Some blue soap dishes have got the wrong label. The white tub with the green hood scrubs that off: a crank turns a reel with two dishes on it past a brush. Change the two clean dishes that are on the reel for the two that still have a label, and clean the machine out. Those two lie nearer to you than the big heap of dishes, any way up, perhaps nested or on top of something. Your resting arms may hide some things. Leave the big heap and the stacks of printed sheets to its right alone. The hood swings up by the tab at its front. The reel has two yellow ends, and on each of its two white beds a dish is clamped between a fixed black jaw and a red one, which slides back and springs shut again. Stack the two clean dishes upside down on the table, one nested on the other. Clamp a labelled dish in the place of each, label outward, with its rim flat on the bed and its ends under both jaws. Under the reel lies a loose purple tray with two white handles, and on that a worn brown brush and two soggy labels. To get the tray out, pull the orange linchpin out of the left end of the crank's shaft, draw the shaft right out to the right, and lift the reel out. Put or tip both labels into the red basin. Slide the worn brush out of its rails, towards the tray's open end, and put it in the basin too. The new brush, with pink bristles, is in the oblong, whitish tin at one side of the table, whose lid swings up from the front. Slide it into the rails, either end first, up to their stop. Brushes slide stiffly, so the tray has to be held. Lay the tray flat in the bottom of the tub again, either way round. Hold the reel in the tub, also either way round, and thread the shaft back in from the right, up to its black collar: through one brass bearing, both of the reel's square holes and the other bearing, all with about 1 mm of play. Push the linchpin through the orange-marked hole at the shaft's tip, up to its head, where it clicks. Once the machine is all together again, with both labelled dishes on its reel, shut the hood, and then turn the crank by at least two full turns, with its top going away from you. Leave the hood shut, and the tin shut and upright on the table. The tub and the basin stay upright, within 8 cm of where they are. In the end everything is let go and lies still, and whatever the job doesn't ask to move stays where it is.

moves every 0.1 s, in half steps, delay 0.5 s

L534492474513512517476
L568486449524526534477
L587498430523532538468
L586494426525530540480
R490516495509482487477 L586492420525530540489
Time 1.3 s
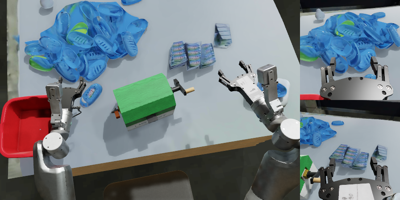C571 R564681340460525588591499542071e577709218 L427712344500524597600498501070e437710200

R479532492516462471477 L586490416523530540500
R481552491515458465474 L583486410523526542500
R481552491515458465486 L583482404525526544500
R481552491515458465492 L583486404523526544500
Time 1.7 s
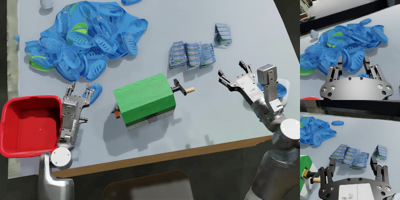C571 R564681340460525588591499542071e579708217 L442707333515506599595527484033e432708188

R481548491517458465500 L581488408521524544500
R480546493516456467500 L578500426521522544500
R480544493516456467500e564456533 L576510444521522546500
R480544495517458465500e566450535 L573524467521522546500
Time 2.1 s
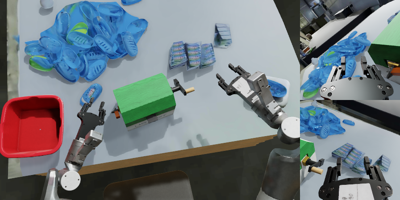C571 R559687338440524577571472564039e588705216 L459702315534495594577559476031e424702175

R481546491517458465500 L571532483521522546500
R481544491517456465500 L568542503519520548500
R480542495518456467500e542448551 L567546513519520548500
R482534497516462471500e543446545 L559544516517516541500
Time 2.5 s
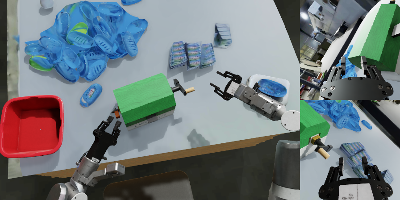C571 R554696335425531558538448577037e599699221 L475702300550495586547585478031e419697169

R488534493512468471500 L551538516515514537500
R490522497509478481500 L537526511510510527500
R492512499507486488500e518470521 L525514508507508517500
R498506500504492494500e519472511 L514508503502504506500
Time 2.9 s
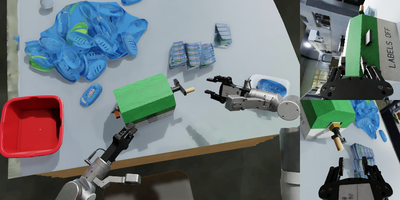C571 R549705333419544538498433574037e607691229 L489711299563503577511599487031e416698174

R504504498 L504504500
hold
hold
hold
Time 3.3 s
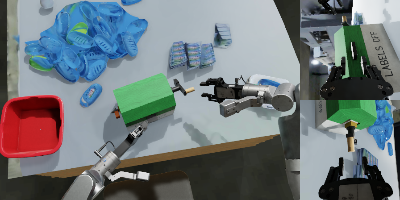C571 R547710332420553528476429567037e611684236 L497717301568511573490599495031e416701182

L515504515
L528506532
L530502534
Re516476503 L524502528
Re516476503 L513502515502502500486
R502504498 L504500504502502500486
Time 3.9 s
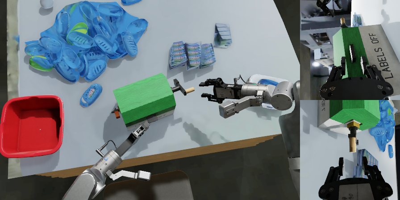C571 R547711332420554527474429566037e614681237 L498718302568511573489599494031e417702184

L500500500500500502491
hold
hold
hold
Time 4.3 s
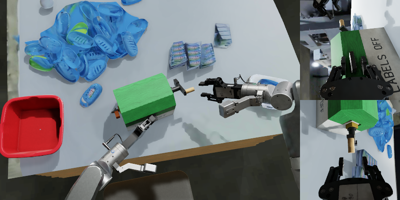C571 R547711332420554527474429566037e615680237 L503718308568511572490599495027e421705189

hold
L497474508480500493500
L495446518459500485500
L488420531459500481500
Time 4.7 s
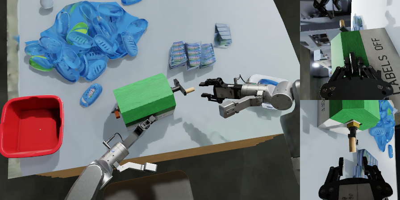C571 R547711332420554527474429566037e615679237 L503718308568511572489599495018e421705190

Re510486503 L485418537461498481500
Re510484503 L483424545459498481500
L480426551459498481500
L478432557461496481500
L475436560459496481500
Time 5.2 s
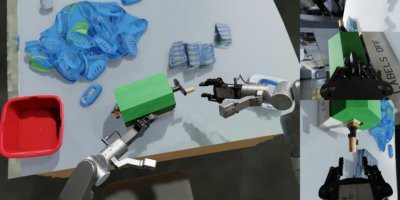C571 R547711332420554527474429566037e616678237 L502712310571524567497595469018e422706195

L475446562464490475500
L475450564468482472500
L478466559466480469500e506486549
Re506488502 L476470558468478470500e499484544
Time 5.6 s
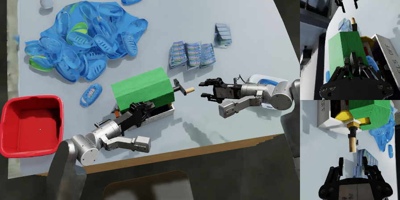C571 R547711332420554527474429566037e616677237 L499700317574535557510578439018e426706209

Re506488502 L474478558468476474504
L475482560466474475500
R478508500 L475488560466472477505
R456516501 L475492560464472477500e507478543
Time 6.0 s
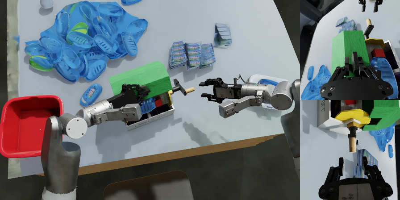C571 R547711332420554527474429566037e617676237 L495692329576536554530554422018e430704223

R452520502 L475498560463472479500e501474546
R461518507 L476504558463474483500
R471516510 L482506551467476486500
R475516508 L485508545471478488500
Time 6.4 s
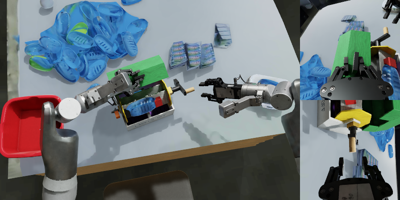C571 R546711332421555527474429566037e617676238 L490689340572537559553526419022e432701232

R483512507 L488506531479486492500
R490508505 L492502521486490495500e497482520
R496506504498502502464 L495498512494494498500e491490509
R498504502498502502464 L498500504
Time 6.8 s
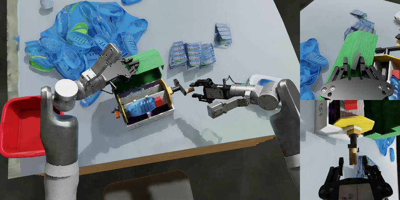C571 R538715333420554527473429565037e614680240 L486690352566544561570496428023e435697240

R500504502500502500477
R500504500500502500487
R500504500498500500486
R502504500498500500486
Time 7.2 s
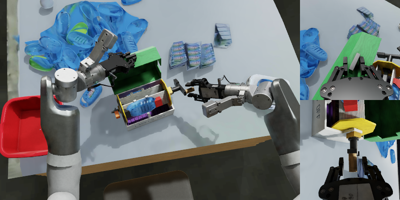C571 R536716334420554527474429566024e612682241 L484691356563548561575486435023e437694245

hold
hold
hold
hold
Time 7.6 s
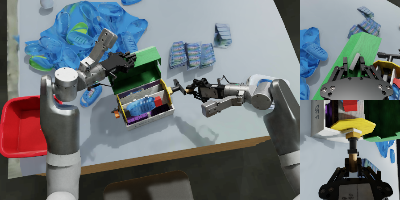C571 R536717334420554527474429566015e612682241 L484691356563548561575485435023e436694245

hold
hold
L500500500500500500516
L500500500500500500515
L500500500500500500510
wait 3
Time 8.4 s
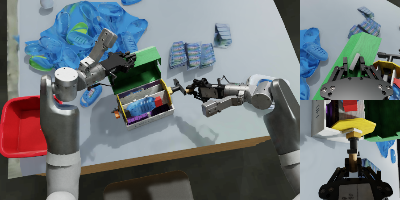C571 R536717334420554527474429566015e612682241 L484691356563548561575486435029e436694245

hold
L481486483
L463472463
L451472454504504500500
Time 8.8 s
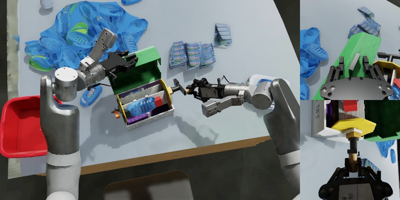C571 R536717334420554527474429566015e612682241 L484691356563548561575486435038e435694245

L450480450506508500500
L455488459504506500500
L457494455506508500492
L456498447508514501492
L448504444510514503494e432498447
L463504463506508502500e445494458
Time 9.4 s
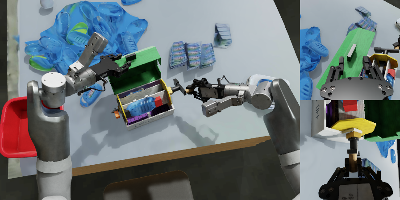C571 R536717334420554527474429566015e612682241 L476686348565547560572487432038e428695241

R500496502 L474532466506510504500
R500490504 L487548455508516501500
R500484506 L482562451506516500500
R498486506 L484540467504510500500e465494457
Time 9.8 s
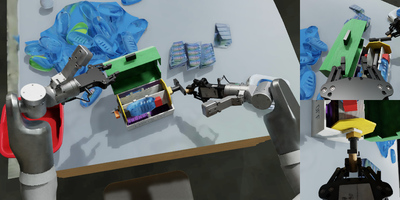C571 R536717334420554527474429566015e611682241 L468684337571543556565491424031e419696233

R495486512 L488544471504510498500e463490461
R493486516 L493560463506516500500
R491486519 L495572460502516500500
R493488514 L496552470502512500500
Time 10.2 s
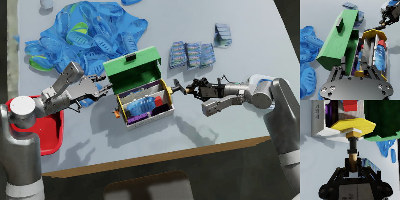C571 R536716335420554527474430567015e611682242 L464691329576541551557498418031e411696224

R495492510 L492538471502510498500e474486476
R495494508 L492532469502510498500e466480477
R495496508 L486536473500508502500
R496496506 L492528477500508500500
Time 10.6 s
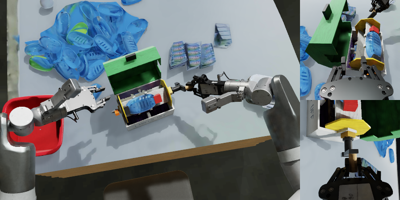C571 R535714338420554527474430566015e610682244 L462701323581538546549502413031e406695216

R496496504 L495522482500506498500
R496496504 L497518484500506498500e477482490
R498496504 L497514486e472476494
R498498504 L493516489500504502500
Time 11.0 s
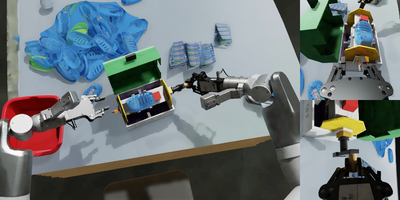C571 R534713339420554527475430566015e609682246 L461707317584536541542503410031e402693212

R498498502 L497512490
R498496502e508490505 L497510490502504500500
R498496502e508488505 L499510488e482482497
R502496502 L498508494e482484499
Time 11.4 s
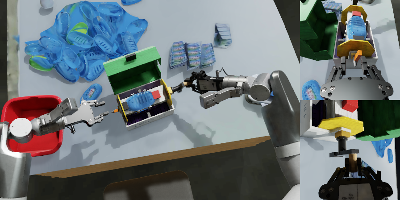C571 R534713340420554527474430566015e609682246 L460710314586535538539503408031e400691210

R502496502 L498506496
hold
hold
hold
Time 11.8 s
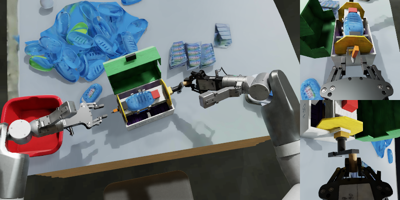C571 R533713340420554527474430566015e609682247 L460711313587533536537505407031e398690209

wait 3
L520510505506502502500
L541518511512504507500
L545516511508504505500
L535508511
L527508512
L523508510e501498514
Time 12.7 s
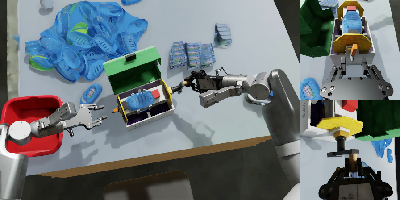C571 R534713340420554527474430566015e609681247 L460713313587535536536507407031e397689210

L516506507e497494510
L508504505
L504502504502500500470
L502500502502500498470
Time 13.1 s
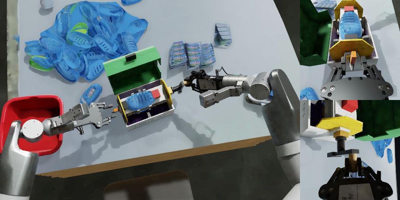C571 R534713341420554527474430566015e609681247 L468716315586535536534511407031e399690212

L500500502500500500482
L500500500498500500492
L502500500500500500492
L502500500500500500492
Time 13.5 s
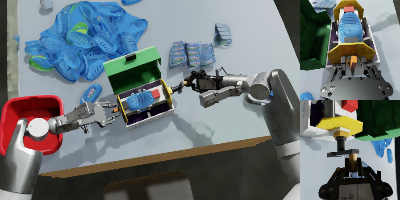C571 R534713341420554527474430566015e609681247 L470717316587535536534511407019e399690213

hold
hold
hold
hold
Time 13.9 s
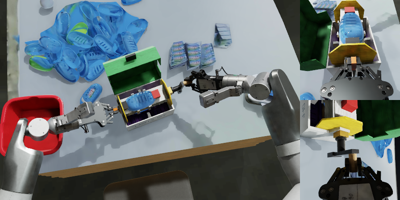C571 R533712340420554527474430566015e609681247 L470717316587535536534511407009e399690214

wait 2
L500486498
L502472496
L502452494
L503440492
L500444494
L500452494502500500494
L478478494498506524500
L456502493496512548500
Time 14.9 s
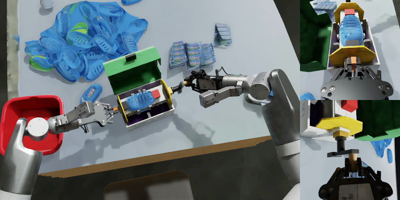C571 R533712340420554527474430566015e609681247 L471712315586535536535511407009e398689213

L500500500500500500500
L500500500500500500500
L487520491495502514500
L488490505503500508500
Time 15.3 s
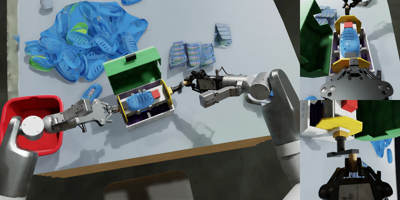C571 R533712340420554527474430566015e609681247 L470705313585542533531511406000e396687213

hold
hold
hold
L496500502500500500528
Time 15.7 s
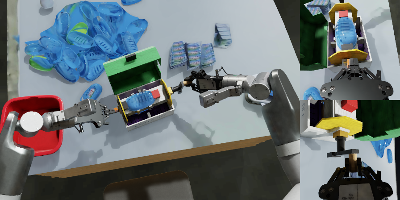C571 R533712340420554527474430566015e609681247 L468706312581550531528514405000e394684215

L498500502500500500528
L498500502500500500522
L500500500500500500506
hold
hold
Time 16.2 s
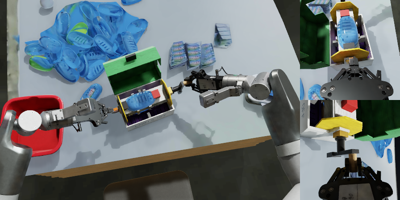C571 R533712340420554527474430566015e609681247 L467706312580551531528514405006e393683216

hold
L505516508499494484500
L513534517500490470500
L511546513498490472500
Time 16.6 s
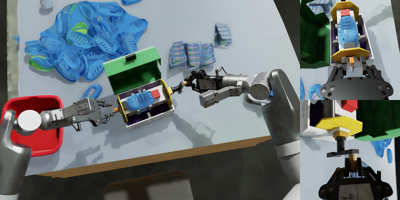C571 R533712340420554527474430566015e609681247 L467706313580551531528514405028e394684215

L509540511497492480500
L505530508499494490500
L504524506
L502518502
L502514500
L500508500500500498472
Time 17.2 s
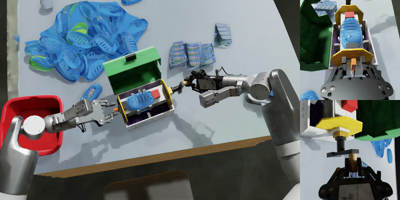C571 R533712340420554527474430566015e609681247 L470713316586536536536509407028e397688213

L500502500500500498472
L500500500500500500484
L500500500500500500493
L500500500500500500493
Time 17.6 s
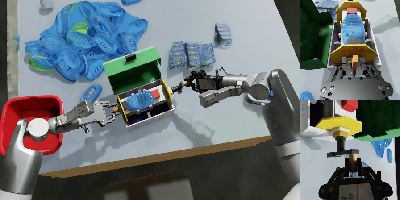C571 R533712340420554527474430566015e609681247 L470716316586535537537508407028e399690213

L500500500500500500493
hold
hold
hold
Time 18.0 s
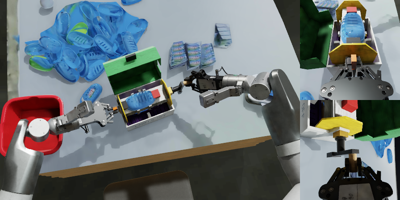C571 R533712340420554527474430566015e609681247 L470717316586534537537508407008e399690213

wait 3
L500492500
L500484500
L500470500
L500462498
L500456498
L500456498
L498462500
L498468500
L498480502
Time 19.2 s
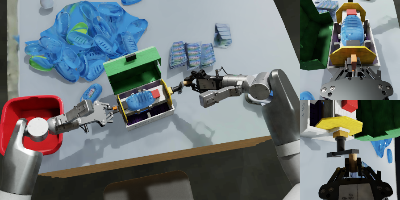C571 R533712341420554527474430566015e609681247 L470713316586535537537508407009e398690213

L498490502
L498496502
hold
hold
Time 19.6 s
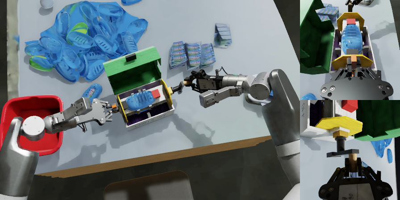C571 R533712341420554527474430566015e609681247 L471706315586535537537508407009e397688213

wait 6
L482510501498508522492
L462520501499514544492
L454516505500516550492
L456518503500516550492
L456520503500516552492e475438544
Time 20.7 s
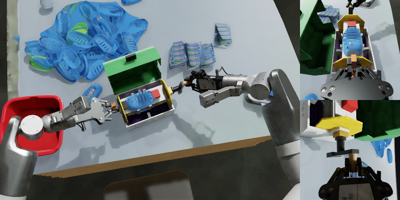C571 R533712341420554527474430566015e609681247 L470705316586535537537508407009e396686215

L458520501498516552492e477432544
L454522499498516552492
L456522499500518552492
L460526497500518550492
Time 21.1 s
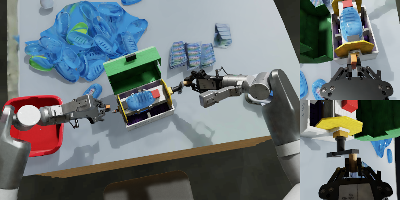C571 R533712341420554527474430566015e609681247 L462709315573562528522517404009e392679221

L466526495498518550492e499446542
L462534493498518552492e501436544
L454540497498518556492
L460544495498518552492
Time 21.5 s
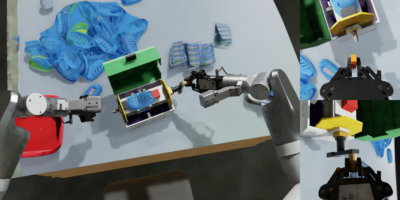C571 R533712341420554527474430566015e609681247 L451715315547586520503521402009e389668230

L466542497499516546492
L462550495496516550492e528452550
L456558497496518556492e540454559
L464558497499516542492
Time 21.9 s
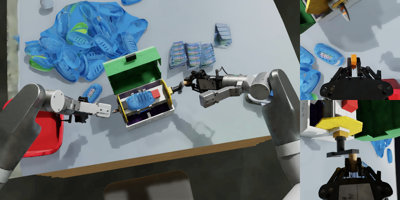C571 R533712341420554527474430566015e609681247 L443722314513598515484517403009e390658238

L476556498498512528492
L488548497499504514492
L498544494e519492517
L498530496e515480517
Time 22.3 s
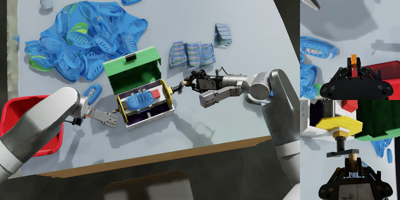C571 R533712341420554527474430566015e609681247 L435732314479597513468506405009e395651247

L494516502
L498508502
L498506498
L498504498
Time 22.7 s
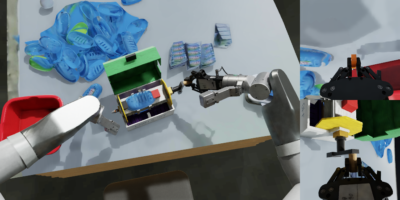C571 R533712341420554527474430566015e609681247 L433742313470594514464502407009e400649253

L498504498
L500504496
L500504496
L500504496
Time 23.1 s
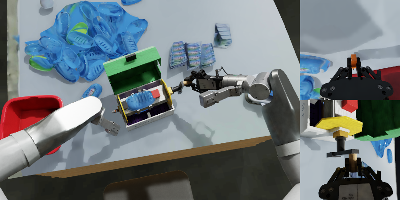C571 R533712341420554527474430566015e609681247 L432744314468594515464502407009e401647254

L500504496
L498504496
hold
hold
hold
L500502500500500500518
L500502500500500500518
L500500500500500500515
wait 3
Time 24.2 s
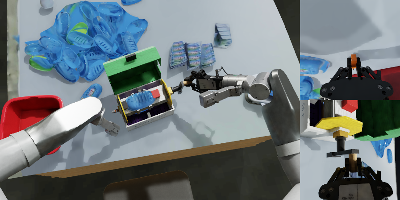C571 R533712341420554527474430566015e609681247 L432744313468594514464502407011e401647254

hold
L510472497
L521444494
L542424499501494488519
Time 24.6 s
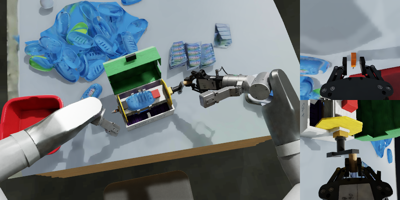C571 R533712341420554527474430566015e609681247 L432744313468594514464502407026e401647254

L558416502503486480519e500444502
L574412509504476470538e500446502
L583412516505472464528
L585416516507470458517
L583420512507470458500
L580432508505468458500e487492489
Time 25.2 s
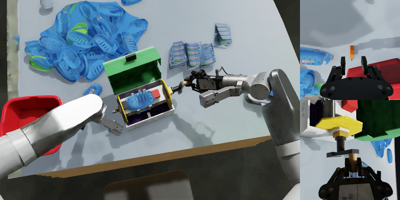C571 R533712341420554527474430566015e609681247 L440732311475596511470503405042e400642254

L580440506505468456500e487500489
L577452520505470460500
L586468524505470458500
L584486526503472462500
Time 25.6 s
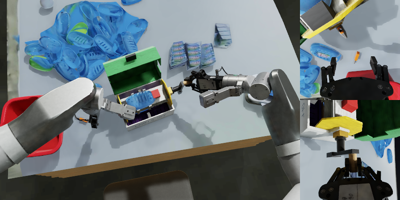C571 R533712341420554527474430566015e609681247 L457715313500599511494511401069e399638253

L578494526502476468500
L559498520502484478500
L541500509499490484500
L520498505501494492500
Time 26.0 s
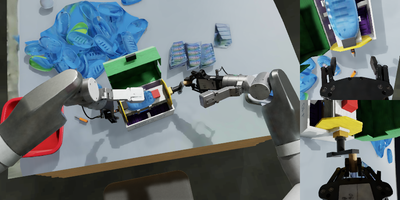C571 R533712341420554527474430566015e609681247 L474705316527594519521513403069e398642252

L506498500e498496500
Le496490500
hold
hold
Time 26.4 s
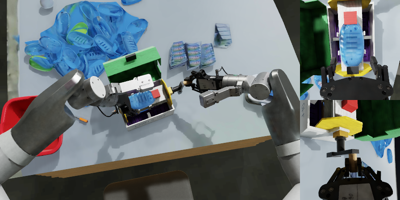C571 R533712341420554527474430566015e609681247 L486704321539589524536510407069e401653253

hold
L511520509498502498500
L521542516
L521548512
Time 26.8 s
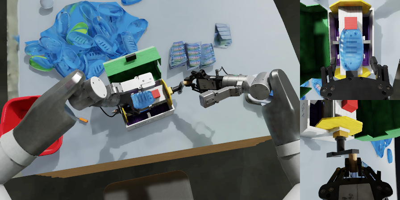C571 R533712341420554527474430566015e609681247 L487704321540588525537509407069e402654253

L518536507
L512526505
L510524505e508496507
L508518503e506490506
L504510502
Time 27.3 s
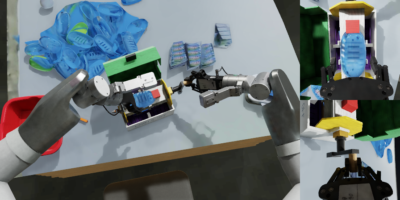C571 R533712341420554527474430566015e609681247 L490710323541588524536508407069e404656254

L504502502
hold
L502500500500500500460
L502500500500500500460
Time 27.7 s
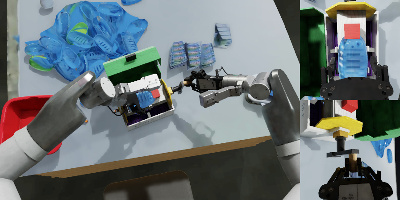C571 R533712341420554527474430566015e609681247 L492715324541588524536508407069e406657255

L502500500500500500460
L500500500500500500460
L500500500500500500460
hold
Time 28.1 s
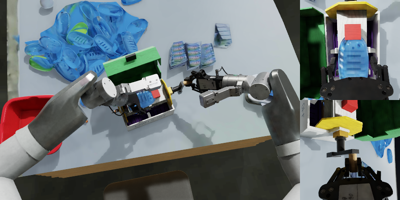C571 R533712341420554527474430566015e609681247 L492715324541588524536508407059e406657256

hold
hold
hold
L504498500
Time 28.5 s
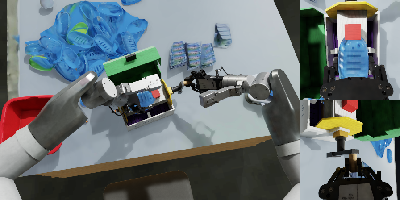C571 R533712341420554527474430566015e609681247 L492715324541588524536508407059e407656256

L508496503498500502490
L514494505
L518494505500500504490
L520494505497500508490
L521492508497500510490e530466528
L518490505495500516490e538452533
L514488505492500521490
L512486503492500521490
L508488501495500520490
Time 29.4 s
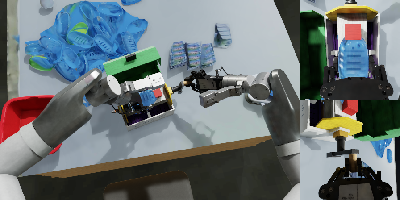C571 R533712341420554527474430566015e609681247 L494714325537590522536508407059e411654259

L502490500497500512490
L498494498e506468504
L488494495e488470497
L477492492
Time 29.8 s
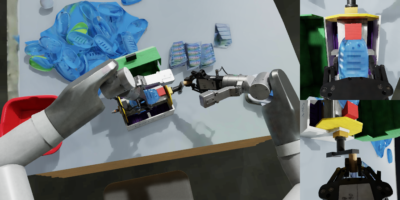C571 R534712341420554527474430566015e609681247 L496712326525595517536508407059e418646265

R500500500500500500527 L473490490
R500500500500500500527 L469490488
R525486492500502498521 L477474488
R551470484500502498506 L485460489e485450489
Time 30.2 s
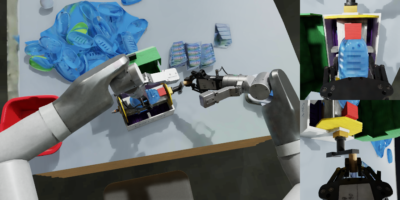C571 R533712341420554527474430566015e609681247 L495712325519597516536508407059e420640266

R583474484493510487512 L492446493e493436491
R597484487486518479511 L490438501
R591492493484522475523 L506476472504498496490
R583502494484524475518e536440481 L516516443505496492490
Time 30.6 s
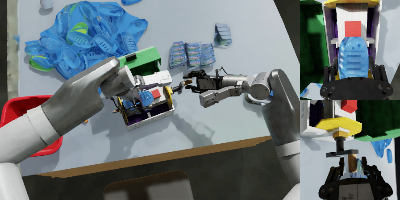C571 R534711340420554527475429566040e611679246 L489709323520597516536508407059e416636264

R579506496484524475514e531440486 L524542418501498490490e463528481
R585510496482524471506 L522544417503498492490
R586510500480528468500 L525558412499498490490
R588512505478530466500 L529566408497498486490
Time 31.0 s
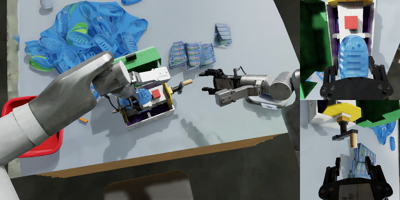C571 R552706338430565531475438575056e619670242 L489700321520596519537510408059e412630262

R578516508478528466500 L526578422495500486490e477536480
R571520515480528468500e489488537 L519586437493500485490e485518485
R555522516482526471500e485490541 L501590464495500490490
R555522516482524471500 L498592478495500490490
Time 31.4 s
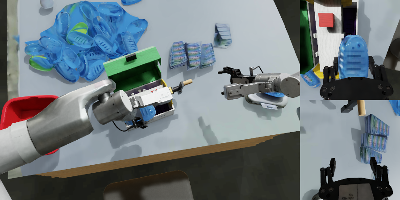C571 R570708338452581533481453586070e623661241 L494710304526594521540509409059e406638258

R545520515484520475500 L497572486494498494490
R551518512486520473500 L497552490
R549512510486520475500 L500536496
R548512508486518475500 L500532496
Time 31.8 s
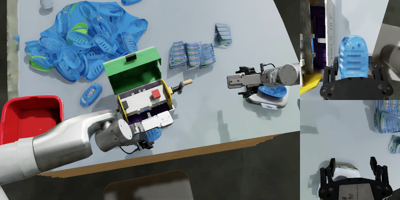C571 R586712340481594527490471595070e621658246 L498726293536591519541503409059e402647255

R548506508488518475500 L500526496e504502502
R546504505488516477500 L500522498
R548502502488516475500 L500516500
R552502500488518473500 L500514502
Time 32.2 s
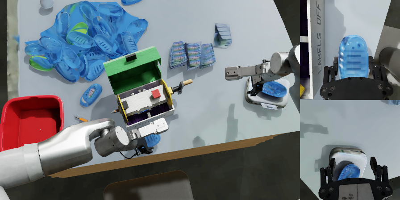C571 R595717341501599517501483599070e619650255 L497737291538591518542500409059e402652254

R554502498488518473500 L502512498
R556500498488520473500 L502510498
R560500496486520471500 L502506498
R567498495484520467500
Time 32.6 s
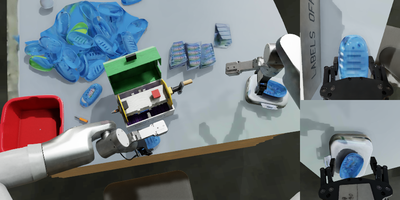C571 R604719342519598506511491599070e614641263 L497742291538591518542500409059e403653254

R552496496488516473500
R538494499493510481500
R520496499497506490500
R510498499
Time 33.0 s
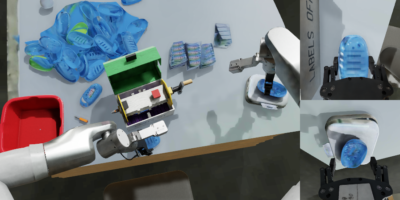C571 R614720341536593493524498597070e606634271 L497743291538591517542500409059e403654254

hold
hold
hold
hold
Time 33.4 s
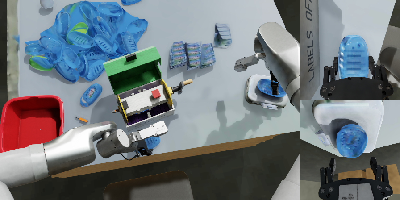C571 R622719341547587485532500595070e598632278 L497744291538591517542500409059e403654254

hold
hold
hold
R504516494504504500500 L500500500500500498514
R509532489508508499500 L500500500500500498512
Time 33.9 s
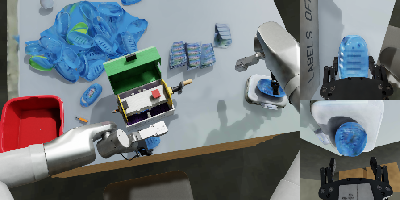C571 R622719341547587484532500595070e597632278 L497744291538591517542500409059e403654254

R513540485504506500500 L488480495498500500510
R513536489 L481460491
R515530493 L480452497
R512526495 L484458497
R508518497 L488470497
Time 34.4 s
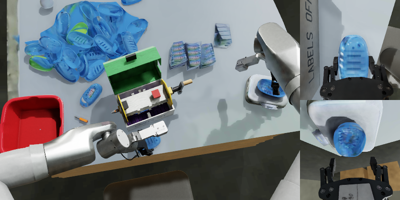C571 R623722340548587486535496594070e598633278 L498743291539590518542499409067e402653254

R506512496 L492478499
R504506498 L496488500
R502504498 L498494500
R500502500500500500460
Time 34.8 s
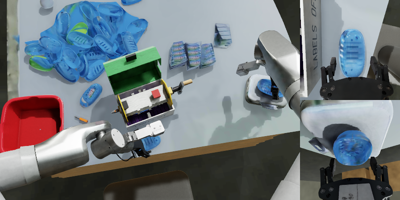C571 R626728338548587485535496593070e599636277 L494736289539591516542499409069e399650252

R500502500500500500460
R500502500500500500460
R500502500500500500460
R500502500500500502460
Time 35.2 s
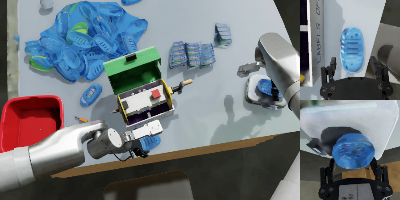C571 R627729338548587485536496593070e599637277 L493734289539590517542499409069e398648251

hold
hold
hold
hold
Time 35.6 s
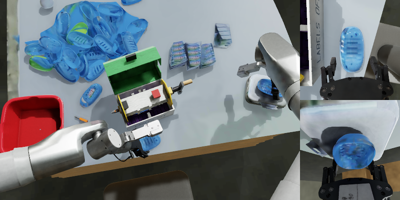C571 R627729338548587485536496593060e599637277 L493734289539591517542499409069e398648250

R494472500505498508490 L494462502495490480500
R490444499511496517490 L488424505489480461500
R472450504527486518490 L477418516489476459500
R454472503537478515490 L479426518489480461500
R434490493543472515490 L474428524487478459500
R426492497549470516490 L469426534487474455500e465510431
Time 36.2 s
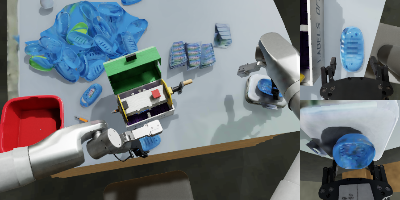C571 R626728338546588486535497594060e603635274 L494731288544588515543494410069e395648247

R425496490547470516490 L463436543487476455500e474514442
R426496491547470514490 L460444547485478457500
R429496489545470513490 L460448553483478459500
R427496487543470513490 L462452553483478457500
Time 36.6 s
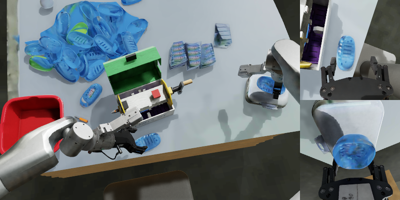C571 R619722339536592515523476594060e616632259 L490714291567572516551470419069e385646234

R429490489543472513490 L464456551485478457500
R427488487541472513490 L464460549483478459500
R427484487541472513490 L471466544485480465500
R427480489543470511490 L475472538486484469500
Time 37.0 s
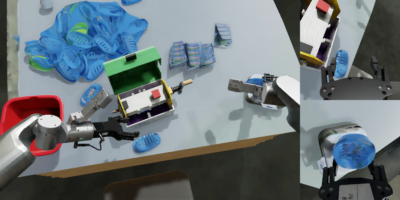C571 R604720339520582553506445583060e626637240 L484699299585548521548444432069e381648225

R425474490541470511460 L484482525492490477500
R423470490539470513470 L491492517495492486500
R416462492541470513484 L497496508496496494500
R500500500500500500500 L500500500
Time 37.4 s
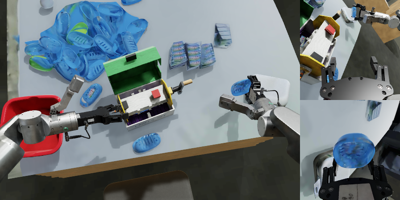C571 R588715339498559581497419559050e629640228 L477689309592523530537424447069e380650223

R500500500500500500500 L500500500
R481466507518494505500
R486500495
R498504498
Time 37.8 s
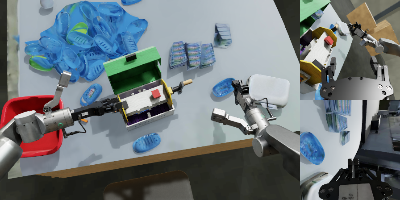C571 R572706339474528593495404527000e630641226 L475686313593514534530417452069e381651222

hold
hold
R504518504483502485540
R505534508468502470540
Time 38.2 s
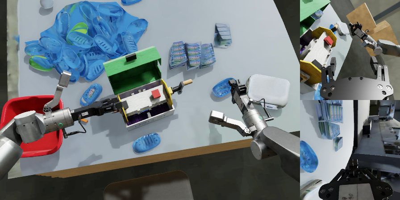C571 R572705339474527593496404527000e629641228 L475686313593514534530417452069e381651222

R499520518468502466540
R499520518468502466540
R495520518468500468529
R501522520466502467515
R500522522466502465500
R500520524468500466500
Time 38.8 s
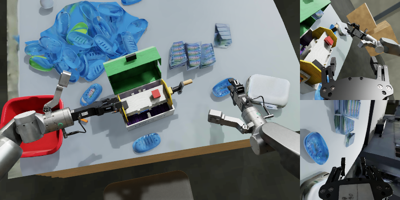C571 R575713339484551585480414547042e629640231 L475686313593514534530417452069e381651222

R500524522468500466500
R502524522466502465500
R503528520464502465500
R503528520467502463500e421498590
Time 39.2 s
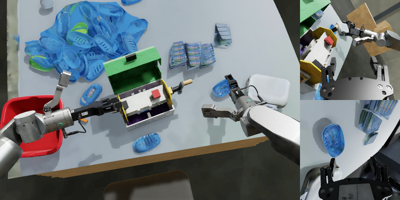C571 R576721341502574567462438569069e624638245 L475686313593514534530417452069e381651222

R505526518470500468500e422502576
R499526514472500474500
R503516510481502481500
R501512508489500487500
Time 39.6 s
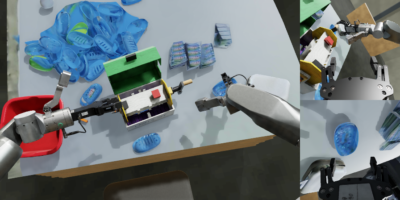C571 R577727343523586545451470582069e613635264 L475686313593514534530417452069e381651222

R504508504494500494500
Re487492507
Re492490503
R502494504
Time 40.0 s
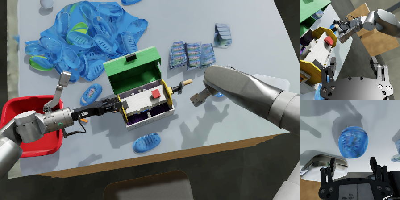C571 R578732346540587527449496586069e600635276 L475686313593514534530417452069e381651222

R500494504
R500496502
hold
hold
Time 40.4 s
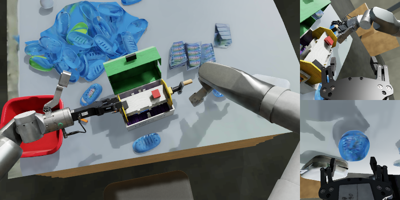C571 R578734346543587525449501586069e596635279 L475686313593514534530417452069e381651222

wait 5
R507516509
R517532517
R519536511
R516530507
R512526505
R510522503
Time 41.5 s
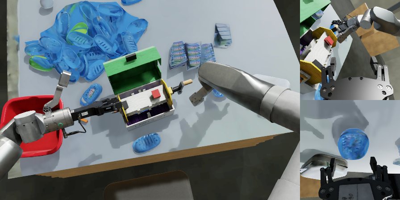C571 R579734347542587526449499586069e596635279 L475686313593514534530417452069e381651222

R506516500
R504512500
R502508500
R500504500
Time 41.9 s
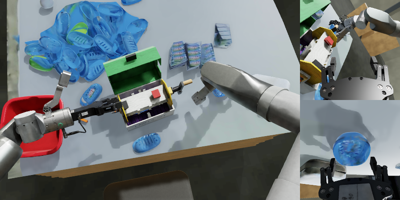C571 R582739349543587526449500586069e595638280 L475686313593514534530417452069e381651222

R498504500500500500460
R498504500500500500460
R500502500500500500460
R500502500500500500460
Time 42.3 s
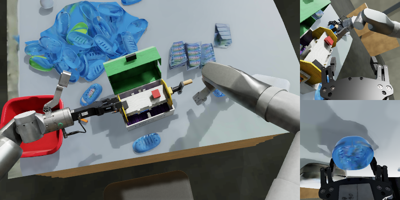C571 R583741350543587526449500586069e594639280 L475686313593514534530417452069e381651222

R500502500500500500460
hold
hold
hold
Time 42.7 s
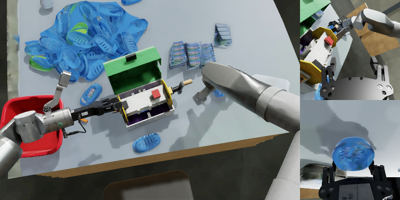C571 R583742350543587526449500586060e594639280 L475686313593514534530417452069e381651222

hold
R498474500 L503502484515510493500
R498446500 L506506470529520488500
R479430488499506510490 L504518468525520490500
R458434473497512518490 L504518472521516492500
R431440461494516528490 L501512482514510495500
R415448452493520536490 L501512486508508497500
R412450449491522537490e519474483 L501506492506504498500
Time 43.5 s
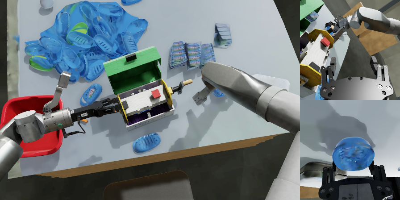C571 R583737349543587525449500586060e595637279 L476685310596506528522423441069e381653223

R412452449489522539490e517474483 L502508496
R415452456489522539490 L500506498
R419456454485522541490 L500504496
R425458456483520541490 L500504496
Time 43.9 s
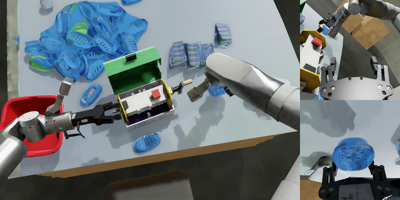C571 R570726341529594516460496592060e600632276 L476686306598498520513430430069e383655225

R429464459481518541490 L500504498
R433468461479518543490 L500504498
R437470463479518543490e519510483 L500504498
R440472467479518541490e515510485 L500504498
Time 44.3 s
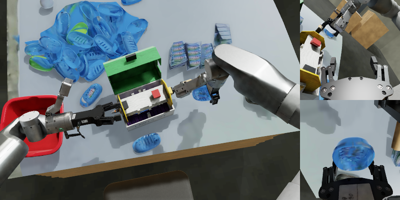C571 R551717330501600503478497597060e604630273 L476687306598498519512430429069e383656226

R442472468477516538490 L500504498
R440472469475516540490 L500504498
R440474471475516538490 L500504498
R438476473475516538490 L500504498
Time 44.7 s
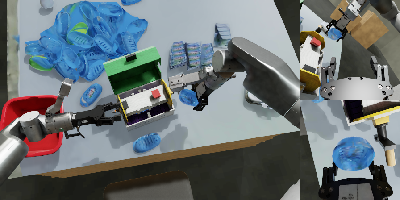C571 R536710321469594489490508599060e608633270 L476687306598498519512430429069e383656226

R436476473475516538490
R438478475473516538490
R436478475471514538490
R434480477469514536490
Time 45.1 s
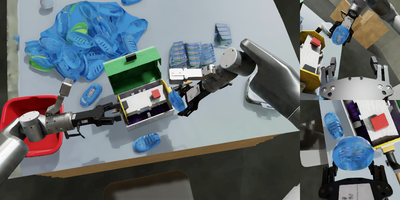C571 R522704314442578479497524597060e610637268 L476687306598498519512430429069e383656226

R430480477469514536490
R430480477469512536490e488556503
R430482477467512536490e484560503
R435482479471512534490
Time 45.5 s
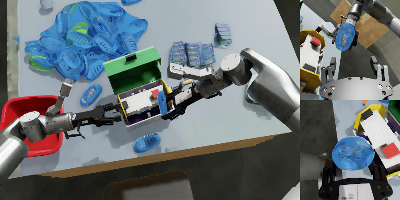C571 R508698309419553474499543590060e610644267 L476687306598498519512430429069e383656226

R445488482476510526490
R461488485483506519490
R473490486489502513490
R486494493495500508490
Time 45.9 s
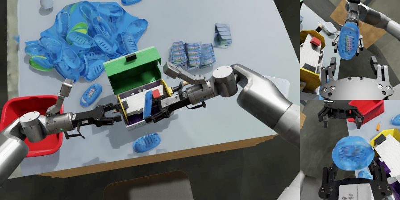C571 R493693305406523474494562578060e608652268 L476687305598498519512430429069e383656226

R494496496
R500496500
R500496502
R500496502
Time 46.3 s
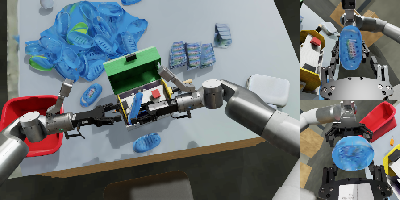C571 R485691302403506478488570570060e605659269 L476687305598498519512430429069e383656226

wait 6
L524498506498500498500
L547498512498498498500
L547496510
L536492507
L527494508
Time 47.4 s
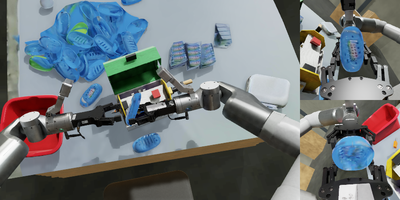C571 R484691302403504477487571570060e605660269 L476687305598498519512430429069e383656226

L526494506
L518494503
L512494503
L506494502
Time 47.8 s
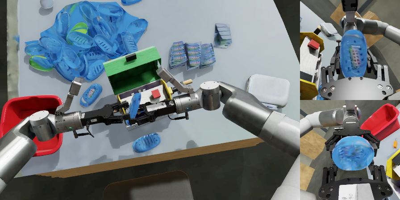C571 R484691302403504477487571570060e605660269 L484688307598498520513429430069e385658229

L502494502
L500494502500500498460
L500494502500500498460
L500496502500498498460
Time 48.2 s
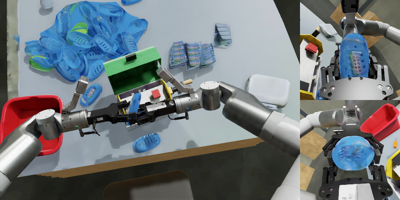C571 R484691302403504477487571570060e605660269 L488688308598498520513429430069e386659231

L500496502500498498460
L500496502500500500460
L500496502
L500496502
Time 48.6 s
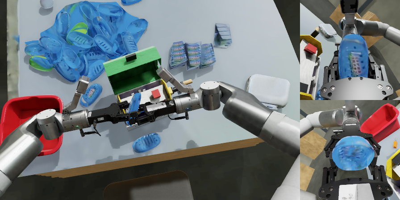C571 R484691302403504477487571570060e605660269 L488687308598497520512429430059e386659231

L500496502
L500496502
L500496502
hold
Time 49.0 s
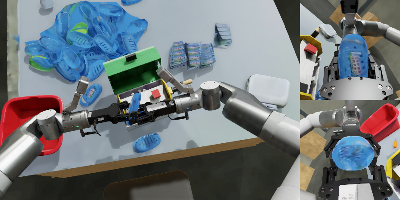C571 R484691302403504477487571570060e605660269 L488687308598497520512429430059e386659231

hold
hold
R500502498500500500514
R500502500500500500512
R500502498500500500510
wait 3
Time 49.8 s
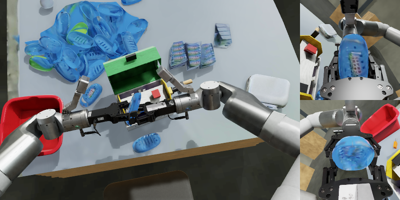C571 R484691302403504477487570570060e605660269 L488687308598497520512429430059e386659231

hold
hold
hold
R533500509502500498500
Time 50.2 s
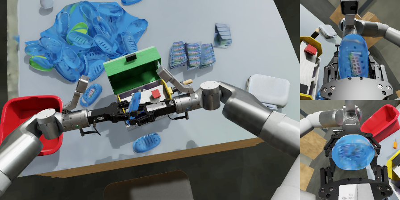C571 R484691302403504477487570570070e606659268 L488687308598497520512429430059e386658231

R567498519
R590504537521502492484 L478506498501502508490
R595512545539500485484 L458510497505502516490
R590508551547498483473 L461514507512504533490
R582510552553498482481e524482478 L479520512515508545490
R576512554555498482488e520486479 L495512520517510547490
R572510553553498484500 L501512520515510547490
R564514555553494482500 L509512519514510549490
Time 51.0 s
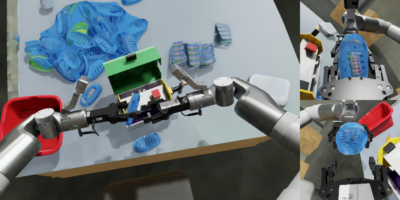C571 R500692306404513477489560579057e610656265 L484688308598502519515431429059e385656231

R560512559555492482500 L513512519516512549490
R558514560553492484500 L519510519517512547490e523478542
R558514560553490484500 L520512522517510547490e529480546
R562514561553488484500 L525510520517512547490
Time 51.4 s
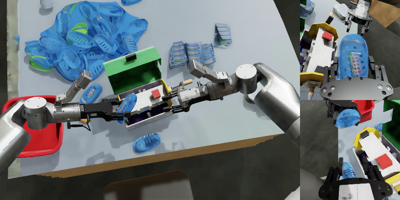C571 R516697316408534483492525596038e614652261 L481693311593534515532447422059e385650233

R566512559553486484500 L523510520517512547490
R562512553547488487500 L517514519514512549490
R555508546541490491500 L513516519514512549490
R540506535527492492500 L511512519515510543490
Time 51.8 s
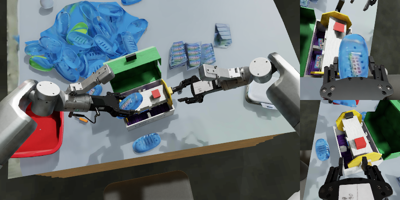C571 R528702327414551493484486598038e615649260 L484698315575565514542470414059e390643242

R528502524516496495500 L509510515511508537490
R511498513510498499500 L505508510508506527490
R504496506 L503504508507504519490
R502498504 L498502506503502508490e516478507
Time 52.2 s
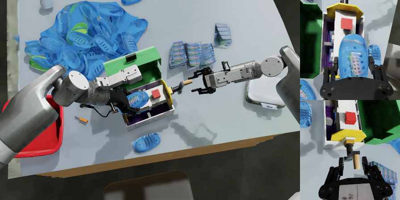C571 R540705337420560504471455585038e616648260 L487702319549586517541495409059e398636252

R502498502 Le506482502
R502498502 L496498504
R502498502
hold
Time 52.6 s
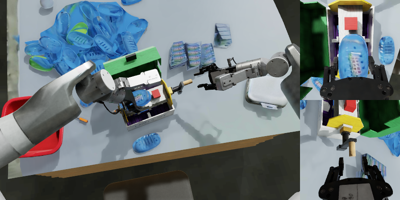C571 R543706339421561507468450581038e616648260 L488704321531593521537508407059e406631258

R502498502
hold
hold
hold
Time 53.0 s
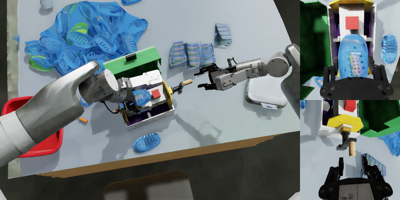C571 R543705339421561507468450581038e615649261 L488704322531593521536509407059e407629259

R482514503
R464528503
R458532499
R464528497
R472522498
R478520498
R486514499
R490510497
R494508500498500498463
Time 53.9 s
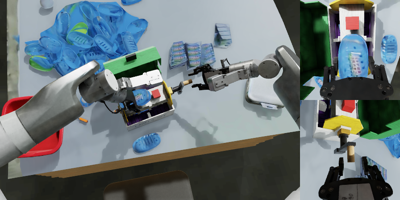C571 R537710341421561508469449580038e614650263 L488704322531593521536509407059e407629259

R496506498498500498463
R496504498498500500477
R498502498500500500486
R498502498500500500486
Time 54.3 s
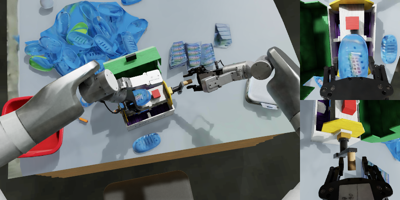C571 R534712341421561508469449580038e612651264 L488704322531593521536509407059e407629259

R498502498498500500486
hold
hold
hold
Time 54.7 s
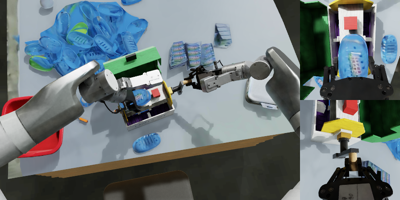C571 R534713341421561508469450581016e612651264 L488704322531593521536509407059e407629259

hold
hold
hold
hold
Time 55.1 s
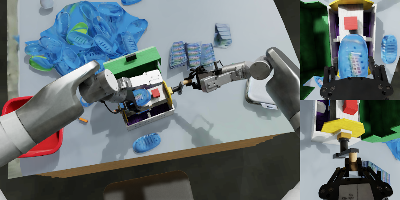C571 R533713341421561507469450581016e612651264 L488704322531593521536509407059e408629259

hold
L501516508488496497490
L503532516478494494490
L505536514486494497490
L507530511
L518518505e521494512
L523510508e527486512
L523502512
L525500512
L521502510502502496490
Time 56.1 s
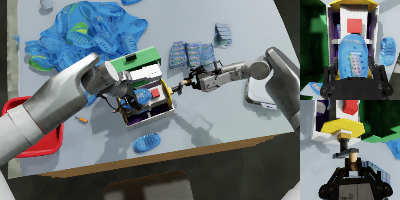C571 R533713341421561507469450581016e612651264 L489709324532594514540500408059e412630262

L520504505502502494490
L512510503505500482490
L508514503510500471490
L500514498508500475490
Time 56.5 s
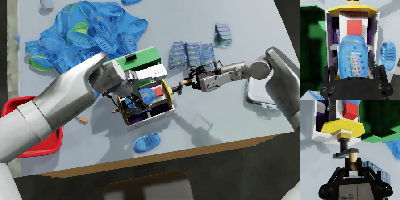C571 R533713341421561507469450581016e612651264 L493710326532594513540500408059e416630264

L498510496505500482490
L496504496503500490490
L492502493
L490500493500500502490
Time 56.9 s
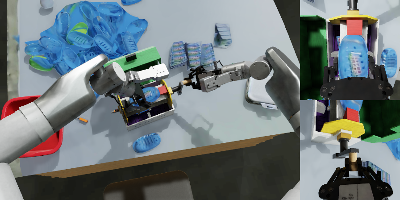C571 R533713341421561507469450581016e612651264 L496712327543589518539500408059e414633263

L488500495
L490500495500502502490
L488500495498502504490
L488502495498500506490
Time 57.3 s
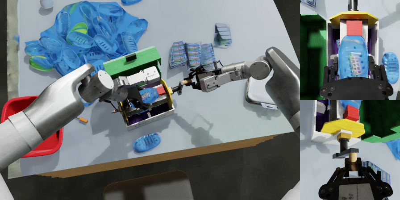C571 R533713341421561507469450581016e612651264 L494714326549585520539499408059e408637260

L490502497
L494502498500500506490
L494502500497500508490
L498502502498500504514
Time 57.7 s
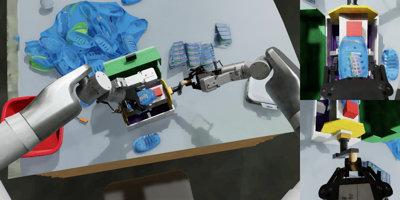C571 R533713341421561507469450581016e612651264 L492714325547586518539499408059e407636259

L498502502500500502512
L498502500500500500510
hold
hold
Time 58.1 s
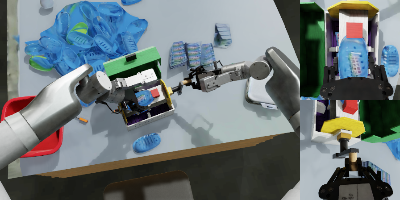C571 R533713341421561507469450581016e612651264 L491714324543588518539499408059e407635259

hold
hold
hold
hold
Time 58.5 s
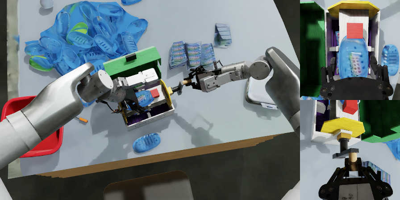C571 R533713341421561507469450581016e612651264 L491714325543589517539499408069e407634259

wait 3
L488478495
L477454492
R497500512 L474442494508502503500
R492498525 L480444493514504503500
R487512537 L492466495510504501500
R485526543 L498486502
R489542535 L502496502
R492550523 L502496502
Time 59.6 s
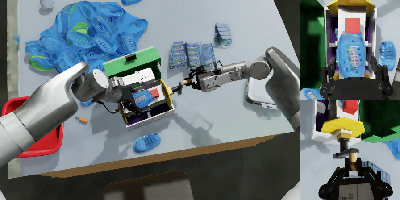C571 R533713341421561507469450581016e610652266 L487708323542589518538500408069e405632257

R500556504 L500496502
R505554492 L500496502
R505534490 L500496502
R505522486
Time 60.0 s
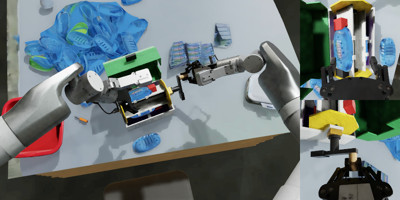C571 R530717349421561507468450581016e605655271 L486705322542588521537504407069e402629255

R507514484
R509514481
R507510484
R505504490e509510487
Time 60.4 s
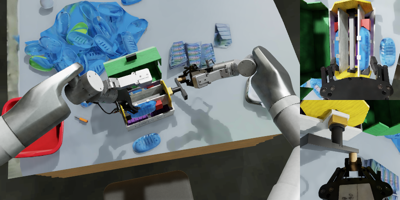C571 R531728348422562507468451581015e601658272 L486704322542588521537504407069e402629255

R505500492e511510487
R505498492
R507498490
R507496490
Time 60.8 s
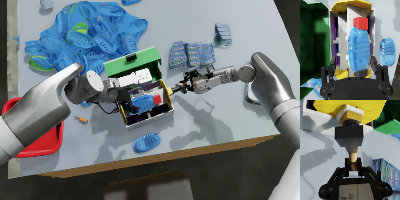C571 R532731345422562507468451581015e603660270 L486704322542588521537504407069e402629255

R505496492
R504496496
R502496500
R502496502
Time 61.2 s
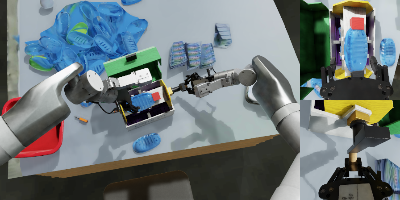C571 R533732342422562506468451581015e605661269 L486704322542588521537504407069e402629255

R502494502
R502494502
R502496504
R500496504
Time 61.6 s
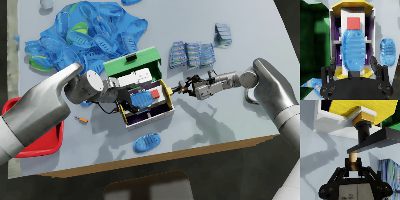C571 R533733341422562507468451581015e606660267 L486704322542588521537504407069e402629255

R500496504
R500496504
R500496504
R500496504
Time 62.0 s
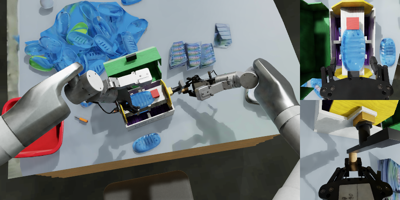C571 R533733341422562507468451581015e606660267 L486704322542588521537504407069e402630255

R500496504
R500496502
R500496502
R500496502
R500496502
R500496502
R500496502
R500496502
hold
L512522501
L524542504500502502500
L526548500
L518540501
L512532503
L510528501
L506522500
L504516498
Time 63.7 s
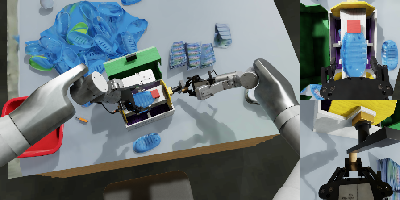C571 R534732341421561507469451581015e606660267 L489709323542588521536505407069e404632257

L502510498
L500508498
L500506498500500500460
L500506496500500500460
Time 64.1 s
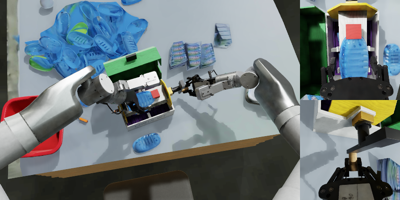C571 R534732341421561507469451581015e606660267 L491714324542588521536505407069e407634259

L500506496500500500460
L500506496500500500460
L500506496498500500460
L500506496
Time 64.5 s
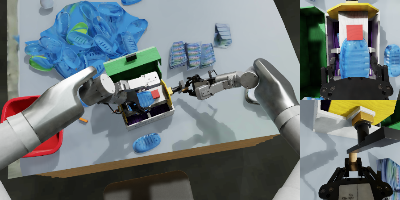C571 R534732341421561507469450581015e606660267 L492714325542588521536505407059e407635259

L500506496
L500506496
L500506496
L500506496
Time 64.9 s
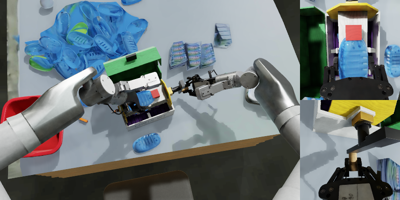C571 R534732341421561507469450581015e606660267 L492714325542588522536506407059e407635259

L500506496
L500506496
L500504496
L504502498
L508498501498500502490
L512498503498500504490
L516496503498500506490
L520494505497500508490
L524492506497500510490
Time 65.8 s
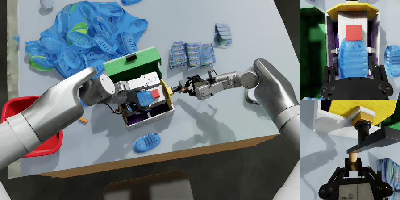C571 R534732341421561507469450581015e606660267 L492714325542588521536505407059e408635260

L522488504495500514490
L518486503493500518490
L514486501492502521490
L510486501492502521490
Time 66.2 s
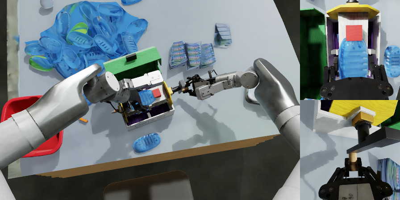C571 R534732341421561507469450581015e606660267 L494714326538590520537505407059e412633262

L506488498497500512490
L502492498e512470499
L488492493e497468492
L476490494
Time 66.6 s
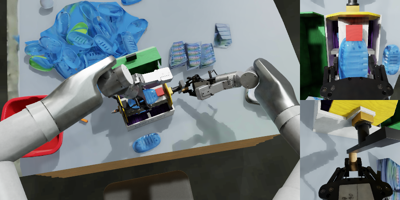C571 R534732341421561507469450581015e606660267 L496713326525596515537505407059e420630266

R500500500500500500526 L471490490
R500500500500500500526 L469490488
R524482496500502500521 L475474492
R549466492500502502506 L480460495e491458483
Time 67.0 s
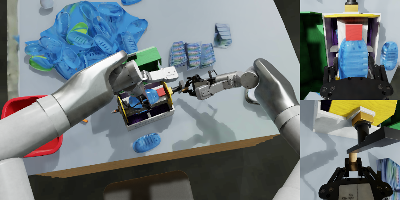C571 R534732341421561507469450581015e606660267 L495712325520597513537505407059e424625267

R553458492497520512496 L488444497e499446482
R537458487494534522495 L492436497
R520476475492540525492 L503478456502498496490
R506486474492542525494 L513522413505496488490
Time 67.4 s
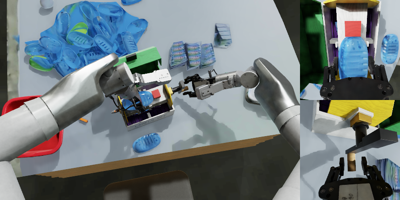C571 R534730341421561507469450581039e609659265 L490709323521597513537504407059e420620264

R496494470490540527500 L516556389501498486490
R494494471490540527500 L516566393499500488490e449536478
R490500471488540527500 L513578405497500488490e463536483
R486504469488540527500 L504588414499500490490
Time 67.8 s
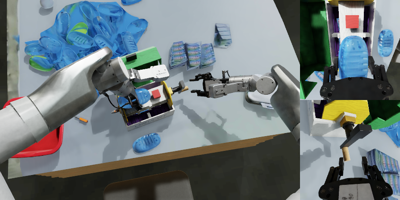C571 R541720341416548525496448586035e617655256 L489700320521596515538506408059e416616260

R482508469490540527500 L499588428497498488490
R480506468490540529500 L498582444495500488490
R482506469488540529500 L495560466497500492490
R482504469488538527500 L496542474498498494490e485536489
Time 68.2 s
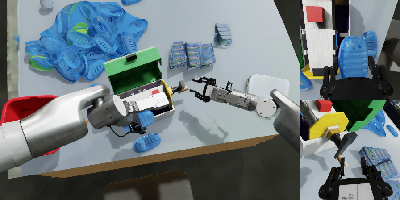C571 R539715338419531550534456583031e623653246 L492713300530594518540505408059e406624256

R480502470490538529500e494534494 L499520488e490522493
R478500470490538531500e488546497 L501506492
R482498473490534527500
R482498475492530523500
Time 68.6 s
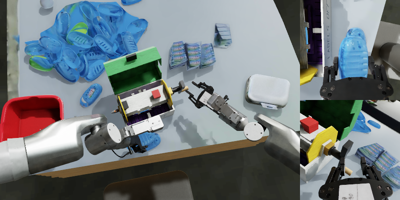C571 R537713335433517573567471568031e624654242 L492728289538591517540500408059e400632254

R485498483495520516500
R485502487495512512500
R494502494498506506500
R494506494
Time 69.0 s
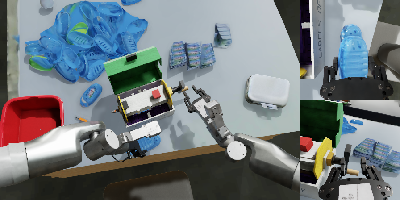C571 R535711331455509589588490546031e623660242 L492731288539591517541499409059e399636253

R498506496
R498506498
R498506498
R498506498
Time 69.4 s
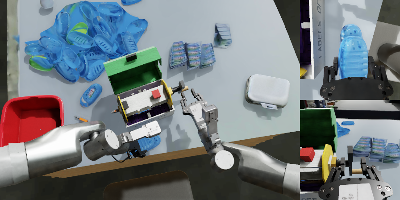C571 R533710329465508593594500535031e621665243 L492731288539591517541500409059e399636253

R500506498
R500506498
R500504498
R500504498
R500504498
R500504498
R500504498
R500504498
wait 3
R493506520502500500500 L521516512
R485510541504500500500 L542534523498496500490
R483502545 L539542515
R487498537 L524540506
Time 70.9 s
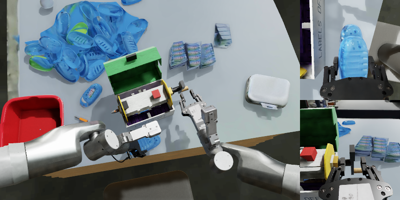C571 R533710329464508593593500536031e620667243 L492731288539590517541500409059e400637254

R490496529 L508536501
R492496527 L498532496
R493494520 L496524496
R495494514 L498518496
R497496508502500502470 L500512496
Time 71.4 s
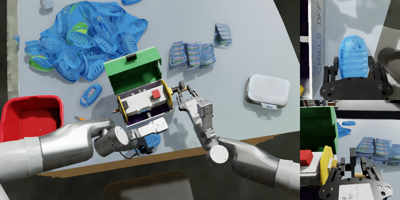C571 R530713336464507593593500536031e617670246 L499737292539590518543499410059e405640258

R500496506502500502470 L498508496e498512498
R500496504502500500482 L498506496e498512498
R498496502500500500490 L498504498
R498496502500500500490
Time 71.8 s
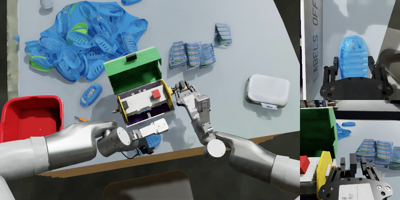C571 R529713339464507593593499536031e616671247 L499741292539590518543499410059e406643259

R500496502502500500490
R500496502 L498504498
L498504498
hold
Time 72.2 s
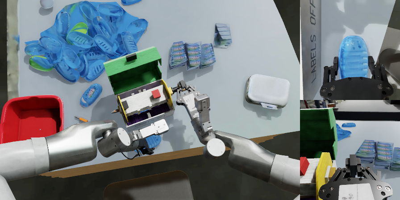C571 R529713340464506593593500536012e615671248 L499742291539590517543499410059e406644258

hold
hold
hold
hold
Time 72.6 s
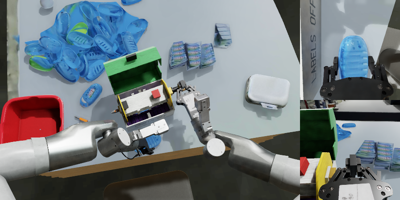C571 R528712340464506593593499536012e615672248 L499742291539591517543499410059e406644258

hold
L500500500500500500514
L500500500500500500511
L500500500500500500510
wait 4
L488470495
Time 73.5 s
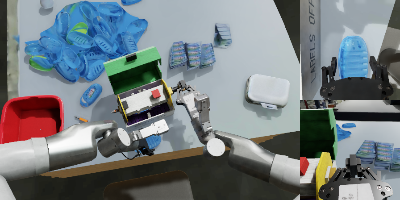C571 R528712340464506593593499536012e615672248 L499742291539591517543499410069e406644258

L477442490
L480408499508502501500
L486392503512504501500
L493386534516506499500e476456476
L496388560516506499500e485460483
L493412594512504497500
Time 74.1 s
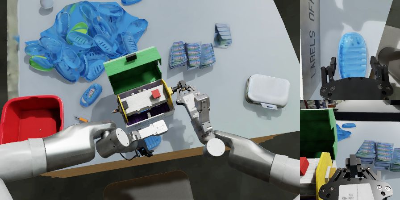C571 R528712340464506593593499536012e615672248 L496737290538591517543498410069e404641256

L487436619510504497500
L477464615504502494500
L475482598500502494500
L477496568498500496500
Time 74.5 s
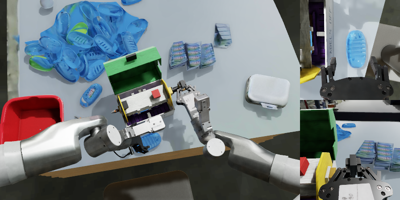C571 R528712340464506593593499536012e615672248 L493716295538590522539506408069e399632253

L486496547e507508509
L494498522e502510504
L502498506
hold
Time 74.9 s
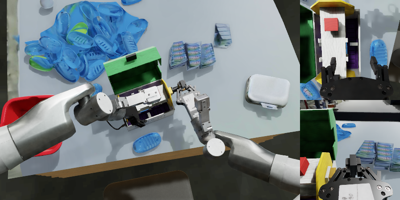C571 R528712340464506593593499536012e615672248 L490707316543587524536507407069e401628254

hold
hold
hold
hold
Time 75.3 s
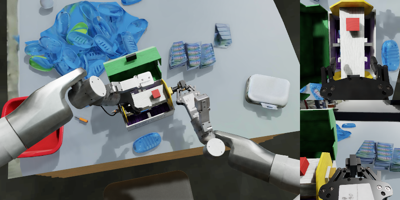C571 R528712340464506593593499536012e615672248 L488707322543587524537507407069e403629255

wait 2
L512522505502500500500
L523542512506500500500
L524544506
L516536503
L510526507
L510524505
L506518502
L504514500
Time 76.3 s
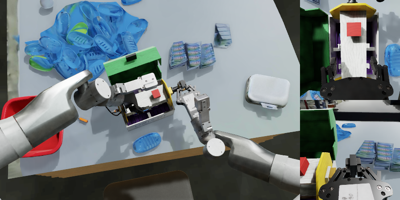C571 R528712340464506593593499536012e615672248 L492712324544586526537510407069e405631257

L500508502
L498504500
L498502500500500500460
L498502500500500500460
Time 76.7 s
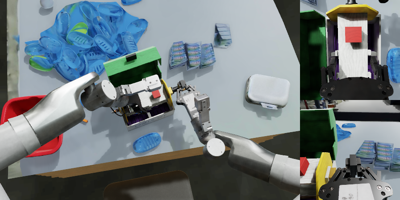C571 R528712340464506593593499536012e615672248 L494716325544586526536509407069e407634259

L498504500500500500460
L498504498500500500460
L498504498500500500460
L498504498498500500460
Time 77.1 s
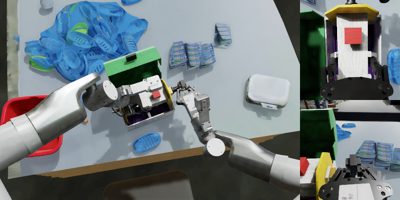C571 R528712340464506593593499536012e615672248 L494717325544586526537510407058e408634260

L498504498
L498504498
L498504498
L498504498
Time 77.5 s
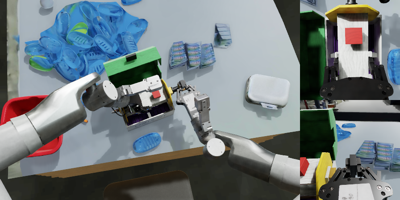C571 R528712340464506593593499536012e615672248 L494717325544586526537510407057e408634260

hold
hold
hold
hold
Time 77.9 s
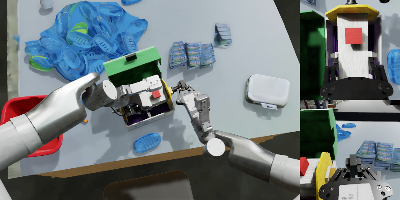C571 R528712340464506593593499536012e616671247 L494717325544586526536509407057e408634260

R514500505 L500502500
R527500510 L500500500
R551500518
R564500523
R576500530
R582502530
R588502533
R590502533
R590502533
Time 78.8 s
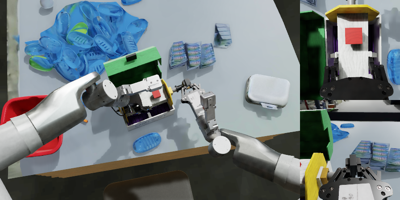C571 R536712343463505593593500537012e618668246 L494717325544586526536509407057e408634260

R590504531
R592504531e509490483
R592504531e507494484
R592508529
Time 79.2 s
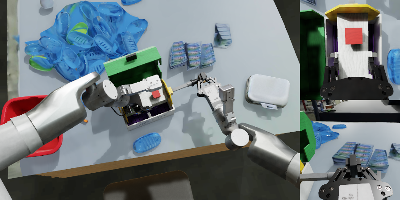C571 R552712349463505593593501537012e622662243 L494717325544586525537509407057e408634260

R588508529
R582508526
R578508526
R567508521
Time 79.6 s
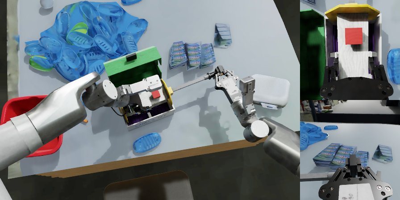C571 R568711356463505593593500537012e623659241 L494717325544586525537509407057e408634260

R553508518
R517518511481494485490 L502476500
R489528509462486471490 L500454500
R477516506460484469490 L500430504
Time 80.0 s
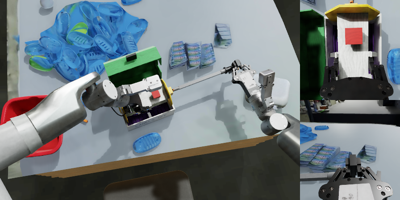C571 R584711362463505593593500537012e624658240 L494717325544586525537509407057e408634260

R476514504462484469490 L500420504
R472510500462484469490 L502414506
R474508498460486469490 L500416506e493474489
R468506496460488469490 L498432506e493482491
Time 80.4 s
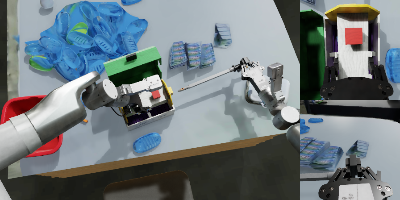C571 R588715365460522589591495541012e624657241 L494713325544586525536508407057e408632259

R462504493462488471490e479516543 L500446504
R459506487462488471490e470518552 L456472475498498496490
R463510485460490471490 L414490445494494494490
R465516483460490469490 L390502436492492495490
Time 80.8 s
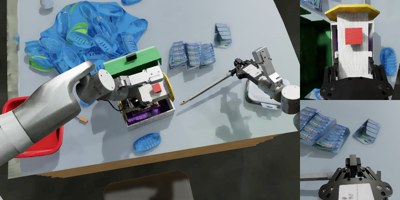C571 R584719364461557573583488554012e623653245 L494697325543587525536508407057e406625257

R469520484460492469490 L395500430492496495490
R473530484458492469490 L397498430494496496490
R477534486456494467490 L395498430
R481540487456496465490 L397506430
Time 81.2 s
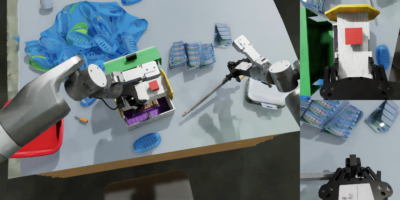C571 R578722361473583548575487564012e618654255 L486691319546586524538506408057e399623250

R483542489458494465490 L399514432498498498490e456536390
R493548489466496471490 L421554452496500500490e471542426
R498552494476498478490 L446590476498502500490
R506550494487502487490 L478618494
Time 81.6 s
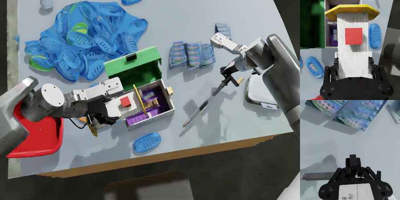C571 R572727357492598519569492572012e603651271 L465691304547586521540500408057e385625230

R507548492496502494490 L495626514496502502490
R511536493 L503604508496504502490
R505526492e486504503 L502578502
R504514494e488496503 L500556500
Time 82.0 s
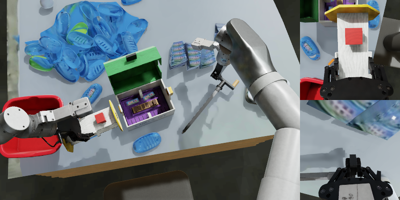C571 R568736356510599495564497576012e584649285 L449700295547586520538501407057e378631216

R512506495 L498546496e501524508
R510504495 L498532496e500520504
R506504494 L500520500
R506506494 L500508502
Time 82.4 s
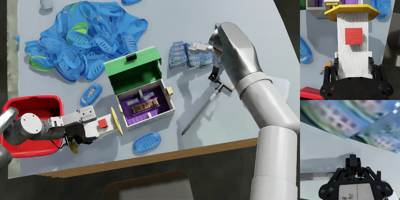C571 R568743356511599494565498576012e577652286 L448720298547586519537500407057e379635220

R508506495 L498504502
R506504494 L498502502
R506504494
R508506495
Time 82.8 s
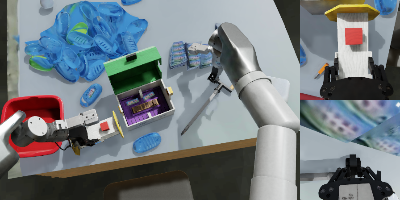C571 R568743356512599494565497576012e576651287 L448726297547586518537499407057e379638222

R508506495 L498502502
R506506494 L498502502
R506506494
R508504495
R508504495
R506506494
R506506494
R506504494
R506506494
R506506494
R506504494
R506504494
R506506494
R506506494
R506506494
R506506494
R506504494
R506504494
R506504494
R506504496
R506504496
R504504496
R502504496
R502504496
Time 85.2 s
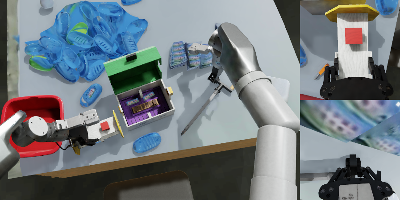C571 R569743355512599494565497576012e576651287 L448727297547586518537499407057e379639222

R502504496498500498520 L500502500500500500514
R502504496498500498520 L500502500500500500514
R502504496498500500515 L500500498500500500512
L504498498
L504498498
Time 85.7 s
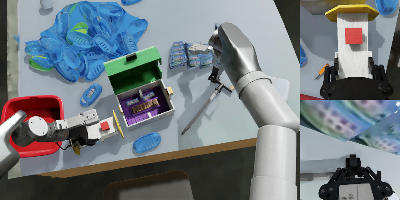C571 R569743356512599494565496576012e576651287 L448727297547586518537499407057e379639222

L504498498
L504498498
R498472500502502500500 L492472493500504500500
R496442500504502502500 L479444490500506502500
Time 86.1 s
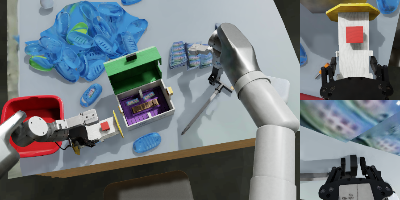C571 R569743355513599493565497576030e576651287 L448727298547586518537500407069e379639222

R510438497513506509495 L487444507505512510478
R523454486519510513495 L507456519509518517478
R532466474521512518492 L524464522509526519467
R530470472525512520495 L528466524508528521478
R535480464527516520500 L536472531508532523486
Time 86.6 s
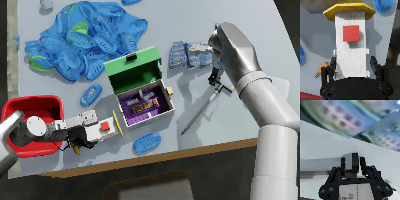C571 R569738354513599494565497576030e581649285 L446723296547587516535499406069e379637222

R539486459528518522500e600520397 L544478533510536525500
R544494451528518522500e591510386 L551480536510538527500
R550494448529520518500 L555482536510538529500
R549498439531524518500 L565482541512540529500e568474581
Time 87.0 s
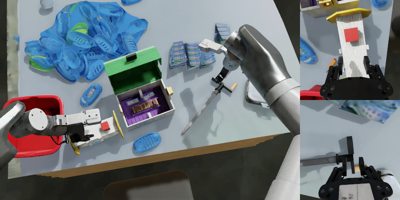C571 R574731351502600509572492569022e601647274 L448716299536592514518508402032e382632228

R551502434531526516500 L571482541512544531500e580474580
R556508426529528514500 L583484544512544529500
R552510426529528514500 L585486546514544529500
R556516424529530512500 L577498546514544529500
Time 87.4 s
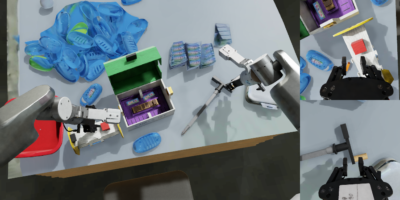C571 R582728343489594532582491556022e619648252 L457712307521597513490515402028e392626242

R556520426527530510500 L569506543514544531500
R557524432525530510500 L557520538514544531500
R557524438527532510500 L553528536514544529500
R560528444527532508500 L542540533514544529500
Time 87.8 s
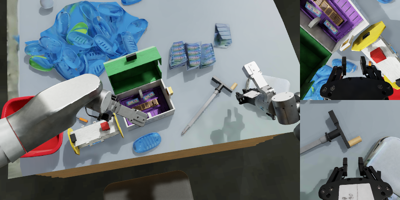C571 R591728333486580558593491535022e629640231 L472710316504598518456518412028e409621257

R560530448528532506500 L538550531514544529500
R555530458524528506500 L528548524512538527500
R545530463520524505500 L525544520510532523500
R532520474514518503500 L517532515507522515500
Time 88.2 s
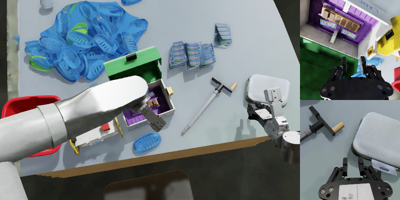C571 R602730322496562578599493511022e630631223 L485713325490595530427514433028e429618266

R517516481508510503500 L511522509505514510500e508532507
R511506493504504500500 L504510504504506506500e494526506
R504506496 L507508492
hold
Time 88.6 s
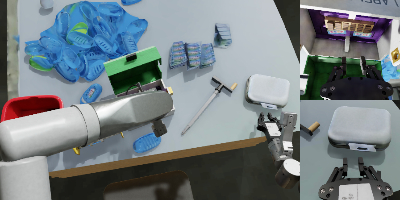C571 R614733314511545589599498488022e630634225 L491722331483588544410504457028e442621270

hold
hold
hold
hold
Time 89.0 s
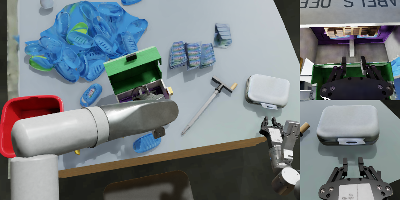C571 R616735312514542590599500484022e630638227 L492725332481586547407500463028e444625271

R503512520
R503524542500502500500
R500516554
R500508554 Le486514501
R505492544 Le484516501
R503478536 L502504496
R502460524
R505444516
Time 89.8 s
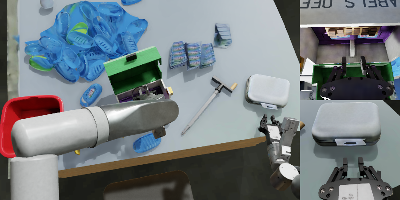C571 R617740317516543589599499483022e629641229 L492725332481586547407500463028e444626271

R503436516500502502500
R503434520498502502500
R502428528494500502500 Le490510501
R503428534490498503500 Le490510501
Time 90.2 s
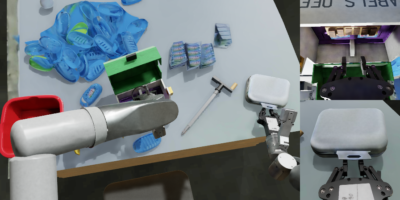C571 R618738324515543589599499483022e629641230 L492724332481586547407500463028e443627271

R505424546488500505500
R506426553486500503500
R506430561488498503500
R511436565488500503500
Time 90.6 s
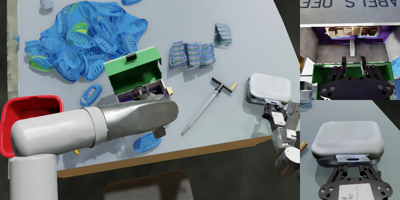C571 R619727326516548586598499482022e630634225 L492724333481586547407500463028e443628271

R513446571488502503500 L495522512
R508452577486500505500 L492542521
R508464579490500505500 L489544519
R510470583496500504500 L491536515e496536502
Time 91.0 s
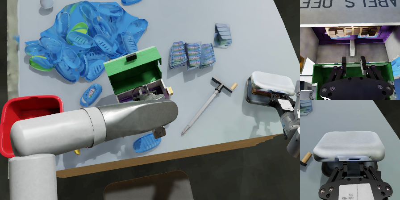C571 R620716334514560579599499483022e630631221 L492725332481586547407500463028e442630271

R509488569 L493526514e494534502
R508496561 L498524506
R505500542 L498514506
R500496530 L500510506
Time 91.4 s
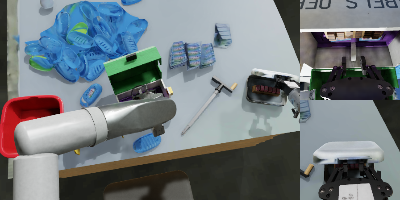C571 R623709348513569571599499483022e629637227 L491730335482586547407500463028e442633272

R499494516 L500506504500500498472
R497494508 L500504500500500500472
R500492504 L498502500500500500484
R500492504 L498502500500500500491
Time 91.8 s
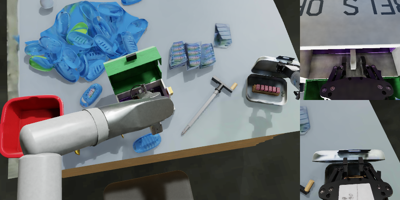C571 R624709359512571570599500483022e628643236 L490735338482586547407500463028e442638272

R498492504 L498500500500500500491
R498494504 L500500500500500500491
R498494504
R498494502
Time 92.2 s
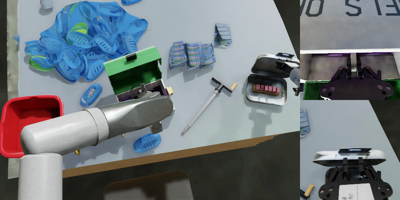C571 R625709361512570570599500483022e627644238 L490735338482587547407501463010e443639272

R498494502
R500494502
R500494502
R498494502
R500494502
R500494502
R500494502
R500494502
R500494502
R500494502
R500494502
R500496502
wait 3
R478476472500494500500 L500480500
R460454445500486500500 L500460500
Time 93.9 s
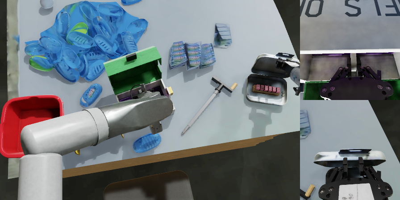C571 R625709361512570570599500483022e627643237 L490735338482587547407501463010e442638272

R427456434502470502512 L500432504
R396470436504458504512 L500418504
R384484437504452502516 L502408504
R384490435502452502511 L502406504
R384492439502452504507 L502414504
R382494443504450504500 L502422504
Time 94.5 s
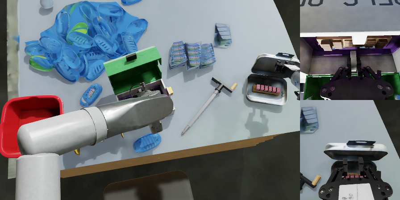C571 R616701353503569572600502495025e629639230 L490729337482587546407500463010e441634271

R377504449504448504500 L502442502
R375510453502448504500 L502456504
R373514458502446504500e499514534 L484476471500518498491e461456479
R368516464504444506500e496526548 L468484441502534498491e422444464
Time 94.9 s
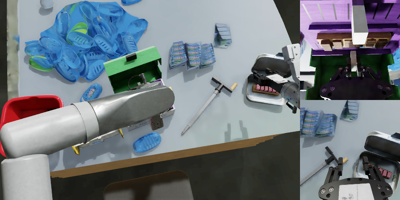C571 R591697341474566570595504531042e630633222 L490712338482587546407500463010e438625270

R370518464504446506500 L455496436502534502491
R372516462504448506500 L464504441500530502491
R370506462504448506500 L475506458500522504491
R371502460506446506500 L484502473500514502491
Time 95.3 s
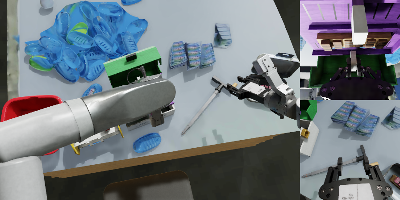C571 R565697331447563557575504566042e630635224 L491703336486587547405502468010e434619267

R373496458506448506500 L493500487500506500491
R373494456506448506500 L496498498e502486494
R387494461504454506500e453568571 L500496502e508486497
R400496467504460506500e449562564 L498496502
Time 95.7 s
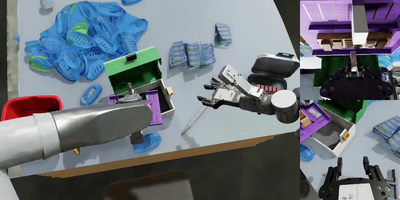C571 R538700323427560533544504590042e627643236 L483704324495587550401501489010e422613262

R430498477502474504500 L498498502
R451498482500482502500
R477500492500492502500 L500496502
R492502499 L500496502
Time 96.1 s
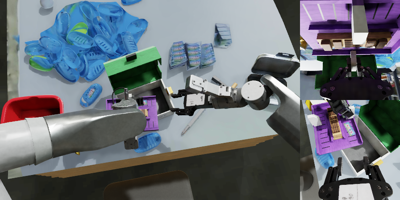C571 R514699314418556505507501600042e621654249 L483704322497587549400501492010e420611260

R500504500
R500504498
R500504498
R500506498
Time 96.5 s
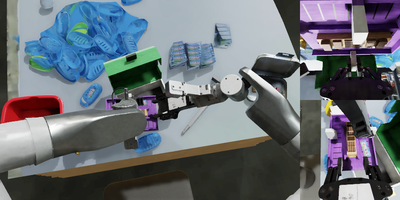C571 R503698310416554494493499600042e615660257 L482704322497587549400501492010e420610260

R500506498
R500504498
R500504500
R500504500
R500504500
R500504498
R500504498
R500504498
R500504498
R500504498
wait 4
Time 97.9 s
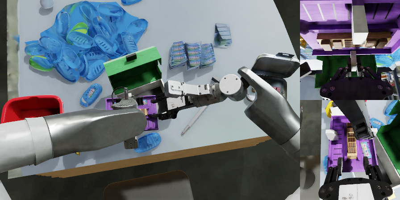C571 R503698310416554494493499600042e614661258 L482704322497587550400501492010e420610260

R476514500
R454528499498500498500
R452528492
R462522495
R472518498
R478516496
R486510499
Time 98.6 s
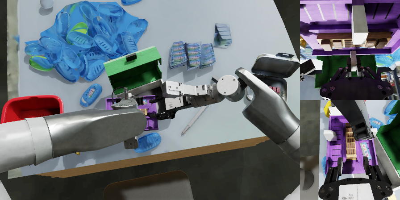C571 R499701310417555494493500600042e613662259 L482704322497587550400501492010e420610260

R490508499
R494504502500500500460
R496502500500500500460
R498500500500500500472
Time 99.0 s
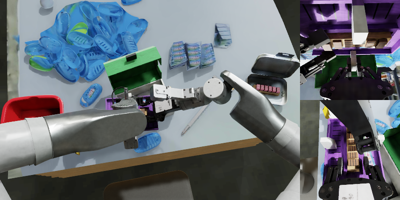C571 R493705309417555494493500600042e609666262 L482704322497587550400501492010e420610260

R498500500500500500478
R498500500500500500478
R498500500500500500478
hold
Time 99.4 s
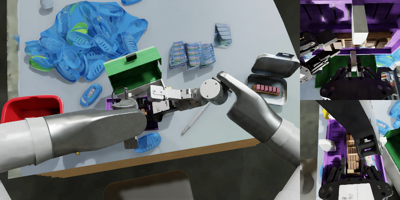C571 R492706309417555494493500600024e608666262 L482704322497587550400501492010e420610260

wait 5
R514500501
R528500502
R552500504
R568500505
R578502508 L496502502
R582502508
R582502508
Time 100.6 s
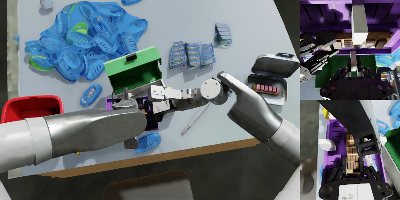C571 R494706309416554494493500600024e609665261 L483704322497587550400501492010e420610260

R580502508
R572502507
R564502507
R544494505
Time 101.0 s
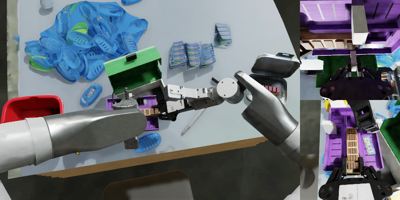C571 R507705310416554493492500600024e615662256 L483704322497587550400501492010e420610260

R526484506
R506476504
R494472506
R464478499
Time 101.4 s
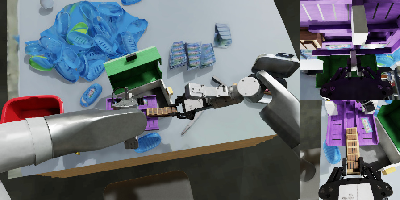C571 R521706311417555493492500600024e620658251 L483704322497587550400501492010e420610260

R440486498
R426494493
R424498492e472536528
R436502491e472536522
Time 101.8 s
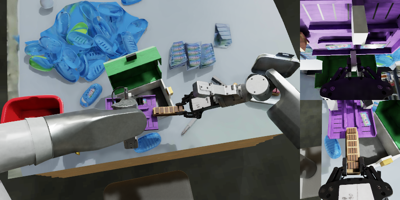C571 R524703311417555494493501600024e620657250 L482704323497587550400501492010e420610260

R446500492
R468502496
R482502497
R494502500500500500516
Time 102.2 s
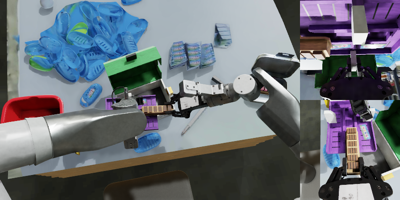C571 R511703311417556494494501600024e617660254 L482704323497587550400501492010e420610260

R498502500500500500516
R498500500500500500513
hold
hold
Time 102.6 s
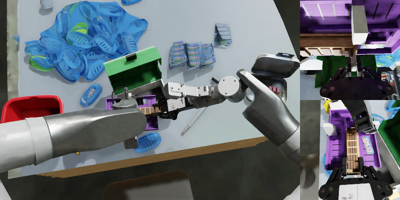C571 R503703310417555494493500600024e613664257 L482704323497587550400501492010e420610260

hold
hold
hold
hold
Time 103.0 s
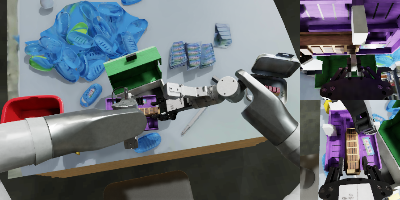C571 R503703310417555494493501600038e614664257 L482704323497587550400501492010e420610260

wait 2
R520472501
R538446503
R571448521503504484500 L458500497
R592466531502504470500 L418502494
R609490546503506458506 L394502492498498498491
R620516555504508448506 L396502492
R618526553502508446505 L398500494
R612530552500508448500 L402500493498498500491
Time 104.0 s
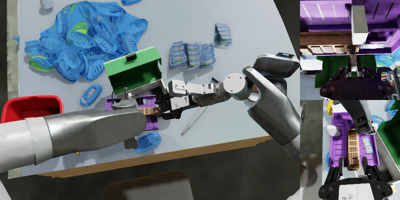C571 R511697311419559493493502600038e616660256 L480704322497587550400501493010e417610258

R599536549500508452500 L408500493e432526441
R593542545499508454500 L410500493500498498491e434536441
R587542539499506456500 L424502492
R580540536499506460500 L430502493
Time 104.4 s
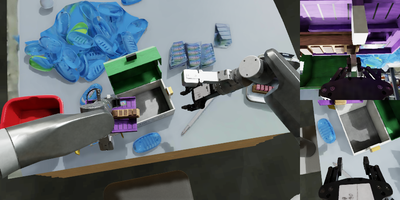C571 R535700320445584497498502600044e616651258 L459705321498587549400502492010e403611248

R572538533499506462500 L434500497
R570540531499506464500 L434500497498498500491e467532457
R586544534497506458500 L420500496e464540449
R603550538496508452500 L410502497
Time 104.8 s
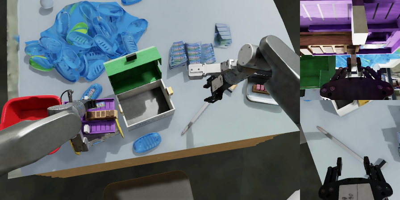C571 R554709329477597498503502600044e613643264 L442705319499587548400503492010e391615237

R617544539496508446500 L402502495
R623540539494508443500 L398504492500496500491
R612532534496508450500 L396504494
R596528527497506458500 L396506494502496502491e482536451
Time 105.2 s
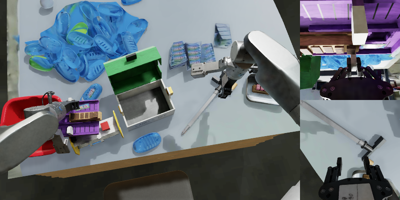C571 R570718336505600498508502600044e606637271 L427706318499588548400503492010e384619227

R569524517496504472500 L396508492e485538455
R545518509495504480500e458512521 L400512491502496500491
R524508504499502490500e471498514 L398512490
R510500503 L398512490502496502491
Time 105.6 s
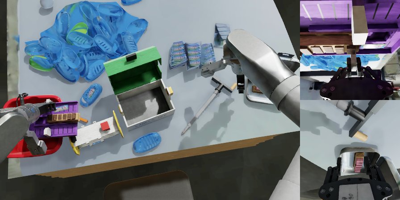C571 R594726344542591494514500599044e595636280 L408707317499588548400503492010e379625216

R504496500 L409514489
L421514488500496502491
L442510492
L460506493
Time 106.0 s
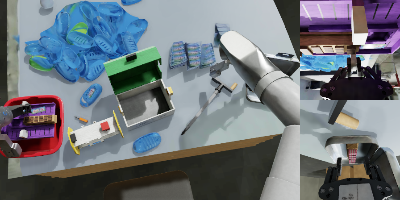C571 R604730346555583491516500599044e587639284 L387708316497587549400502491010e377630209

L482502499
L492502497
hold
hold
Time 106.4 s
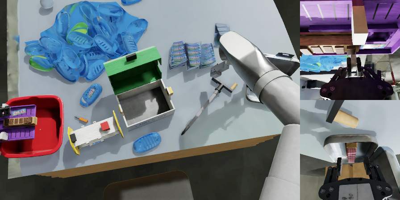C571 R604729347555583492516499599044e586638284 L371711314495586550401501489010e376632206

hold
L504508498499498512491
L510516495496496522491
L522520498496500522491
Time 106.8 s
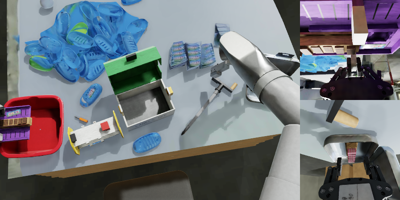C571 R604729347555583492516499599044e586638284 L369711314495586550401501489010e376632206

L520518501497502520491
L518518501497502520491
L518516503496502522491
L520516501496500522491
Re490494503 L520516501498500522491e504510526
Re490494503 L520516501497502520491e504512526
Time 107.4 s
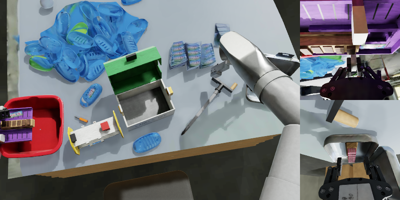C571 R605729347555583492516499599044e586638284 L370714313480585548402484487010e377632208

R500496504 L520512503497502520491
R496500502 L520508505499502520491
L518508505497502520491
L514508501496502522491
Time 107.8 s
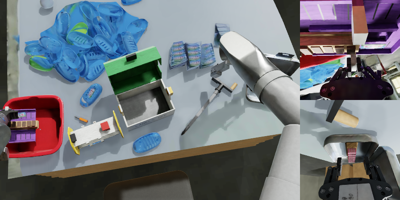C571 R605730346554583491517500599044e586638284 L372717314465581546406467487010e377632213

L512506501496502522491
L504504498496500522491
L496502500496500522491
R512520499 L484496499496502522491
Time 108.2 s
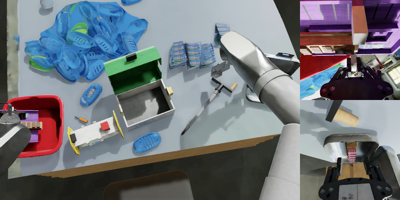C571 R605729346555583491516499599044e586637285 L375719314453576545412453488010e379633219

R528540496 L472490496496500522491
R529544490 L466480495497500520491
R525534490 L466472497497500520491e496506494
R519526493 L468466498499500516491e495504490
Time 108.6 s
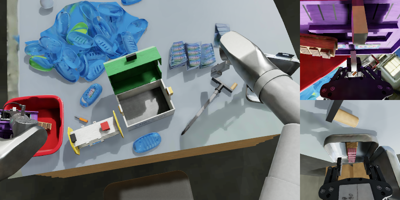C571 R605729346555583492516499599044e586638285 L375719314441568543421439489010e381633226

R516522495 L476472498501500510491
R510516497 L482476499501500508491
R508510497 L488484499500500506491
R504506498498502500460 L494490500
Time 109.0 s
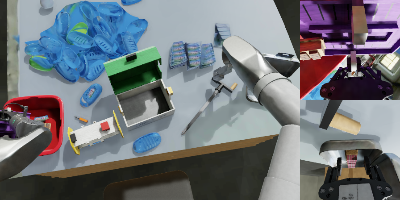C571 R609736346555583492515499599044e586641284 L369715313431560542432427491010e381633227

R502504498498502500460 L496494502
R498502498500502500469 L498496502
R498502498500500502478
R498502498500500502478
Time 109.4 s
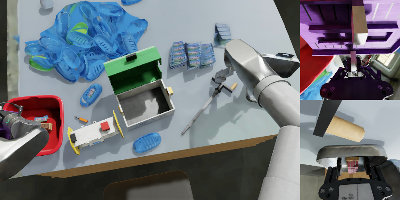C571 R611739345555583492516499599044e586644284 L365711313428556542436424491010e381633226

R498502498500500502478
hold
hold
hold
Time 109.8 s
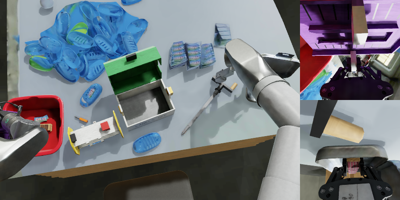C571 R612739345556583491517500599024e586644284 L365711313428556542436424491010e381633225

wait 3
R500472500 L502482500504500478491
R500442500 L506466500505500456491
R494426500500488498490 L521446508510498451491
R484428495500476498490 L543444511508498450491
R467444488498460500490 L585454518505500464491
R459456485498448500490 L614464525502502476491
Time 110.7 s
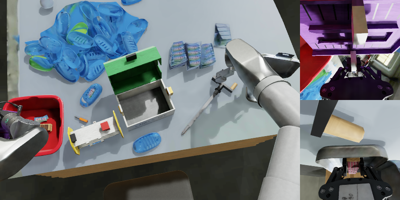C571 R611738345554583490516501599024e588641283 L366711312432560542431428493010e380632223

R453466480498442500490e558464454 L638478528497506482491
R453466480498442502490e558476452 L634478528497506486491
R447468478496444504490 L637484524499506486491
R449466482498442502490 L639488522499504484491
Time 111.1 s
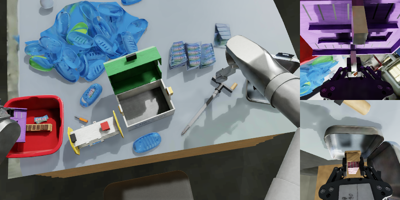C571 R607725344556583500499501600024e594632279 L375702313454578543412454489010e379629216

R451470480498442500490 L639498516499504484491
R453474478498444500490e552510448 L637504512499504484491
R451478478498444502490e554524444 L638512506499504484491
R450484476498444504490 L638514504503504484491
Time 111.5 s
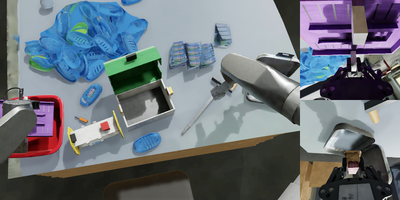C571 R597718340551583522457503590024e605625271 L402698318465584542406466492010e383625227

R449484480498444502490 L640518502503502482491
R453484480498444500490 L640518500503502482491e562482561
R453488478498444500490e536540451 L638514502505500482491e568478559
R453492478498444500490e534546452 L632510504509500487491
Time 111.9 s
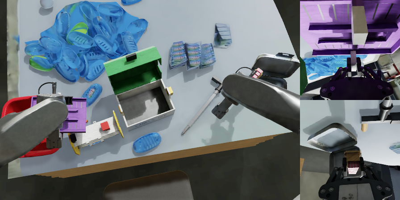C571 R587713336537584540422505563024e613623261 L430699321476588542403477493010e391621240

R451500478498446502490 L620510503507500486491
R452502476496446502490 L610512498505500486491
R453498478498444500490 L576508500505500490491e550486526
R455494481498444500490 L552506498503502492491e541476515
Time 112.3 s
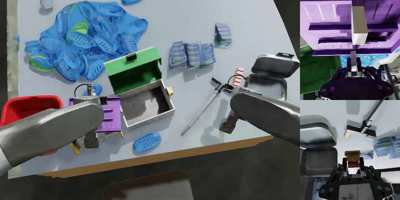C571 R575710333517585550403506523024e620627252 L458702322487588545401490492010e402620252

R455496479496446500490 L520500503
R455492483498446500490e505512492 L506500500
R457488485500446500490e502510500
R457492481498446500490 Le514476499
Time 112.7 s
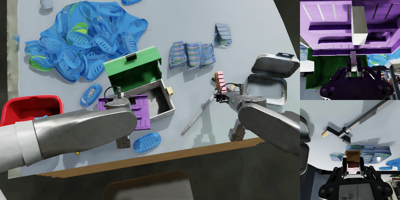C571 R564710328494586551402505480024e625632245 L480704322495587549400499492010e413620260

R457492481496446498490 Le516472497
R455486487498446498490 L498496504
R455484487498444498490
R455486485498444498490
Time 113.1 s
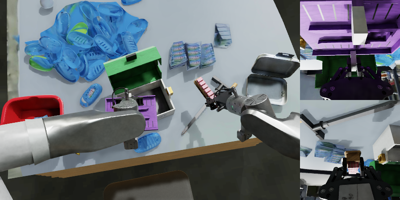C571 R552708323473587542420504440024e625633243 L482704322496586550400500492010e417617261

R455484487500444498490 Le510486499
R455484485498444500490e473482546 Le512482499
R461488487498452498490e471486544
R463490491500458498490
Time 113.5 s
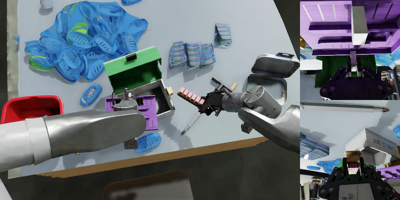C571 R542706318459588524452502412024e623631247 L482704322496586550400500492010e418613261

R474494494500470500490
R484496501500482500490
R494500502500492498490
R500500504 Le508492501
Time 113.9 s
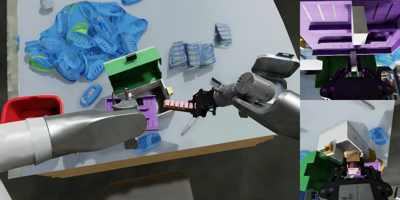C571 R532703313453588505491501400024e618627255 L482704322496586550400500492010e419612260

R502500504 Le508492501
R502500504
R502500506
R502500506
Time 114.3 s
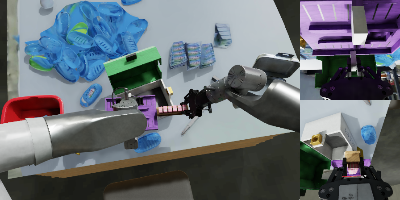C571 R528702312453588497507500400024e615625260 L482704322496586550400500492010e420611260

R502500504
R502500504
R502500504
R502500504
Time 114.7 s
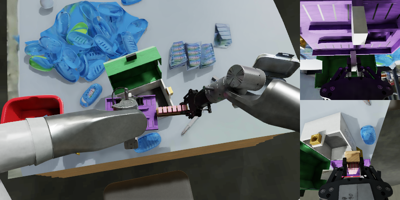C571 R528702312453588497507500400024e614624261 L482704322496586550400500492010e420610260

R502500504
R502500504
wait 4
R498504502
R494508502
R492512499
R492514499498498502490
R492512499
R494510500
R490508499 Le508490499
R488506499 Le510490499
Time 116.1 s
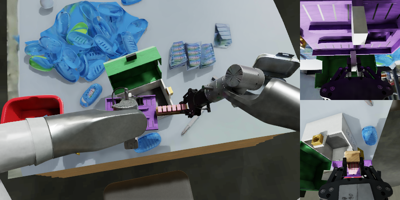C571 R527703312453588497507501400024e614624261 L482704322496586550400500492010e420610260

R490506497
R490504497
R488504497
R486504497
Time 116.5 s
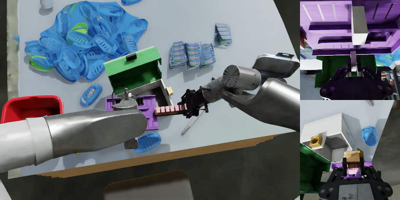C571 R526705313453588496508500400024e613625263 L482704322496587550400500492010e420610260

R488504495
R488504495
R488504495
R486504495
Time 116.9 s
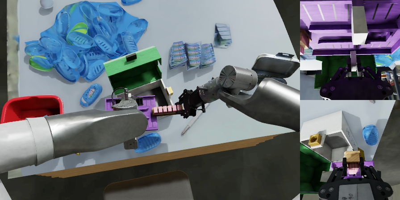C571 R524705313453588497508500400024e611625264 L482704322496586550400500492010e421609260

R488504495
R488506495500500502490 L504500500
R488508497500500506490 L506500500
R488508495499498508490 L506500498
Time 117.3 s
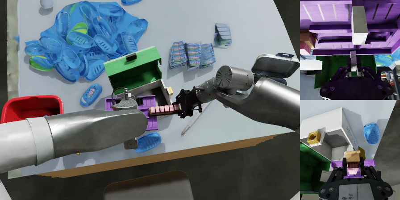C571 R521705313453588497508500400024e610625265 L482704322496586550400500492010e421609260

R488506497 L510500499
R488502497 L514500499
R486502497500500502490 L516500501
R486502497500500504490 L516502499
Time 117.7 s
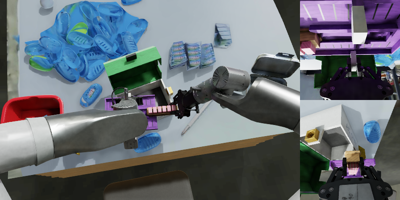C571 R519706312451587497508500400024e609625266 L482704323495586550400500491010e421609260

R486502495 L514504499
R484502495 L514504499
R484500497500500504490 L514504499
R484500495 L514504497
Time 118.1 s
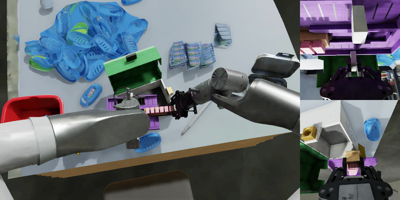C571 R517706312449586496508501400024e609626267 L484703323496586551400500492010e423609261

R484500495498498504490 L512504497
R484500497 L512504497
R488500497500500504490 L510504499
R486500497 L512504499
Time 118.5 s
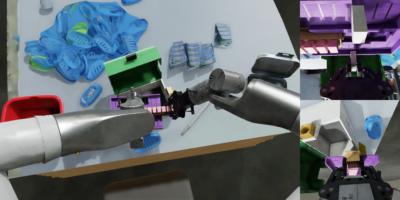C571 R514706312448585497508501400024e608626268 L487703323496586551400500492010e425609262

R484500495 L514502499
R482498495500498504490 L516502497
R482498495 L516504497
R482498497 L516504499
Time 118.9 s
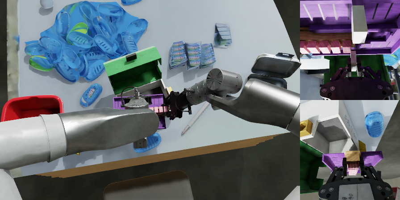C571 R512707312446584496508500400024e607626269 L489704323496586551400500492010e427610263

R482498497500500504490 L516502499
R482500497 L514502499
R486500495500498504490 L512504497
R486500495 L508504497
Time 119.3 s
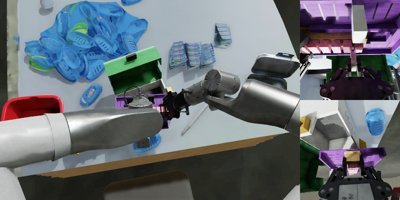C571 R510707312445583496508500400024e607627270 L492704323496586551400500492010e429610263

R484498497 L508502499
R482498497 L508502499
R488500497 L506504498
R490500495 L506504498
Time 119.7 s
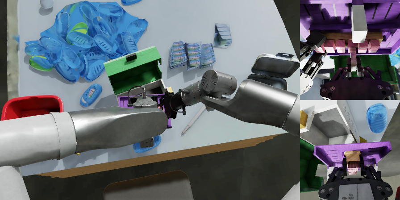C571 R507707311444583496508500400024e606627271 L494704323496586551400500492010e431610264

R492498495 L508502499
R492498495 L508500497
R492498495 L508502497
R492498495 L508502497
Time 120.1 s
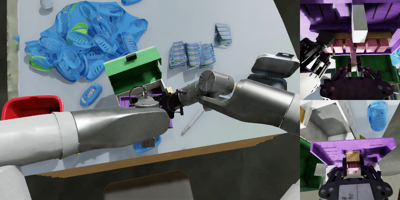C571 R505707311444582496508501400024e605627271 L495704324495586550400499491010e432611264

R492498495 L508500497
R492498495 L508500497
R492498495 L508502497
R492498495500500502518 L508502497
R492498495500500502518 L508500497
R494498496500498502515 L506500496
R498500496 L498504498
R498502496 L498504500
L496502500
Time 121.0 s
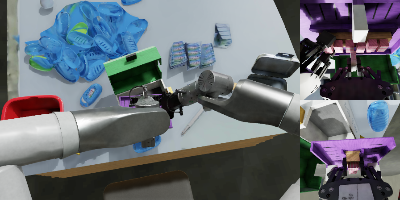C571 R505707312443582496507501400026e605627272 L495704324495586550400499491010e432611264

L496502500
R518476499 L496504498
R538452503500502500500 L496504498
R568448525504514498509 L496504500
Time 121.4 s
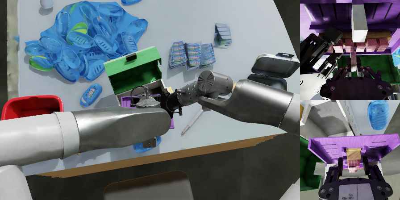C571 R504706311443582496508501400041e606627270 L496703323496586551400500492010e432611264

R588456535506524498509 L496502500
R607472546506534496518 L479498535496482496491
R614482553506540496514 L465496570495466488491
R616484557508544497517 L469506568498464496491
R616482557508544497511 L478522547496466506491
R612476558508542499506 L494524526495478508491
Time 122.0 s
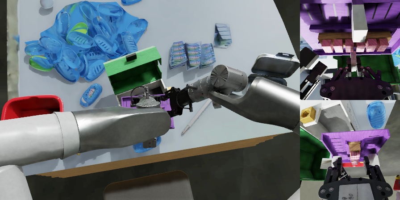C571 R517697315444583502500502400048e612626263 L496704323496586550400501492010e432611265

R612470564506542500500 L493518520498486506491
R607462570506542500500 L493512510500492504491
R603454574506542500500e507516484 L492508501
R599450574506540502500e502512496 L494506498
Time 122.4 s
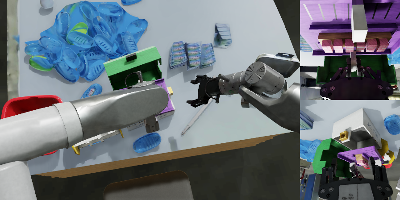C571 R540694326451584523470508405069e621629251 L491704335487588546405503468010e435615267

R597452573506540504500 L492504499
R601462574504544504500 L492504499
R603468574502546506500 L492504499
R608496564502550506500 L492504499
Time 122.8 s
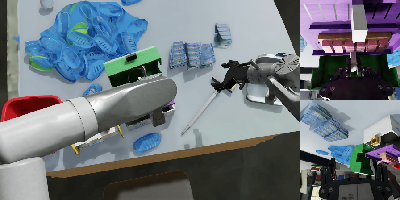C571 R562686341461583540443512418070e624631245 L491706338483587545407501463010e440617268

R612520556500554506500 L492504499
R607554540495554508500 L492504499
R604570534495554508500 L496504500
R599588523496552506500
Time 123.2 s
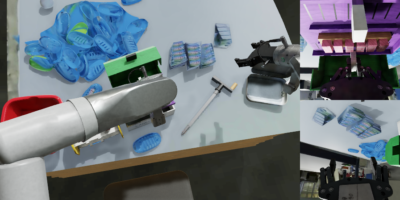C571 R583678356472581552420512440070e624632246 L491706338483587545407501463010e440617268

R595592519496550506500
R581586512493544508500 Le506492498
R574576509494538506500 Le506490498
R552556506496526502500
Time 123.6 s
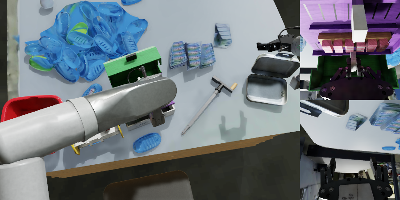C571 R605686366491580560403506477070e623633249 L490706338482587545407501462010e440617268

R536540503498518502500
R516522501498508502500
R508510499
R500504498
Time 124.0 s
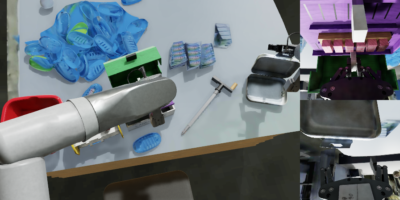C571 R622702370506581558400500510070e621636253 L490706338482588545407500462010e441617268

R502504496
R502504496
R500504498
R500504498
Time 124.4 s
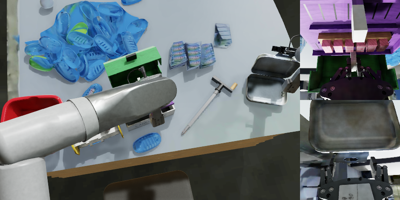C571 R627706370509582557401500517070e620637255 L490706338482587545407500462010e441616268

R502504496
R502504496
R502504496
R502504496
R502504496
R502504498
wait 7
R503518514
R506538529
R502526500 L500510500
R497504466 L498520500
R492488445 L498534498
R486482441 L498542498
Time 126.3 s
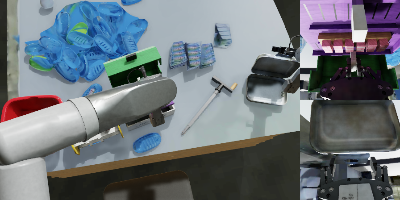C571 R627708371509582557401499517070e619638256 L490706338482587545407500462010e441617268

R485490439 L500548498
R485496437 L500548498
R487506437 L500548498
R486512439 L498548498e497542508
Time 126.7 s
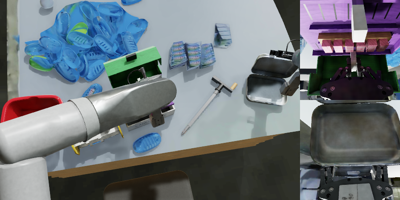C571 R627711366510583556401501517070e621638253 L490709338482587545407501462010e442618269

R488524441 L498552498e495550508
R488534441 L502558496
R490544443 L502556496
R492548447 L500552496
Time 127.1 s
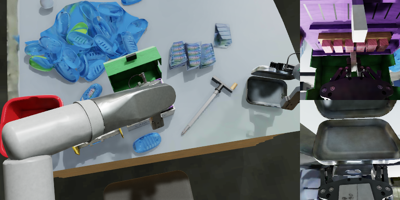C571 R624711353510582556401500517070e626639240 L490718338482587545407501462010e443624270

R493548457 L498540498
R494546467 L500528498e494536502
R496534478 L500514500500502500521e490530501
R497522484 L502510496496500498521
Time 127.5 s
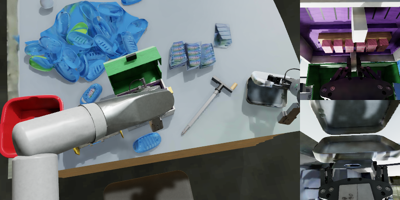C571 R622717342510582557401500517070e629640231 L490729338482587545407501462010e443631271

R497508492 L500502498498500500517
R498502496
L502502496
L502502498
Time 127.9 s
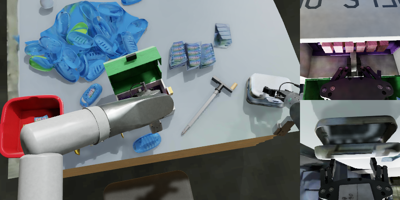C571 R621726336510582556401500517070e630640228 L490735338482587545407500463013e443636272

L502502498
hold
hold
hold
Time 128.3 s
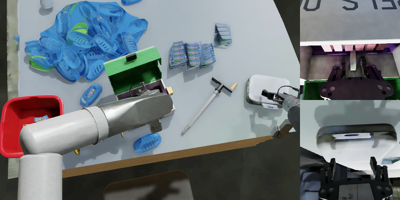C571 R621727335510582556401500517070e630640227 L490735338482588545407500463030e443637272

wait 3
R490472497500514502493 L507468482
R480442493500526506493 L512436467
R459448511501536512480 L515418463500498496500
R452474523501546514483 L511418463500496496500
R444488530499548514478 L489430455495482486520
R444492530499548514486 L472440448492468475520
R446496530499546512491 L451456454488460471531
R448500530499548512500 L451470456486458469522e422470470
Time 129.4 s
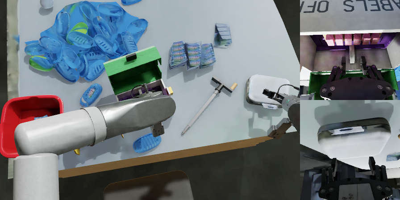C571 R618721333517583552407496536058e629640229 L492725332482588543407500462030e439632271

R446506528497548514500 L445480458486456469515e422474464
R446510528497548514500 L439480463490458473505
R448516528497548514500e454516575 L439490463488458471500
R448520528497548514500e451520571 L442496466486458469500
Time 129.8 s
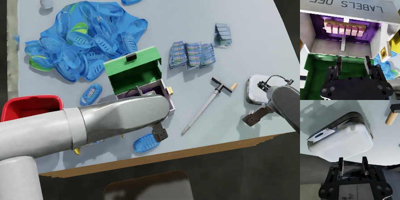C571 R608720338526586543428487568037e626639242 L488714321488593535417510444055e428625267

R448524526497550516500 L438506465486456469500e416518442
R446522526495550516500 L436510469486456469500e421522434
R448518526495550514500 L432512469486458471500
R446516528495550514500 L434514469486456469500
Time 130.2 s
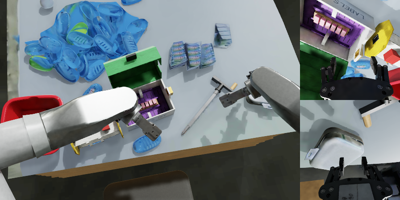C571 R598722342531590531460483590036e618640258 L477710313500597523442519421069e411624259

R446514526495550516500e432502553 L438514469486456469500
R446512526495550516500e430498549 L438514469486456469500
R454504531497550512500 L440514469486456469500
R450504528497552514500 L440516469486456471500
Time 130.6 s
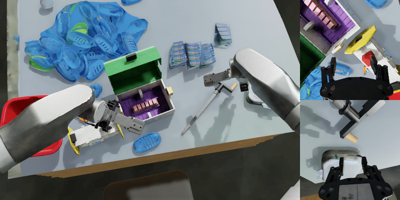C571 R587727347530594516499484599036e607643270 L464712306517597516474519405069e395629246

R450508522495546514500 L446514474490460475500
R456508521495538512500 L454512476492466477500
R467504514497526508500e448496520 L469508482493476483500
R477502508498518506500e463488513 L477506488495484490500
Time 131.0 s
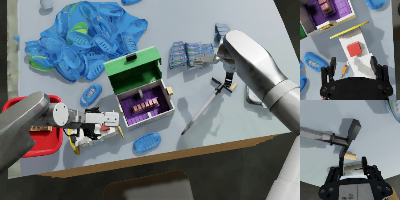C571 R577730352522597502538489592036e593645280 L452714300534593514509512401069e383636230

R499496510500508500500 L490502495496494494500
R499496508 L494502500
R498496504 L500500500
R496496504
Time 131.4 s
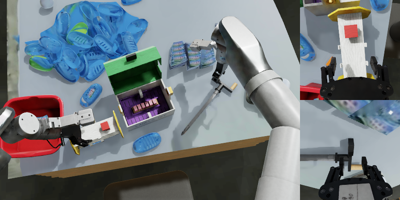C571 R568732355512599493563497578036e582648285 L443717295545587518534502406069e378639217

R496496504
R496496502
R496496502
R498496502
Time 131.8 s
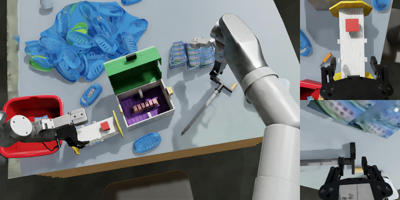C571 R568732355512599493566497575036e579647287 L442717295547586518536499407069e377640214

R500496504
R498496504
R498496502
R496498502
R496498502
R498496502
R498496502
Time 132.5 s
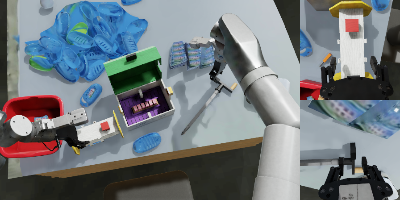C571 R568732356512599493566497575036e579647287 L442717295547586517536499407069e377640214

R498496502
R498496502
R498496502
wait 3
R502524500 L512520503
R506548500 L521540508502498500500
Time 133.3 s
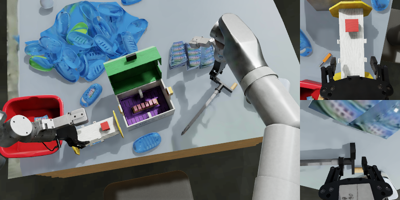C571 R568731356512599493565497576036e578647287 L442717295547586517536499407069e377640215

R504554496 L524544504
R502542494 L518538501
R500530496 L514528503
R500526498 L510524501
R498520500 L508516501
R498514498e492496503 L504512500
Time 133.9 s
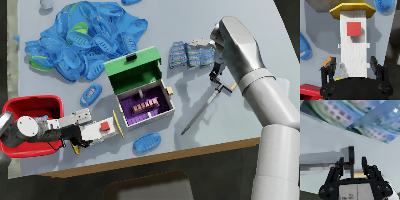C571 R569738356512599493565497576036e577650287 L445722296547586519537500407069e378641217

R498508500500500500465e496492502 L502506500
R506502502500498496465
R500500502502498498479
R500502500500498500490
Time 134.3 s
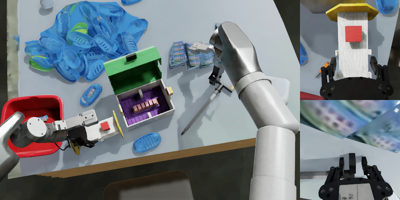C571 R569743355512599493566497575036e576653287 L448727297547586519537500407069e379643220

R500500500500500500489
R500500500500500500490
R498502500 L500500500500500500460
L500500500500500500460
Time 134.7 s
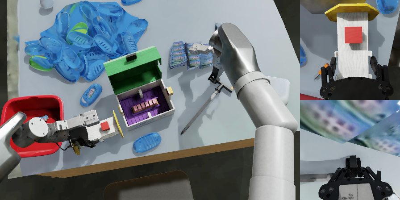C571 R569744355512599494565497576012e575652287 L448727297547586519537500407069e379643220

L500500500500500500460
L500500500500500500460
L500500500500500500460
L500500500500500500460
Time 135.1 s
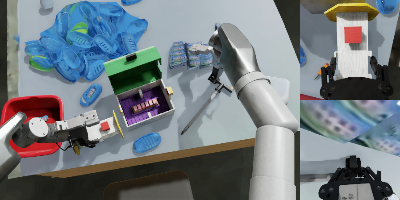C571 R569743355512599493565497576012e575652287 L448728297547586519537500407058e379643220

hold
hold
hold
hold
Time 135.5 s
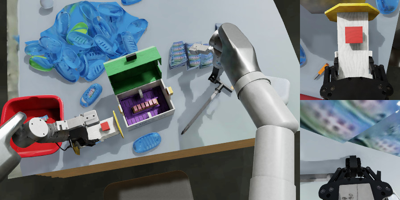C571 R569743355512599493565497576012e576651287 L448728297547586519537500407057e379643220

R500472500 L500472500
R500444500 L498444500
R509428511514504507490 L498414496502502504490
R515428513523506514490 L501400488502504506490
R523436514532508524490 L511404493501506508490
R523446520542510531490 L516416499503504508490
R531456514544514533490 L529430508504504506490
R531462512544512533490 L537438515502506506490
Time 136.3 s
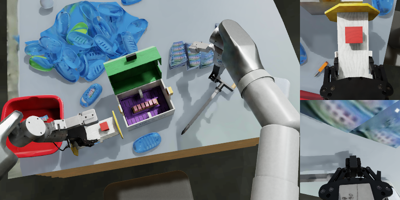C571 R569736356511599496566496575012e583649284 L448719295546587516537498407057e378641219

R533466514542512533490e579514410 L550454532502504504490
R537470515542512533490e565506415 L559466548e529498570
R543476515542512531490 L562480553e535504575
R545482513540514529490 L564486553
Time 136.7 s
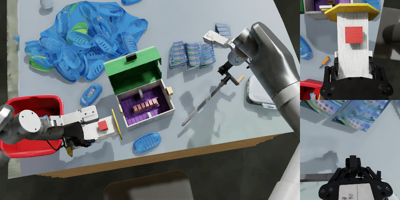C571 R574724360492597524573489568012e604648272 L451703293542590515534499406057e379636221

R545488509540514529490 L564492553
R542490505540512531490 L564492555
R542498497538514529490 L564494553502500496490
R540500495538516529490 L564494553
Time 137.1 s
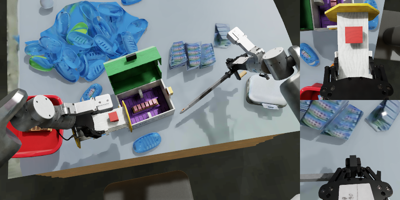C571 R579717365471578555580488558012e619651255 L462697301540590514533500406057e384634232

R535504491538514529490 L564498551500496494490
R533508486538514529490 L569498549503494492490
R505512482525510520490 L559500542503496492490
R478516478509504511490 L553500536501496492490e536498529
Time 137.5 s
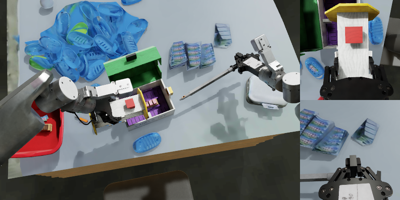C571 R586712368462548579588492547012e624652244 L475696312541590515533501405057e393635246

R469502484506500506490 L538498527501496492490e525492520
R479502488504500504490 L521498520
R490500495 L507496511
R494502498 L504496504
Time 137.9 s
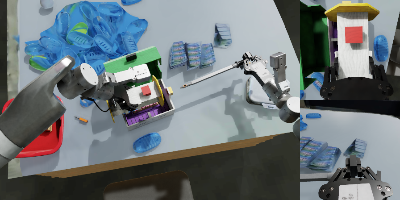C571 R591712367464518591593498537012e625654241 L488696321544588517535500406057e401637255

L500496502
L500496502
L500496502
L500496502
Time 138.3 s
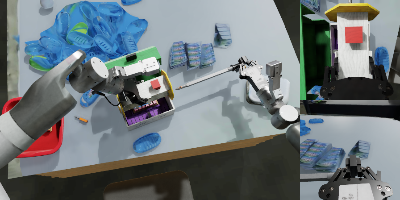C571 R587712364463514592593500537012e624656241 L493697325547587517537499407057e406637258

L500496502
L500496502
L500496502
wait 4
L502510502
L502524502
L500534498
L500540496
L500544496
L500550496
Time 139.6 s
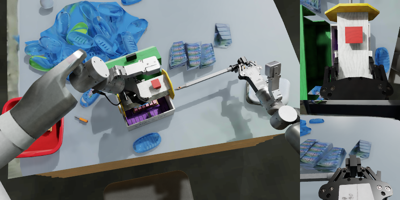C571 R587712364463514592593500537012e624656241 L493696326547586518537499407057e406637259

L500554496e502514502
L500558496e504514502
L498554496
L500548494
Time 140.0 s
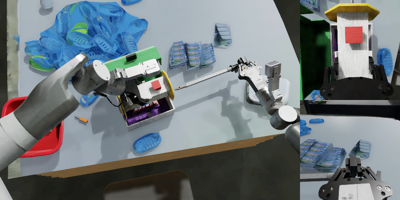C571 R587712364463514592593500537012e624656241 L494703326547586519537500407057e406640259

L500534496
L500524496
L500514498
L500510498
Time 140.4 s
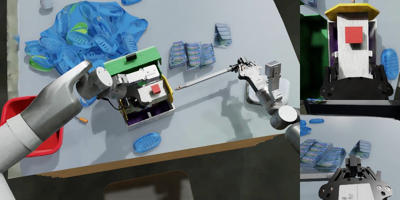C571 R587712364463514592593500537012e624656241 L494712326547586518537500407057e407643259

L500506498
L500506498
L500506496
L500506496
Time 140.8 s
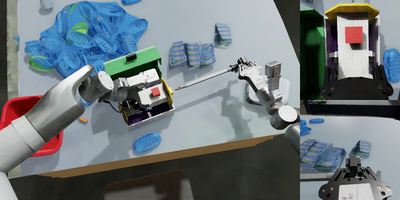C571 R587712364463514592593500537012e624656241 L494717326547586518537499407057e407645259

L500506496
L500506496
L498506496
L498504498
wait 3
R494500498
R488500497 L500502500
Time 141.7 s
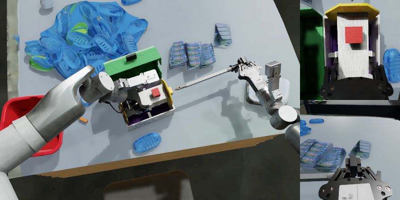C571 R587712364463514592593500537012e624656241 L494717326547586518537499407057e407646259

R480500493
R475500490
R471502486
R471502486
R467502484
R463500483
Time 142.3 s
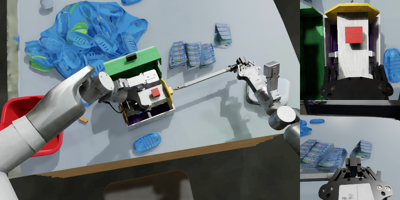C571 R584712364464514592593500537012e624656241 L493717326547586518537499407057e407646259

R457502481
R451502480
R442502476
R430502473
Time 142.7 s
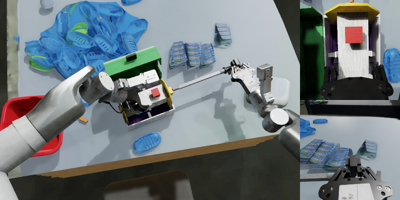C571 R578712361464514592593500537012e624656241 L493717326547586518537499407057e407646259

R420502468
R414502466
R412502465
R412502467e486536503
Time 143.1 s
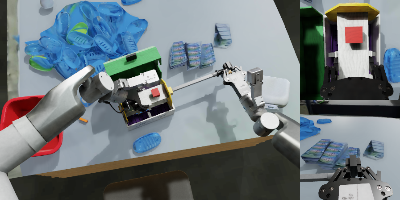C571 R569712357464513592593499536012e624657241 L493717326547586518537499407057e407646259

R418502468e486540503
R424502470
R432500473
R434500473
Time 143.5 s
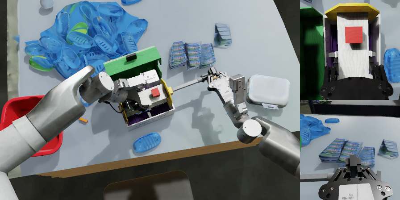C571 R553712351464514592593499536012e623660242 L493717326547586518537499407057e407646259

R444500476
R449500480
R465500485
R473500490
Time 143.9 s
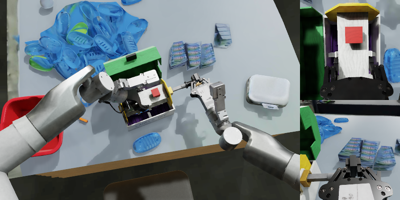C571 R538712345464514592593500536012e619667244 L493717326547586518537499407057e407646259

R486500495
R494500498
R494500498
R494500498
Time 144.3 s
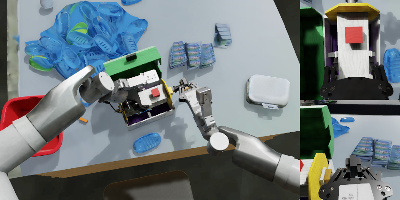C571 R529712342464514592593500536012e617671245 L494717326547586518537499407057e407646259

R494500498
R494500498
R494500498
R496500498
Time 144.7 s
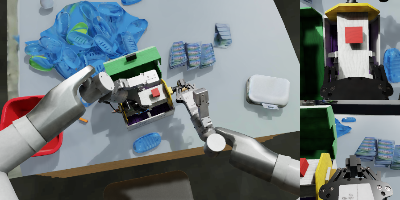C571 R528712341464514592593500536012e616672246 L493717326547586518537499407057e407646259

R496500498
R496500498500498500520 L500500500500500500514
R496500498500498500520 L500500500500500500514
R498500498500500500515 L500500500500500500512
R506502502
R506502502
R506502502
R506502502
R520498475498500498500 L484474493
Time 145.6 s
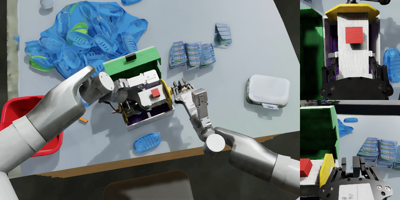C571 R526712341463513592593500538030e616672246 L493717326547586518537499407069e407646259

R532496446500498498500 L469448488
R536504449503482486500 L441436482503510512477
R535514462504466474500 L424442472502518522477
R541514489508462471507 L420464474502522528464
R538516507510462471507 L424484476502524530476
R535516519510462469500 L430504477502524530486
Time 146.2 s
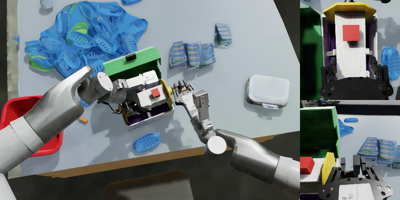C571 R528710336462513591592500539030e619668244 L491713324547587517537498407069e405642257

R532514522510462469500 L431516483502522530500
R532510530510462471500 L435534485500522532500
R530510534510462471500 L441544490502524532500
R525508538512462471500 L442556492502524530500
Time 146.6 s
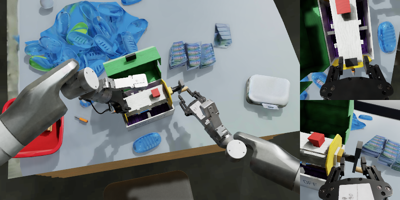C571 R532714329439518577575482564036e624658239 L476705317533594511520504402029e401631254

R521508538512460473500 L442562494500524530500
R521508538512460475500 L442560492500522532500
R521508538512462473500e473532540 L442554492500522532500
R522506534512462473500e467530546 L442548492500522532500
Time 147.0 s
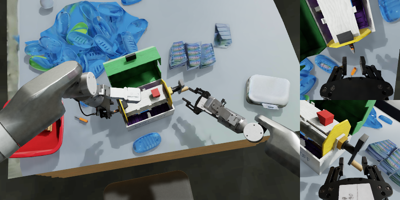C571 R536719331422530555545465582036e624655241 L463711314513599508502508400027e403624254

R520504532510462477500 L440544492502522532500
R520506530510466477500 L447536490502520528500
R516502529509472481500 L453530490500516526500
R510500521505480486500 L466520495501512518500
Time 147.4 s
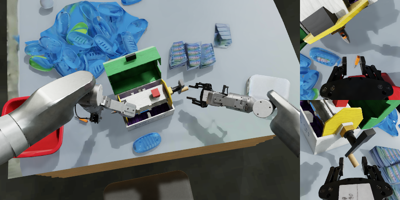C571 R539723335416545530507454588036e620659248 L451723313492599508483507402027e407623257

R507500517505488492500 L478514496501508512500e498514502
R507498511502494496500 L488506499500504506500e494514500
R506498506 L500504496
R504498504
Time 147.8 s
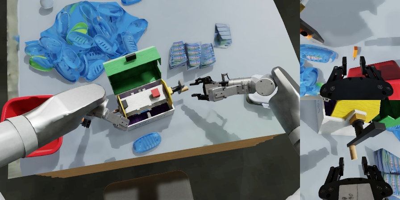C571 R542725338419558510475450583036e613663257 L440731311473596511468502405027e410623259

R504498502
R504498504
R504498504
R506498504
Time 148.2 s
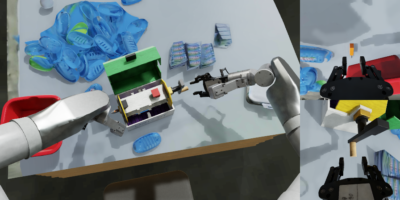C571 R542725340421561506468450581036e610663262 L438733311468594512465500406027e411624260

R506498504
R504498502
R504498502
R504498502
R506498504
R506498504
R506498504
R506498504
R506498504
R504500502
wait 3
L492522503
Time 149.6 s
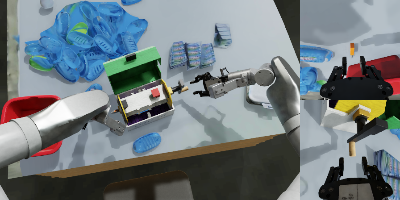C571 R543725340421561506468450581036e610663262 L438733311468594512465500406027e411624260

L483546507
L482548503
L484540501
L490530501e490534499
L490524499e488534497
L498518498
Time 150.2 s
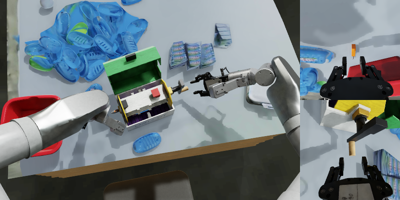C571 R543725340421561506468450581036e610663262 L436737312469594513465501406027e411626260

L498512500
L500506502500500500474
L500502502502500500474
L502500500502500500485
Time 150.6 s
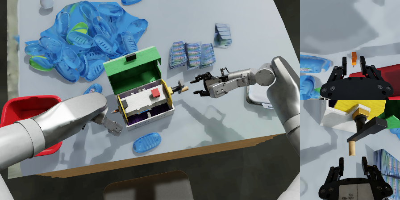C571 R543725340421561507468450581036e610663262 L434743313468594513464500407027e410632261

L500500498500500500493
L500500500500500500493
L500500500500500500493
hold
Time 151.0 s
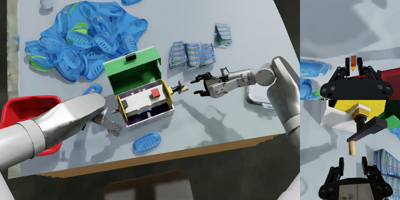C571 R543725340421561507468450581036e610663262 L434745313468594513465501406008e409634261

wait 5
L500470500
L500440500
L512424505501494484493
L526422506501488466493
L531426508501482454492
L537432509504480446492
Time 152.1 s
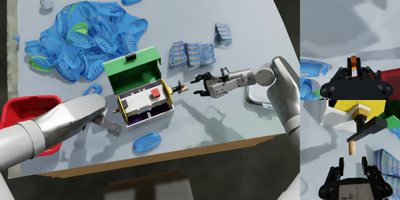C571 R543725340421561507468450581036e610663262 L434743312468594512465500406008e408632259

L537440509504480444492
L536442507502480446492
L534450507500478446492
L532454506500478446492
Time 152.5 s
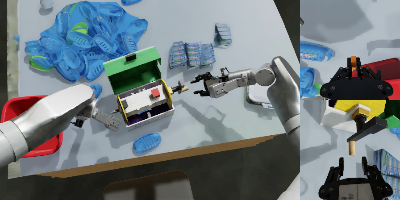C571 R543725340421561507468450581036e610663262 L438728312488599510473506404008e400628252

L530460504502480446492
L530464504502480446492
L532470502500478446492
L534474505500478446492
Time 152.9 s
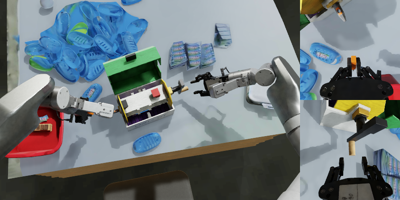C571 R543725340421561507468450581036e610663262 L447716313527596512492514401009e390630241

L538480503498480446492
L540484503498480446492
L542492503500480446492e496554476
L544500501500482448492e499560482
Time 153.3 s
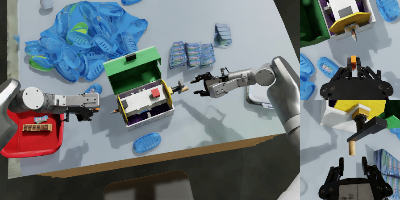C571 R543725340421561507468450581036e610663262 L455708315561577519513514402009e384637232

L532520498496488468492
L520538497497496490492
L514526501
L508520499500500498492
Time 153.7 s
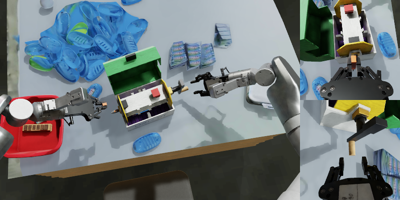C571 R543725340421561507468450581036e610663262 L464703316583547530531506405009e381645227

L504510498
L502506498
hold
hold
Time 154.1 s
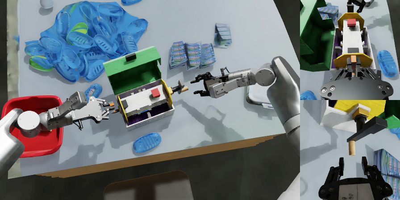C571 R543725340421561507468450581036e610663262 L469707316587535534537500407009e382652226

hold
hold
L500506498
L498510496
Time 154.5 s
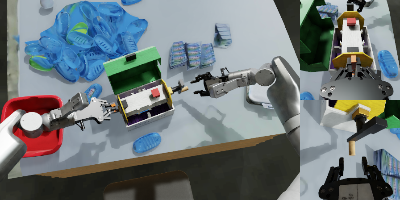C571 R543725340421561507468450581036e610663262 L469708316587534535537500407009e382653227

L498512496
L500510498
L500510500
L500510500
L500514500
L500516500
L500518500
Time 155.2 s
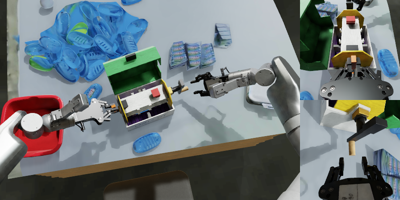C571 R543725340421561507468450581036e610663262 L469710316587534535537500407009e383653227

L500520500
L500526498
L500530498
L500520500
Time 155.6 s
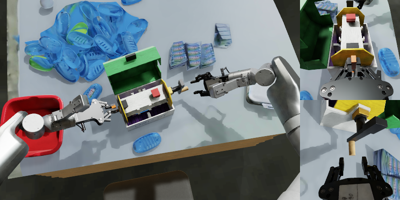C571 R543725340421561507468450581036e610663262 L469712316587534535537500407009e383654227

L500506500
hold
hold
hold
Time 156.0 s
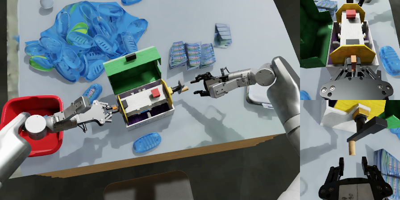C571 R543725340421561507468450581036e610663262 L469716316587534535537500407009e384656228

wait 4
L500502498500500502518
L500502500500500502518
L500500500500500500515
L500496502
L500496502
L500496502
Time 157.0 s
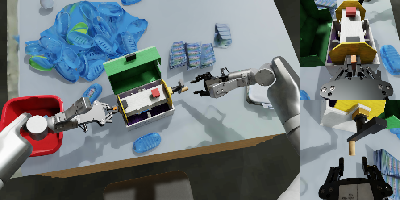C571 R543725340421561507468450581036e610663262 L469717316587535535537500407011e384656229

L500496502
L475488492
L447478484500498502500
L422486498491488511531
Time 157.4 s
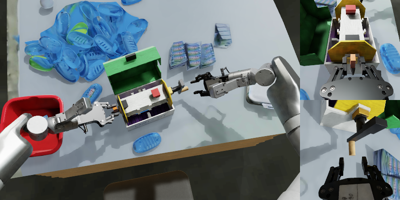C571 R543725340421561507468450581036e610663262 L469717316587535535537500407026e383655227

L417496510484480521531
L426510529482476527534
L439522540478472530518
L458530549478472532510
L476534554478472532500
L480536557478472530500e524510554
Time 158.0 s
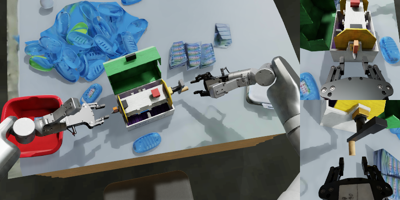C571 R543725340421561507468450581036e610663262 L455716315581544538544496410052e381652223

L476536554476474530500e531514563
L474530548480476527500
L477522544484478523500
L482512533489484517500
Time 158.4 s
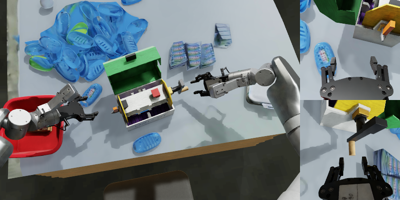C571 R543725340421561507468450581036e610663262 L444724324558569544565494424069e382649226

L490504523493492512500
L495500514498496506500
L501496508
L502496502
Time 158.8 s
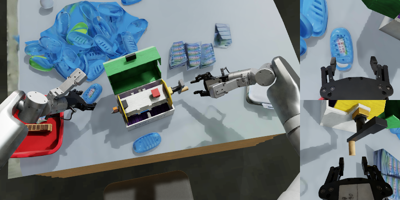C571 R543725340421561507468450581036e610663262 L437733333534586539579497438069e387650236

L502496502
L502496502
L502496502
L502496502
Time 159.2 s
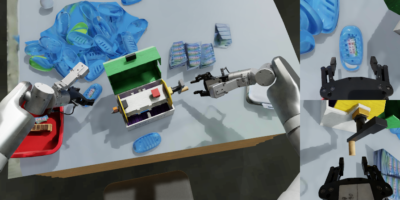C571 R543725340421561507468450581036e610663262 L436734336527589538581500442069e390650241

L502496502
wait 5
R480514501 L505522512
R462528503 L512542523500498498500
R456532499 L513548517
R464526499 L507542509
R474520500 L506532506
R478516498 L504528504
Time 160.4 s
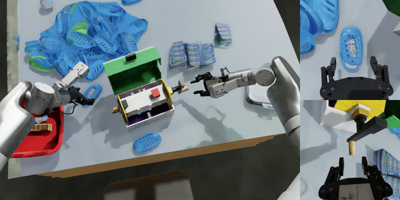C571 R542726341421561508469450581036e609664262 L436734338528588539581500442069e391651242

R484512499 L502520502
R488508499 L502516502
R494506500500500500464 L500512500
R496504500500500500464 L500508496
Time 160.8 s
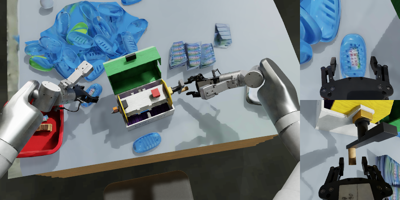C571 R535731341421561507468450581036e607666264 L439741341528588539582499443069e394654246

R496502500500500500477 L498506496
R496502500500500500487 L496506496
R496502498500500500487 L496506498
R496502498500500500487 L496506498
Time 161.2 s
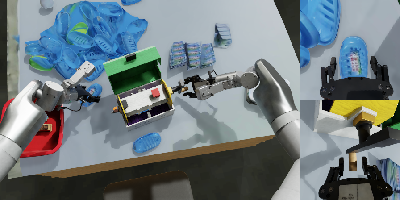C571 R533733341421561507468450580024e605667265 L440743342528588538582499442069e396656247

R498502498 L498506496500500502460
R498502498 L498506496500500502460
R498502498 L498506496498500500460
R498502498 L496504498498500500460
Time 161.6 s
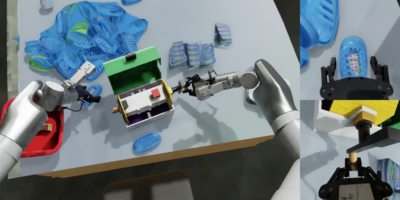C571 R533733342421561507469449580015e605667264 L440743342528588538582499442069e396656247

R498502498 L496504498500500500460
R498502498 L496506498
L496506496
L498506496
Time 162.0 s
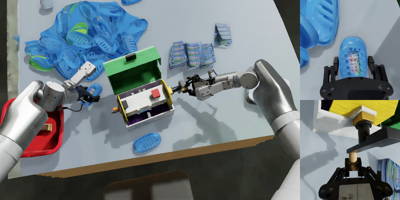C571 R533733342421561508469449580015e605667264 L440743342528588539582499442059e396656247

L498506496
L498506498
L498504498
L498504496
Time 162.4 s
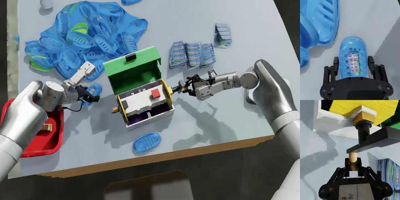C571 R533733342421561508469449580015e605667264 L440743342528588539582499442059e396656247

L498506496
L496506498
L496506498
L496476498
L496448498
L507420488500506502490
L516410473500512502490
L529400454500520502490
L532396442500526502490
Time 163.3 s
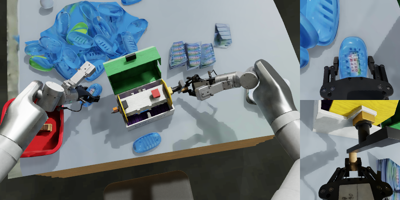C571 R533733342421561508469449580015e605667264 L440743341528588538582499442059e395654246

L543396439500528502490
L547400437500528504490
L572418449500530506490
L591436463500532506490
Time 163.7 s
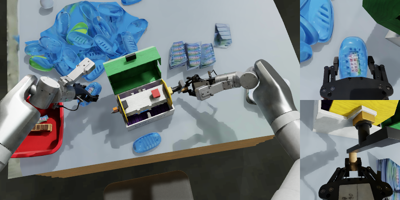C571 R533733342421561508469449580015e605667264 L443725335530589534577499436059e391647243

L616470483498530506490
L624496503497526508490
L615508513495524508490
L597510519493520508490
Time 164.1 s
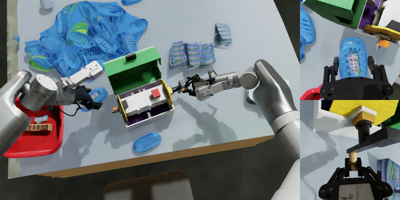C571 R533733341421561508469449580015e605667264 L454705323534590526562499422059e390638242

L563508519496514506490
L543506513498510504490e550472530
L515504509e525478514
L500502506
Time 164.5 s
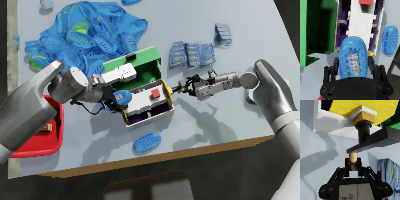C571 R533733341421561508469449580015e605667264 L479702321535592517545500411059e400633253

L496504502
L496504500
L498504500
L498504500
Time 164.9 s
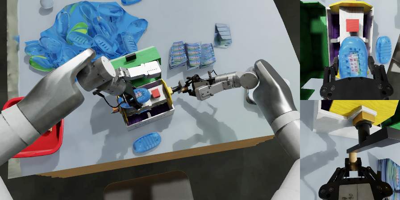C571 R533733341421561508469449580015e605667264 L489703324533593512538498408059e410630261

L496504500
L496504500
L498504500
L498504500
L496504500
L496504500
L498504500
L498504500
L498504500
L498504500
L498504500
L496504500
L498502502
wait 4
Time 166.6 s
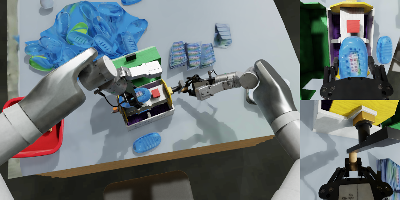C571 R533733341421561508469449580015e605667264 L489703324533594512538499408059e411629261

L504516498504498502490
L506532496508496505490
L513532493
L514524497
L522510506e519486509
L525504508e525478512
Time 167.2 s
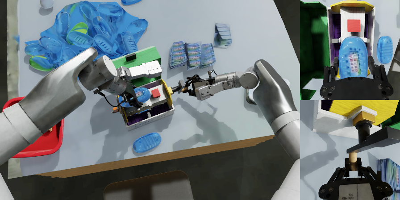C571 R533733341421561508469449580015e605667264 L488704325532594515539501408059e411630261

L521498514
L525498512
L523500510502500496490
L520502505502500494490
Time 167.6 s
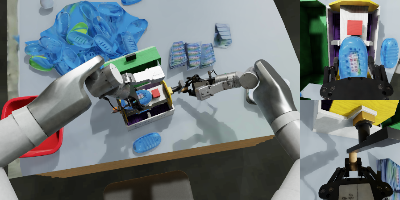C571 R533733341421561508469449580015e605667264 L492710324531594515540501408059e413633263

L512506503507500482490e477506488
L508508503512502471490e450520474
L494510498508500477490
L496508496505500482490
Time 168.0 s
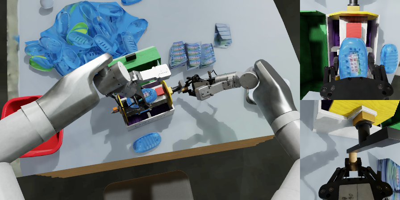C571 R533733341421561508469449580015e605667264 L495710326531594516540503408059e416631264

L498500498503500490490
L494498496
L488498495
L486498493500500502490
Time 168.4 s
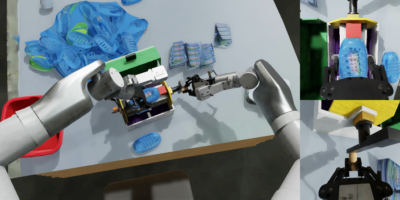C571 R533733341421561508469449580015e605667264 L496712327544587521540502408059e411634262

L488498495
L488500495498500506490
L484502495497500508490
L484502495498500506490
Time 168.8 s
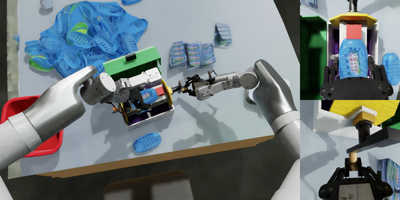C571 R533733341421561508469449580015e605667264 L495713326547585522540502408059e407636259

L488504497498500506490
L490506497495498508490
L490504499497498508514
L490504499498500504512
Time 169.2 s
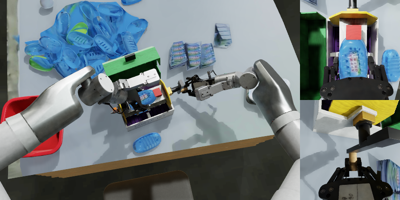C571 R532733341421561507468449580015e605667264 L493713325545587522540502408059e407635259

L492504499498500502510
hold
hold
hold
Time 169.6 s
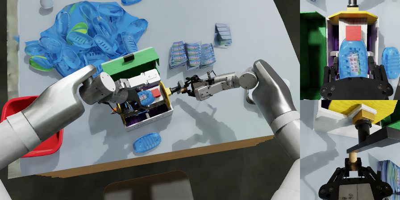C571 R532733341421561507468449580015e605667264 L492713325542588521540503408059e408634260

hold
hold
hold
hold
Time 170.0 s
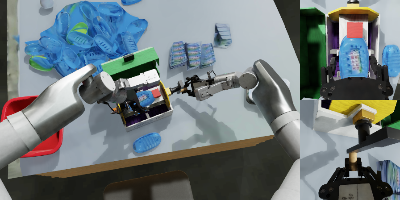C571 R532733341421561507468449580015e605667264 L491713325541589520540502408069e408634260

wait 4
L500502498502500500500
L500504498504502500500
L500506498504502498500
L498510498504502500500
L498508496502502500460
L500504496500500500460
L498502500500500500460
L498504500500500500460
L498504498500500500460
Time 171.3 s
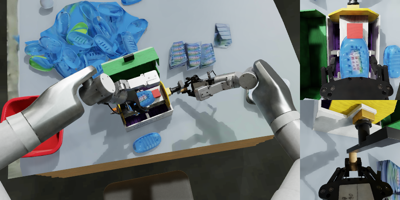C571 R532733341421561507468449580015e605667264 L491714325542588522538505408069e407634259

L498504498
hold
L500502500
L504502500
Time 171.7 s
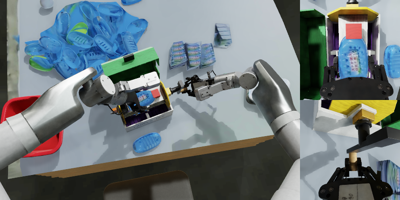C571 R532733341421561507468449580015e605667264 L492714324542588522538505408059e407634259

L506502502
L508500503
L504502500
hold
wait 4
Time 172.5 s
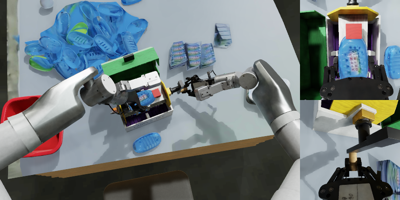C571 R533733341421561507469449580015e605667264 L492714325542588522538505408059e407634259

hold
hold
L500498498
L496496496
L492496493
L488496495
L488496495
L490498497
L494498498
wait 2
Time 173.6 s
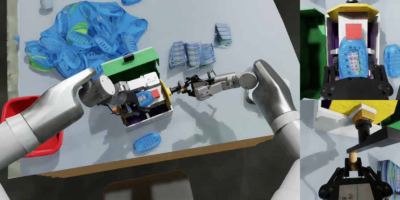C571 R533733341421561507469449580015e605667264 L491714324542588522538505408059e406634259

hold
L500500500
hold
hold
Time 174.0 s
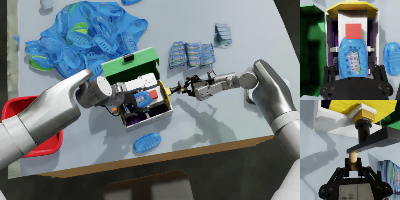C571 R533733341421561507469449580015e605667264 L490714323542588522538505408059e405634258

hold
L500500500500500500514
L500500500500500500512
L500500500500500500510
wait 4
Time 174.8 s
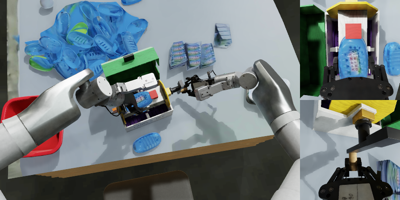C571 R533733341421561507469449580015e605667264 L490714323542588522538505408067e405634258

L486470495
L473442488500498498500
L467408508507488486479
L466392522512480477479
L467396546516470467478
L471406560519466461488e453538452
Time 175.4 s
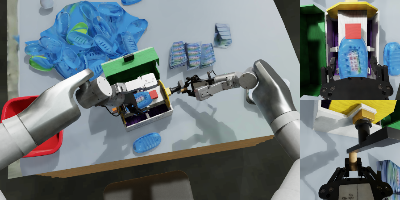C571 R533733341421561507469449580015e605667264 L489713322542588521538504407069e403633256

L475446570515466457494e468558466
L480476579511466455500
L477502570507468460500
L477508562505474466500
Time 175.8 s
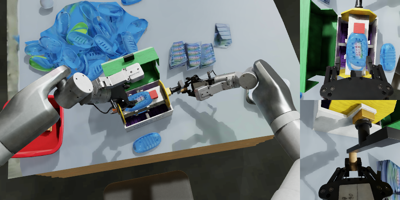C571 R533733341421561507469449580015e605667264 L482693327551579534551504414047e395632248

L481512543502482476500
L488508529501488484500
L497502514501494492500
L498500506
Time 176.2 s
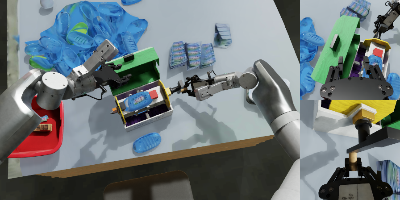C571 R533733341421561507469449580015e605667264 L478685342561557555570494429041e390641243

hold
hold
hold
hold
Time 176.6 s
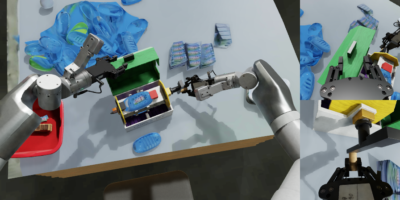C571 R533733341421561507469449580015e605667264 L475687349562549561575485436041e390646242

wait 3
L517512517
L534526535
L536530531498500500500
L526528524
L513516513500500500486
L504508502500500500486
L498504500500500502491
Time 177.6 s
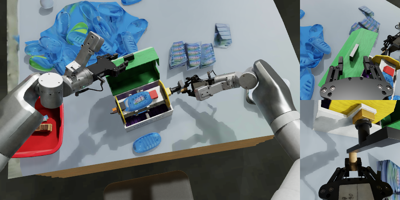C571 R533733341421561507469449580015e605667264 L478688353562548562575485436041e392647245

hold
L498504500
hold
hold
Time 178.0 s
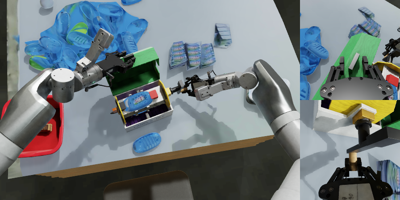C571 R533733341421561507469449580015e605667264 L482691356562548561575484436029e396649249

L508494477518512507500
L517486455535524513500
L522488441539528515500
L527492438537528517500
L529500434537528519494
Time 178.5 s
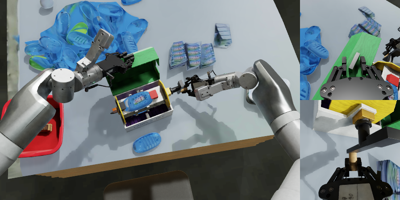C571 R533733341421561507469449580015e605667264 L482691356562549561575484436028e395649248

L529504434537530521494e482508473
L527510436534528523494e484508477
L525514438532526522500
L525520438532526526500
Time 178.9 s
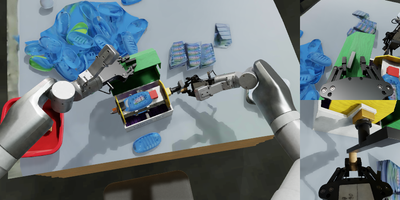C571 R533733341421561507469449580015e605667264 L485688346568539562563513423028e392648244

L523524440532524528500
L522528441534520529500
L524532442536518531500
L524542442540510527500
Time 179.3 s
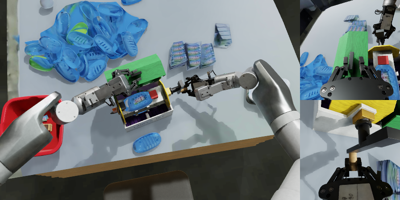C571 R533733341421561507469449580015e605667264 L490689334574534558541545421021e388648239

L522548443543504519500e497534486
L523562440541502517500e503548490
L520566445541500517500
L520574451541502519500
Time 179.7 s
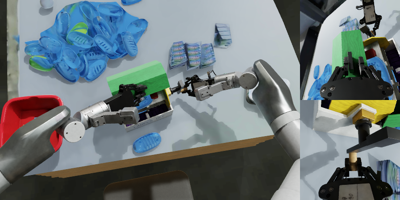C571 R533733341421561507469449580015e605667264 L495694323574536556516572433021e387649237

L517576457541502519500
L512572467535500517500
L508568475531500514500
L505548484521500510500
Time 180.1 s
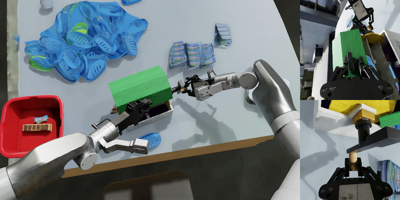C571 R533733341421561507469449580015e605667264 L498703314570524567503593464021e388655236

L503538488512500507500
L502516494506500504500
L500510496
L500504498e499508492
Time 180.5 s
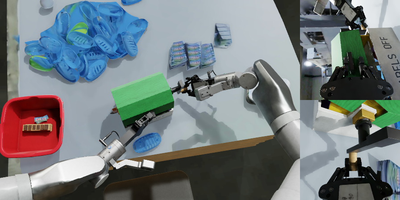C571 R533733341421561507469449580015e605667264 L501715308568511572491599494021e392663238

L500504498e499508492
L500504498
L500504498
L500504498
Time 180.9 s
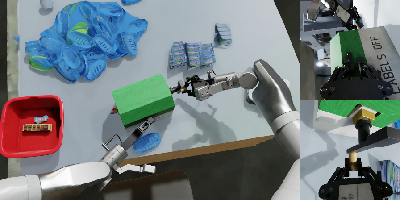C571 R533733341421561507469449580015e605667264 L501719307568509573488599499021e395667239

L500504498
L500504498
L500504498
R505496486 L500504498500500500509
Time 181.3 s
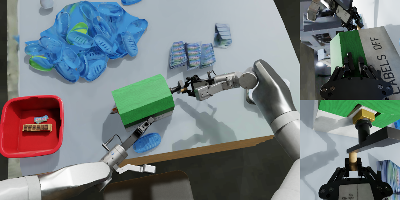C571 R533733341421561507469449580015e606667264 L501719307568509573488599499021e394668238

R508490473 L500504498500500500509
R509480461 L480498476500500500506
R507470456 L459490457
R502476472 L466492469
R499474484 L483466483
R497468486 L491436483
R499462486 L487424481
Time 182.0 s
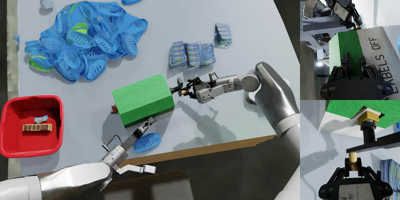C571 R535732336422562507468450581015e609666261 L500720305568509573488599499029e393667237

R497472490 L491450487
R494460500 L496478498
R492446505 L500494502
R484438521 L500496502
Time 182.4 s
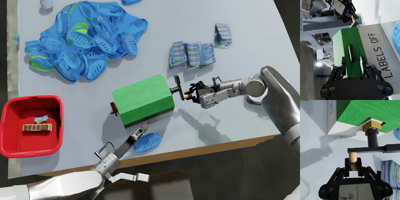C571 R536727332422562508469450581015e614662257 L495714299568510573487599498029e388663232

R480442533 L500496502
R475454546 L500496502
R472466554 L500496502
R472488556
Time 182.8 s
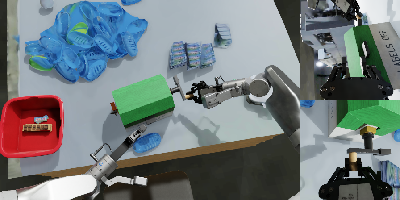C571 R537721331422562507468451581015e615660256 L494708297568510573487599498029e385659229

R472506554
R477526542
R482538533
R487550517
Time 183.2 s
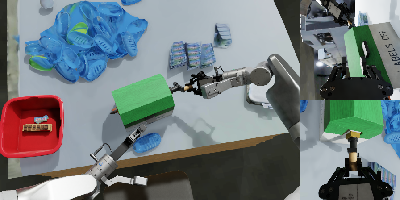C571 R533713339422562507468450581015e612660261 L494708297568510573487599499029e385659229

R489554507
R497554488
R500550476
R507538462
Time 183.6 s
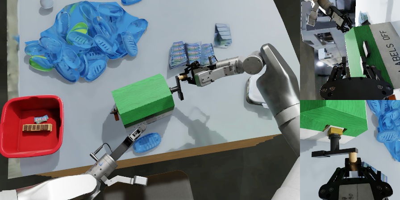C571 R530717348421561508469449580015e604663268 L494708298568509573488599499029e385659229

R511528455
R514510449
R514496447
R514478451
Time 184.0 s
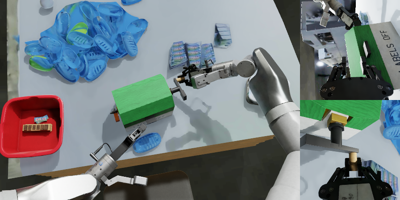C571 R530729348422561508469450581015e602666268 L494708298568509573488599499029e385659229

R511466455e539486459
R506452468e533486466
R502444478
R496438494
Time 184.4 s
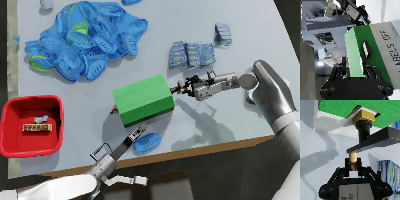C571 R534732338422562508469450581015e608666262 L494708298568509573488599499029e385659229

R491436507
R484440525
R479446537
R474460548
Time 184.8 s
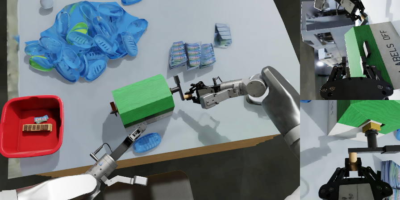C571 R536725331422562507469451581015e614663256 L494708298568509573488599499029e385659229

R472472556
R472494556
R474512552
R479530539
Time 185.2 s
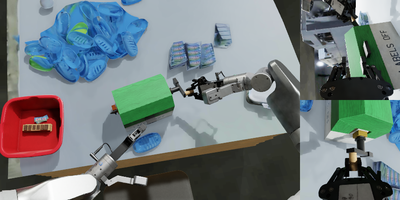C571 R535716334422562506468451581015e614661258 L494708298568509573488599499029e385659229

R482542529
R487552513
R492554501
R499552484
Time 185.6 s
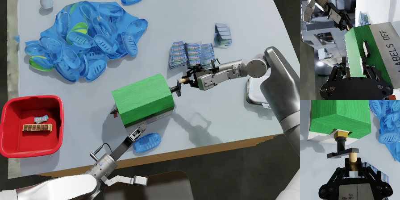C571 R531714345421561508469449580015e607663265 L494708298568509573488599499029e385659229

R502548472
R509536459
R511522455
R506508468 Le499506492
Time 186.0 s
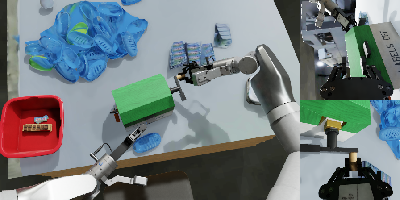C571 R529724350421561508469449581015e602667268 L494708298568509573488599499029e385659229

R502496474 Le499506492
R504492472
R504490474
R501490480
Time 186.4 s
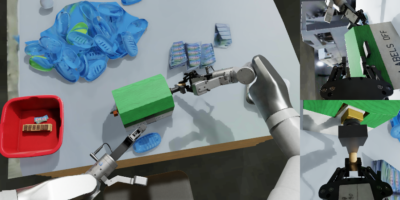C571 R532732343422562508469450581015e604669265 L494708298568509573488599499029e385659229

R499492486
R499490490
R499488488
R499486488
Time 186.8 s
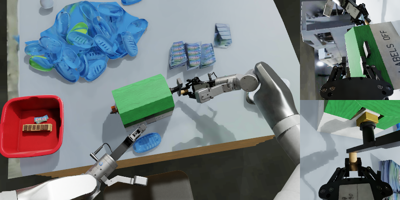C571 R534732338422562507469450581015e608668261 L494708298568509573488599499029e385660228

R499486490
R499488490
R497490492
R496492496
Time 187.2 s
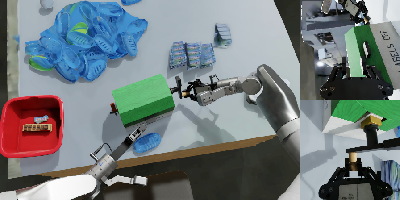C571 R535731335422562507469450581015e610667259 L494708298568509573488599499029e385660228

R494494498
R494494498
R494494498
R494494498
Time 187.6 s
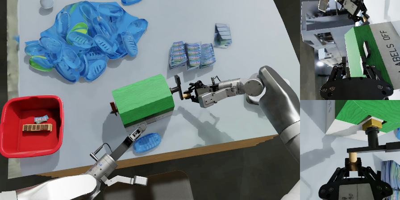C571 R535730334422561508469450581015e612666258 L494708298568509573488599499029e385660228

R494496498
R494496500
R496496500
R496496500
R494496500
R494496500
R496496500
R496496500
R494496500
R494496500
R496496500
R496496500
R494496500
R494496500
R496496500
R496496500
R494496500
R494496500
R496496500
R496496500
R492496497
R490496497
R490496497
R492496497
R492496497500500502537
R494496500500500502537
R496496502500500500530
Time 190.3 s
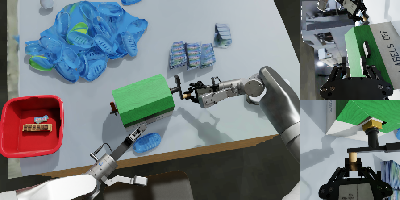C571 R535730333422561508469450581015e612666257 L494708298568509573488599499029e385660228

R498496502500500500511
R498494502
R496494504
R496494504
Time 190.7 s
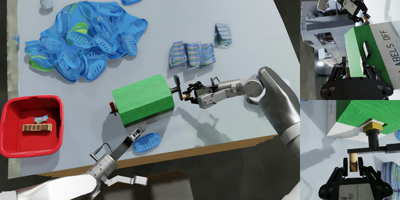C571 R534730333421561507469450581040e612666257 L494708298568509573488599499029e385660228

R496494504
R522472502
R548452498
R562448503
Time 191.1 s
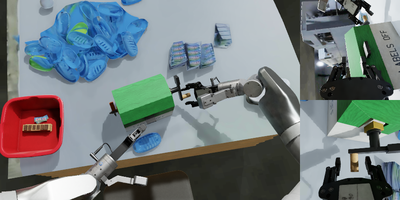C571 R535730333422562507468451581050e613665256 L494708298568509573488599499029e385660228

R554452502
R538464501
R526474502
R510486503
R502490504
R500492504
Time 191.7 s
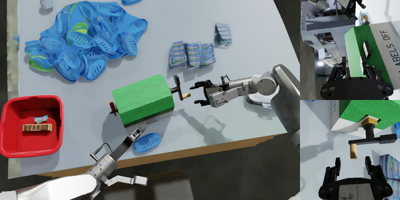C571 R545722331421562506468451581050e616661254 L494708298568509573488599499029e385660228

R500494504
R500494504
R500494504
R500494504
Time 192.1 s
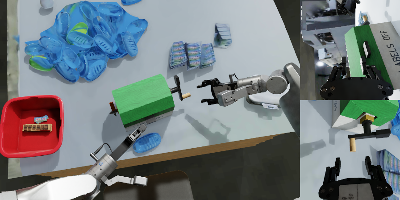C571 R548719331422562507468451581050e618659253 L494708298568509573488599499029e385660228

R500494504
R500496502
hold
hold
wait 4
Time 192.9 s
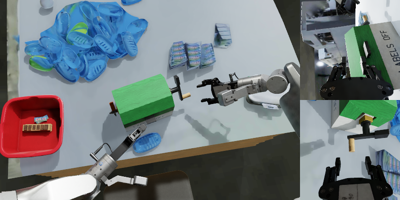C571 R548719332421561507468450581050e618659253 L494708298568509573488599499029e385660228

hold
hold
hold
hold
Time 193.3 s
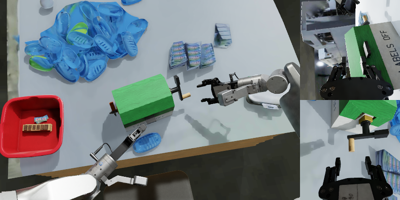C571 R548719332421561507469450581050e618659253 L494708298568509573488599499029e385660228

hold
hold
hold
hold
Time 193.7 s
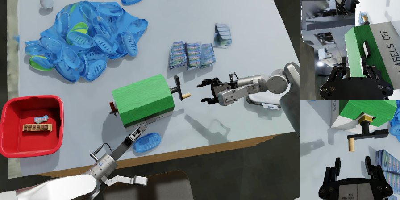C571 R548718332421561507469450581050e618659252 L494708298568509573488599499029e385660228

done
